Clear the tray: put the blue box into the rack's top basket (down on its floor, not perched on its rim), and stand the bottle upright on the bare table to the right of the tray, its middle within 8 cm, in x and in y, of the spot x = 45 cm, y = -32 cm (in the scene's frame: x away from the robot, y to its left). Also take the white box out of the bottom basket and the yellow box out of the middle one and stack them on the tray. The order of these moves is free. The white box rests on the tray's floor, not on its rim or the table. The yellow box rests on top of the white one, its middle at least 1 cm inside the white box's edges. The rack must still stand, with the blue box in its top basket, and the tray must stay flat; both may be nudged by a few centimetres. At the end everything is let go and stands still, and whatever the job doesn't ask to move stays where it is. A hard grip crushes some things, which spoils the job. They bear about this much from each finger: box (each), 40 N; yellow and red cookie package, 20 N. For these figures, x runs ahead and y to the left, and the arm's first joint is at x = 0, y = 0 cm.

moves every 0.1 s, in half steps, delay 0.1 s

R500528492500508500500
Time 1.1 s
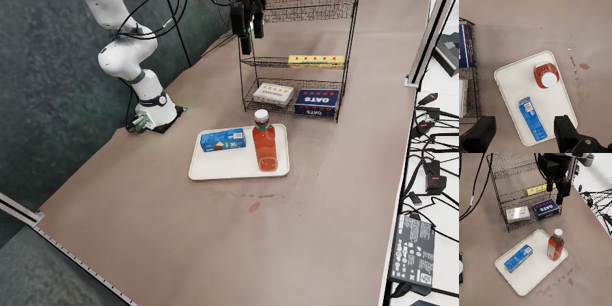C547 R500575407498600500458499409063e401512472

R499556480500516500500
R499554480499516499500
R500570473500520497500
R501576472500524497500
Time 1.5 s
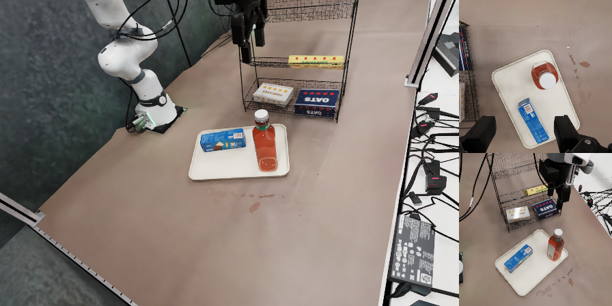C547 R500581405497600500453499412063e401512472

R500584470498528496500
R500588470500530497500
R500584473500528497500
R500574476501524496500
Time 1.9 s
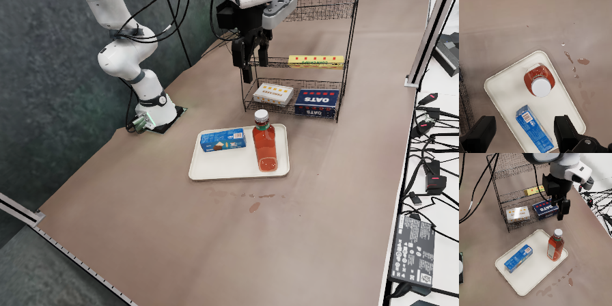C547 R499594401497600500443499418063e402513470

R503560479500522494500
R502542486500516494500
R504532490501514496500
R504526493501512496500
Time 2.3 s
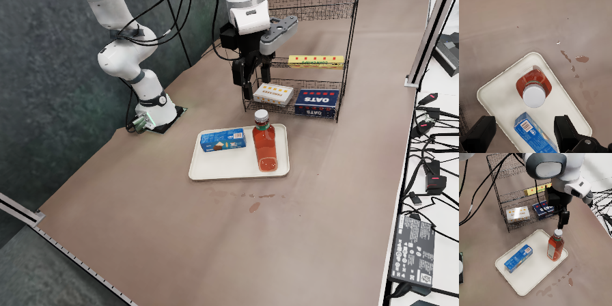C547 R499603397498600500436499423063e404513469

R505522494501512496500
R507522493501512496500
R505520494501510496500
R505520494501510496500
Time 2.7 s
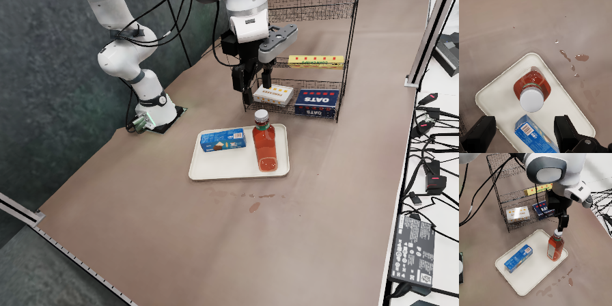C547 R499606396498600500433499426063e405514468

R505520494500510497500
R505518494500510497500
R506512497500508497500
R506506497500506497500
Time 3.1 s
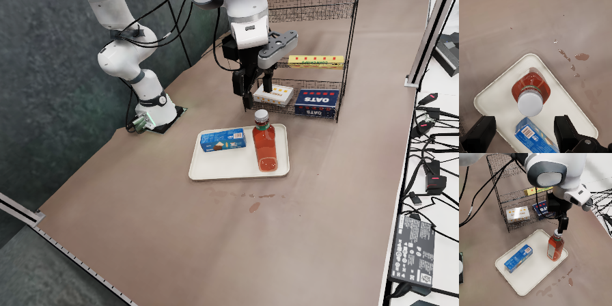C547 R499609395498600500431499428063e405514467

R504502498
R504500498
R504500498
hold
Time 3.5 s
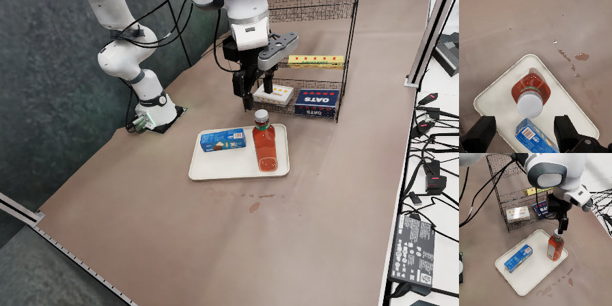C547 R499610395499600500430499429063e406514467

hold
hold
hold
hold
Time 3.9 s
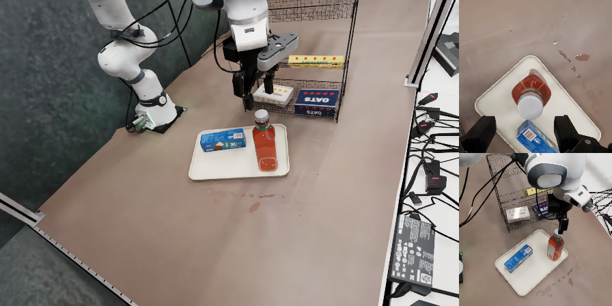C547 R499610395499600500429500429063e406514467

hold
R500516500
R499532499
R499532499
R499536499
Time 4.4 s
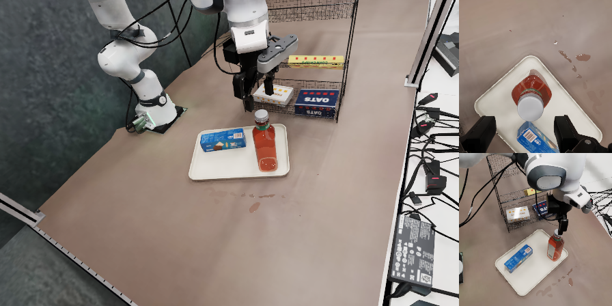C547 R499612395500600500429500430063e406514467

R500536497
R500534497
R500526497
R500522497
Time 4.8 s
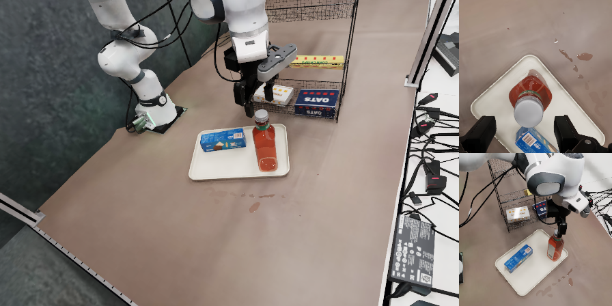C547 R499617395500600500429500430063e406515466

R503520497
R503520497
R503522497
R501522496
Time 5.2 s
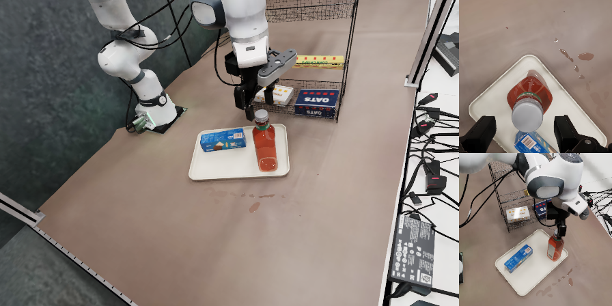C547 R499620395500600500429500430063e407515466

R501518496
R501512499
R501506499
R501504499
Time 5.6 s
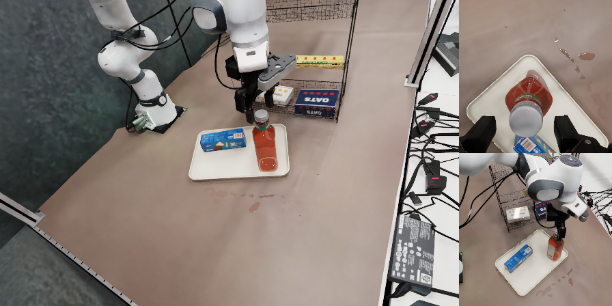C547 R499622395500600500429500430063e408515465

hold
hold
hold
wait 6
R501498499500498500460
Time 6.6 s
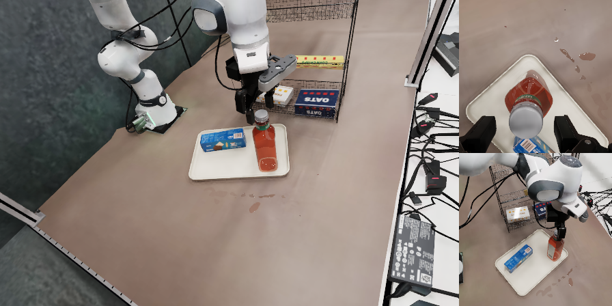C547 R499623394500600500429500430063e408515465

R501498499500498500460
R501498499500500500460
R501498499500500500460
R501498499500500500460
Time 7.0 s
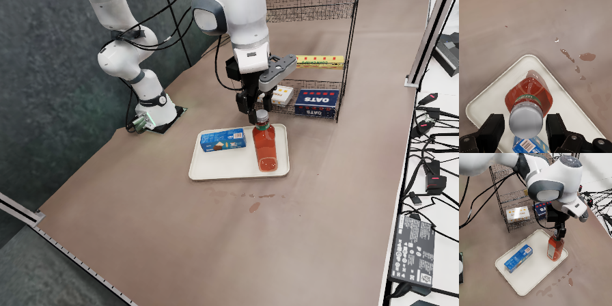C547 R499622394500600500429500429043e408515465

R503498500500500500460
R503498500500500500460
R503498500500500500460
hold
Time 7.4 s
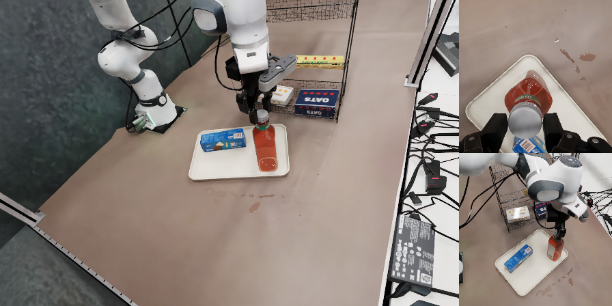C547 R499622394500600500429500429040e408515465

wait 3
R503472500
R501444501
R497416497
R493388493
R470396473
R448412453
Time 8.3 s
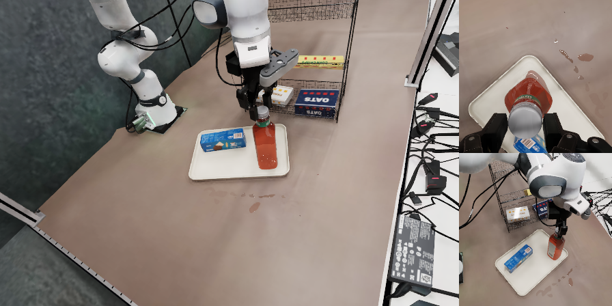C547 R499617394499600501429500429040e408515465

R432434444
R419454437
R418464439
R421468442
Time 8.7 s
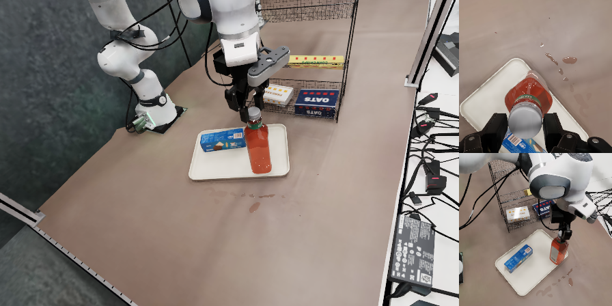C547 R492612384499600500429499429040e405515464

R421470444
R421472444
R422474446
R424474444
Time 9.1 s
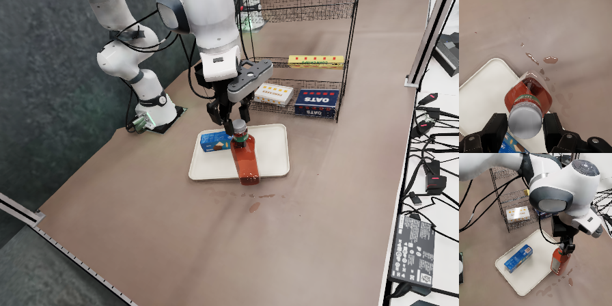C547 R481612374499600500429499429040e403515462

R424476441
R426478441
R429478438
R430476434
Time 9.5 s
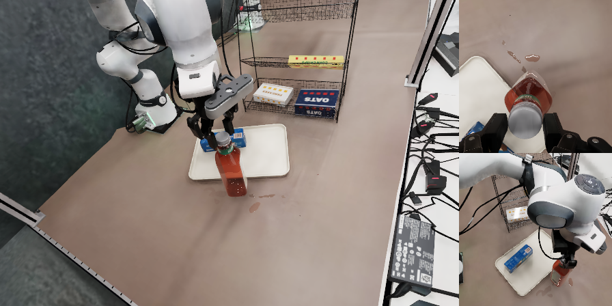C547 R470613365499600501429500429040e402515460

R434474432
R436474428
R436474425
R437474427
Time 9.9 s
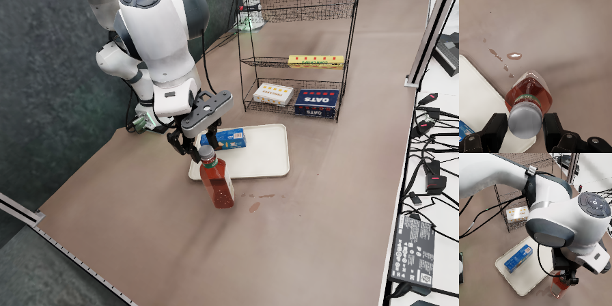C547 R459615356499600501429500429040e401516457

R443486432
R452494440
R462500449
R480494463
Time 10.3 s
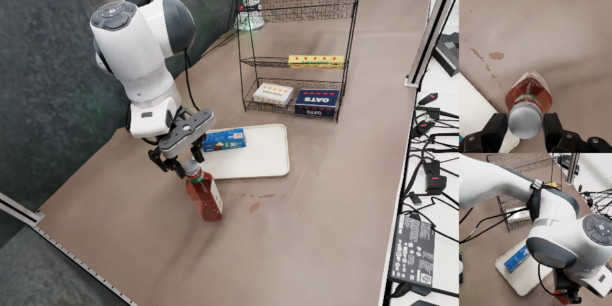C547 R449618347498600502429500429040e401518453

R492496474
R501494482496500496490
R503494484496500496490
R502492489496500496490
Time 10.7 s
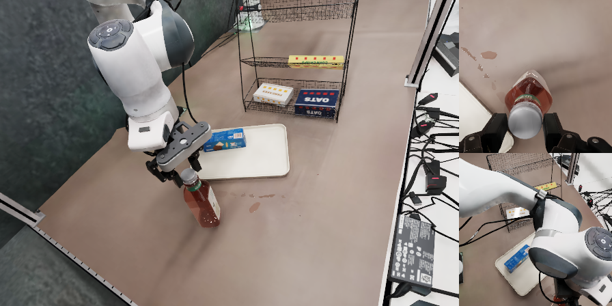C547 R448622345498600502429501429040e402519450

R499490489496500496490
R498488490494500497490
R497492492
R497498492
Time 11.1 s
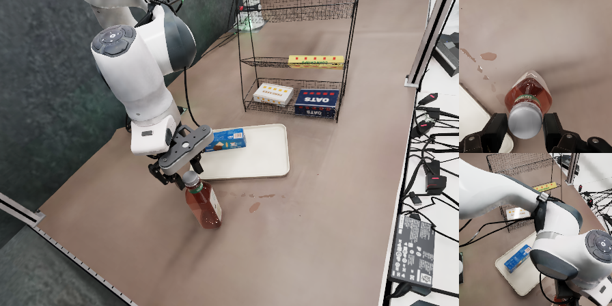C547 R448623344499600502430501429040e403520450

R495500493
R495500493
R495500493
R495500493
R497500494
R496500496
R496500499
R494502500
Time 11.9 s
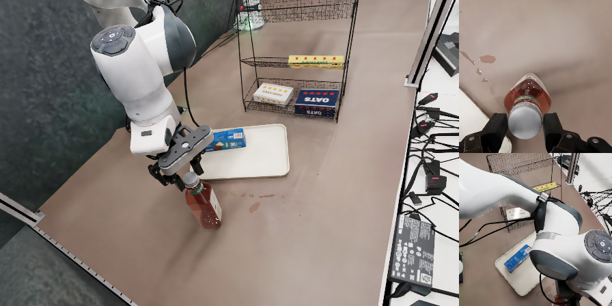C547 R449623343499600501430500429040e403520450

R493502502
R494502503
R494502503
R496502502
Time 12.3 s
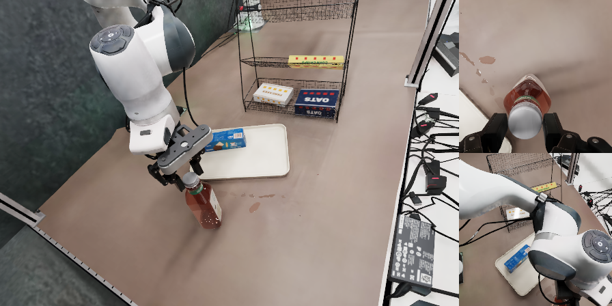C547 R449623343500600500430500429040e402519450

R496500502
hold
hold
R497500500501500501524
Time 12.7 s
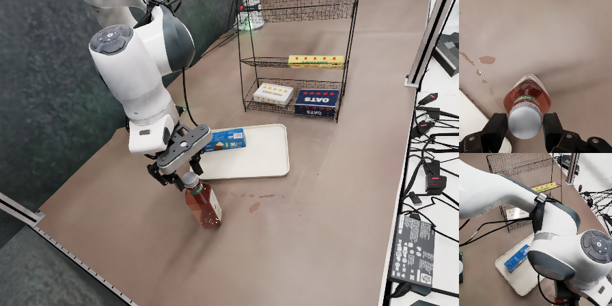C547 R448623343500600500429500429040e402519450

R497500500501500501524
R497500500501500501524
R499500501500500500518
R503500503500500500511
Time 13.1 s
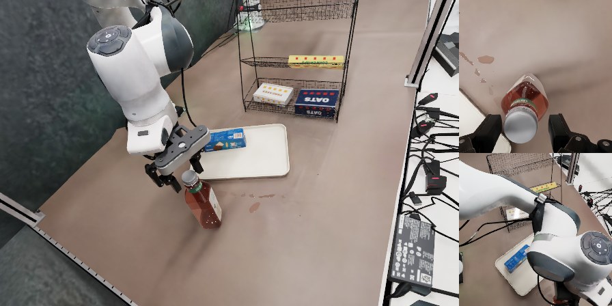C547 R447623343500600500429500430059e402519450

R504500504501500501505
R504500504
R504500504
R504500504
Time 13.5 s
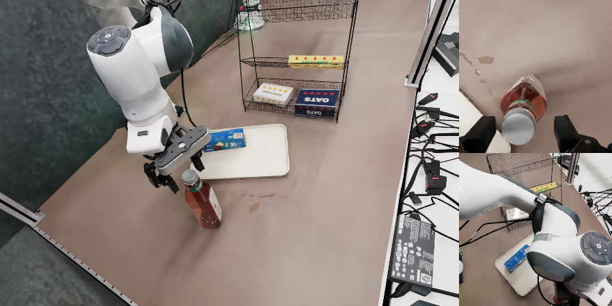C547 R448623343500600500429500429063e402519450

hold
hold
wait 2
R499468501
R499438501
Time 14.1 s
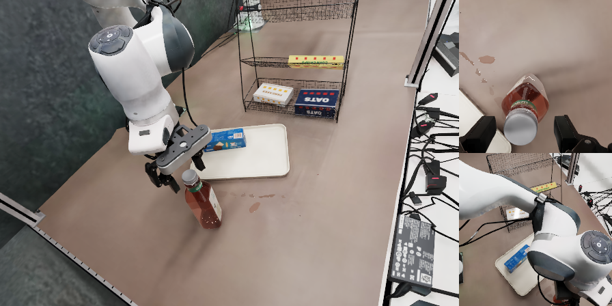C547 R448623344500600500430500429063e402519451

R502420518500488500500
R505414537499474499500
R506438559499460499500
R508464575500450497500
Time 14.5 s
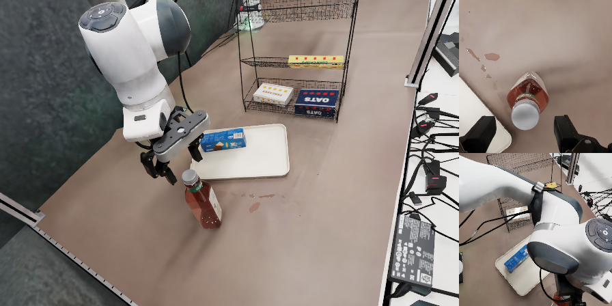C547 R449612346499600500436499423063e400517454

R504488585501446499500
R502502591501444499500
R500506592501444499500
R502506593500442497500
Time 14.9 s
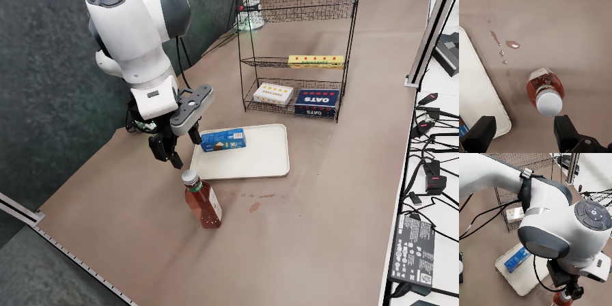C547 R451611355499600501455500410063e397514459

R503510598498444496500
R506514600496444496500
R504512576494458495500
R505520578494466495500
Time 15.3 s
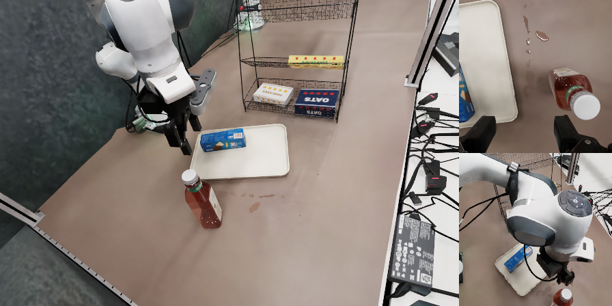C547 R452613368497600503481502402063e393512466

R505526580495472493500
R506534589495472493500
R505528569494478495500
R505532569494484495500
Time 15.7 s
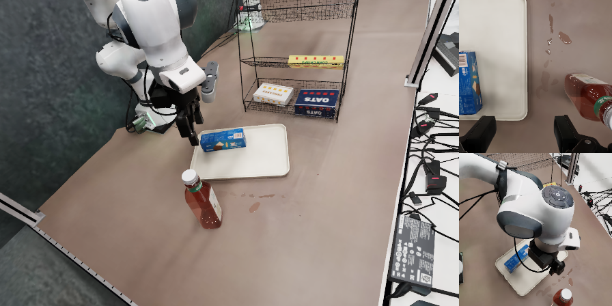C547 R453617379497600503494503400063e390510472

R505536572494490495500
R507544579495494493500
R504536563494496495500
R506538568494500495500
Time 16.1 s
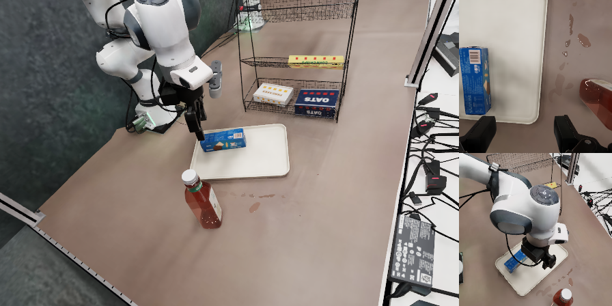C547 R455622389497600503500503400063e387509476

R509540570493502493500
R509546579493502493500
R506534565494502495500
R506536568495502493500
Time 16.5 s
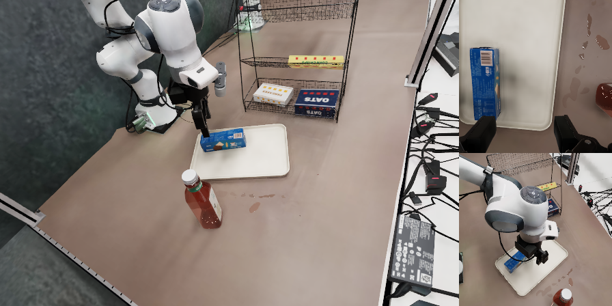C547 R456629399497600502502502400063e385509479

R508536569495504493500
R511544577495504493500
R510534566495504493500
R510536569495504493500
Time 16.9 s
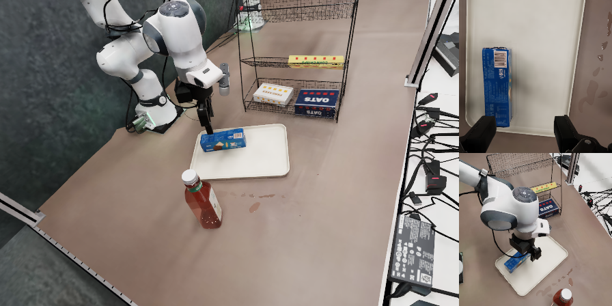C547 R457635408496600502502502400063e384509481

R510534566497506492500
R510534566497506492500
R510532563497506492500
R509522549497506492500
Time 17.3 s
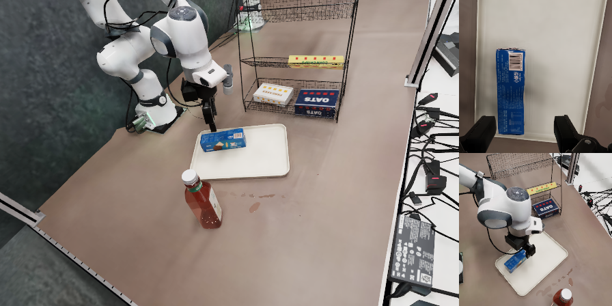C547 R458641417496600501503501400063e384509483

R511516542498506490500
R510512536498506490500
R509510532498506490500
R508510529498506490500
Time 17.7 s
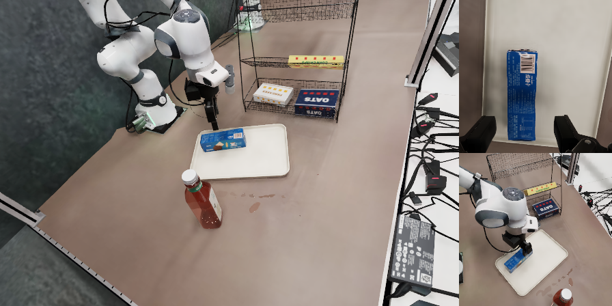C547 R458645423496600501503501400063e383509484

R508508529498506490500
R508508526500506492500
R508506526498506493500
R510506525498506493500
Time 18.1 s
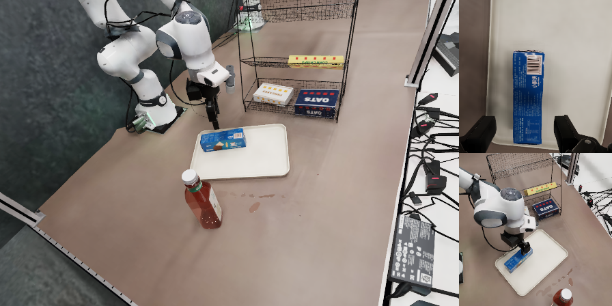C547 R458646425496600501503501400063e383509484

R508504521497506492500
R508502515498506490500
R506500511500506492500
R505498510500506492500
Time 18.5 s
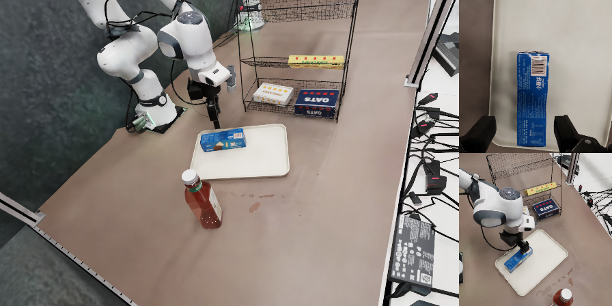C547 R459648427496600501502501400063e384509485

R506496508500506492500
R506496508500504492500
R503496508498504493500
R502496507
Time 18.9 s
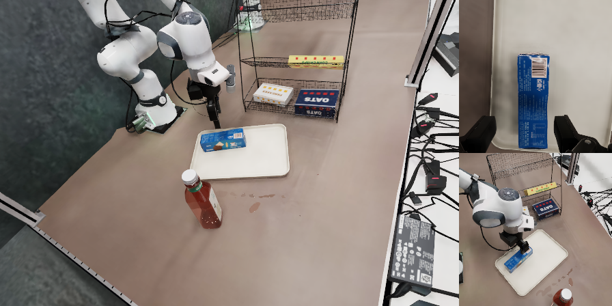C547 R460647427498600501501501400063e383509485

R500498506
hold
hold
hold
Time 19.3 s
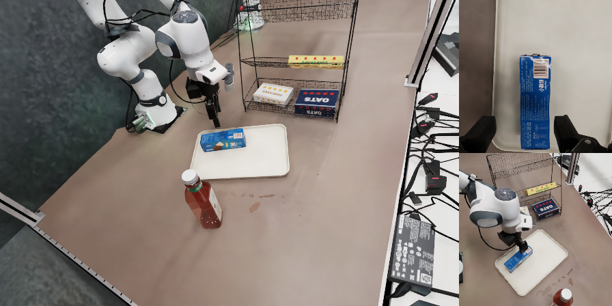C547 R459647428500600500500500400063e382509486

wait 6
R498528493
R495556487
R492580488
R488588486
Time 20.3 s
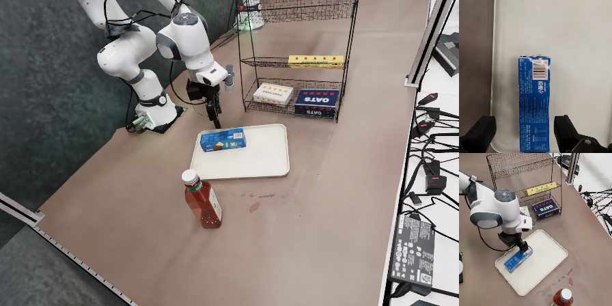C547 R460651428501600499500499400063e384509484

R488572486
R491562486
R492550485
R494542486
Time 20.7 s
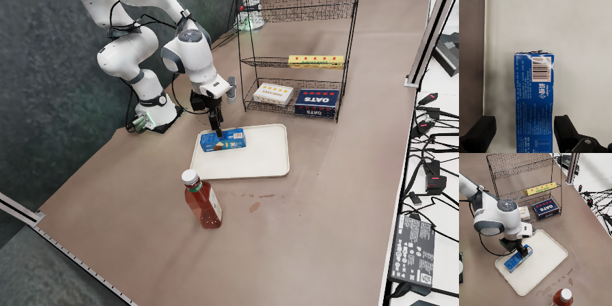C547 R459660428501600500499500400063e391509479

R494532486
R494528486
R494524486
R494524486
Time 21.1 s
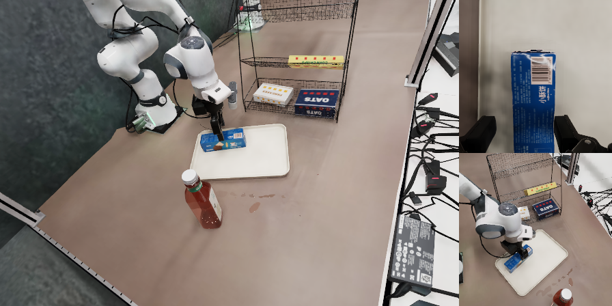C547 R459665428500600500499500400063e395510475

R494524486
R492526488
R492524488
R492518488
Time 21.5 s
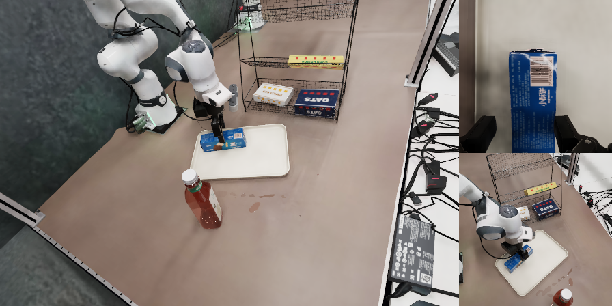C547 R459667428501600500499500400063e397511474

R492514488
R494512489
R494510489
R494510489
R494510489
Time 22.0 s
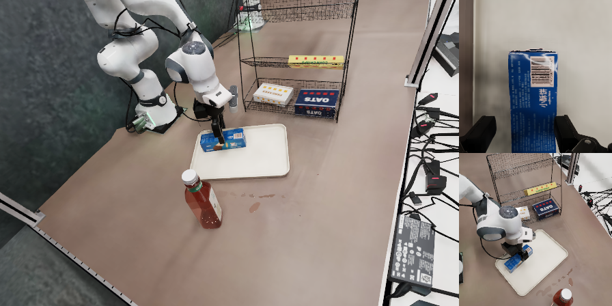C547 R459668427501600500499500400063e398511473

R492510490
R492510490
R493508496
R493508499
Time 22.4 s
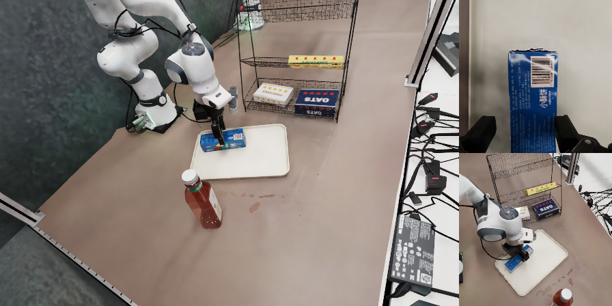C547 R459669426501600499499499400063e399511472

R494506503
R495506506
R493506507
R495506509
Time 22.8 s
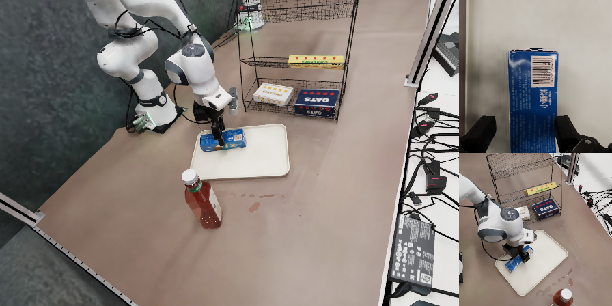C547 R459669425501600499500499400063e399512472

R495506509
R495506509
R495506509
R495506509
R495506509501500501460
R495506509501500501460
R493506510503500503460
R492512520503498506460
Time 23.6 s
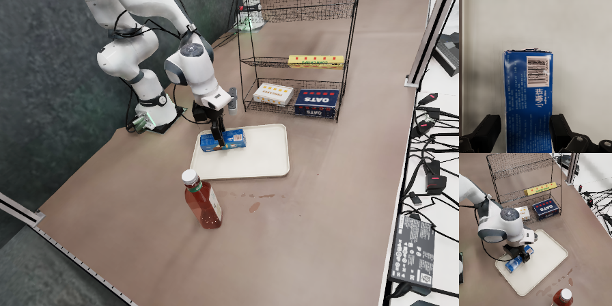C547 R459668423502600499499499400051e398511472

R494514527503498506460
R493516526503498506460
R493518526503498506460
R493518526503498506460
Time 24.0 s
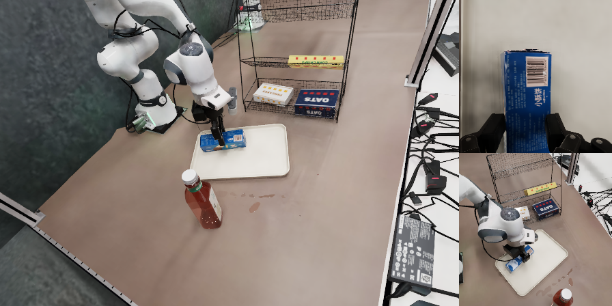C547 R459667423502600499499499400044e398511472

R493518526503498506490
R493518526503498506490
R493518526503498506490
R493518526503500506490
R493518526503500506490
R493484526503500506490
R493450526503500506490
R503406530503502506490
R513364533503504503460
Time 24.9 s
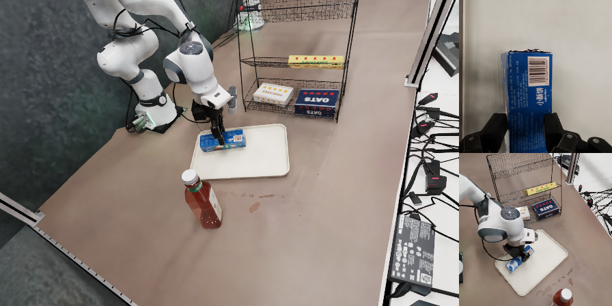C547 R458665424500600500499500400038e395511475

R544334535500508500463
R540360531497508497468
R551362539497512497472
R500500500500500500477
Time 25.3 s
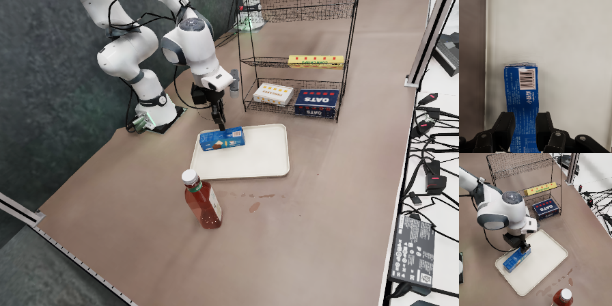C547 R463649425500600501499501400021e388509481

R500500500500500500482
R491516498501500501487
R500500500499500499491
R507486498
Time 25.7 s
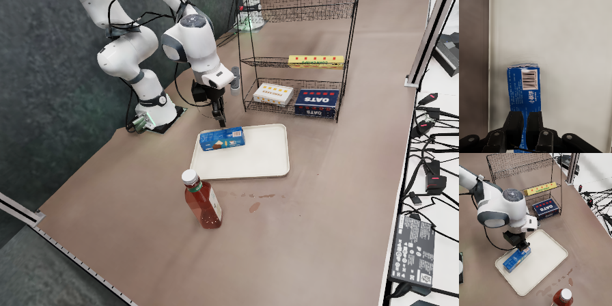C547 R463650426499600502498502400002e387509482

R510480498
R508480500
R508480500
R506480500
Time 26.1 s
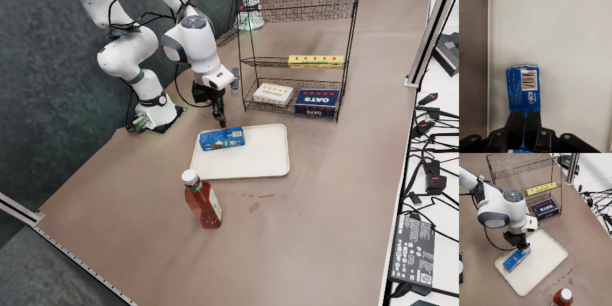C547 R463650426499600501498501400000e387509481

R504482501
R502486504
R499492507
R496500507
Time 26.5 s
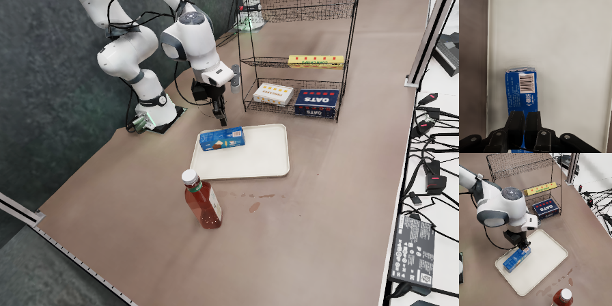C547 R465647425501600500498500400000e386509482

R493504507
R492506506
R493504505
R494502503
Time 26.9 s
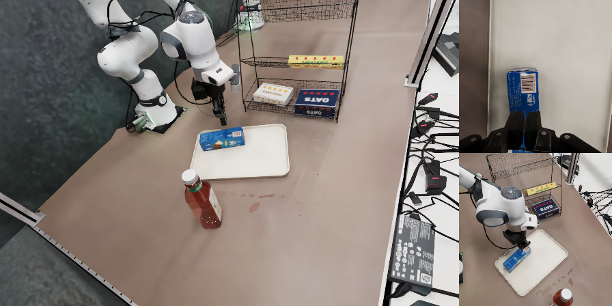C547 R465647425501600500499500400000e386509483

hold
hold
hold
hold
R500498500501502501540
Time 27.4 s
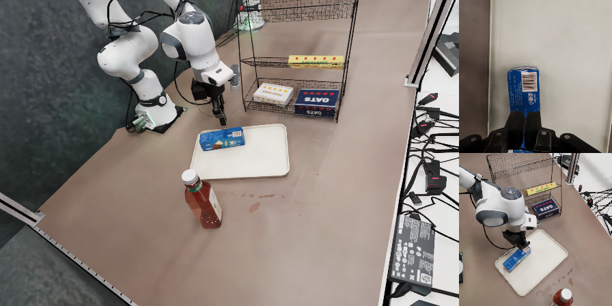C547 R464648426501600500499500400000e386509483

R500498500501502501540
R501498499500502500540
R503498497500502500540
R503500497500502500540
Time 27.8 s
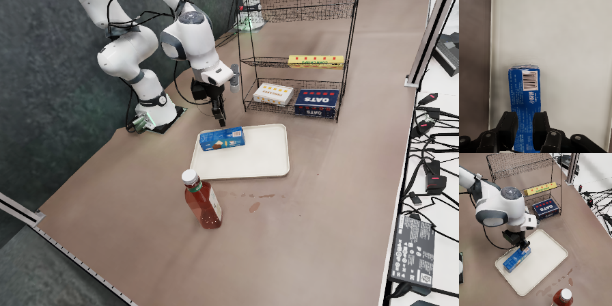C547 R464648426500600500499500400020e385509483

R503500497500502500540
R503500497500500500533
R503500497500500500526
R503500497500500500520
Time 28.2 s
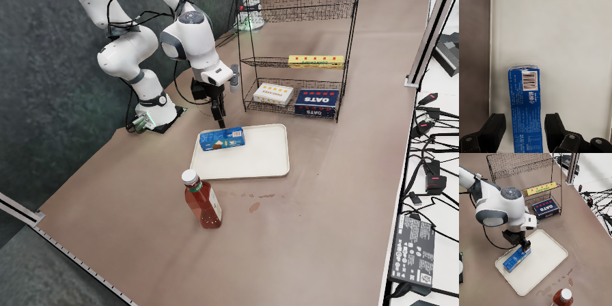C547 R464647426500600500498500400047e385509483

R501500499500500500513
R501500499500500500506
hold
hold
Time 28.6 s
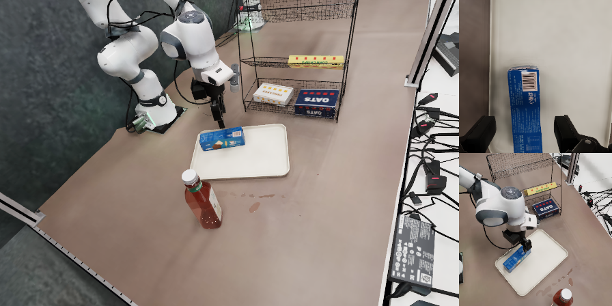C547 R464647426501600500498500400064e386509483

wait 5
R487522502500498500500
R473544506499496499500
R465564506
R462576506497492497500
R470576503496492496500
R482570499496492496500
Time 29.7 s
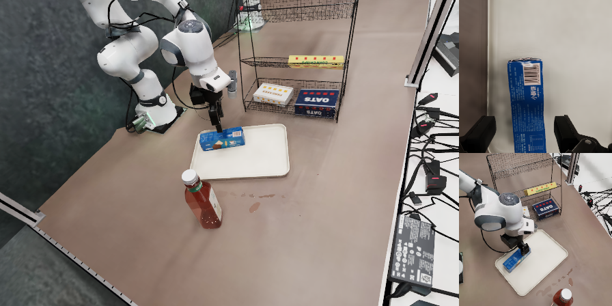C547 R459656428499600500498500400064e388509481

R491550495496494496500
R497544492497494497500
R500540492497494494500
R500538492497496494500
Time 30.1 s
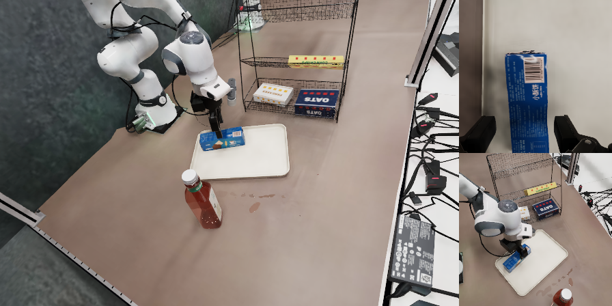C547 R458662428499600500499500400064e392510477

R500532492497496494500
R498528493498496496500
R498526493498496496500
R500526492498496496500
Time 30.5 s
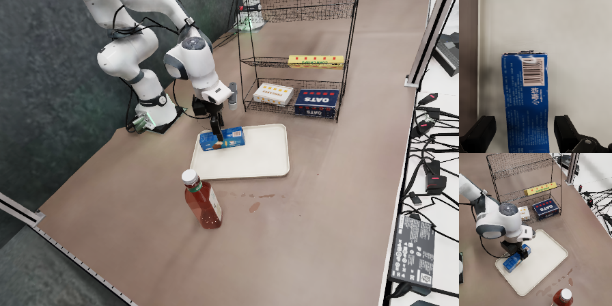C547 R458666428499600500499500400064e396510475

R500526492497496494500
R500528492497496494500
R500524492497496494500
R500518492498496496500
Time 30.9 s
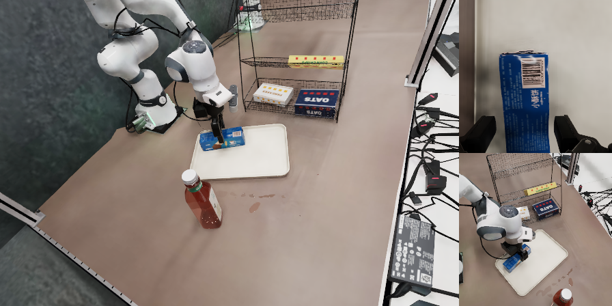C547 R458668428499600500499500400064e398511473

R500512492498496496500
R500508492498496496500
R501504490497496494500
R501504490497496494500
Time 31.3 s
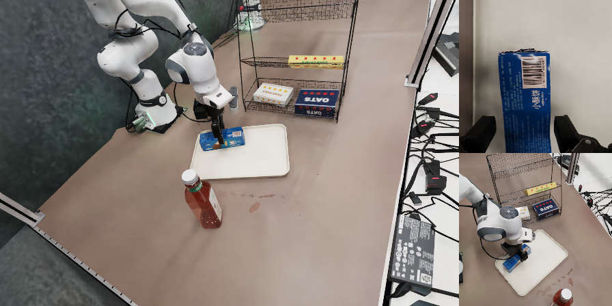C547 R458669428499600500499500400064e399511472

R498506493
R497506497
R497504503
R499502504
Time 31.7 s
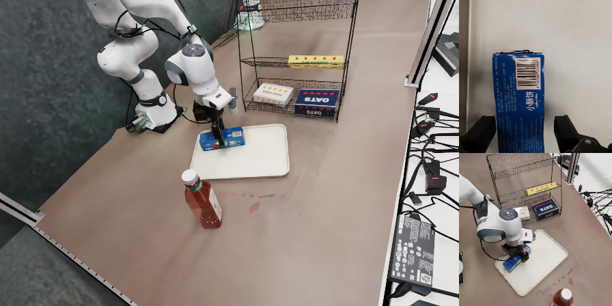C547 R458670426501600499501499400064e399512472

R499498504
R502498504
R502496504
R502496504
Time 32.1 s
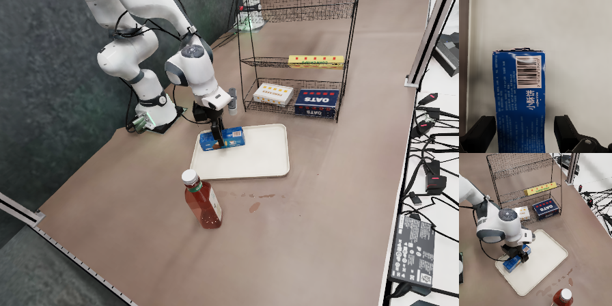C547 R458670426501600499501499400064e399512471

R500496503
R501496501
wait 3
R497502500
R496508502
R496508502
R496508502
R499506501
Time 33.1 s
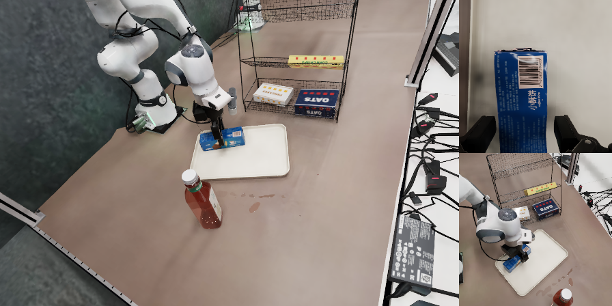C547 R458670427501600499501499400064e399512472

R500504500
R500504500
R500504500
R500504500
R500504500
R500504500
R500504500
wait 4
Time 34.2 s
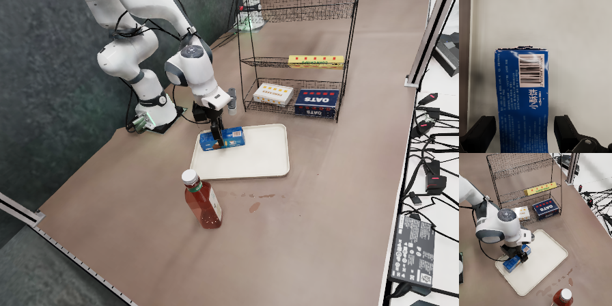C547 R458671427501600499501499400064e400512471

hold
hold
R501500499500500500460
R501500499500500500460
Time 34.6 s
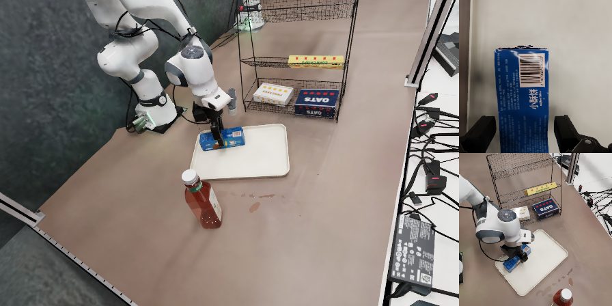C547 R458671427501600499501499400061e400512471

R501500499500500500460
R501500499500500500460
R500500500500500500460
R501500499500500500460
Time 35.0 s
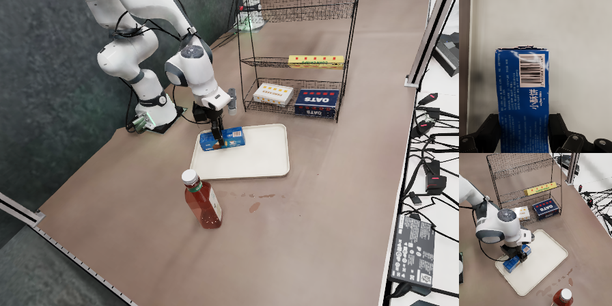C547 R458671427502600499501499400048e400512471

R501500499500500500460
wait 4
R500466500
R500432500
R509386505501502501490
R516346512501504501490
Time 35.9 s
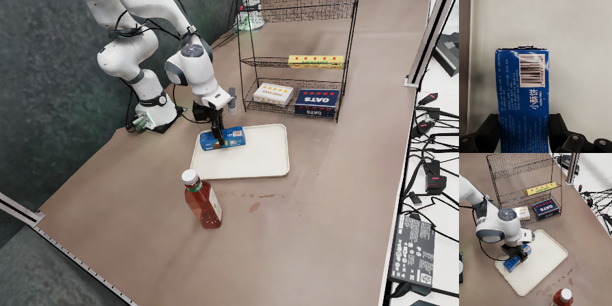C547 R458669427501600499501499400048e398511473

R536326522500508500490
R527364524499508499490
R537372534497512500490
R546380539500514503490
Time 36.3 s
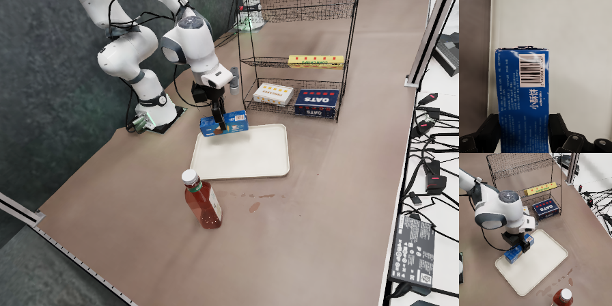C547 R465649427503600499499499400048e386509483

R560370541502518504490
R573358542500520503490
R577354540500520503490
R575354539500520503490
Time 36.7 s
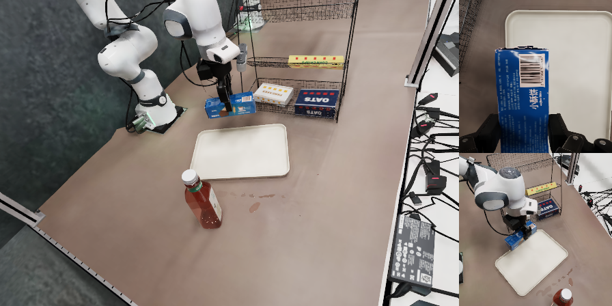C547 R475632432503600499492499400048e381509488

R574354538500522506490
R573356536500522506490
R574358535500522506490
R575360533500522506490
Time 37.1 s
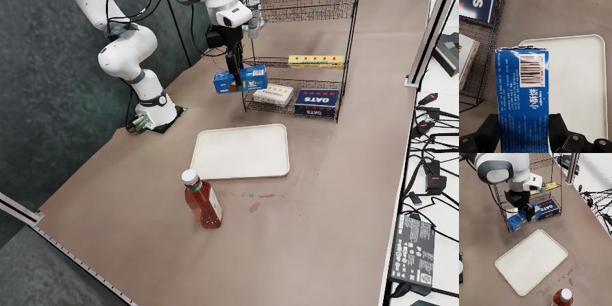C547 R488612438504600498484499401048e380509490

R578364533502522507490
R581366530502522507490
R582366529502522507490
R583366527502522507490
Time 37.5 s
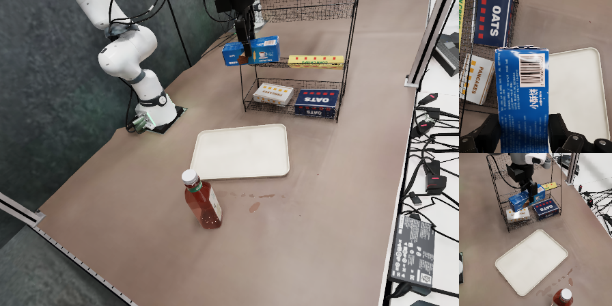C547 R500592443505600499475500403048e384509488

R585364526500522508490
R586366530500522508490
R587370533498522509490
R577396540498518509490
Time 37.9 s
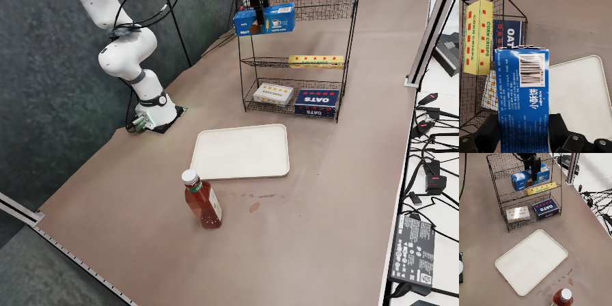C547 R513573450505600501467502406048e394510484

R567422548495516509490
R561442552495514509490
R540460536495512509490
R532472542496510507490
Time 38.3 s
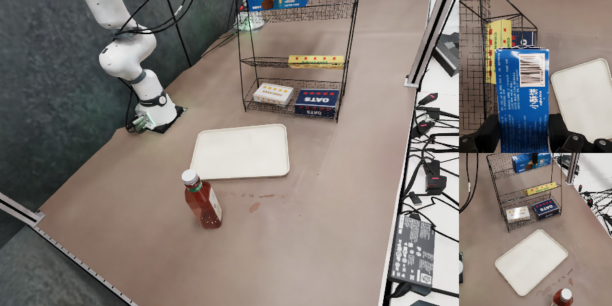C547 R524562460504600501462502407048e404512480

R526482548495510506490
R526486561495508506490
R518488549493508505490
R517490553493506505490
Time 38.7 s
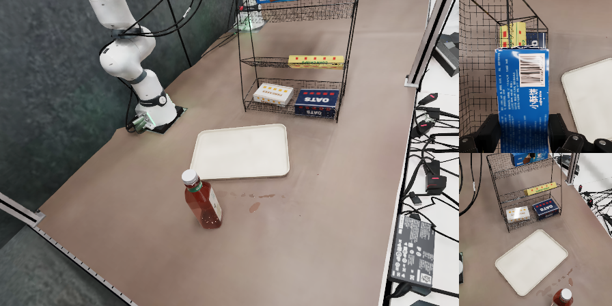C547 R530562470503600502461503408048e410514479

R515492549493508505490
R515492549493508505490
R513492545493506505490
R508490526493506505490
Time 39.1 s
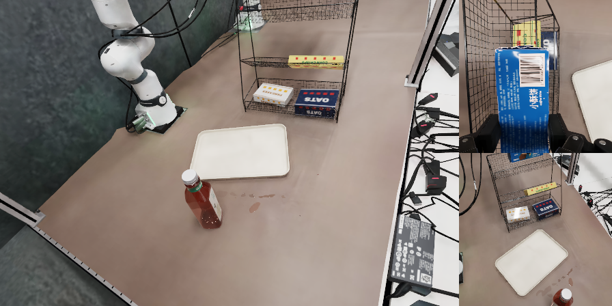C547 R534563480503600502461503408048e414515480

R504490517493506505490
R502488510493508505490
R499486507493508505490
R499486507493506505490
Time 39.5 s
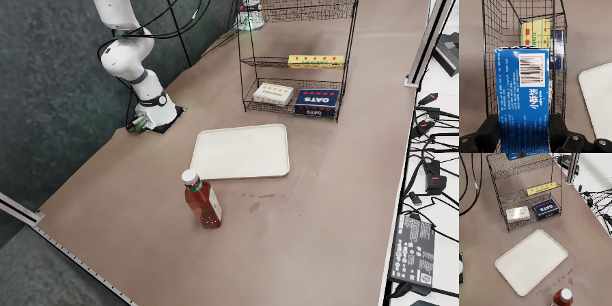C547 R536564486503600502461503408048e417517481

R497486506492506503490
R497486503492506503490
R496486502492506503490
R496486502493506505490
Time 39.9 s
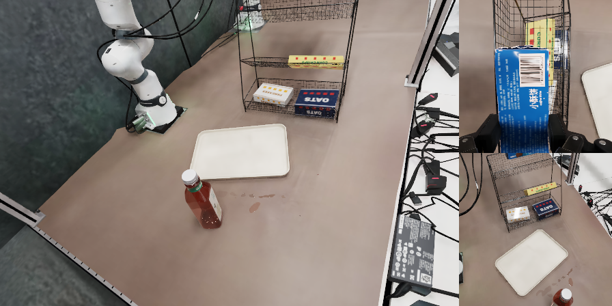C547 R538564490503600502461503408048e419518481

R494486495493508505490
R492484490493508505490
R491484486493508502490
R489484485493506502490
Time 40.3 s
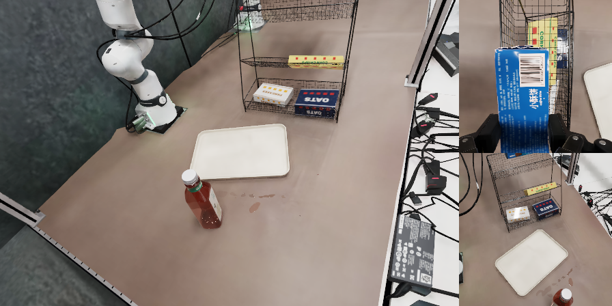C547 R538564491502600502461503408048e420518481

R488484484493506502490
R488484484493506502490
R488484486494506503490
R492488490
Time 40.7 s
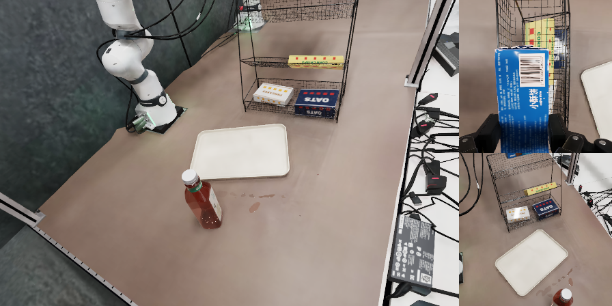C547 R538563490502600500459501409048e420518481

R495494493
hold
R501504499
R503504500
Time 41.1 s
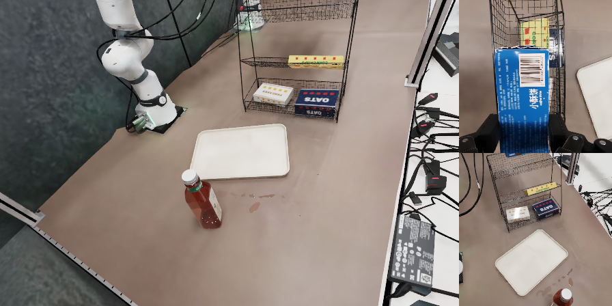C547 R537562489501600499458499409048e420518481

R501504501
hold
hold
hold
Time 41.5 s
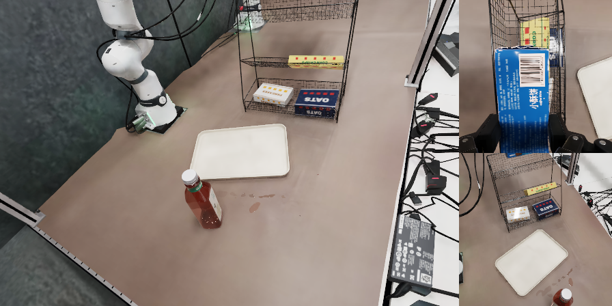C547 R537563489501600499458499409048e421519481

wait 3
R500518497
R501538493501498501490
R501558493
R504572493
R506560497
R501554499
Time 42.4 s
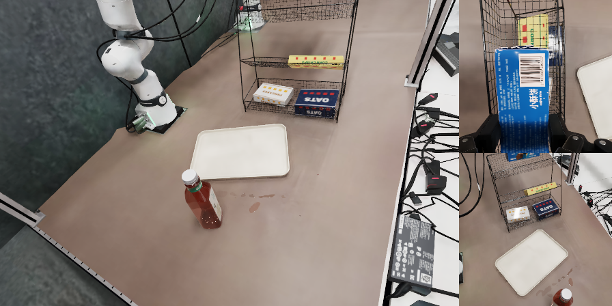C547 R537569488499600499458498409048e421519481

R500548500
R497544500
R494534500
R493528499
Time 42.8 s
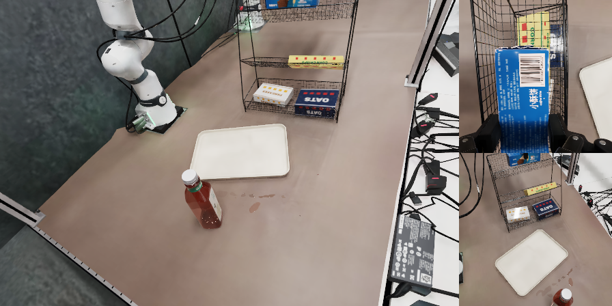C547 R538576488498600499458498409048e421519480

R492524500
R492522500
R492518500
R492518500
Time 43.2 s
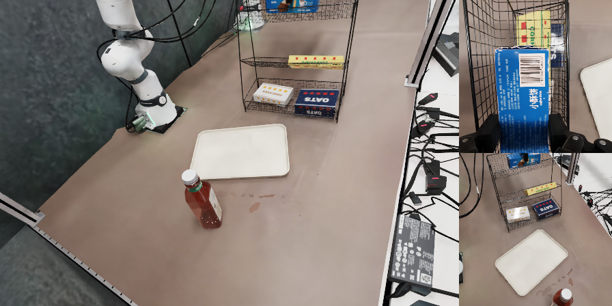C547 R538579488498600499458498409048e420518480

R492520500
R492520500
R492518503
R492516503
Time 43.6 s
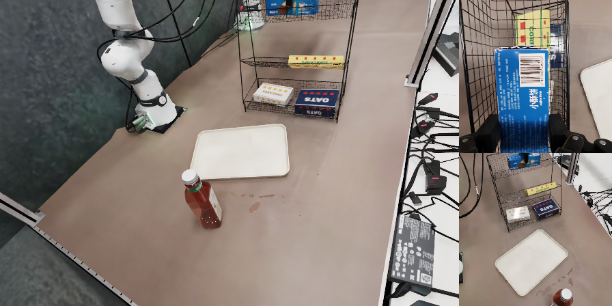C547 R538580488498600498457498410048e420518480

R493514505
R492514506
R492514506
R492512506
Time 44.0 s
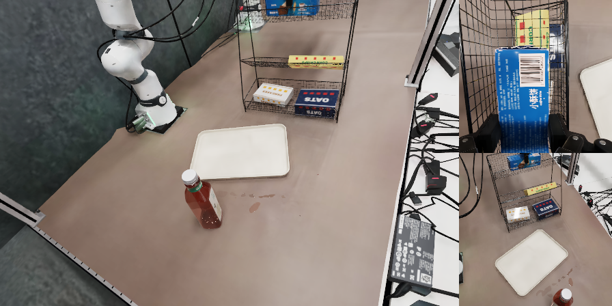C547 R538581487499600498457498410048e419518481

R492512506
R490512505
R490512505
R493510505
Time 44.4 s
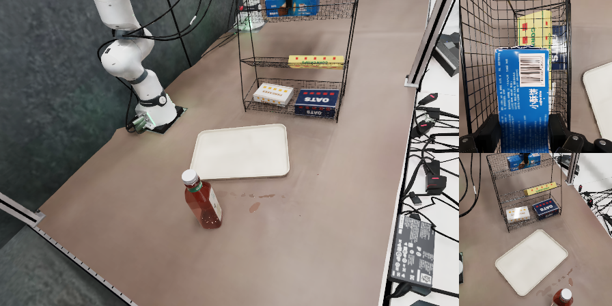C547 R538581488501600500458500409048e417517481

R497506503
hold
hold
hold
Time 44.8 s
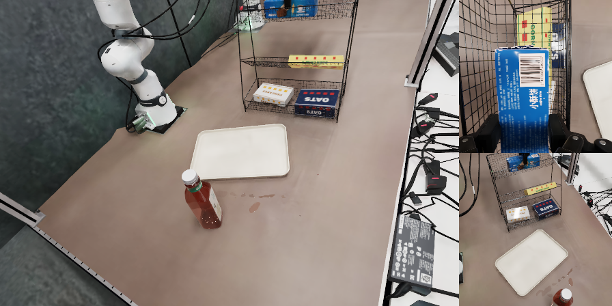C547 R537582488500600500459500409048e416516481

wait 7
R503500500501500501514
R503500500501500501508
R503500500501500501508
hold
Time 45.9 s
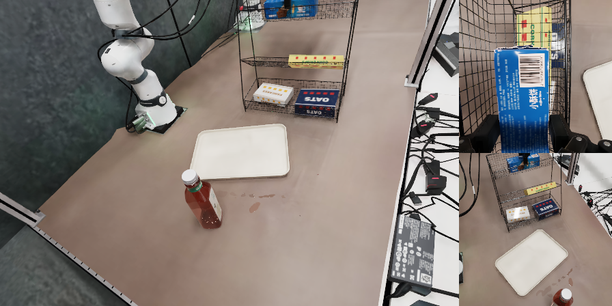C547 R537582488500600500459500409054e416516481

hold
hold
hold
hold
hold
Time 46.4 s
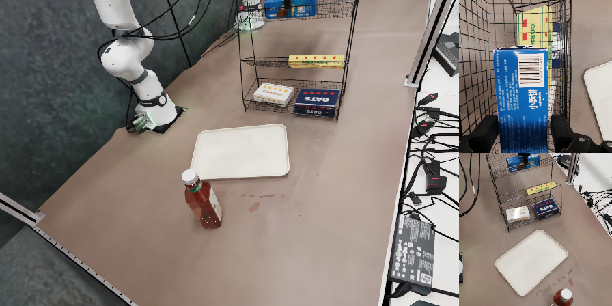C547 R537582488500600500459500409056e417517481

hold
hold
R500468503
R499436501
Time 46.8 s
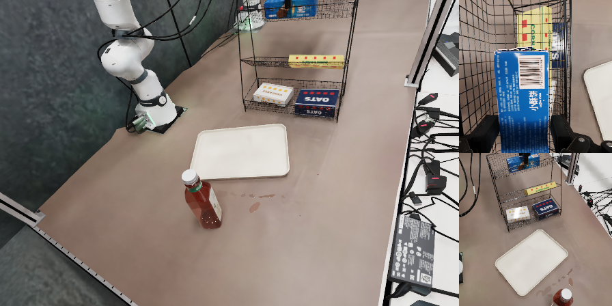C547 R537582488500600501459500409056e417517481

R497404489500502500500
R496384478500506500500
R491408451501512499500
R485440424501516499500
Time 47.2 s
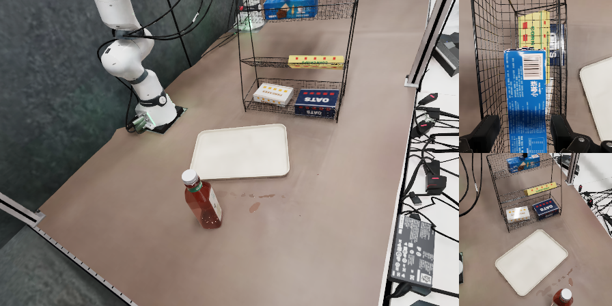C547 R536568486500600501458501409056e418517480

R480472406504522498500
R478488423503518500500
R471490422503518500500
R464488421503518500500
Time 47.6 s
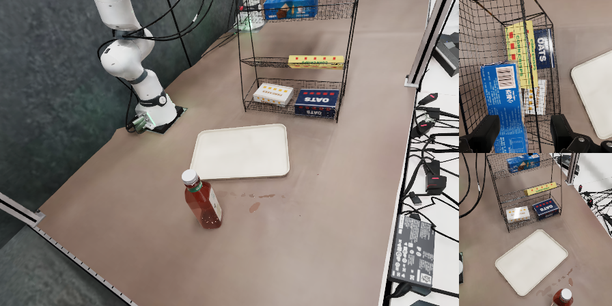C547 R536565476500600503450503413056e418517478

R456486411501520499500
R457486426501516499500
R452496422503518500500
R451504420503522500500
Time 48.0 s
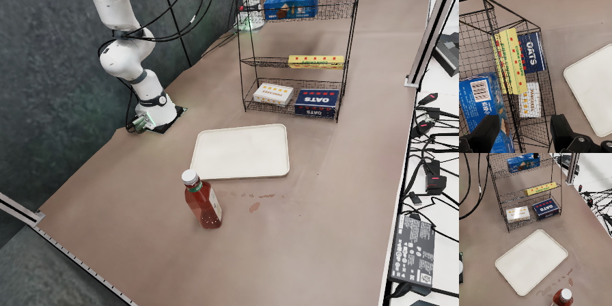C547 R533563464501600505443505418056e416517476

R447512409504526501500
R454512429503522500500
R459528435506528500500
R462546441506534500500
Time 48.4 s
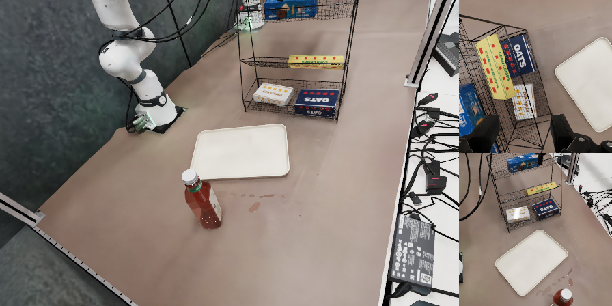C547 R530565453501600508435507424056e414516474

R466550448506536500500
R471566455508540500500
R474578463508544500500
R475574471508542500500
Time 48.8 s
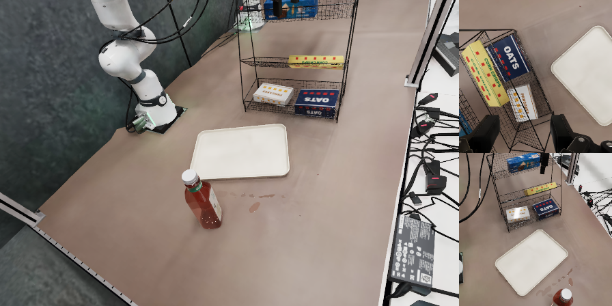C547 R527572446500599513425509434056e413516472

R475582477508542500500
R475584480508544500500
R475578483508542500500
R474582481510544501500
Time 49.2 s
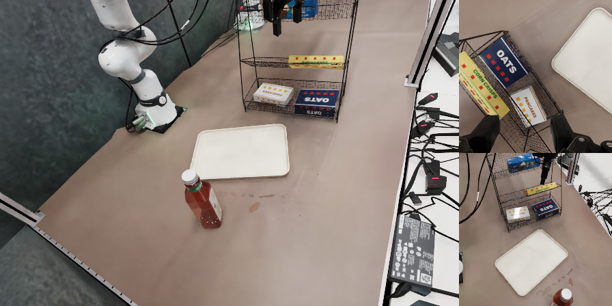C547 R527587443502598521414512451056e413516471

R472586480510544501500
R475580480507542501500
R476586478509544502500
R478590480510546501500
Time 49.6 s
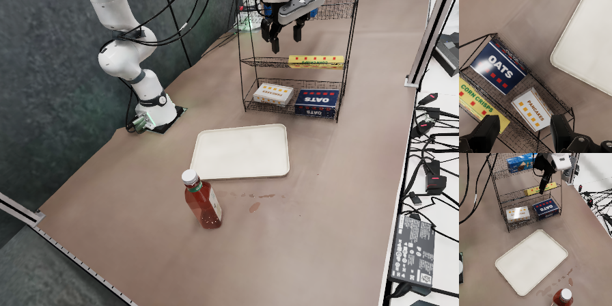C547 R526597442503597526407513465056e412516470

R481584480510542501500
R481590480510544501500
R481592480510544504500
R481586483509542502500
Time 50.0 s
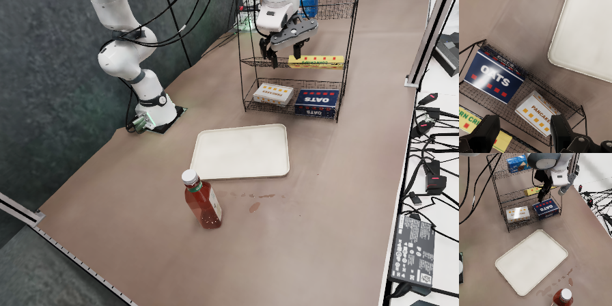C547 R525611440508595532402513485056e413517468

R477588490510542504500
R476590497510544504500
R472588501509544505500
R467588513506542505500
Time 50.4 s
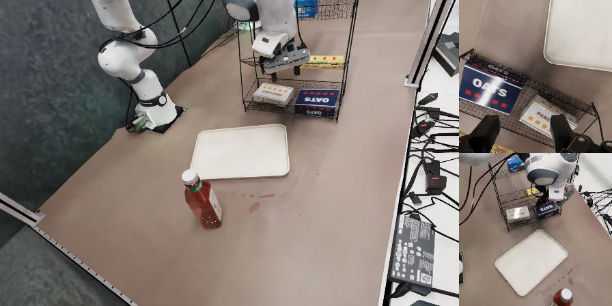C547 R524625440511592536401511503056e415518466

R460586523506540505500
R458584532506540505500
R463562526504532504500
R459556536502528504500
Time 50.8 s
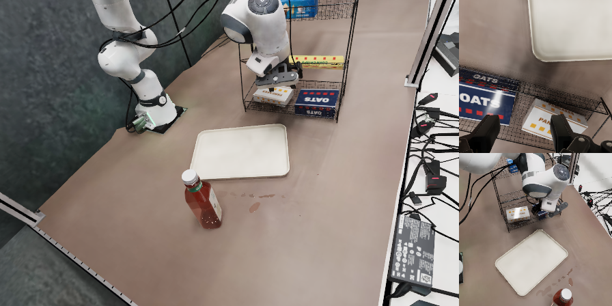C547 R521636443514591539402508516056e415518466

R455552546500526506500
R452556559500528506500
R454542548499524504500
R449538551497522506500
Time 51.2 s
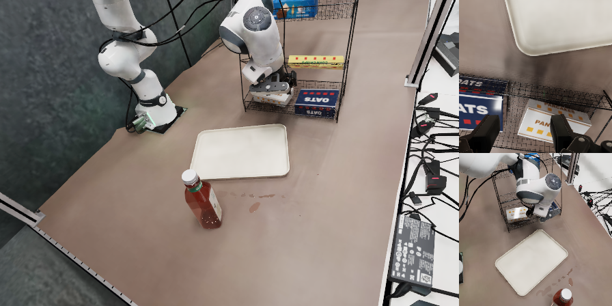C547 R518645451515590541403505526056e416518467

R447532549497522506500
R446528551496522504500
R447524546496520504500
R452516532494516503500
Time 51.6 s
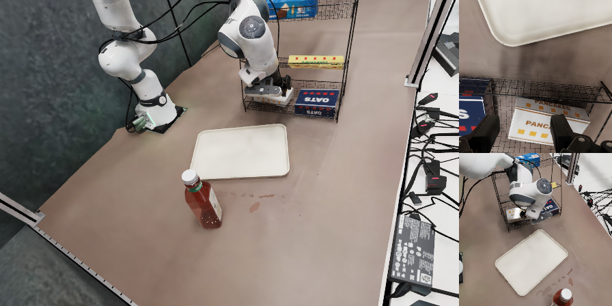C547 R515651459515590541405502532056e416518469

R456510522496516502500
R458508516496516502500
R461506513496514502500
R462506512494514503500
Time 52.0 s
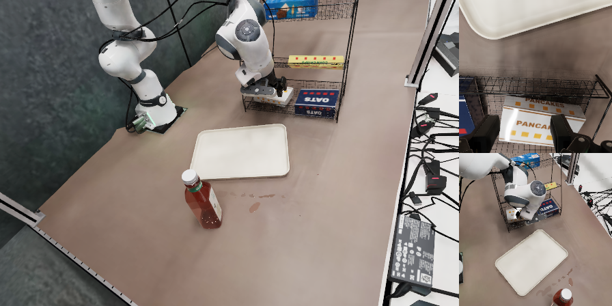C547 R512654464516589542406500535056e415517470

R465504512493512502500
R467504510493512502500
R467502510494512500500
R467502510494512500500
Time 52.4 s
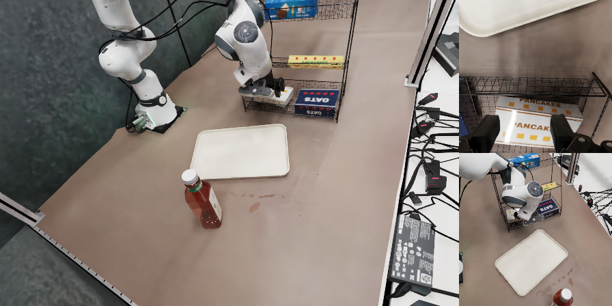C547 R510656467516590542407499537056e415517471

R469500504494512500500
R472498499494510500500
R473494494494510500500
R474492493494508500500
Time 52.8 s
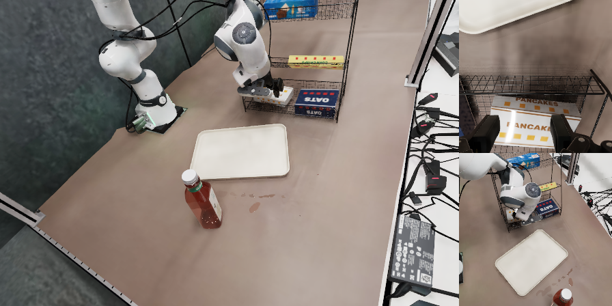C547 R510657468516589542408499538056e415517471

R474492493493508502500
R474492493493508502500
R473494494494508500500
R476496497496504502500
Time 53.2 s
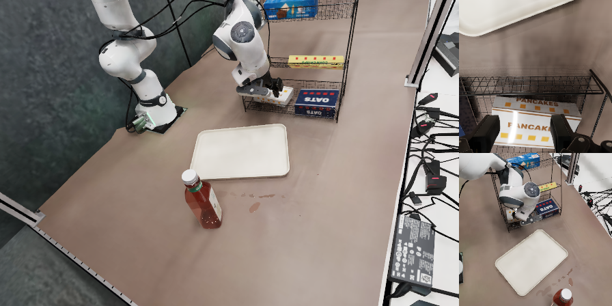C547 R509656468517590540408499540056e414516472

R483500498
R491502498
R500504497
R503504497
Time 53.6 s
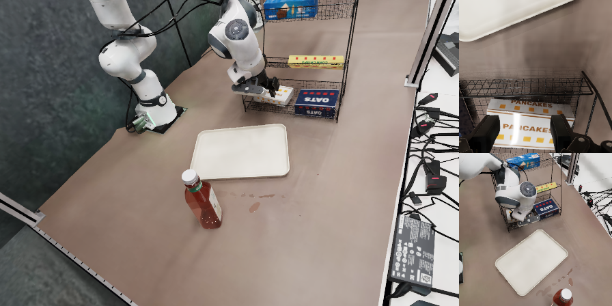C547 R506656468517591539409500542056e411515474

R504504498
R504504498
R506504500
R506504500
R504504498
R504504498
R506504500
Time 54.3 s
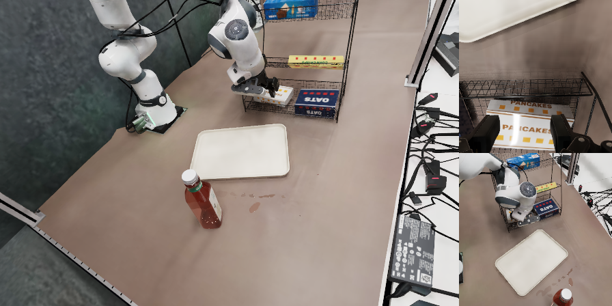C547 R506656468517591538409500542056e411515473

R507502498
R506502500
hold
hold
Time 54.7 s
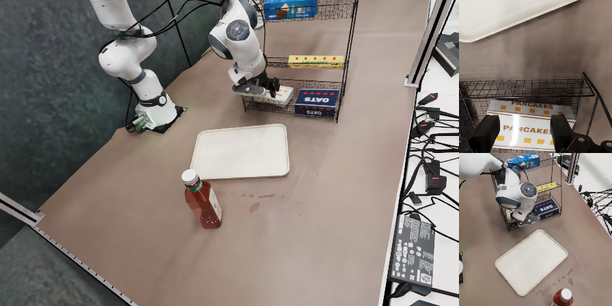C547 R506656467517591539409500541056e412515473

hold
hold
hold
R500512503500500500460
R505524507500500500460
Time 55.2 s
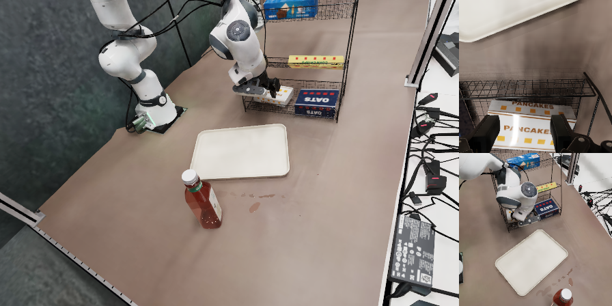C547 R507656467517591539409499541055e412516473

R508536510500500500460
R510544512500500497460
R513544515500500497461
R515542516501500496468
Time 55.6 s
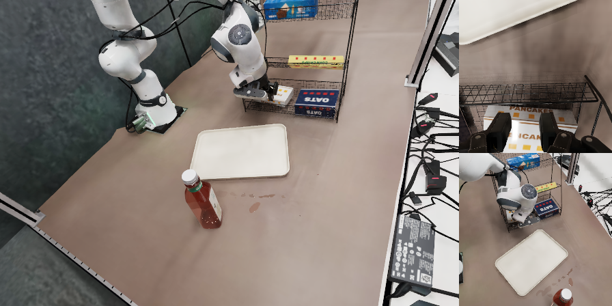C547 R506661468516591538409498541028e415517472

R516538518503500494476
R516536518503500494483
R516536518503498494490
R516536518503498494500
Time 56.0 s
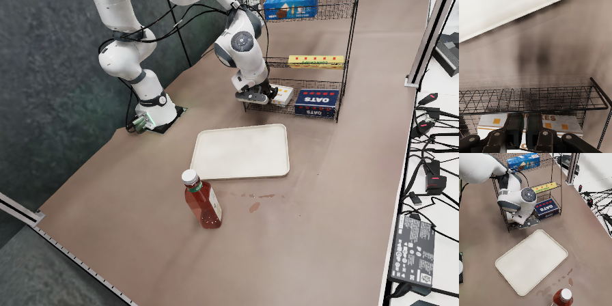C547 R507666470516591539409498542002e419519470

R516532515503498494500
R515528513
R513524512500498494500
R513520512501498493500
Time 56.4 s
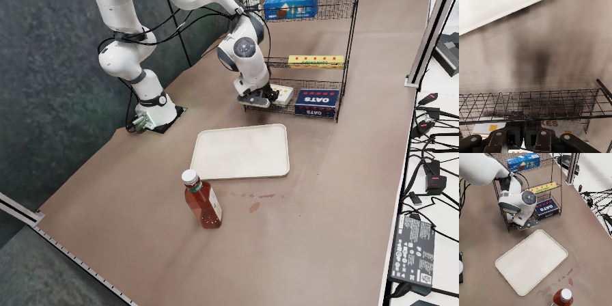C547 R508671472516590540409497542000e422521468

R515516519505498491500
R517510526512498490500
R518508527514498488500
R518506527516498488500
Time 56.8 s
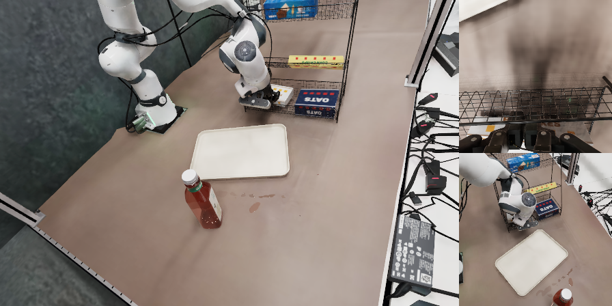C547 R510673475518588543409498542000e425523467

R514504521514498491500
R512504522515498489500
R511502524518498489500
R511500526521498489500
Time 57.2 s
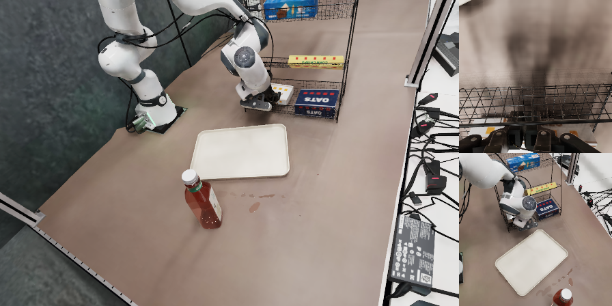C547 R512674477521586547409499542000e426524465

R511500526522498488500
R511500526522498488500
R511500524521498489500
R508500521515498489500
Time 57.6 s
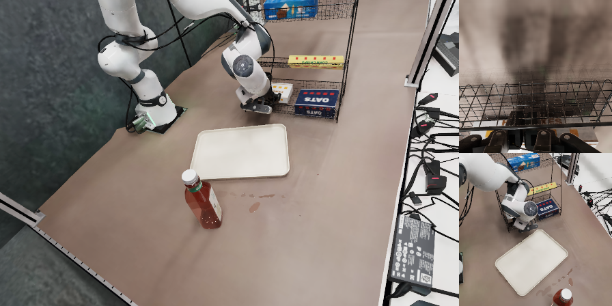C547 R513674479524581554410499543000e427526462

R506500517510498492500
R505500515508498494500
R504500517505496494500
R502500515504496496500
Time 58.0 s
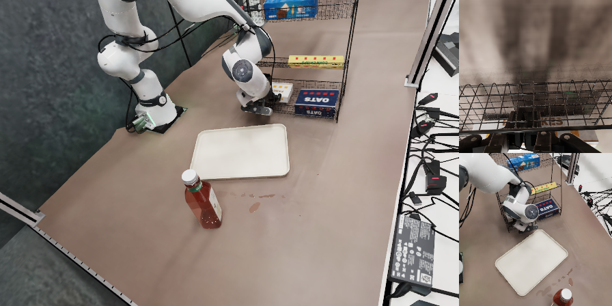C547 R513674480526578557409499542000e427527460

R502500513
R500500508
R499500507
R499500507
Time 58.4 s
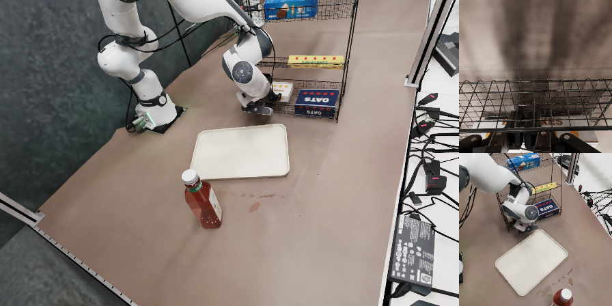C547 R514674480527577558409500542000e427527460

R499500507
R499500507
R499500504
R499500504
hold
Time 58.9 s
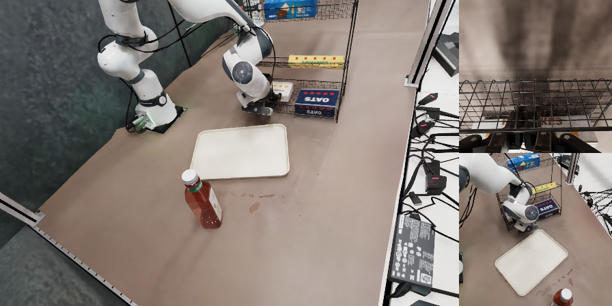C547 R514674481526577558409500541000e427527460

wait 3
R500498506501502501500
R502498510
R502490510503504500500
R503482508504504498500
R502474507506504497500
R501466501507504495500
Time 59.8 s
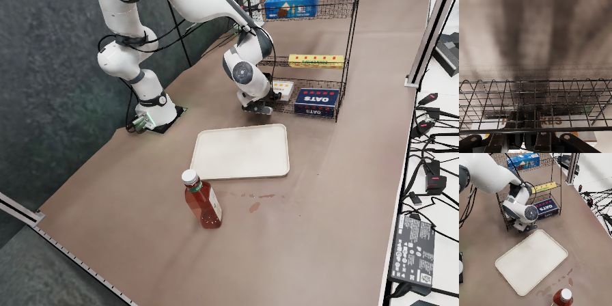C547 R514674483527575560409499542000e428527460

R501458501507504495500
R501450499508506494500
R501444499507506493500
R501442499507506493500
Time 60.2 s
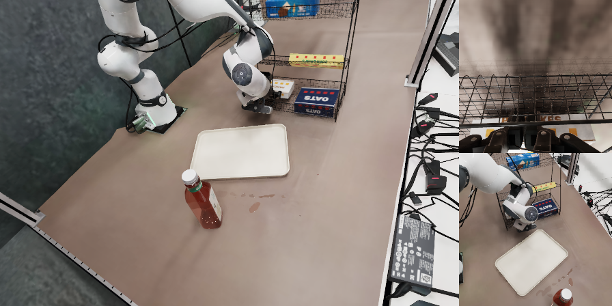C547 R515671485529572563410498543000e427527460

R501442499505504491500
R501442501505504494500
R500446503505504494500
R500448506505504494500
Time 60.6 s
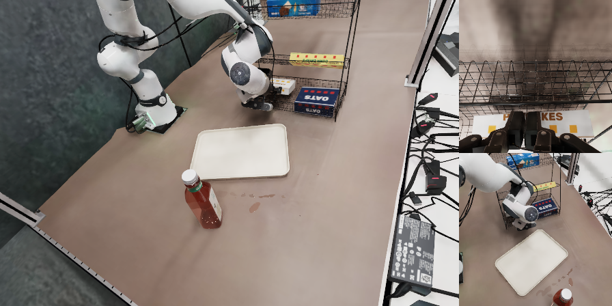C547 R516665487532568566410498544000e425525461

R500452508505504494500
R500454508505504494500
R499456510505504494500
R499458510504504496500
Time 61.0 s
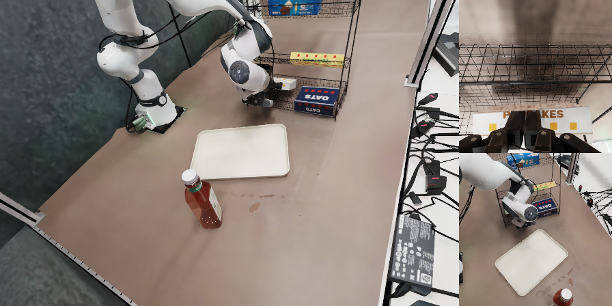C547 R518661490534564569411498545000e423524462

R501460511505504494500
R501462514505504494500
R501466514507504493500
R499468513510504492500
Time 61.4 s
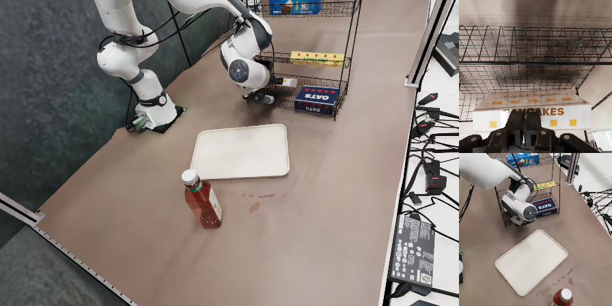C547 R520657493536560571411499546000e422523462

R499472513511504491500
R499476513514504491500
R501482514514504491500
R502490513514504491500
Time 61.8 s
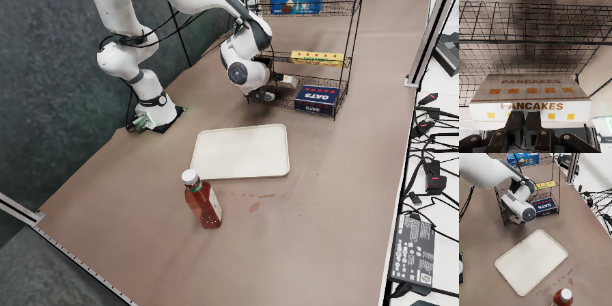C547 R522653497540553575412499547000e422523462

R503496511517504491500
R506498511517504491500
R508502512517504491500
R512506514517502491500
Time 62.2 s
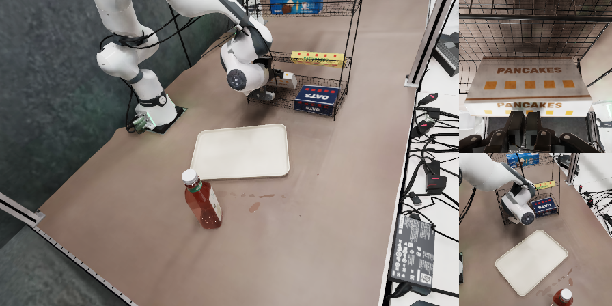C547 R523650502543543579412500548000e423525460

R513508512517502491500
R515510511517502491500
R512512505515502492500
R511512499511504494500
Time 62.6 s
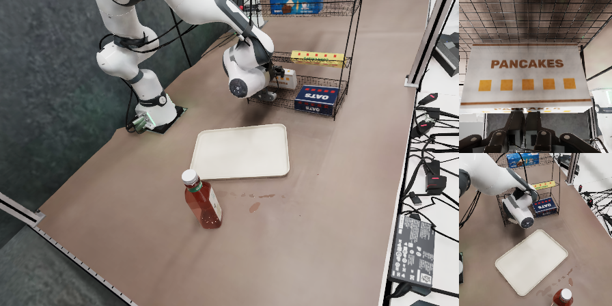C547 R525649507545533583412500547000e426528457

R507504490507504495500
R503494481504506498500
R508490467
R516486455496506502500
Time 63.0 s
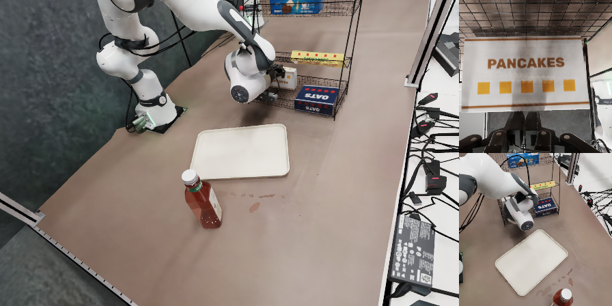C547 R526649508546526585412499548000e428531454

R535488435494504503500
R549492420493504505500
R543498426493502507500
R547510421492502509500
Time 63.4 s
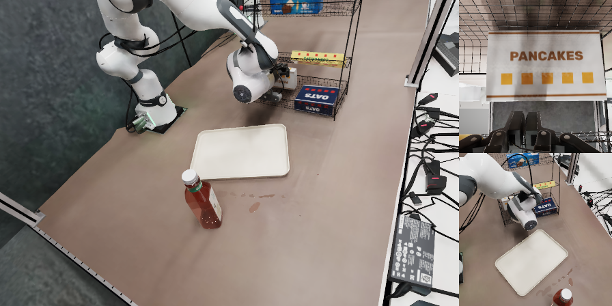C547 R533646502548527583413502550000e428531453

R554516420493500510500
R545520430493500510500
R552540437488500513500
R557558446482500516500
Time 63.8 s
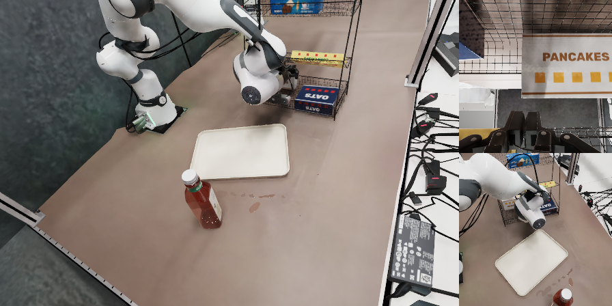C547 R539646495548528583413502550000e430534451

R556574459472498515500
R556580468468496511500
R541566473472498510500
R527560479470494500500
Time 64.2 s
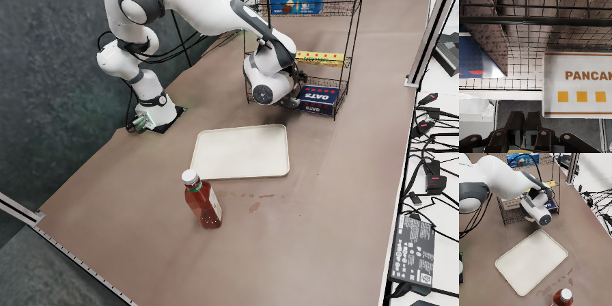C547 R546653493546536582412504547000e435539450

R517556481467490492500
R510546477468490490500
R506544478468488487500
R505540477470488486500
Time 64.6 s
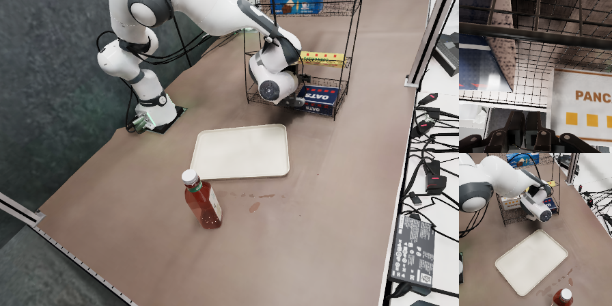C547 R549659496543542580410514541000e439542452

R505540477470490486500
R506538476471490487500
R503532473477494493500
R504530471477494493500
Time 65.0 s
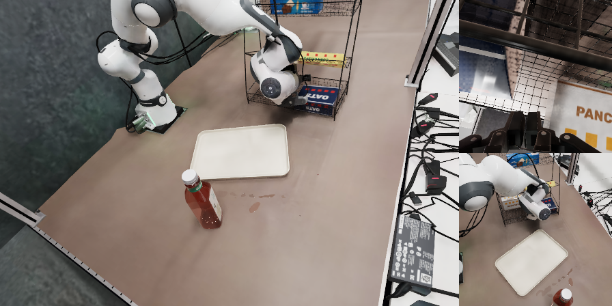C547 R549661497542545579409523535000e440542453

R504530471476494491500
R506532473474492490500
R504528474477494493500
R504524471481498497500
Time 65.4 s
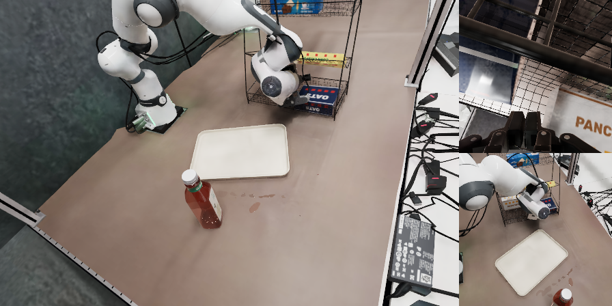C547 R549664498541548578409531529000e441543454

R504520469484500499500
R504516466486502501500
R504516463487502502500
R503516464487502502500
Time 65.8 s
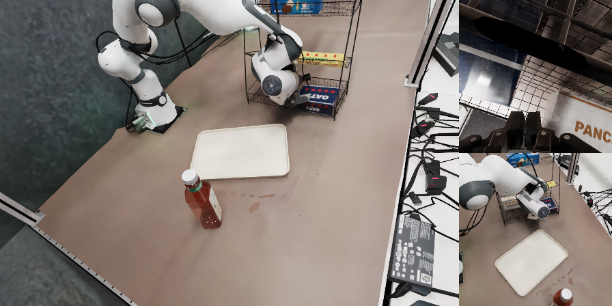C547 R549664498541549577409532527000e441543454

R503512470490502502500
R502508480494502503500
R499502489
hold
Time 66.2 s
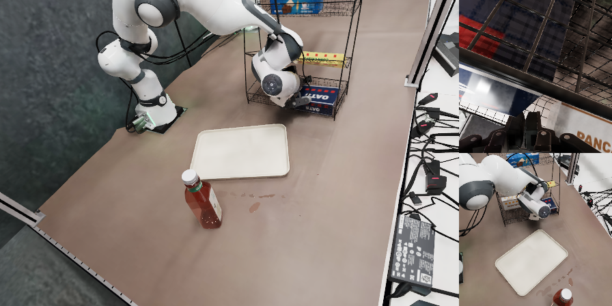C547 R550666494541552575410534526000e441543454

hold
hold
hold
hold
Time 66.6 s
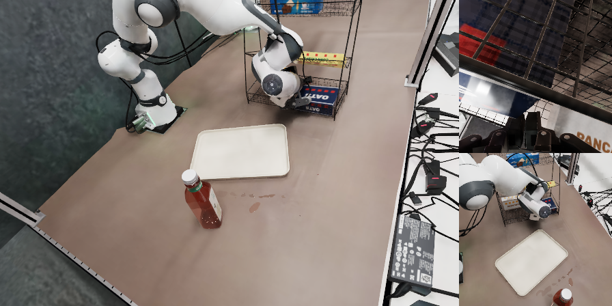C547 R550666494541553574409533527000e441543454

hold
R493498510
R487498515
R481498521499502499500
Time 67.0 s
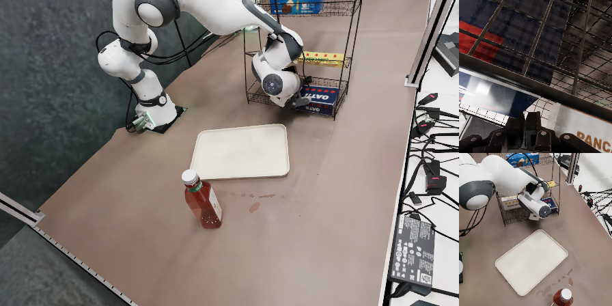C547 R550666494541553575409532527000e441543454

R474498522
R471496525499506499500
R469492526500506497500
R469490523498504496500
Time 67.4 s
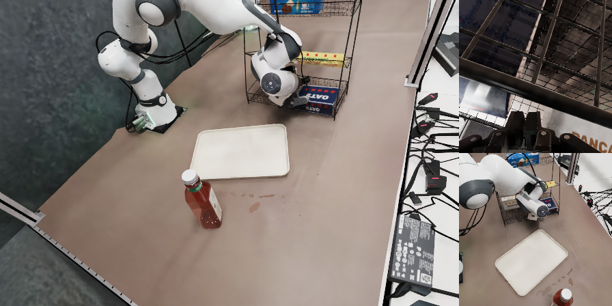C547 R548668498541553574409531528000e441542455

R467490521
R470490516
R470490516
R475490513
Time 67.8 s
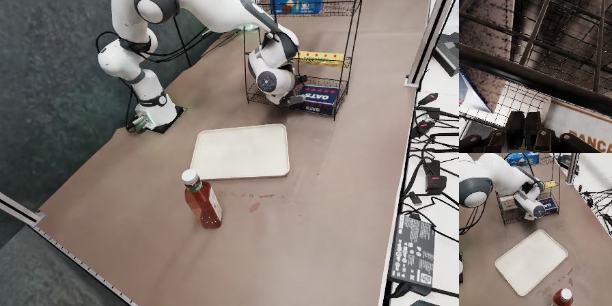C547 R546667500541554574409531529000e440541456

R478490510
R478490507
R478490504
R476490500
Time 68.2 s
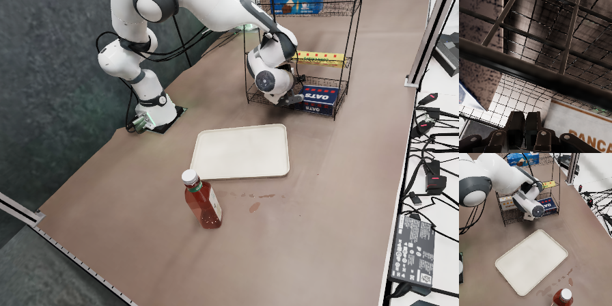C547 R545667500541554573409531528000e440540457

R474492496498502496500
R470492492497502497500
R467490486
R464490483496500499500
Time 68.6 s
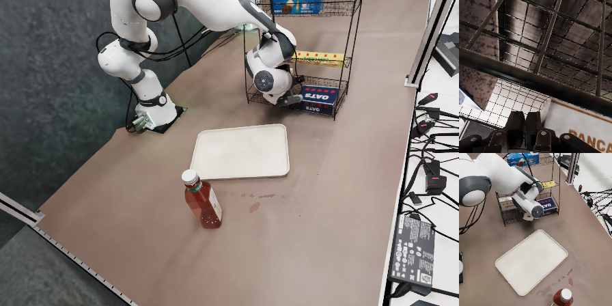C547 R543668500541554573409530529000e439540457

R464490481
R461492478496498502500
R458492475495498506500
R453492474495498512500
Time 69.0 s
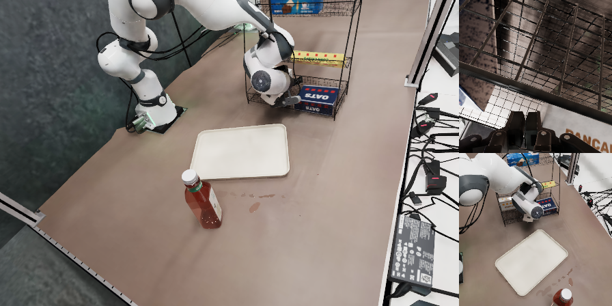C547 R541668497541556572409530529000e438538457

R451492474495498514500
R446490476495498517500
R445490477495498520500
R442490480494500522500
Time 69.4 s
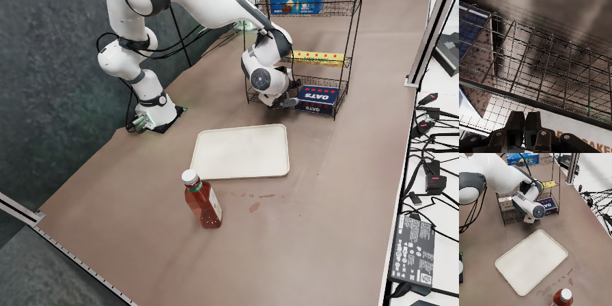C547 R537668492537561570407525528000e436536457

R441490484494500522500
R439488487493502523500
R434490489493504523500
R433490490490504523500
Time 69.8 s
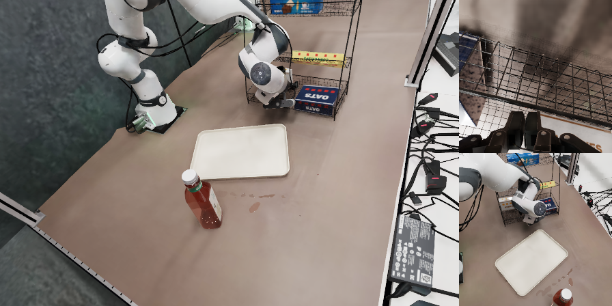C547 R532669488531568567405516528000e434533459

R432490489488506522500
R430492491487506520500
R432492492485506519500
R445494496488504513500
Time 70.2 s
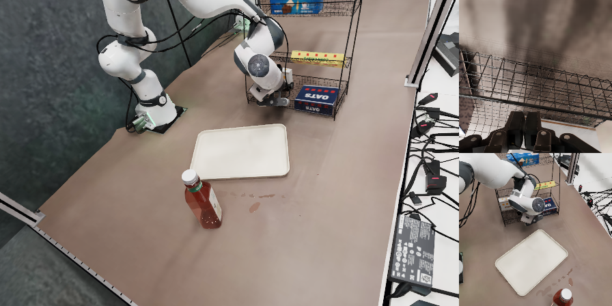C547 R526668486526574562405507530000e431529463

R457494499493502507500
R471498482493504507500
R481502461490508508500
R481504450489510509500
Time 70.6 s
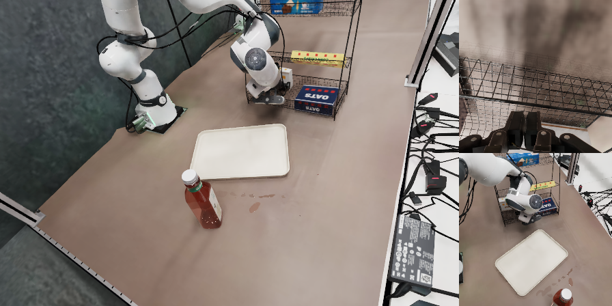C547 R522668484523578558406504533000e429527465

R481502450489512509500
R472500456493508507500
R467500462496504504500
R461500462
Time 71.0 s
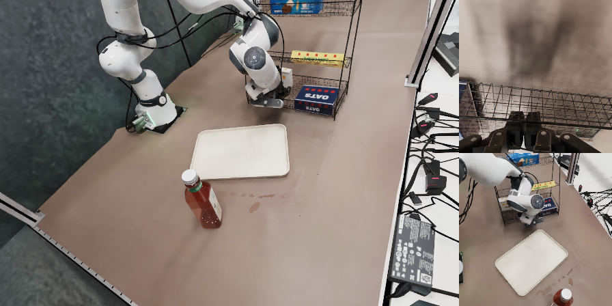C547 R522668477524581553407502538000e429526465

R453502457
R445502450
R438504446
R437502451
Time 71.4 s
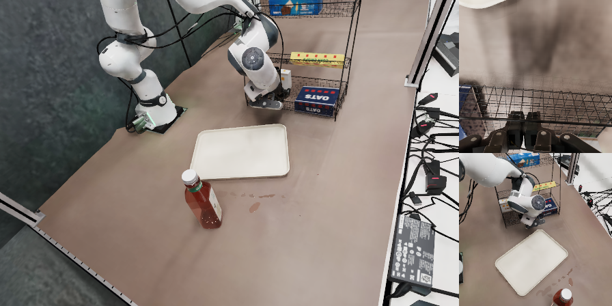C547 R521668472525582552408502539000e427526465

R436500455501494501500
R445486474504488501500
R454472491506484500500
R463466502514472499500
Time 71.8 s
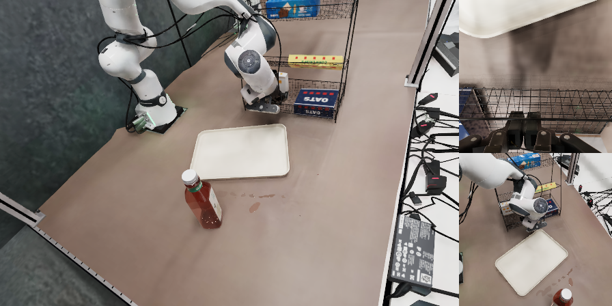C547 R517666467523582552408501539000e425525464

R471464508521462500500
R482464511528454499500
R493466510532450497500
R501474511535448497500
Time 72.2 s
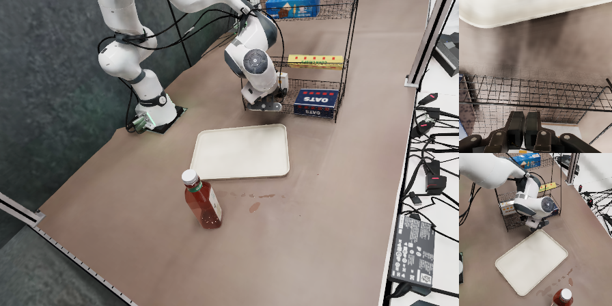C547 R514661468513578561403498524000e425525462

R503480511538446497500
R506484511540446498500
R509482511540446498500
R513480509541446497500
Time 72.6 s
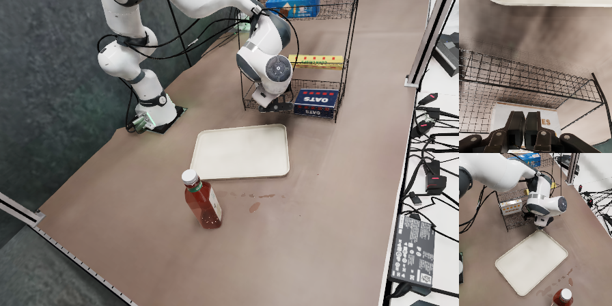C547 R513656469496569572400494500000e430531456

R513478509541446497500
R515478508539452495500
R513480506537458495500
R511486502528472496500
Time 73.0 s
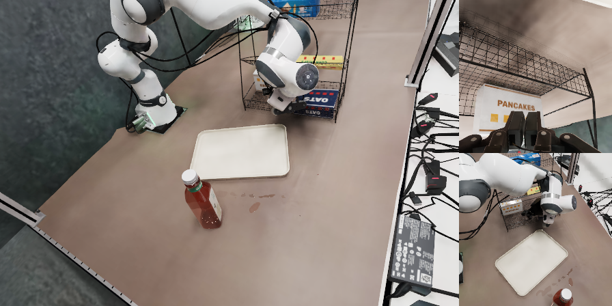C547 R514653471475557579404495474000e439543450

R508490500521482495500
R504490498517488494500
R499488499514492494500
R497486500514492494500
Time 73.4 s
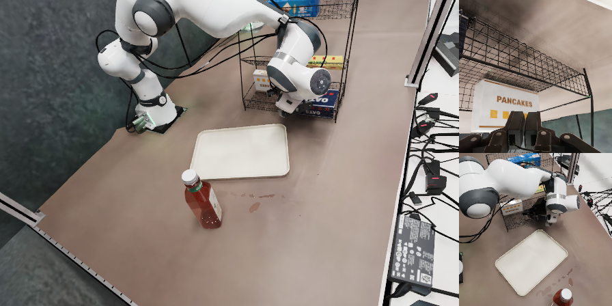C547 R516653471471554579405495469000e442549448

R496486502514494494500
R497490500511496494500
R497496500508498497500
hold
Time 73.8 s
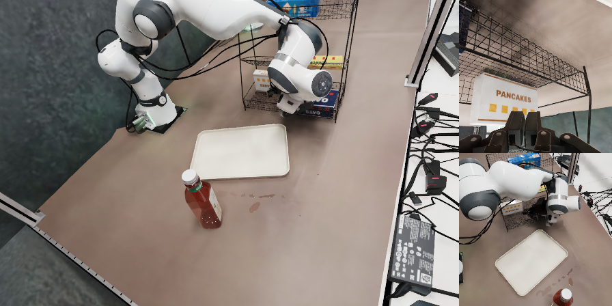C547 R515652471471551581406499466000e442550447

hold
R502500504
R502498504
hold
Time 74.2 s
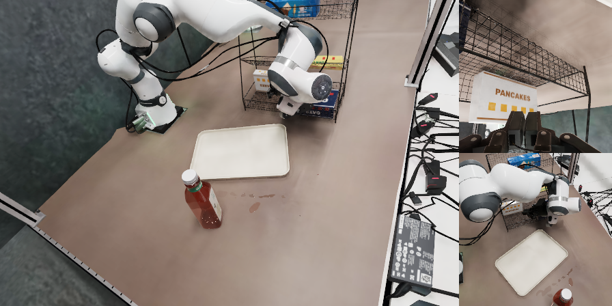C547 R515652471470549582406500466000e442551446

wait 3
R514504505499512499500
R529508510500522494500
R549514517499538489500
R556518521498548487500
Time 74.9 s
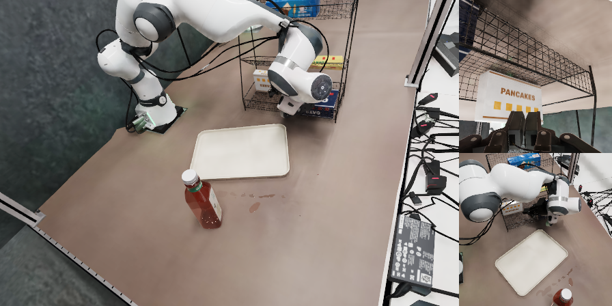C547 R518652472475549583405502470000e442551446

R555520526499554486500
R551518530498556485500
R546522539495552479500
R541528548493550475500
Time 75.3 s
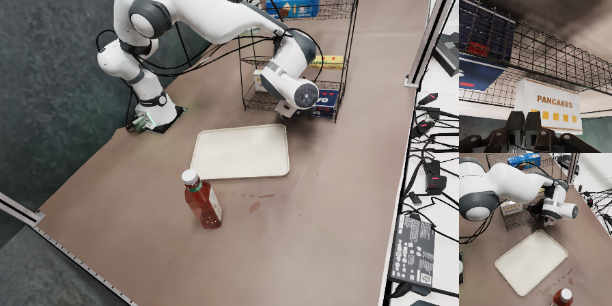C547 R530656475500549587401510494000e440548446

R529534554490544475500
R521538557487540475500
R507534552486530479500
R498530544485522484500
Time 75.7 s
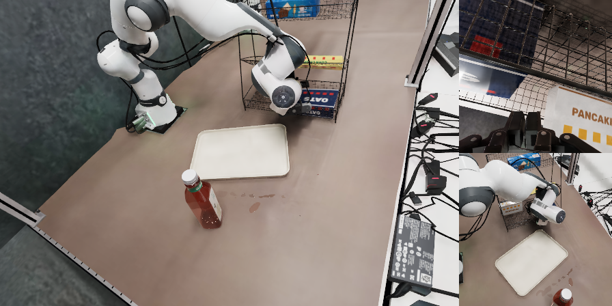C547 R539660484525548584404524515000e438543449

R492526539485514489500
R490522532484510494500
R488518522484508497500
R485516519486508498500
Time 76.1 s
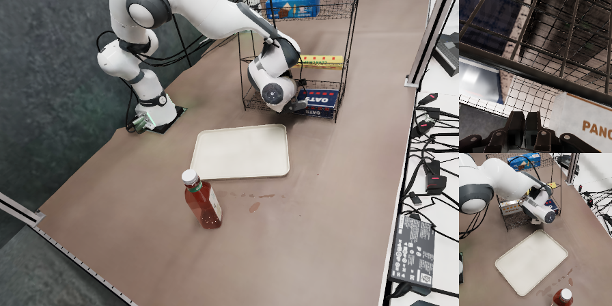C547 R541664492533549581407531520000e438542451

R481514515487506499500
R481512509489506498500
R473510506490506499500
R470508503492506500500
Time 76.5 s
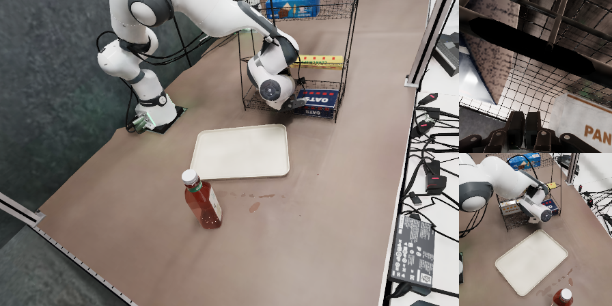C547 R541665495535550580408533520000e439541452

R469506499490504502500
R467506500490504502500
R467504500490504502500
R467504500492504500500
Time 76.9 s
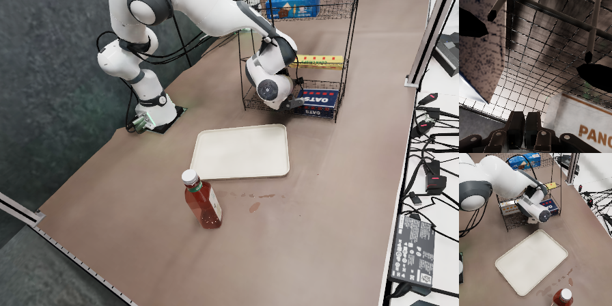C547 R540666495535550579408533520000e438541453

R472504499493504502500
R474504496493504502500
R474506496493504502500
R474506496493504502500
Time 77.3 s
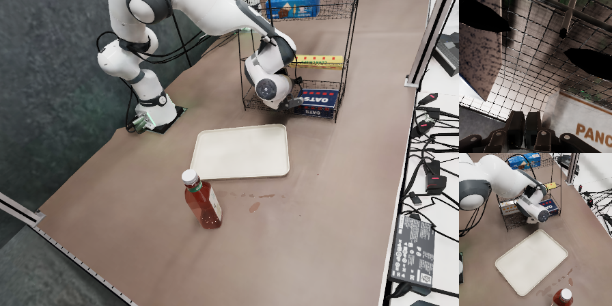C547 R539665496535550579408533520000e438540453

R474506496493504502500
R477504498494504503500
R479502500
R482502502
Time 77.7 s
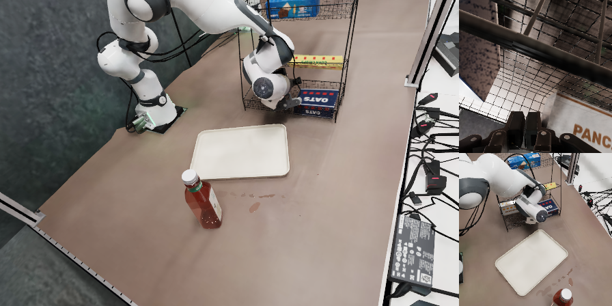C547 R538666495537552577408533521000e437538454

R486504506
R492502506
R499502504
hold
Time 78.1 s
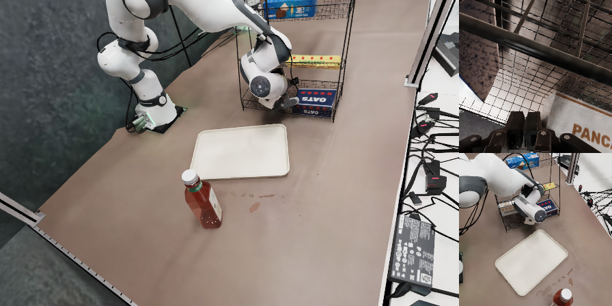C547 R536666495536553577408533521000e436537454

R503502503
R503502503
R503502503
R503502503
R504502501
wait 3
R500502500500498500500
R497502497
R494502497
R491502495500496500500
R487502491
R483502490499496501500
R478502485
R474502481497496503500
R474502481497496503500
R475500483497496503500
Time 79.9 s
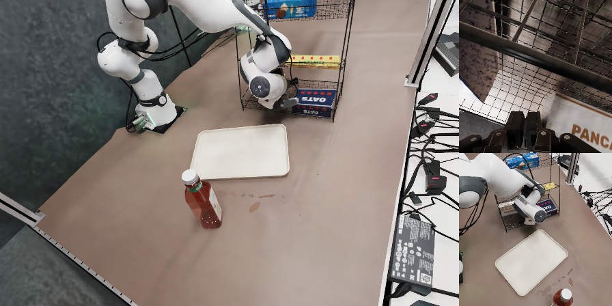C547 R535666494536553577408533521000e436537454

R475500486497496503500
R477498487
R478498488
R478498488
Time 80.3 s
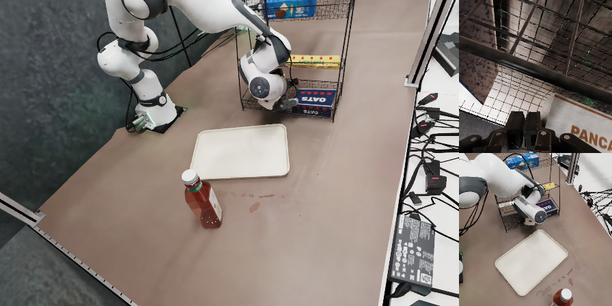C547 R535666494536554576408533520000e435537454

R480498490
R484496494
R489496498
R496494502
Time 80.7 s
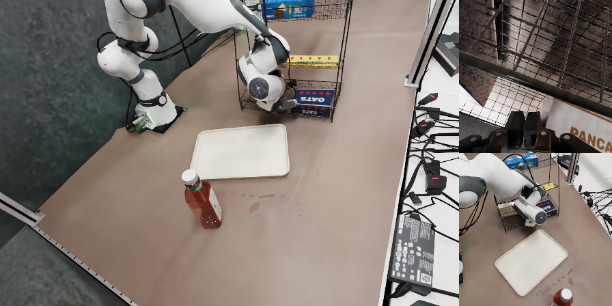C547 R532667492534555576407532519000e435536454

R502494504
R506494505
R506496505
R507496504
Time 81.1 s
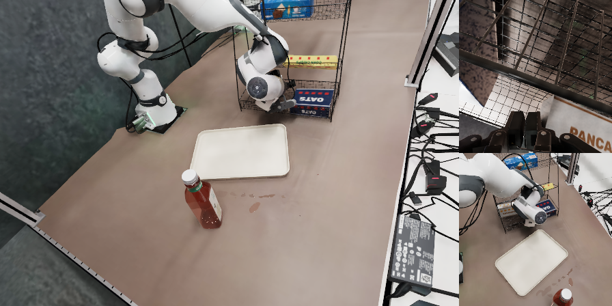C547 R531666492534555576407532518000e434535454

R507498504
R507498504
R507498504
R507498504
R507498501
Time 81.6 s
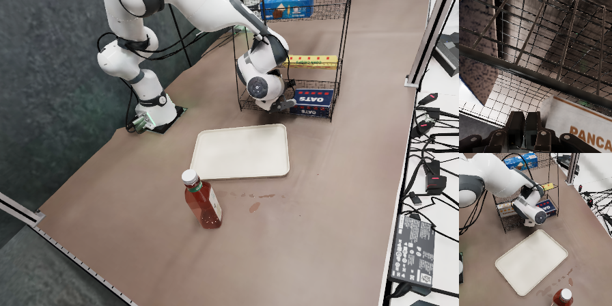C547 R531666492534555577407532518000e434535454

R506500500
R507500498
R506500497
R506500497
R504500498
R504500498
R504500498
R504502498
R504502498
R504502498
R504502498
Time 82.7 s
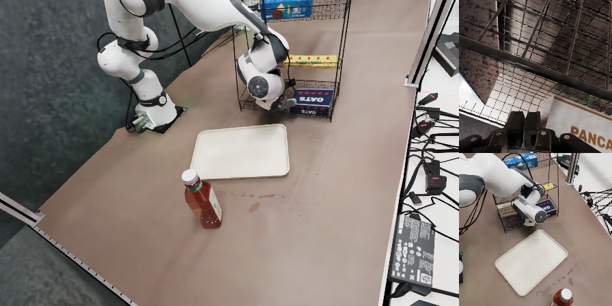C547 R531666493534555577407532518000e434535455

hold
hold
hold
hold
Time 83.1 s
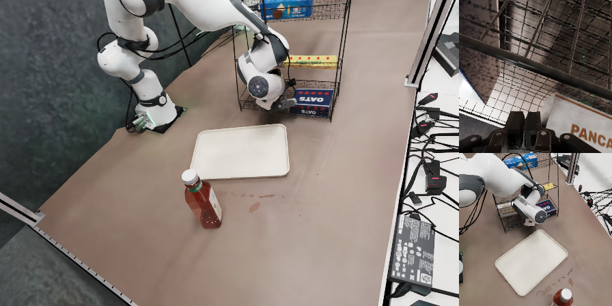C547 R532666493534555577407532518000e434535455

R499502499500498500500
R496502496
R490502493
R483502490499496501500
R477502484497496503500
R468504479497496506500
R460504472496496510500
R455502470494496513500
R449500467491496516500
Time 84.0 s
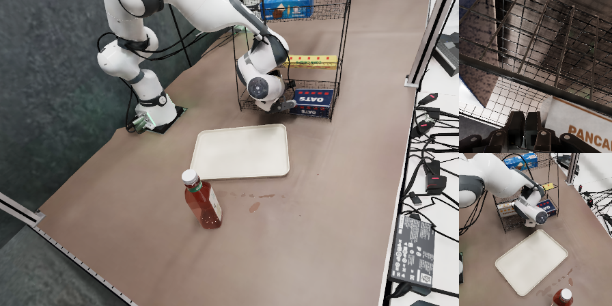C547 R530667490533556576406530518000e434535454

R443498467490496520500
R439496469488496522500
R434496472486498525500
R429496476486498525500
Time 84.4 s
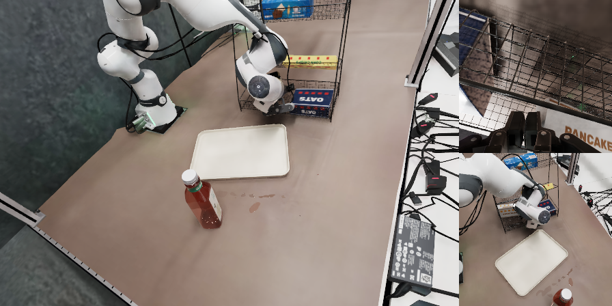C547 R526667484528562574404522518000e432534455

R427496479483500525500
R424496482481500524500
R421498485481502524500
R422498488480502522500
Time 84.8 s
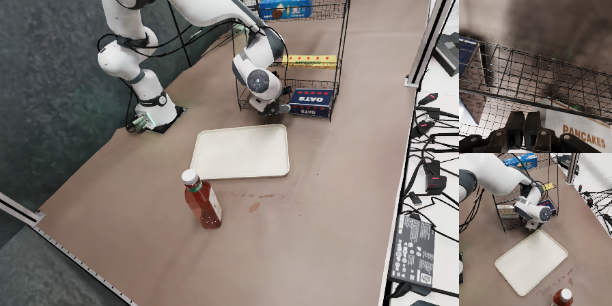C547 R522667480523567570403514519000e430531457

R423498490478504521500
R425498494481502518500
R426498495482502514500
R439498499486500509500
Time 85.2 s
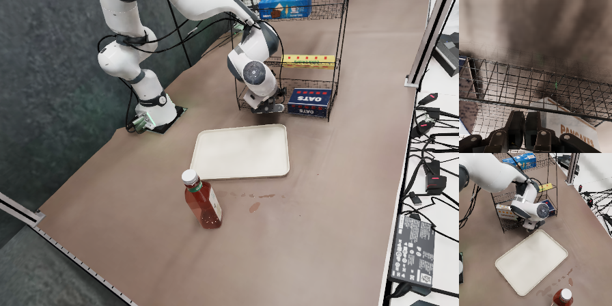C547 R516667478519574565402507521000e428527460

R450498501490498508500
R464480495497490506500
R474464490504484504500
R480450490514474505500
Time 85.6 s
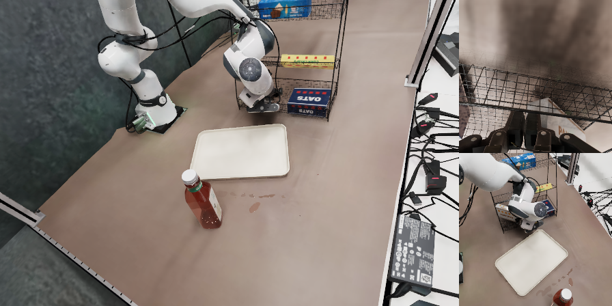C547 R511667477516576563402505520000e426525462

R485442487522466506500
R491446486524460506500
R494460486526458507500
R498476485526456507500
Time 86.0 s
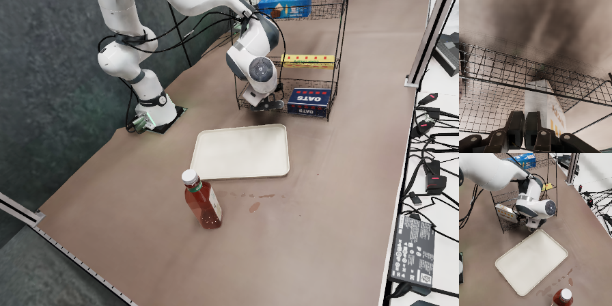C547 R509658476504569572400501504000e426526459

R502484483527456506500
R503488481527454503500
R506488478528454501500
R506490478526458502500
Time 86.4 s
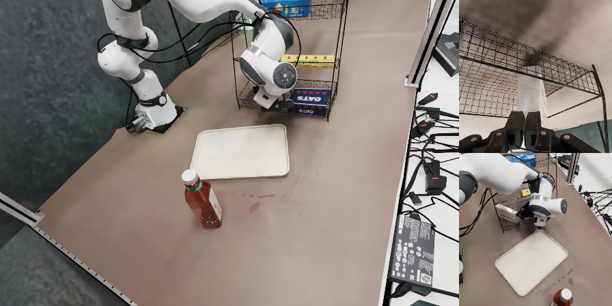C547 R507653476485559579401497484000e431534453

R508490480523462499500
R508496483515474498500
R509500487510482495500
R507502490504490496500
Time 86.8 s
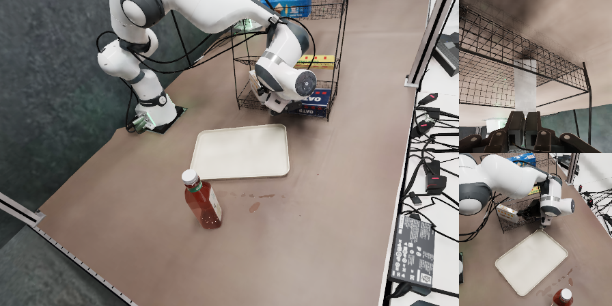C547 R508652474472551582405497469000e437542449

R504500490503492494500
R500500492501492496500
R500500492501492496500
R500500494503494497500
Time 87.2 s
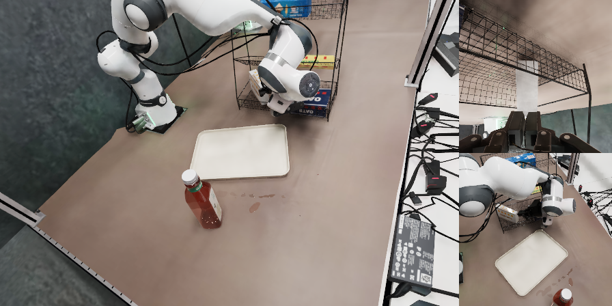C547 R508652474471550581406498467000e439544448

R501502496
hold
hold
hold
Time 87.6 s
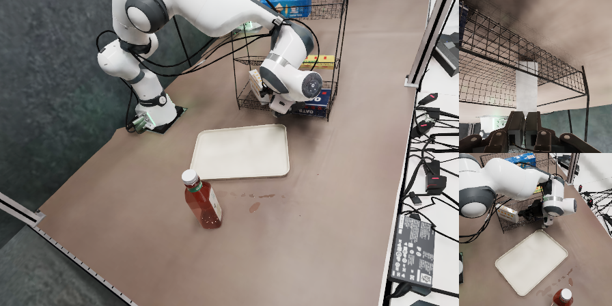C547 R508652473469550581406499465000e439545448

hold
hold
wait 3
R499498501499500499540
R497498500499500499540
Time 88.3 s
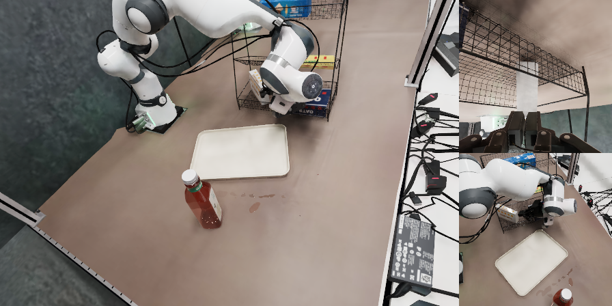C547 R508652473469549581406500465001e439546447

R497498500499500499540
R497498500499502499540
R497498500499502499540
R497498500499502499540
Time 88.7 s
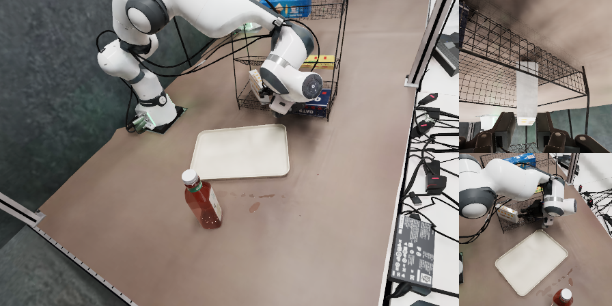C547 R508652473469549581406500465026e439546447

R499500501499500499534
R499500501500500500527
R497502503500500500520
R497502503500500500513
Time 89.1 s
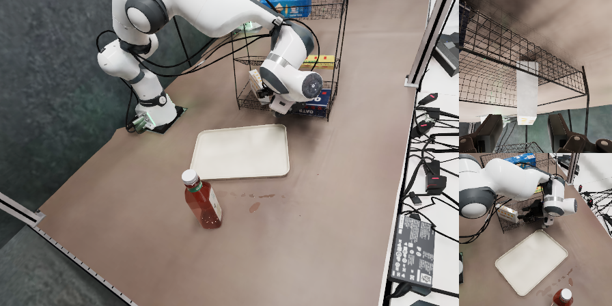C547 R509652473470549581406500465054e439546447

R497502503500500500506
hold
hold
hold
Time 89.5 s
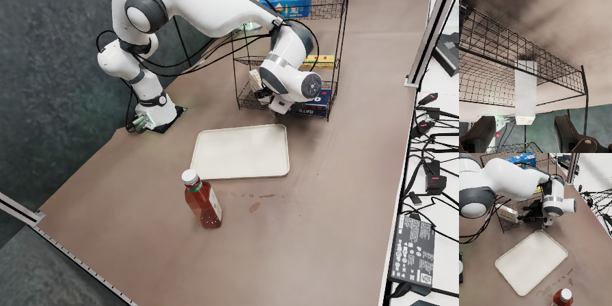C547 R508652473469549581406500465063e439545447

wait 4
R498510514500504500500
R494518527500506500500
R489524542500510500500
R487524550500510500500
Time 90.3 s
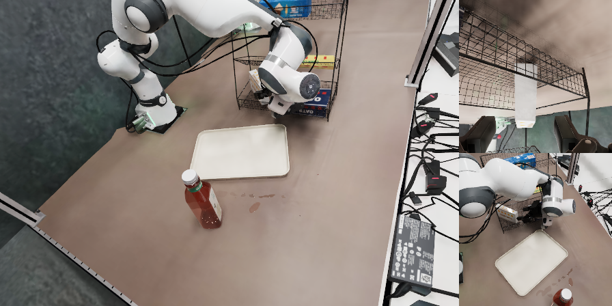C547 R508654474470550581406500466063e439545448

R491514540500508500500
R492510536500508500500
R494508533501508499500
R496508531501508499500
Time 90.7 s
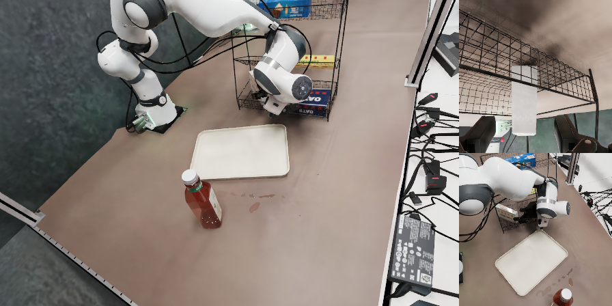C547 R506657480473550582405499469063e438543449

R498504526503508500500
R498504523503506500500
R501502523503506500500
R501504523501506499500
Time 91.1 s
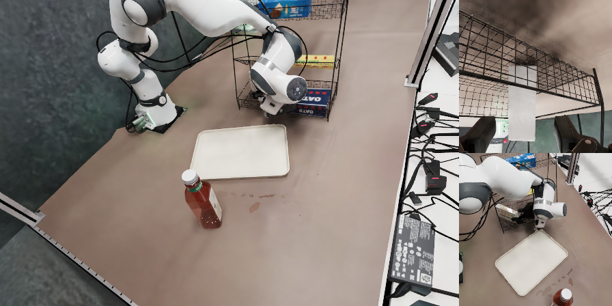C547 R504659483475550583404499471063e437541450

R503504524501506499500
R503504524501506499500
R502500521
R504498517
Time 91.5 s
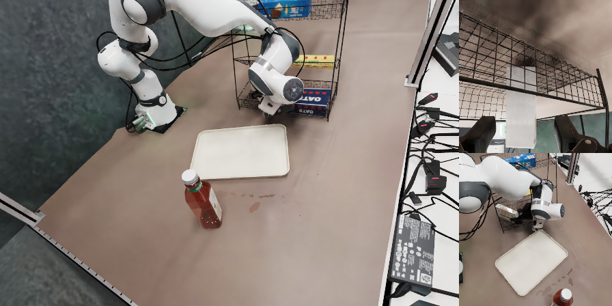C547 R503661485476550583404499473063e437541451

R506496511
R508494510
R509494508
R509494508
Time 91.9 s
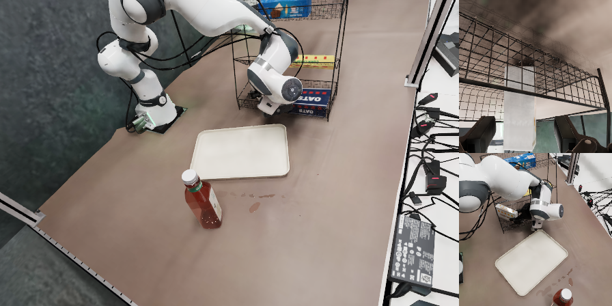C547 R503661486477550583404499473063e437540451

R507496507
R504498504
hold
hold
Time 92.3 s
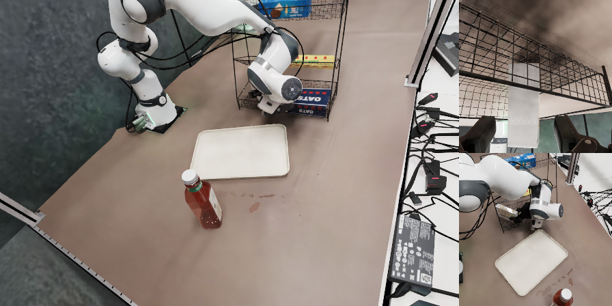C547 R504660487478550584403500474063e437540451

hold
hold
R499500499500500500460
R499500499500500500460
R499500499500500500460
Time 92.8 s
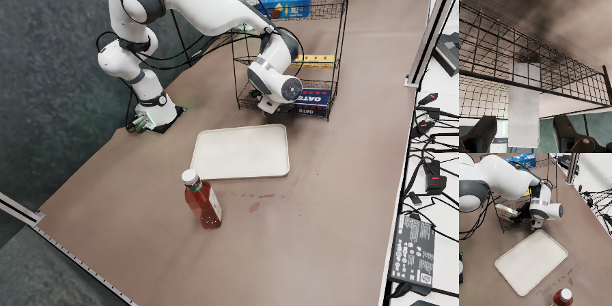C547 R504660487478550584403500474058e437540451

R501500499500500500460
R501500499500500500460
R501500499500500500461
R501500499500500500468
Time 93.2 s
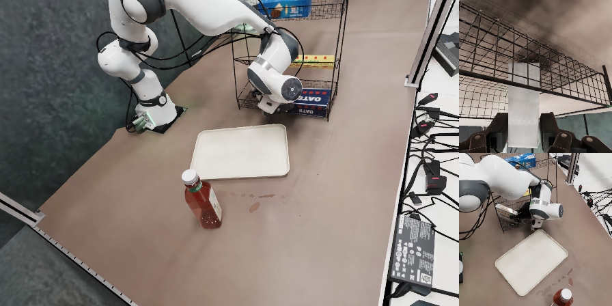C547 R504660487478550584403500474031e437540451

R501500499500500500471
R501500499500500500471
R501500499500500500471
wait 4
R508488488500496492490
R513476477499492480490
R519462464499486469490
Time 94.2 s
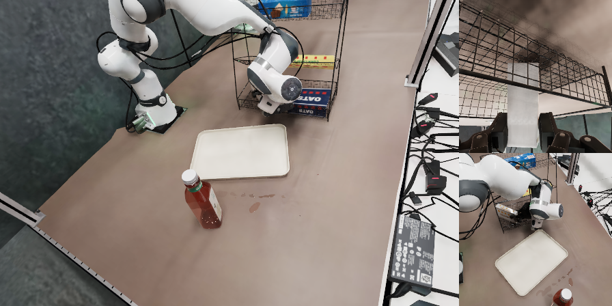C547 R504660486478550584404502474030e436540451

R522450455498484463490
R514440446497482462490
R506434440495482461490
R488426433492484461490
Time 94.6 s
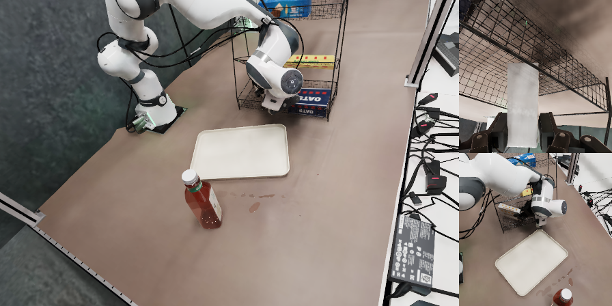C547 R508654480483555582407520468030e433536452

R477422427491486462490
R464422421493488464490
R455424416493490466490
R455438413494494471490
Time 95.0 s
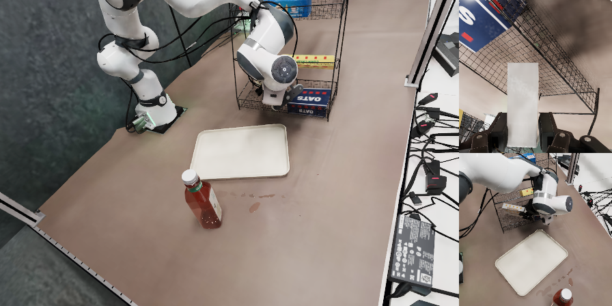C547 R509642467493562578416539462030e425529453

R455450413497498473490
R458458416502498477490
R466470442503498484490
R473478443506502481490
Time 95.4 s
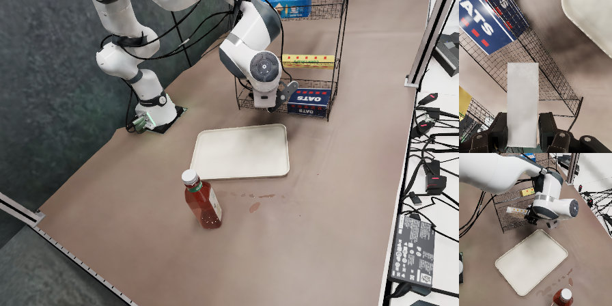C547 R506637454502565576422548461030e419525453

R479482440509506478490
R480484427510510474490
R480486444509508481490
R472494442506514476490
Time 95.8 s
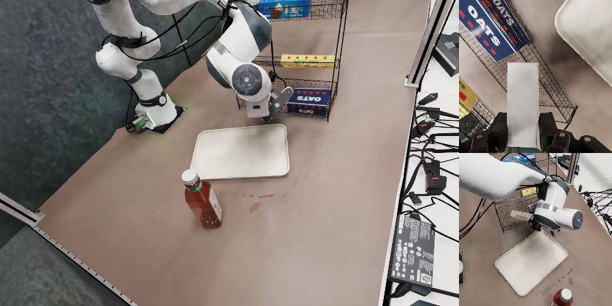C547 R503635441514563577427559465030e415524450

R466500445503518470490
R468502460502516474490
R456510460496520472490
R449514461490526469490
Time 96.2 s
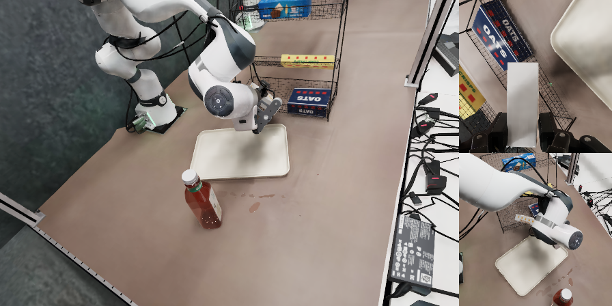C547 R500636433527559576432568471030e411523448

R440518465486530465490
R428520469481534464490
R421520474481534464490
R418520477480536466490
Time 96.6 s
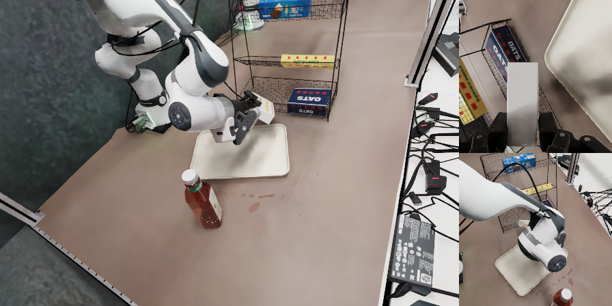C547 R493640425549557566441578476030e405520451

R420520478480536466490
R421520477480536466490
R422520475478536464490
R425520472478534464490
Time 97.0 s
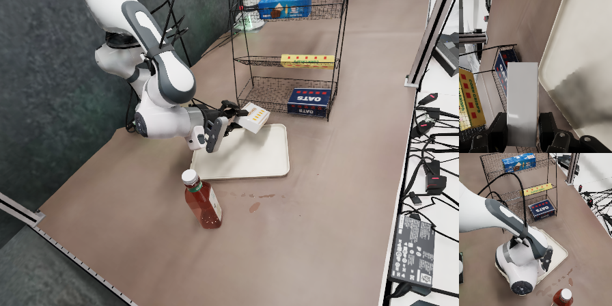C547 R482644420570551549453585479030e398516454

R426522471478534464490
R429524471478534464490
R441534476484530467490
R454540482487524469490
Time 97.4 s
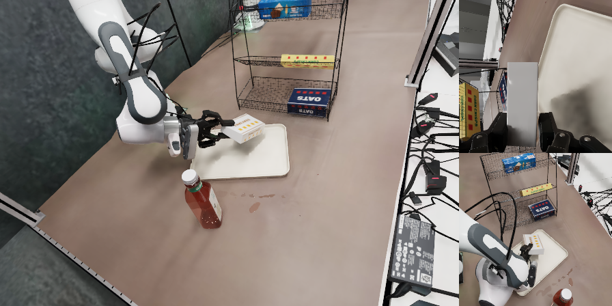C547 R471648414586543529463590476030e393516453

R470542486492516474490
R488544492496508480490
R503540497499502486490
R511534499501500490490
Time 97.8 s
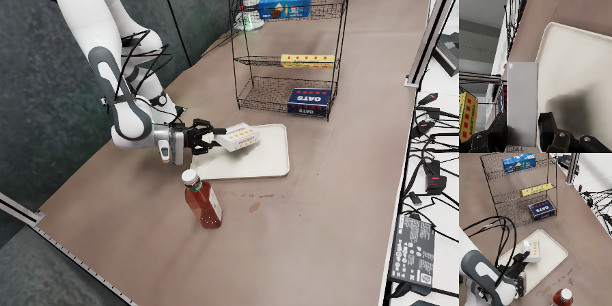C547 R464655412592536517469591474030e392519446

R515526498502498491490
R515520495502498491490
R517514496502498491490
R517512496502498491490
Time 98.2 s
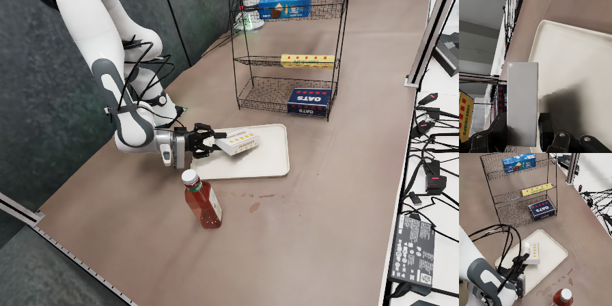C547 R463660412592536517469591474030e393522441

R515514498502498491490
R515514498504498493490
R515512498504498493490
R515506498504498493490
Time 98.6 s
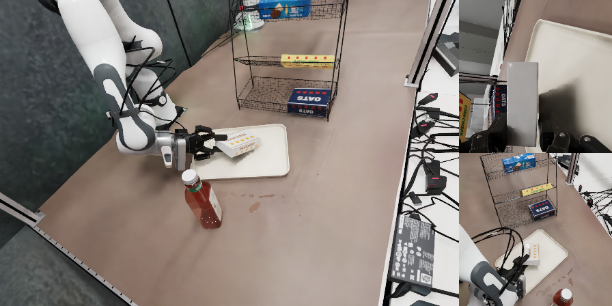C547 R464662412592536517469592474030e394524439

R514506499503496494490
R513504501503498494490
R513504501503498494490
R513504501503498494490
R513504501503498494490
R511504499503498494490
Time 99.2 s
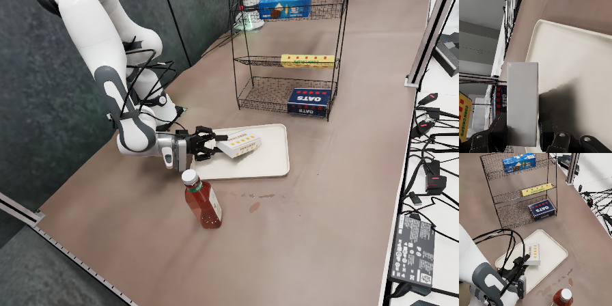C547 R464663412592535517470592474030e394525438

R510502501
R506500500
hold
hold
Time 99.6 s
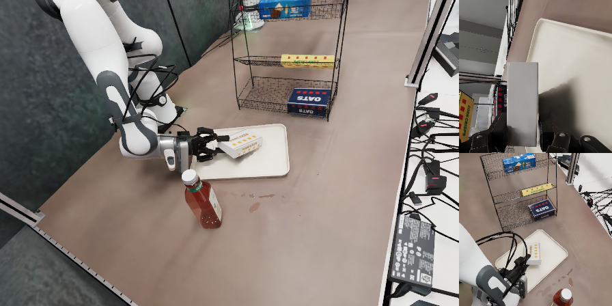C547 R466663412593532518472593475030e395526436

R497496500
R497496500
R499496501
R499496501
R499496501
R499496501
R499496501
R499504501503502511534
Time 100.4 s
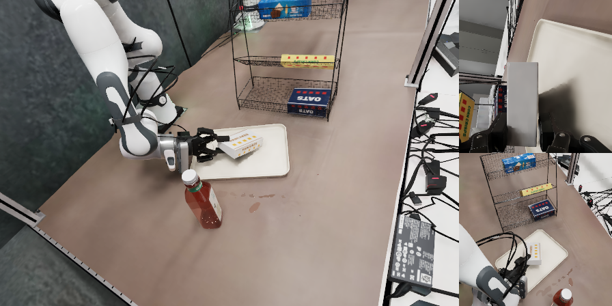C547 R466663411593532518473593475030e395527435

R497510503507504522534
R496520502512508535534
R494526503516512547527
R496524504518514549520
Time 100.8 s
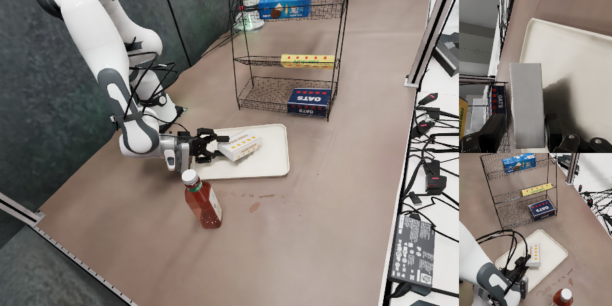C547 R465666411590539518465591478047e395525437

R496522507516516547513
R482512505513514536507
R466508502510510525500
R453504498506508517500
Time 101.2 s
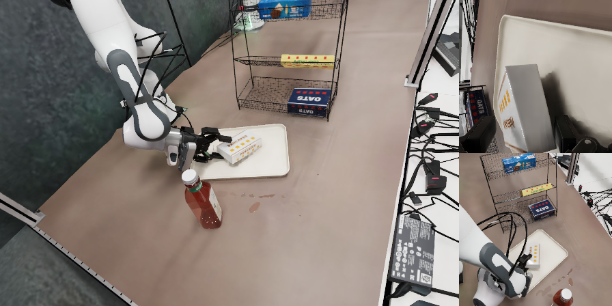C547 R465669411582554517448584485063e398521444

R443502497505506513500
R439480496505504510500
R439456496503504508500
R453420501503500506500
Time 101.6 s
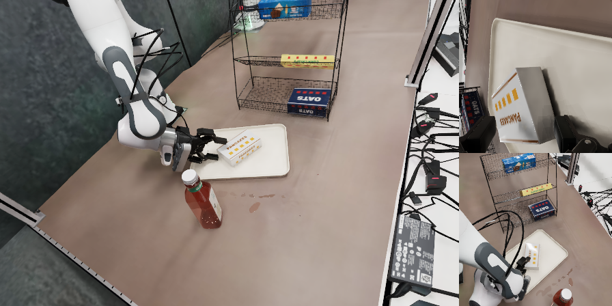C547 R459668409580557516444582487063e396519447

R468390509502498504500
R507396525502490504500
R539414538500484506500
R565438548500478508500
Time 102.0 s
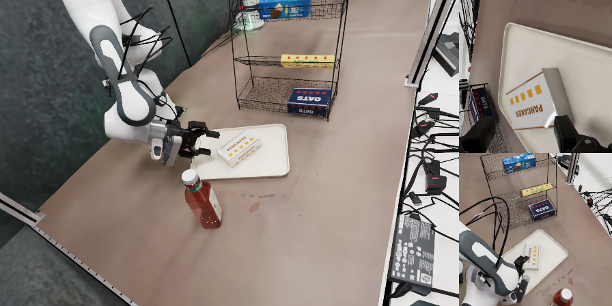C547 R457656408579558518444581484063e391514457

R556466545503482508500
R560478544502480510500
R563484535501480511500
R572482531498478511500
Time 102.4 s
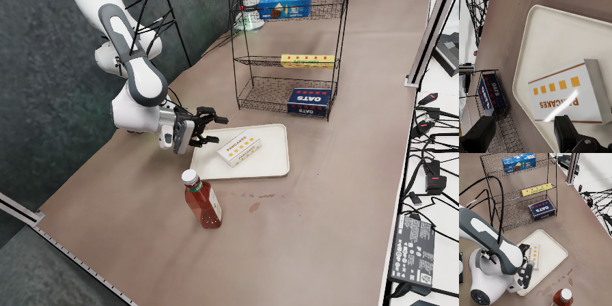C547 R467649416576559528446581476063e391512465

R559486518499484510500
R563486520498484511500
R566486519498482511500
R575484522496478513500
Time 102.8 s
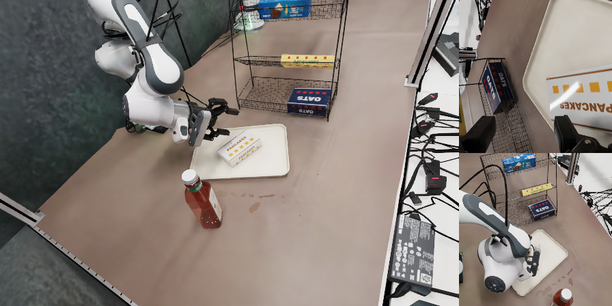C547 R476645420572560534447580470063e393512466

R562490515496484513500
R566492517496484513500
R570494518498482511500
R579492520498480511500
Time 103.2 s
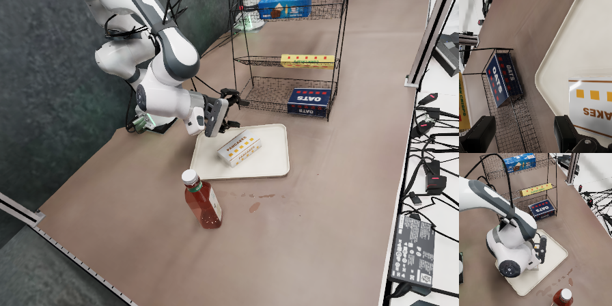C547 R486641425566563541449578463063e395512467

R566498514498484511500
R571498514498482511500
R574498516498482511500
R586494519498478511500
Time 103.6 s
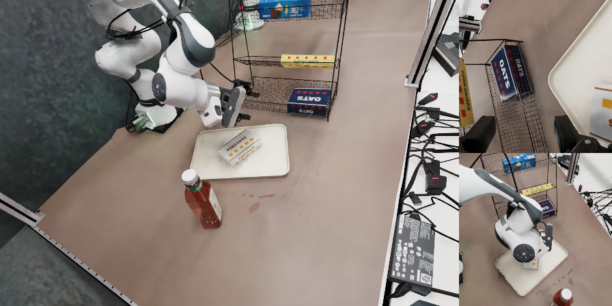C547 R496638429560565546452576456063e398512467

R571498514499484510500
R576496515499482510500
R579496517500482508500
R587492523499478510500
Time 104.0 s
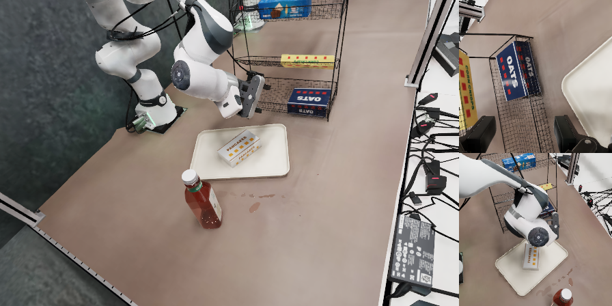C547 R506635432553568551455573449063e402514465

R573494518500482508500
R576492520502482510500
R579492523502480510500
R588488526502478510500
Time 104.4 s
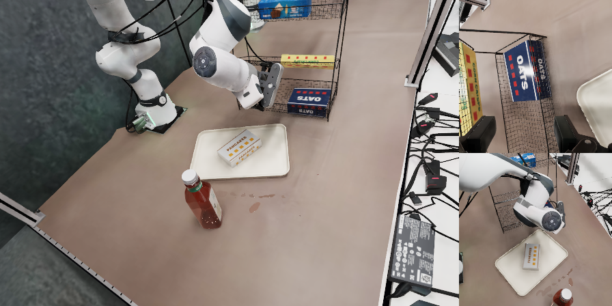C547 R516632436546570554459571443063e407516462

R575494519502482507500
R568490532500482508500
R557486544502480510500
R554478557501478511500
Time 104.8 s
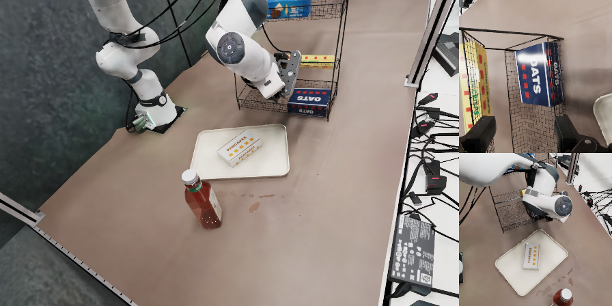C547 R526628441539572558465570438063e412518460

R526476567500482508500
R496478570500490508500
R467482572500494508500
R460486553500498508500
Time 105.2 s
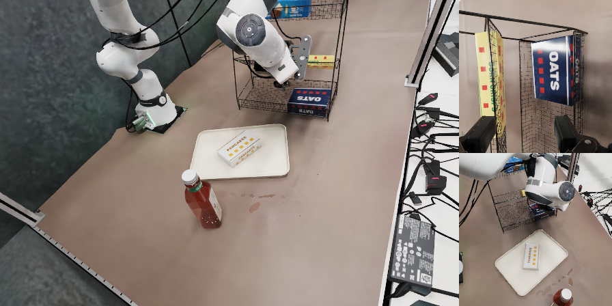C547 R530624452531572562470569434063e413518462

R446484554499500507500
R442484552500504506500
R440484554500504506500
R446484554500506503500
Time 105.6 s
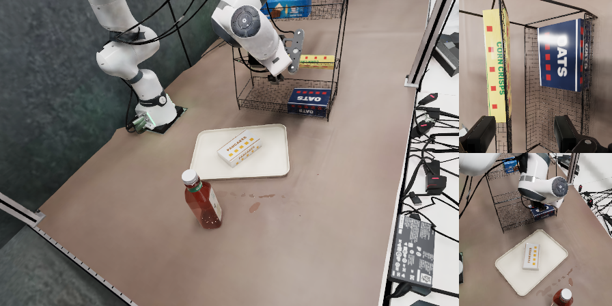C547 R524622458529573562470568433063e410516466

R454484548
R468490533
R476496529
R484502526
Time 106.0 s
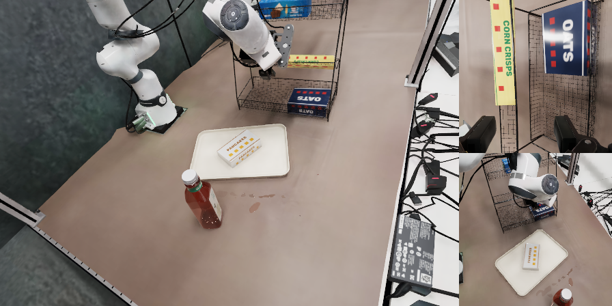C547 R518620464529573562470568433063e404513472

R489504527
R490506526
R493506523
R494506522
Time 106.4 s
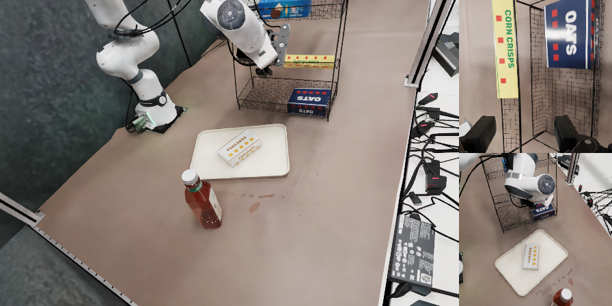C547 R516620467528573562469568434063e403512474

R495506520
R498506514
R500504508
R504504504
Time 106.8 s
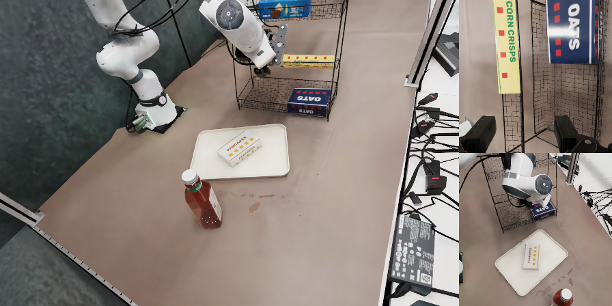C547 R515621469528573563469569434063e402512475

R506502503
R506504503
R506504503
R503504503
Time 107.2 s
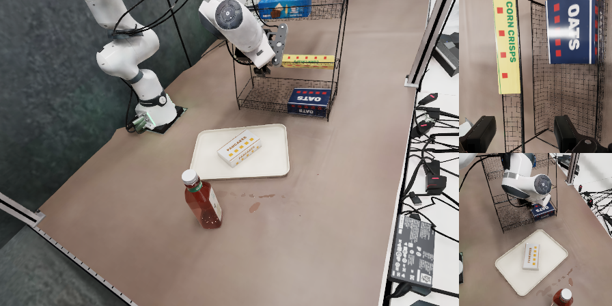C547 R515621470529573562468568434063e401512475

hold
hold
hold
hold
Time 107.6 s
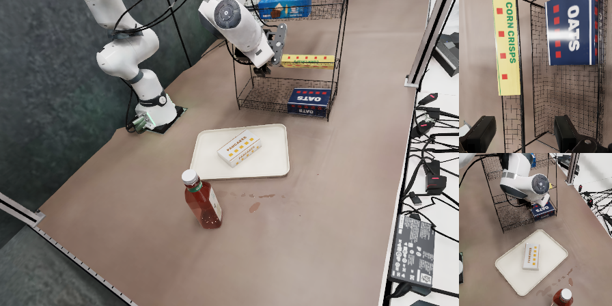C547 R515621470530573561468568434063e401511476

hold
hold
hold
hold
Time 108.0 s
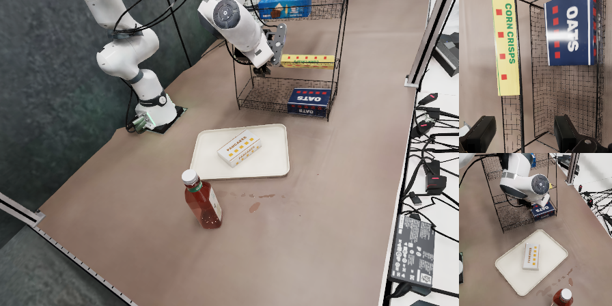C547 R515621470530573561468568434063e401511476

hold
R501510511501498501479
R500522521501500501479
R504530528501500501481
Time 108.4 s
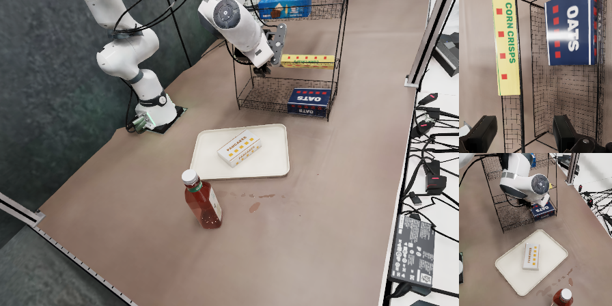C547 R515621470530573561468568434057e401511476

R508536529500500500489
R513536528
R518536527
R520536526
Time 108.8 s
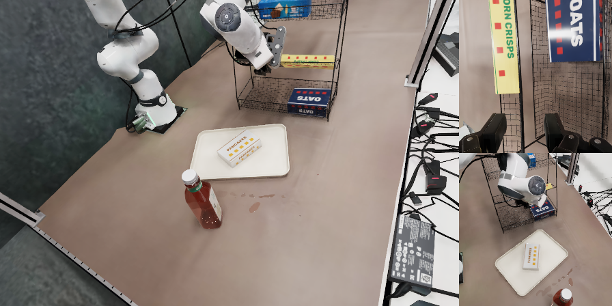C547 R515626475530573561468568434042e402512476

R522536526
R522536526
R522536526
R522534526
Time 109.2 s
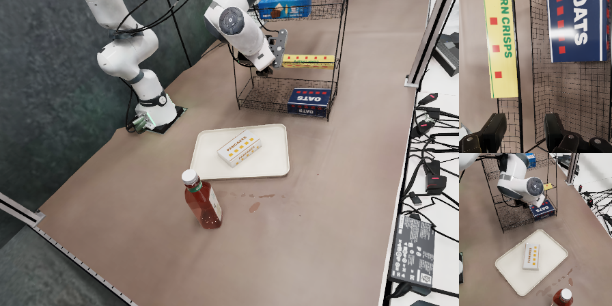C547 R517629478530573561468568434042e404512476

R521532524
R519528520
R516520515
R516518512
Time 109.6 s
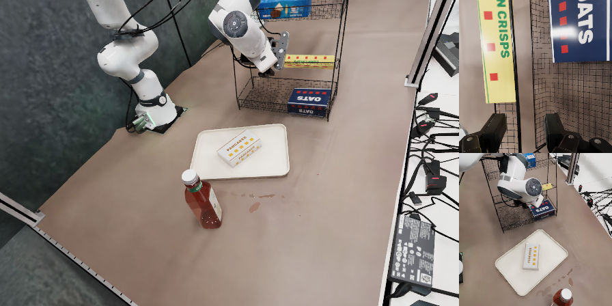C547 R519633482530573561467568434042e406513475

R516516512
R518518513
R518520516
R516516512
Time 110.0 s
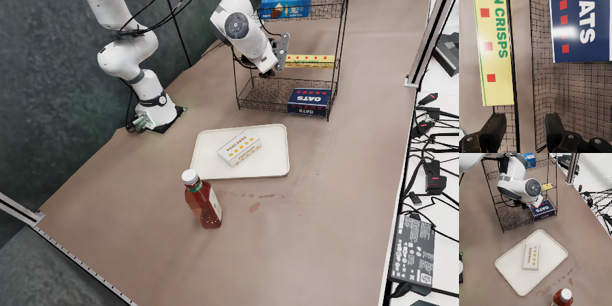C547 R519634483530574561467568434042e407513475

R513512509
R513508506
R513506504
R513506504
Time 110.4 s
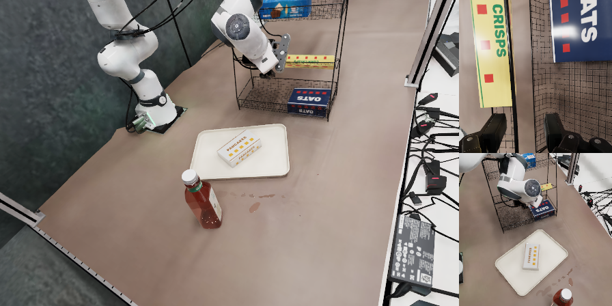C547 R520636484530574561467568434042e408514474

R513506504
R513504504
R510502501
R510500498
R507498495
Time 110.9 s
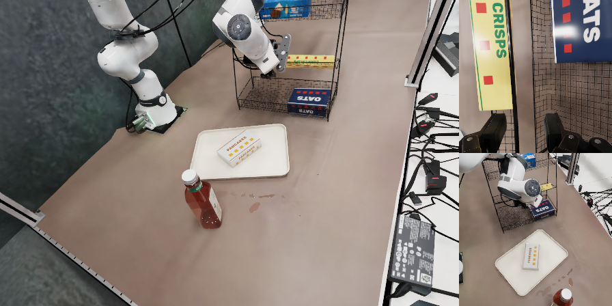C547 R521636485530573561468568434042e409514474

R504498496
hold
hold
R497498503
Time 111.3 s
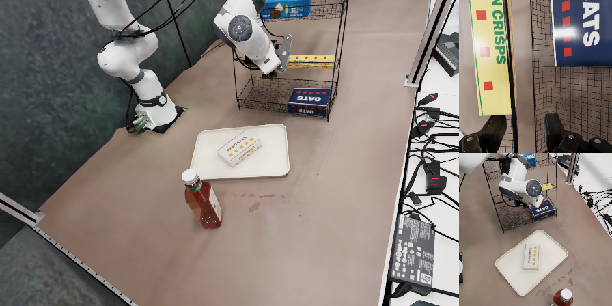C547 R522636484530573561468568434042e410515473

R497498503
R496498502
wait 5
R503498497
R511498494
R518498489
R523500486
R528504485
R528506485
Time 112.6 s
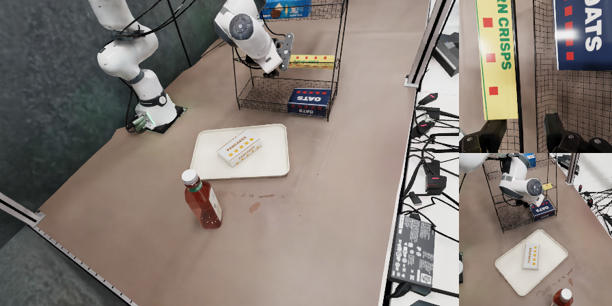C547 R524635483531573561469569434042e410515473

R525508485
R525508485
R519504485
R513502485
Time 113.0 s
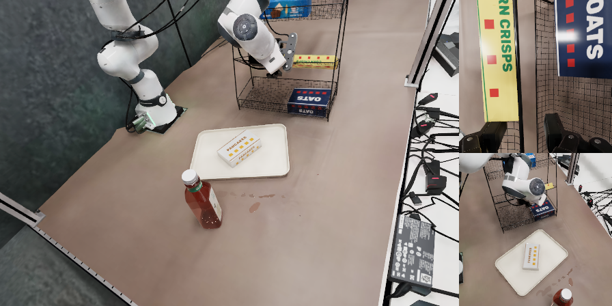C547 R526635482531573561470569434042e412516471

R509496481
R509492478
R507484474
R506478470
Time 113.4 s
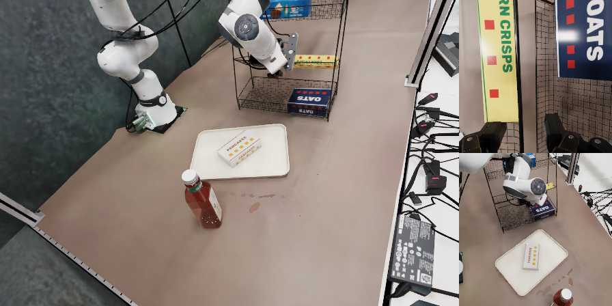C547 R526635482530573562470569434042e412516471

R507470469
R507464466
R507458466
R505452464
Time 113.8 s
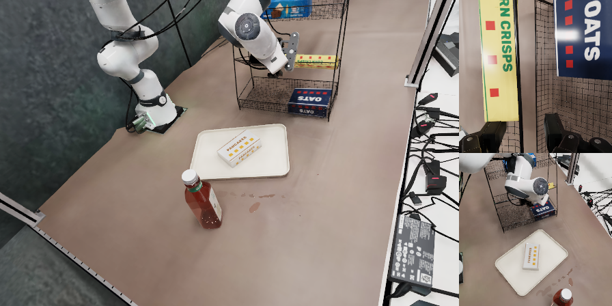C547 R526633480530572562470569434042e412516470

R505452462
R504454460
R504458460
R502462459
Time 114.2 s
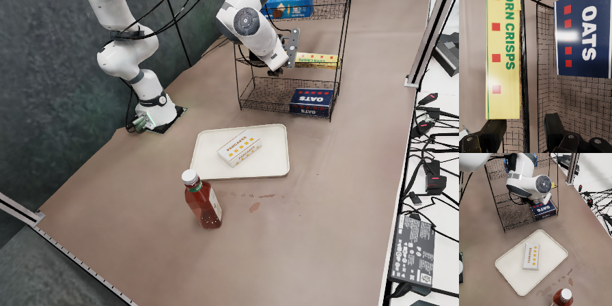C547 R526628476530572562470569434042e410515470

R504466460
R505468462499504504500
R507470463499504504500
R508472464499504504500
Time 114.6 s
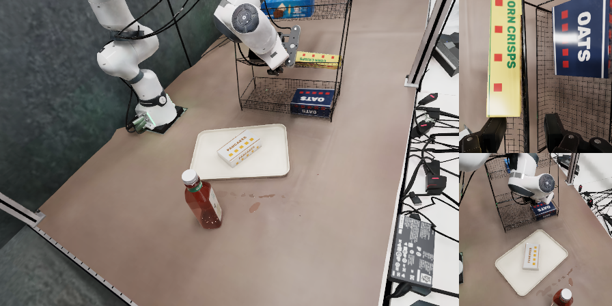C547 R526625472530572562470569434042e409515470

R508476467499504504500
R507478471499504504500
R507480474499504504500
R509482476499506504500
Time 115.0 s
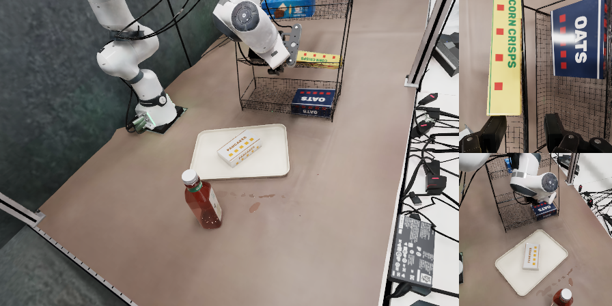C547 R526623469530572562471569434042e409515470

R509482476499506504500
R509482476500504506500
R510482474500504506500
R510482474500504506500
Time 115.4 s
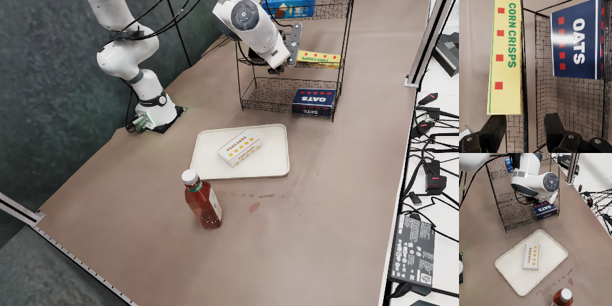C547 R526621467530572562471569434042e409515469

R511484473499504504500
R513486471499504504500
R516488471499504504500
R516488471500504506500
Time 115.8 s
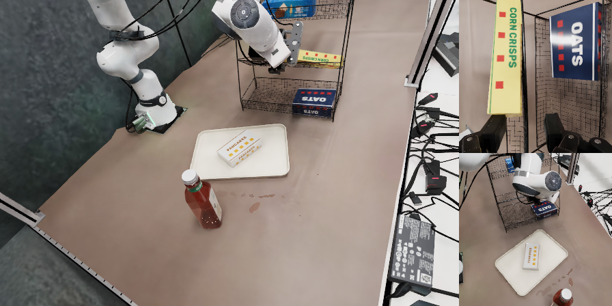C547 R527619464531572562471569434042e409515469

R517488472500504506500
R518490471500504506500
R520492472500504506500
R521494471500504506500
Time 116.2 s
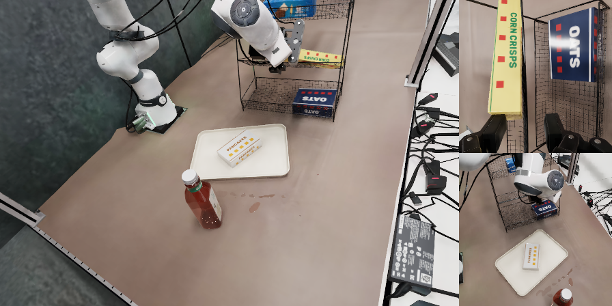C547 R527618462531572562471569434042e409515468

R521494471500504506500
R523494472500502506500
R523494472502502507500
R523494472502502507500
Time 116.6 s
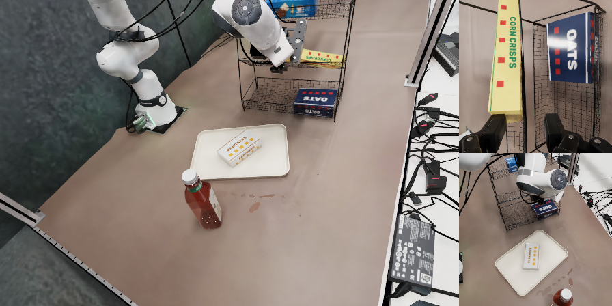C547 R528617460531573562471569434042e409515467

R523496472500504506500
R524496473500504506500
R523496475500504506500
R520496478500502506500
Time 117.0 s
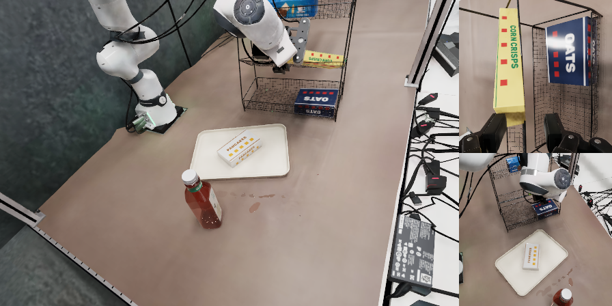C547 R530615457531572562470569434042e410516466

R517498478502502507500
R515498478502502507500
R513500480500502508500
R513500480500502508500
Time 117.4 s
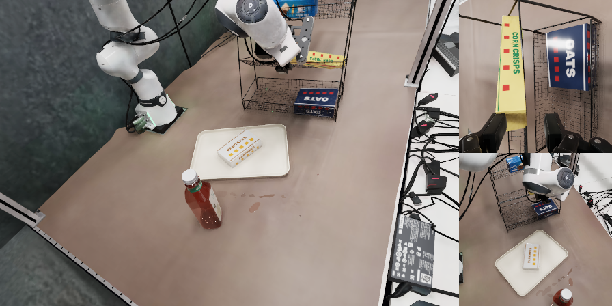C547 R532614455532572562470569434042e412517464

R516500479499502507500
R517500478500502506500
R515502481502502507500
R511504485502502507500
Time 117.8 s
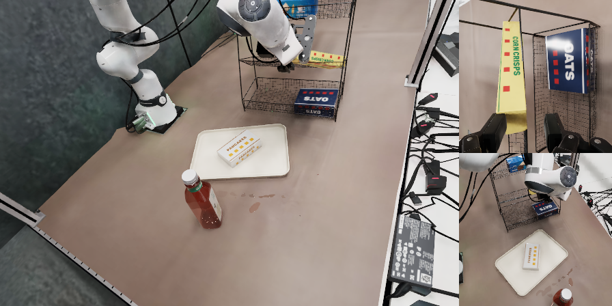C547 R534613453532572561470569434042e412518464

R508506488500502508500
R507508490500500508500
R505508491499500507500
R505508491499502507500
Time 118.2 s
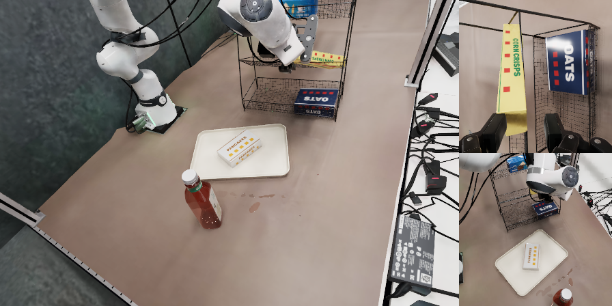C547 R534613452531572562470569434042e413518463

R504508493500502506500
R503508494
R503508494
R503508497
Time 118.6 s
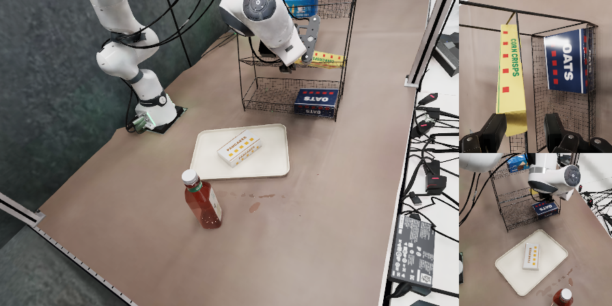C547 R535613452530572562468569435043e414519462

R501508499
R501508499
R501508499
R500506497
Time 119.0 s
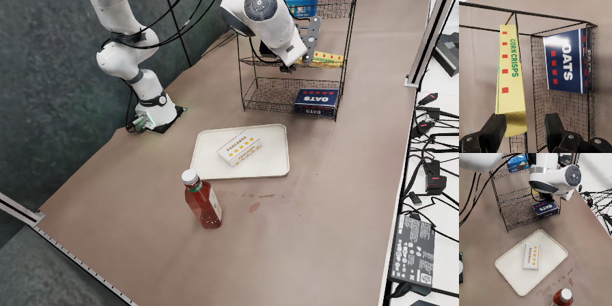C547 R535613452530573562468569435043e414519462

R500506497
R499506499
R500506500
R500506500
R500506500
R500506500
R479516505497500500521
R460524512497500500521
R439534531497498500519
R425538550499498499512
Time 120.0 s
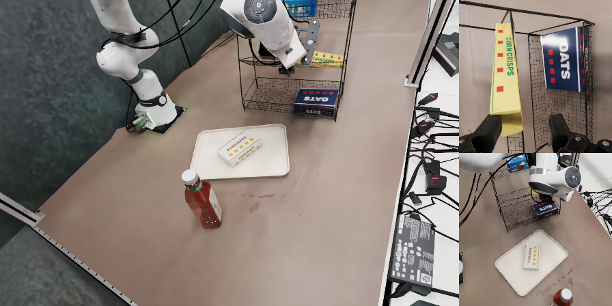C547 R533615451529573562467568435055e414519462

R420534570498498496505
R420522582498498493500
R434506575498500490500
R446508578497500489500
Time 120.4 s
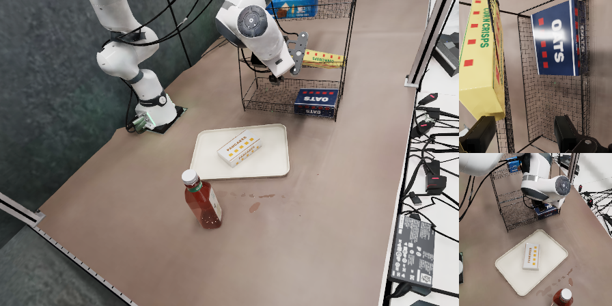C547 R525624459526573563465568435064e412517465

R456514579497500489500
R475524578498500490500
R492530574497500492500
R516520545498500490500
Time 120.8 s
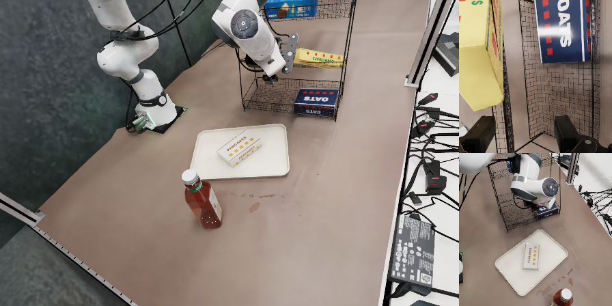C547 R521629468526574562466567434064e410515469

R535508518500500492500
R543488488501502490500
R547474467502502491500
R542460454501502493500
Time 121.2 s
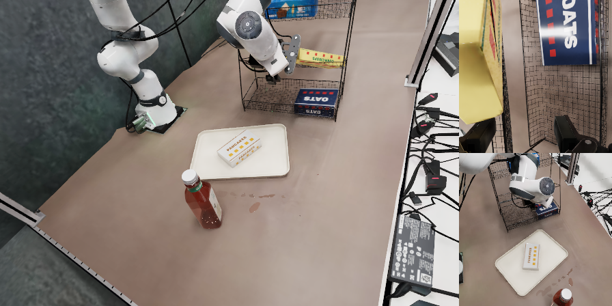C547 R525632471527574561467567433064e412516469

R534452445
R535448443
R537446444506500497500
R543450450506498497500
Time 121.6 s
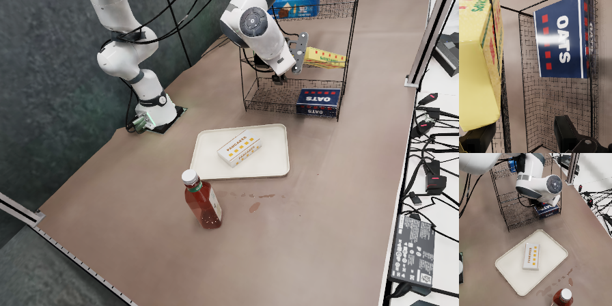C547 R530628463529575559467566432064e414518466

R545454454507498498500
R533464473507498498500
R530468479507498498500
R526470483506496500500
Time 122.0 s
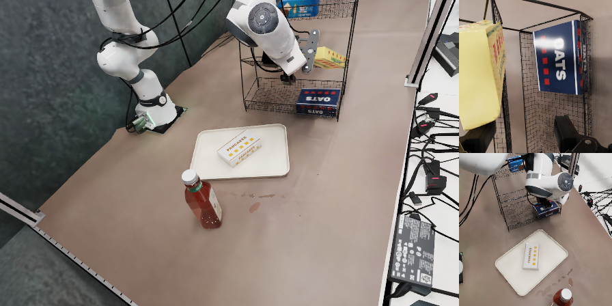C547 R537625455530575559467566433064e418521462

R519470488506496500500
R521470489506496500500
R518470492506496500500
R517472494506496500500
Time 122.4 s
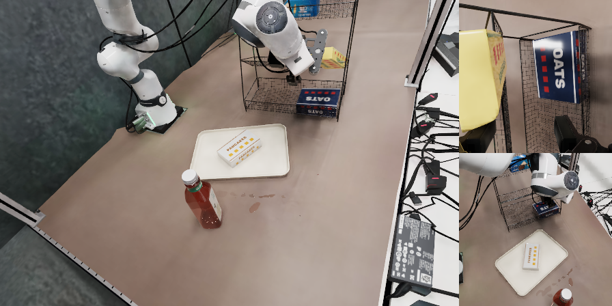C547 R541624452530575559467566433064e420523459

R510472498506496500500
R507472498504498498500
R507472498504498498500
R507472498504496498500
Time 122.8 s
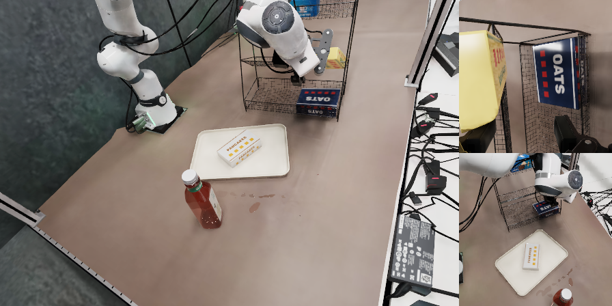C547 R544624450530575560467567433064e423525458

R510472498504496498500
R508472500506496500500
R504472501506498500500
R500474506506498500500
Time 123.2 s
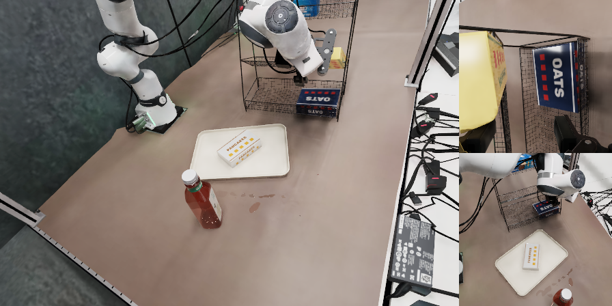C547 R545623449529575560467566433064e424526457

R496474507504498498500
R495472509504496498500
R495472509504496498500
R495474509
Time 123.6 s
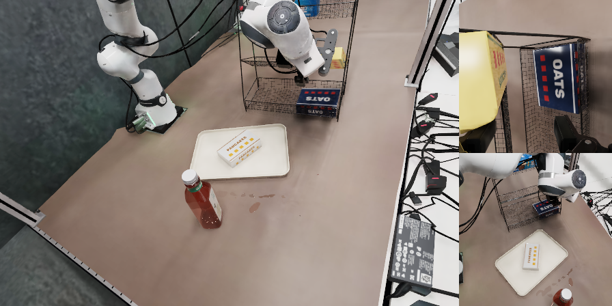C547 R546623449529574560467567433064e424527456

R495480506
R494486503
R493492502
R493494502
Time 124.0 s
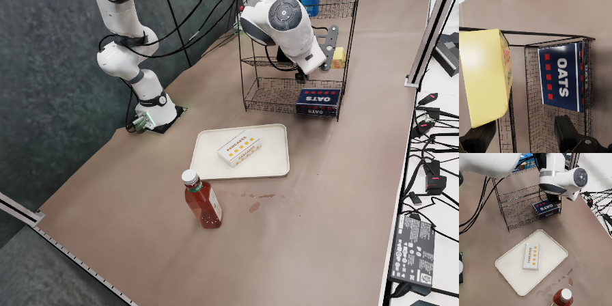C547 R546621449528574561468568434064e424526456

R494498503
R496500504
R497502506
R497502506
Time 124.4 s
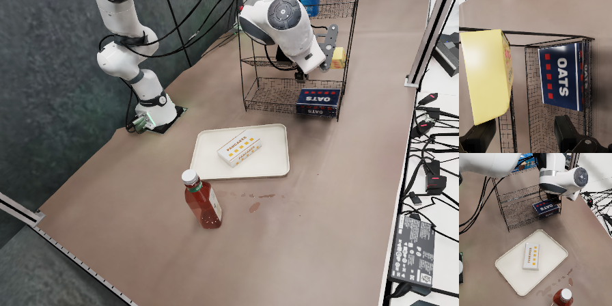C547 R545620449528574561468568434064e424526456

R497502506
hold
hold
hold
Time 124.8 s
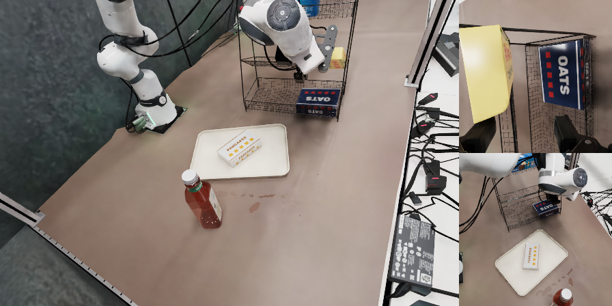C547 R545620450528573562468568434064e423526456

hold
R503500497
R503502497
R503502497
R506490514504500496500
R511478532508498494500
R513470545512496492500
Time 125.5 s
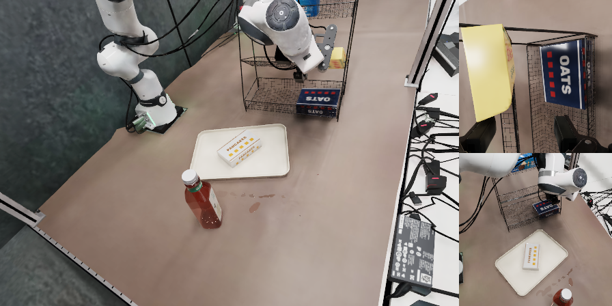C547 R545619451529572563468569435064e423526457

R511466550514494491500
R523474534511494494500
R533484517510494495500
R548494498507494498500
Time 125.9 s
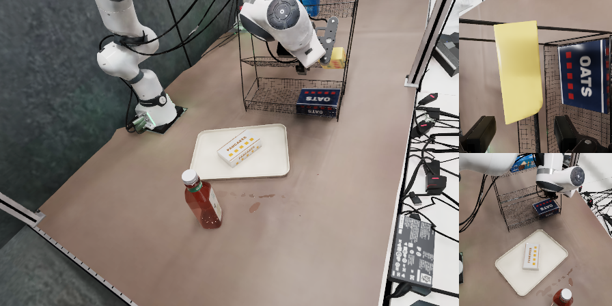C547 R548615457531568567471574439064e423526457

R563500484507494498500
R559506483506494500500
R556512483506496503500
R552516485503496506500
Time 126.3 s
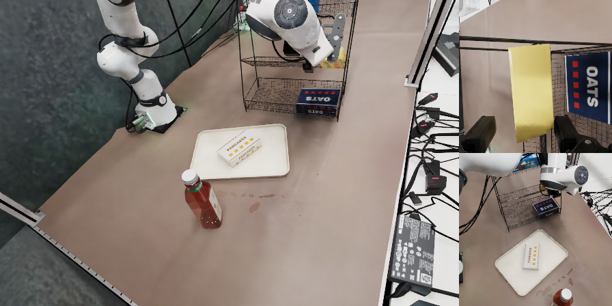C547 R555614456533565568474576440064e426529455

R547514486503496506500
R542514487500494506500
R532514489500494506500
R526516492499496507500
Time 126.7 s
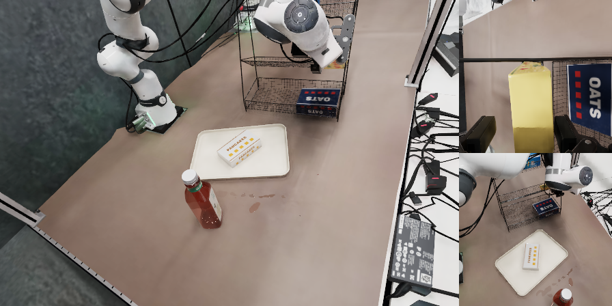C547 R559614455534564569475576441064e430532453

R525518493499496507500
R525520493499496507500
R525522493499496507500
R525522493500496508500
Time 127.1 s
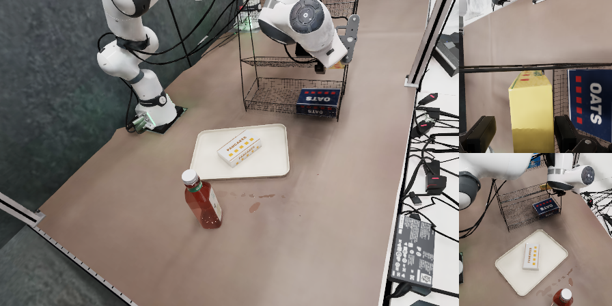C547 R562615454534564569475577441064e432535452

R520520493500496508500
R514518494499496507500
R508516494498496509500
R505514494498496509500
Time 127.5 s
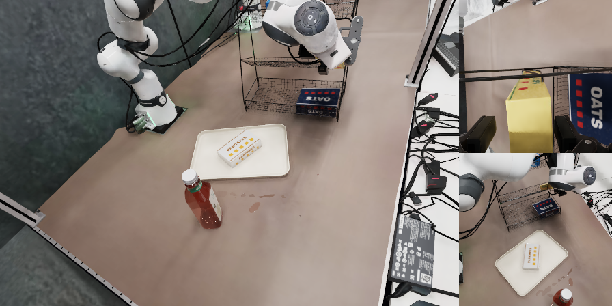C547 R564616454534564569475577441064e433537451

R504514496498496509500
R504514496499496507500
R507512495499498504500
R510506492
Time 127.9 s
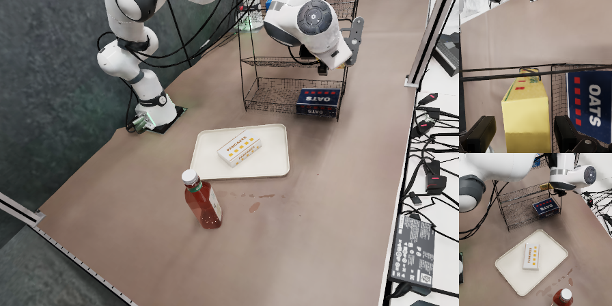C547 R564617454531565569474576441064e434538451

R507500493
R504494496
R500492497
R499494499
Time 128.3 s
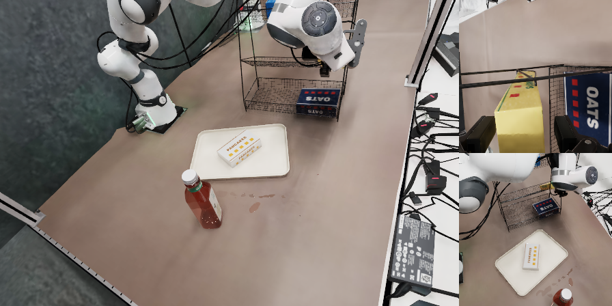C547 R565618454530565569473576440064e436540450

hold
R496500502
R496500502
R496500502
R496500502
R496500502
R496500502
R496500502
R496500502
R496500502499500501474
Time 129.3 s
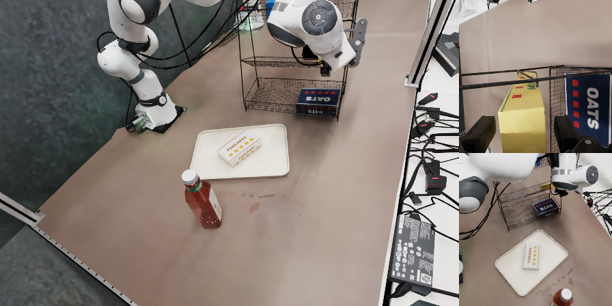C547 R565617453531565569473576440064e436540450

R496500502499500501474
R496500502500500500476
R497500500500500500483
R497498500500500500491
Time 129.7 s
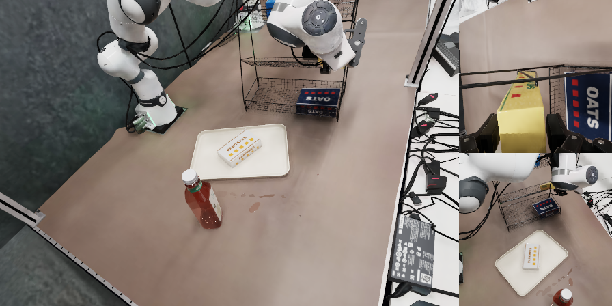C547 R565618454530565569473576440043e436539450

hold
hold
hold
hold
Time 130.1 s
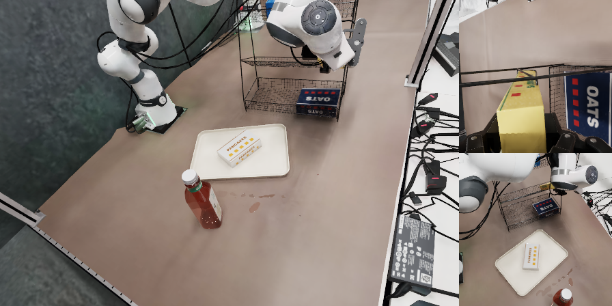C547 R564617454530566569473576440037e436539451

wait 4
R505490507504500498500
R508480512508500497500
R508468515514500494500
R509456519518500492500
R502446507522500490500
R495440493521500489500
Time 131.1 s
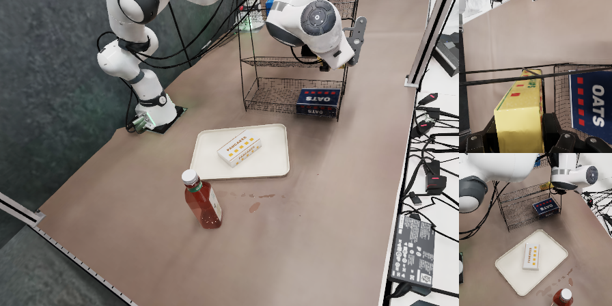C547 R564615455531563571474578443037e435539450

R484440467522500488500
R475440445521498486500
R477448442521498486500
R476448435519498485500
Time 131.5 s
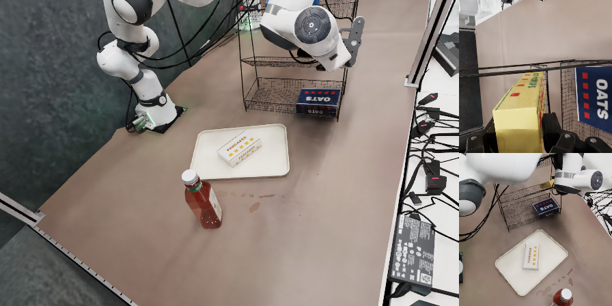C547 R559609448533556576475583450037e432538447

R480448433519498485500
R486450438519498485500
R485450433519498485500
R487452428520498483500
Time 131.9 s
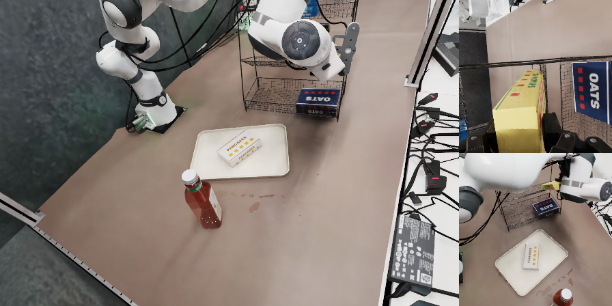C547 R553603438534551579476586455037e428539442

R488458430520498483500
R485460424520498483500
R479464422520500483500
R482466427518500484500
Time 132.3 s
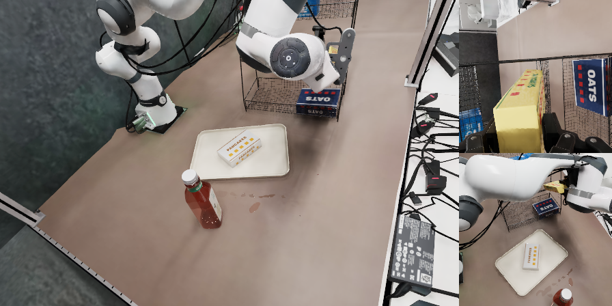C547 R548599429536545582478589460037e426540438

R469480436516504485500
R456492447515508484500
R445502456513512485500
R434514472511514488500
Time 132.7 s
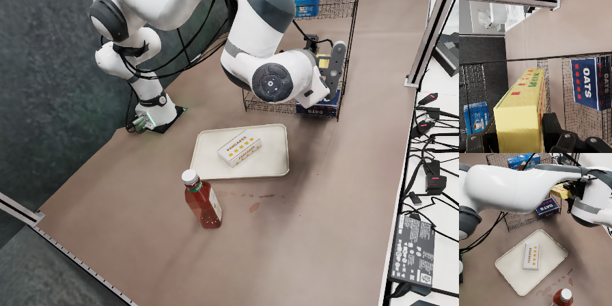C547 R540599418540538583480592467037e421541433

R423522487507518490500
R418524495504520490500
R441516503502518491500
R442518504500520492500
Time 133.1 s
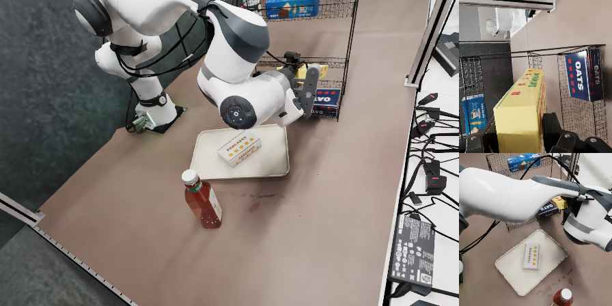C547 R529604415545535582480594472037e415536433

R442524501498522493500
R433530499498524493500
R448522498498522493500
R445522496498522493500
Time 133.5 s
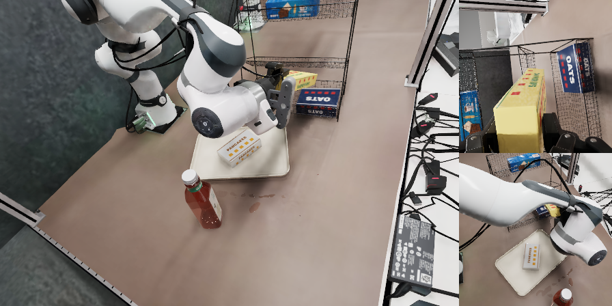C547 R519609414552534579478594474037e409530437

R443524494497524492500
R436530493495524493500
R452522497495520493500
R447522495497520494500
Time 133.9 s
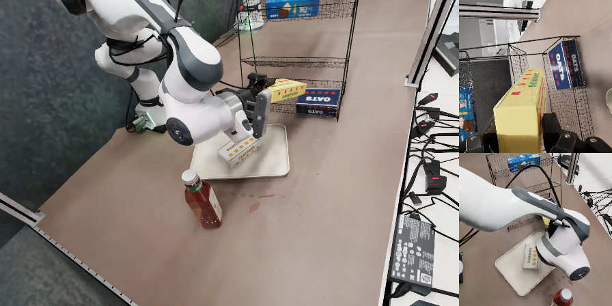C547 R506615413559534573475594477037e404525442

R446524494495522493500
R439530490495524493500
R454522491495520493500
R450522490497520494500
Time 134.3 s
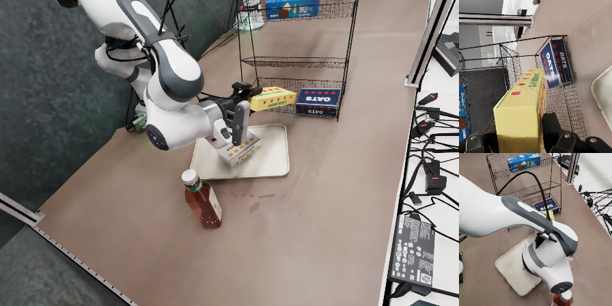C547 R498619413564534569473594479037e400522444

R447524490495522493500
R439530487495524493500
R454522488495520493500
R450524487497520494500
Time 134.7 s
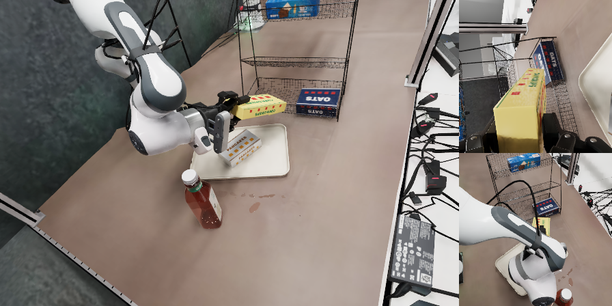C547 R486625412571533562472594482037e396520446

R448526485494520495500
R440532483494522495500
R454522485494520495500
R451524485496520496500
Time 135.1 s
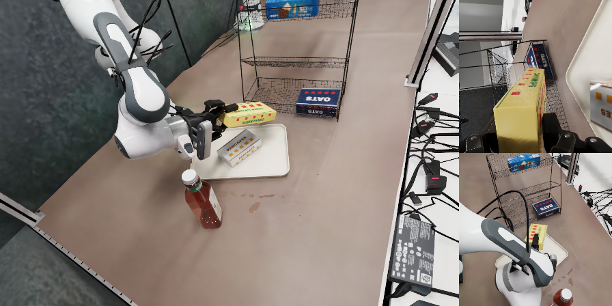C547 R477630411575533557471594484037e394519447

R453524484496520496500
R454524485493518496500
R458522484493518496500
R472514483493514496500
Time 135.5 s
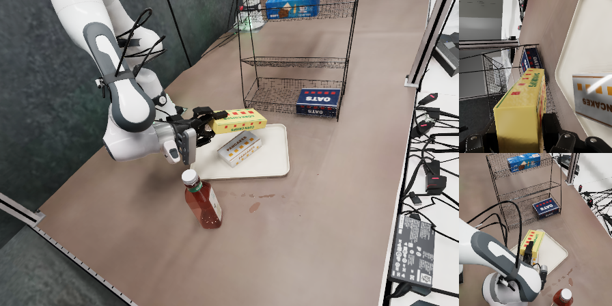C547 R467635410580533550470594487037e391518447

R479510484494512497500
R487506485494510497500
R489506485494510497500
R491504483493510496500
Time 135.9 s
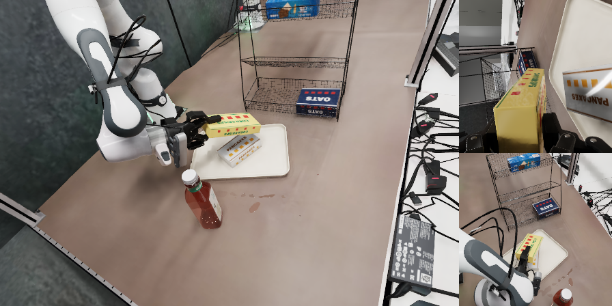C547 R463637410582532547469594489037e389518447

R492504482493508496500
R494504483493508496500
R494504483494508497500
R495504485494508497500
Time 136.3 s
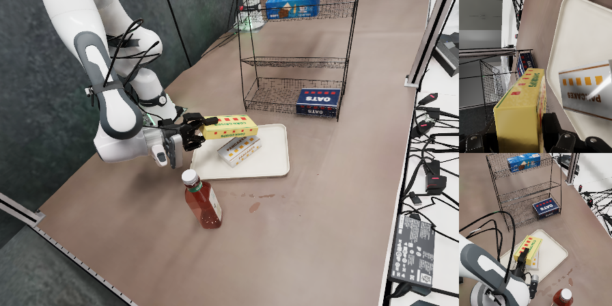C547 R460639410583532545469595489037e388518447

R499502483494506497500
R503500484493506496500
R506498484493504496500
R509498484494504497500
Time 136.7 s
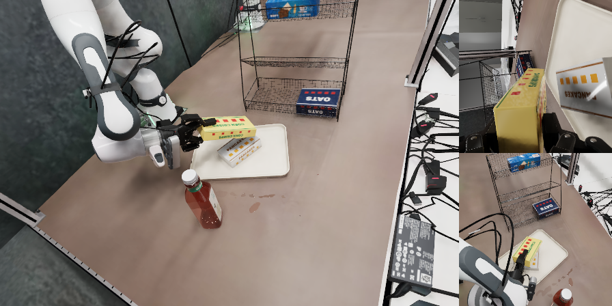C547 R458639410584532544469595490037e388518447

R509498484494504497500
R509498484494504497500
R509498487494502497500
R508498491
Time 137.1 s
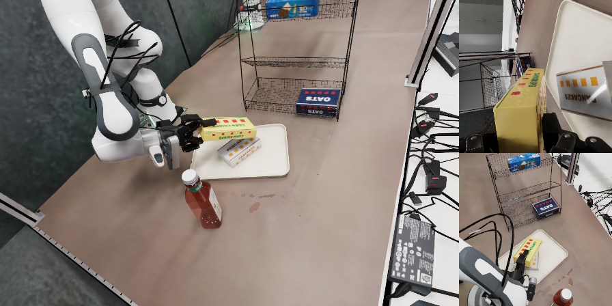C547 R459639409585532543470595489037e388518447

R505498494
R506500497
R504500498
hold
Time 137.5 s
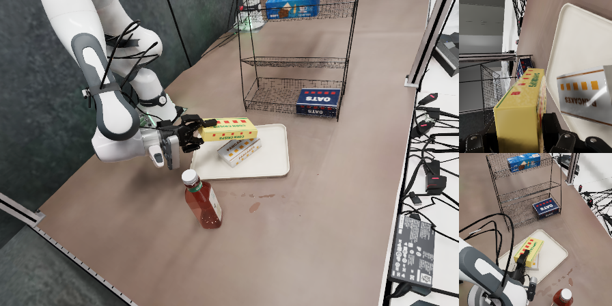C547 R459639408585532542470595488037e388518447

hold
hold
hold
hold
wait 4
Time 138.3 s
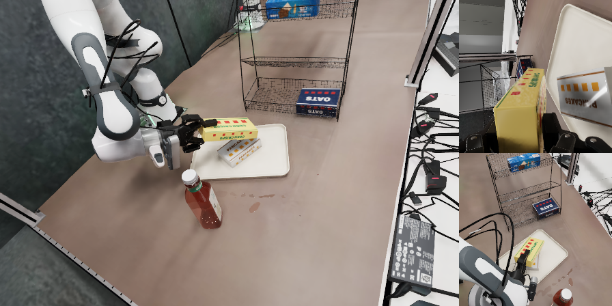C547 R460639408585532542470595487037e388518447

R504524504501500501500
R510542507504500501500
R512544508
R512552508
R512552505
R511546502503500500500
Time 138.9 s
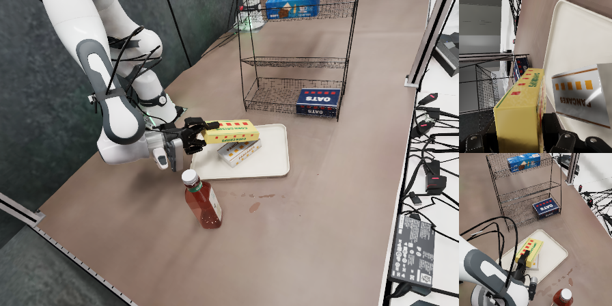C547 R461644409585532542469595489037e389520444

R510542501
R508538500
R507534498
R507532498
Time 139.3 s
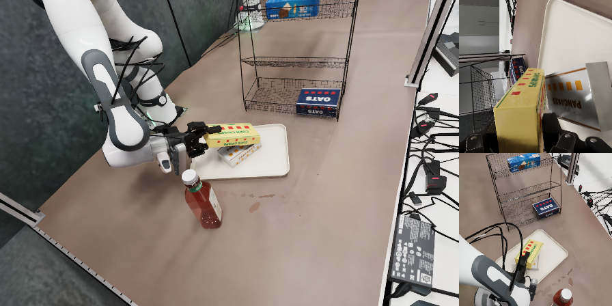C547 R461649410585532542469595491037e389523440

R507532498
R507532498
R506530500
R506526500
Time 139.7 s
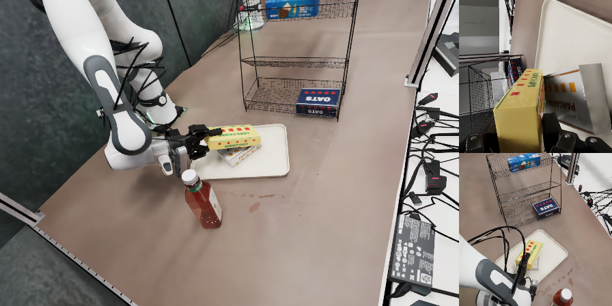C547 R461651409585532542469595491037e390524438

R506522500
R506518500
R504516501
R506514503
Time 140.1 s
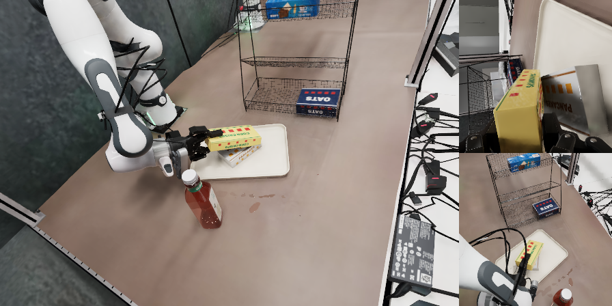C547 R461653409585531542470595491037e390525436

R506514503
R504514501
R501510501
R500506500
R496502499
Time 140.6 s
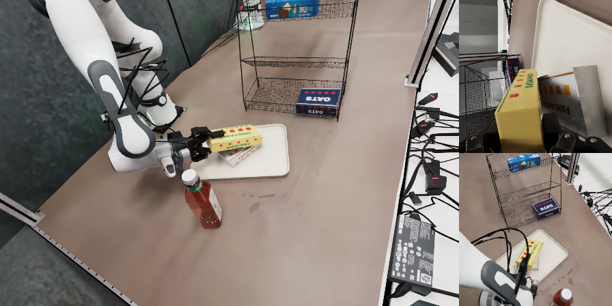C547 R462654410585532543469595490037e391526436

R496500499
R496498499
R497496500
R499496499
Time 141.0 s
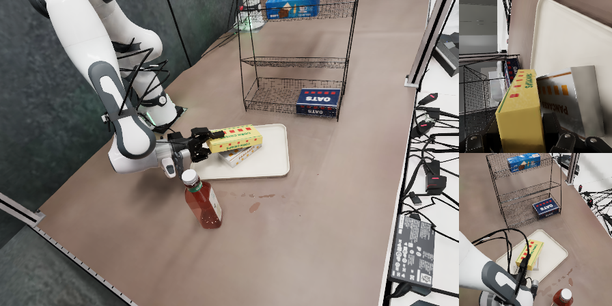C547 R462655409585532543469595490037e391526435

hold
R500496500
R499496501
R500496503
R499508501496500504526
R497520500492500509526
R497532500488500513524
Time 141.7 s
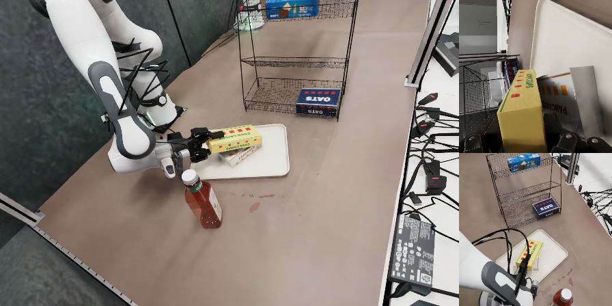C547 R462655409584533542469594489043e391526435

R496538502488498516517
R494540503487498518510
R493540505487498518500
R486536504485500519500
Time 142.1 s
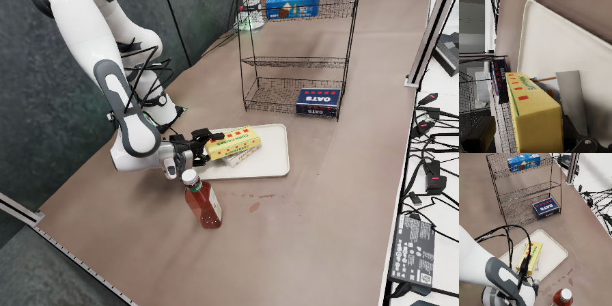C547 R462660408581541541462591484064e393526436

R480530501485500522500
R473520500485500522500
R467508497487500523500
R463502496487500523500
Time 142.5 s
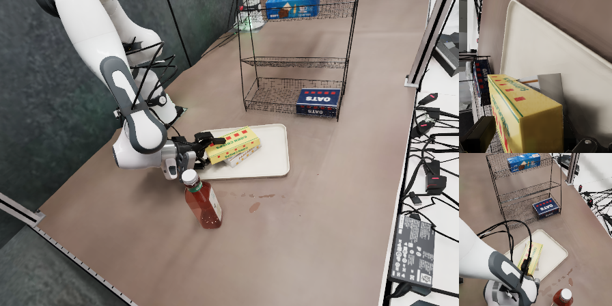C547 R460666407577552538454586477064e395525438

R457498496488500525500
R450496495493500523500
R444494493495500520500
R434494489498500514500
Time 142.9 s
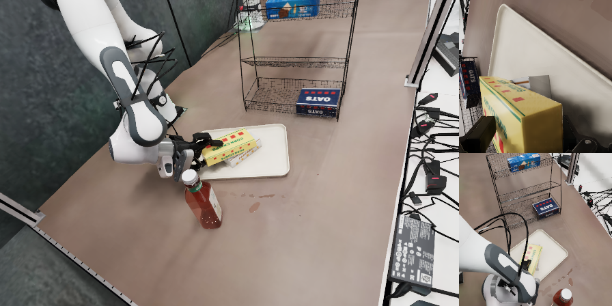C547 R457666404573559535448581472064e394523441

R426496484501502511500
R421498483502502510500
R420496481505500507500
R423476481504500504500
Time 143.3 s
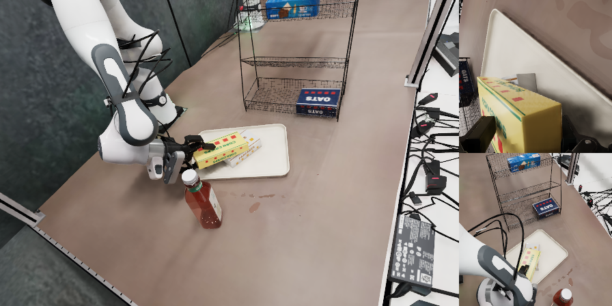C547 R448666401571562533445578471064e392521442

R425458478504500504500
R435438479
R444422481
R463436490
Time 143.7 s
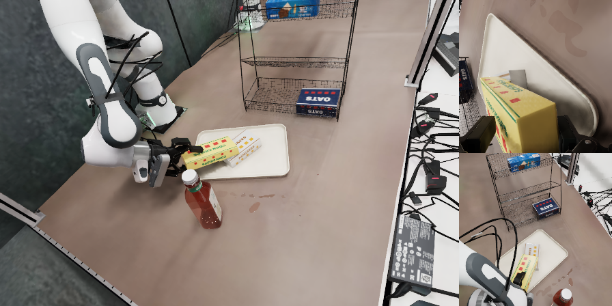C547 R437661396570563533444578471064e389520444

R477456501506500503500
R488476510506498503500
R492490515507498504500
R492494517507498504500
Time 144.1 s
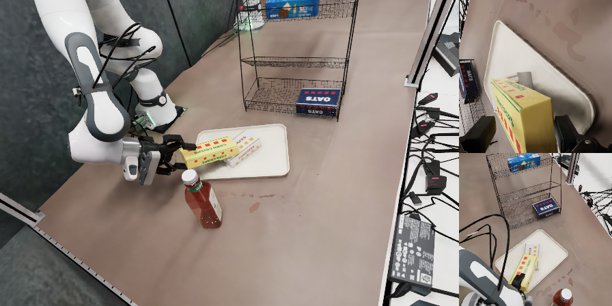C547 R436656394571563532444578470064e387518447

R492494515507498504500
R494492513506498503500
R496492507
R497494503
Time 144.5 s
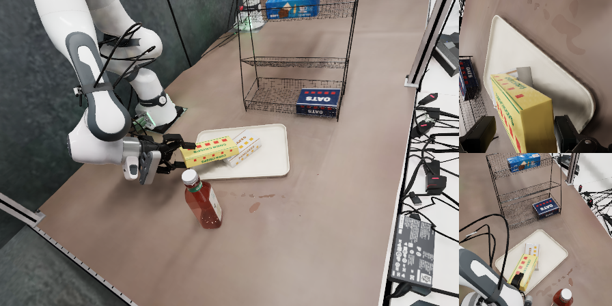C547 R435656396569563535443577472064e387518448

R500496500
hold
hold
hold
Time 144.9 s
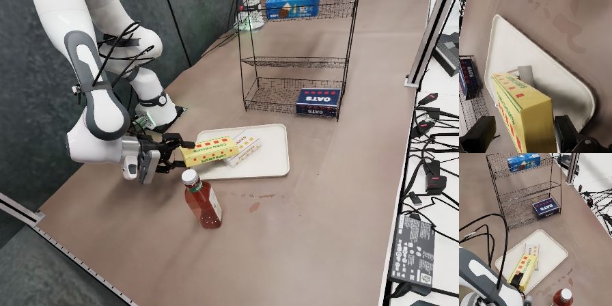C547 R435655396569563535443578472064e386517448

hold
R517510508500500497500
R532518515501500496500
R545528519504502493500
R555534520502502491500
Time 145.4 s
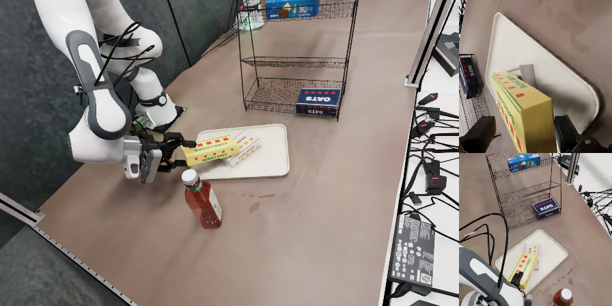C547 R436655397569562536444578473064e387518448

R557542517502502491500
R559546516500502492500
R559546513498502493500
R557546511497502494500
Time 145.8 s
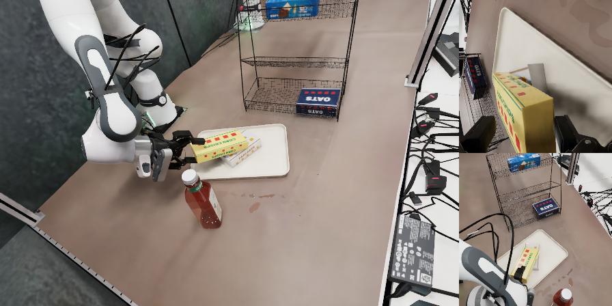C547 R444657401572558538447581476064e389519446

R554542512497502494500
R553540510496502496500
R537536504494502497500
R534534504494502497500
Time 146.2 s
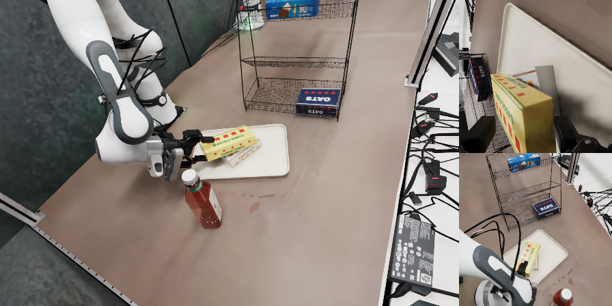C547 R452660405574555539450583477064e391521443

R531532501494502497500
R531532501494502497500
R524532500494502497500
R520536499493502499500
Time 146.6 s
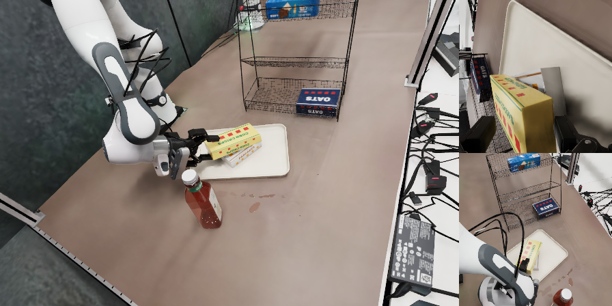C547 R456660406574554540451584478064e392521442

R515540495493502499500
R514542494494502500500
R510544492494502500500
R509546490493502502500
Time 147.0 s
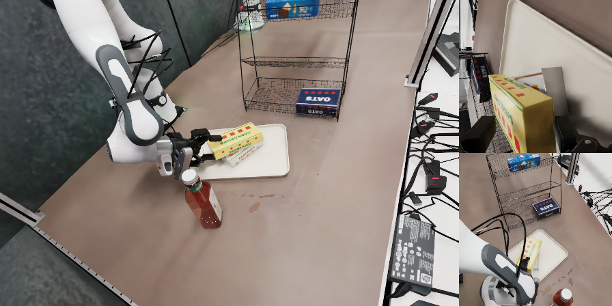C547 R458662408575553540452585478064e393522441

R506546487492502500500
R508540485492502500500
R508534485493502499500
R509530484494502500500
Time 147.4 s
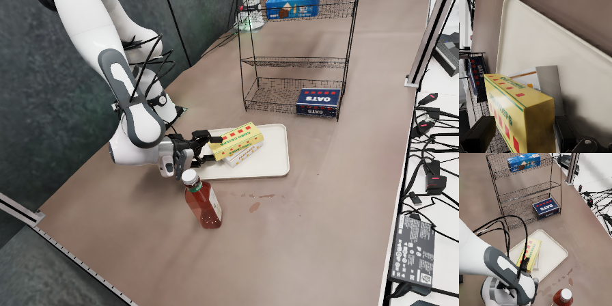C547 R458664408575553540452585478064e394523440

R508528483493502502500
R508526483493502502500
R508526483493502502500
R506524487494502500500
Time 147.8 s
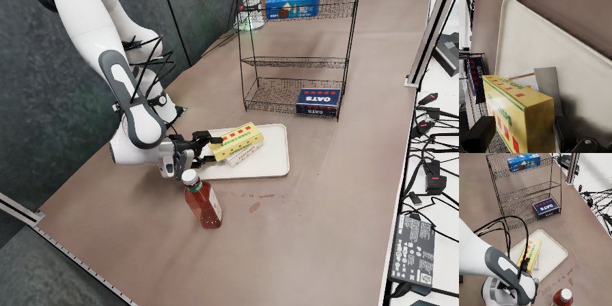C547 R458665407575554539451584477064e394524439

R504520493
R500512494
R497506497
R496500496
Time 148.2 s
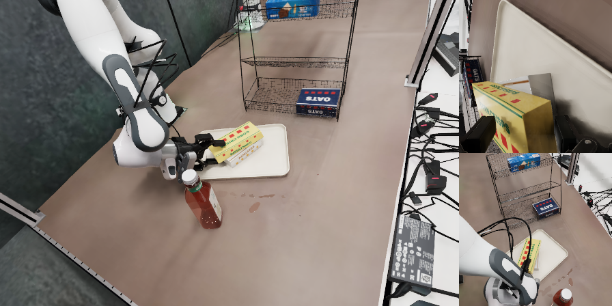C547 R459668406575554538451584476064e395525437

R496498499
R497496500
R499496501
R500496503
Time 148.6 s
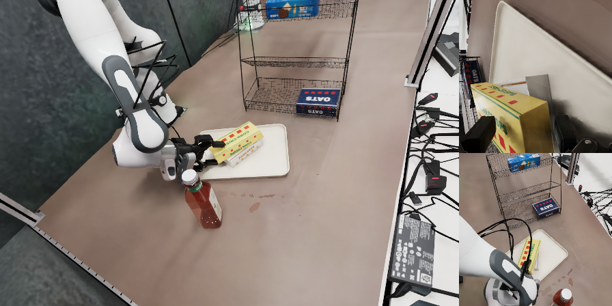C547 R459669406575555537451584476064e395525437

R500496503
R500496503
R499496501
R499496501
R499496501
R489492498
R480488492
R470482489
R464478489
R457462488
R454446488
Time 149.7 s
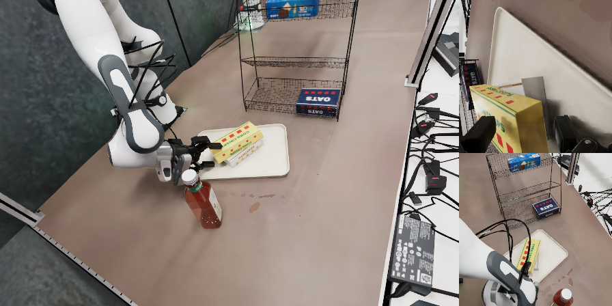C547 R455668403575556535450583476064e394525438

R447426484
R441412482
R443410483506498500500
R444412484507498501500
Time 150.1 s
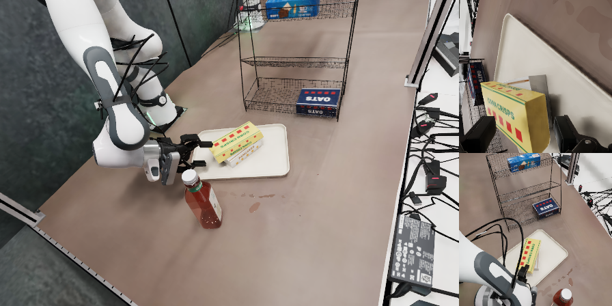C547 R449660399576555535451583474064e391521442

R462438495507498501500
R476462503507498501500
R488482510507498501500
R492494515509498502500
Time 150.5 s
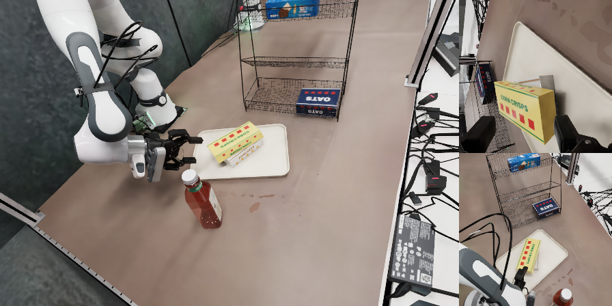C547 R444651396576555534452583474064e388518447

R491496516509498502500
R491496516509498502500
R492496512507498501500
R493496507
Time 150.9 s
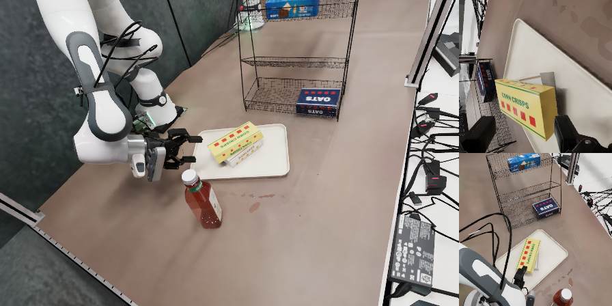C547 R443651397575555536451584475064e388518447

R497496503
hold
hold
hold
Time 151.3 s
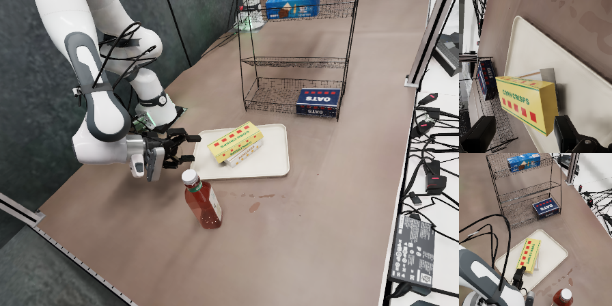C547 R442650398575554537451584477064e387518447

hold
hold
hold
hold
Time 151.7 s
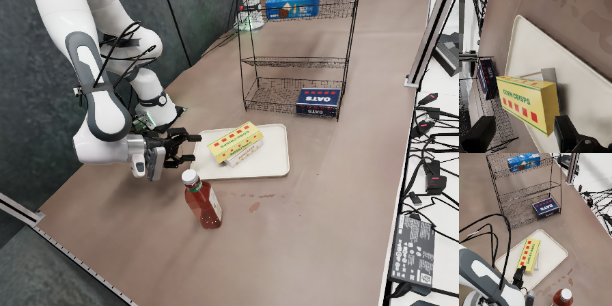C547 R443650399575554538451584477064e387518447

hold
hold
hold
hold
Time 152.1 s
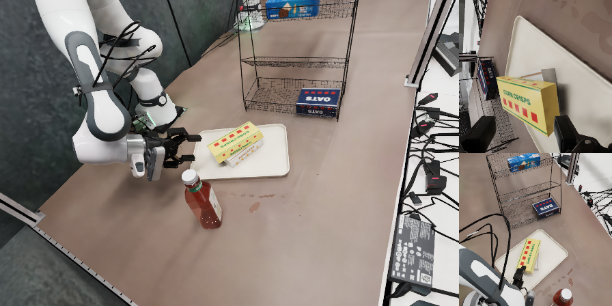C547 R443650398575554537451584476064e387518447

hold
hold
hold
hold
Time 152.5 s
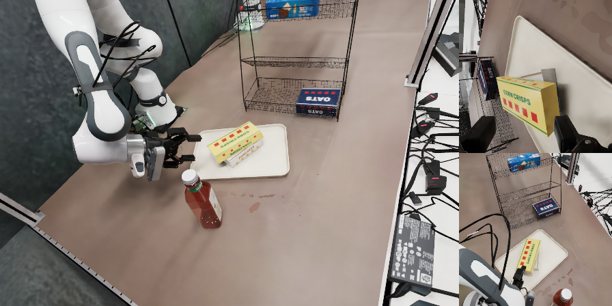C547 R443650398575554537451584476064e387518447

hold
hold
hold
hold
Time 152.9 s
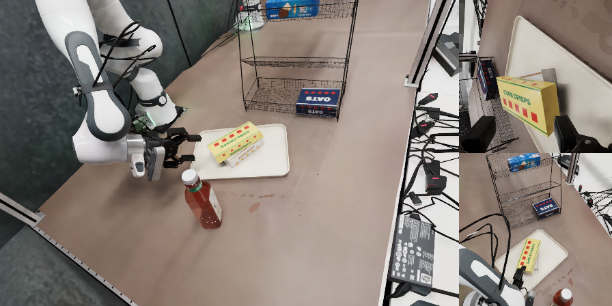C547 R443650398575554537451584476064e387518447

done
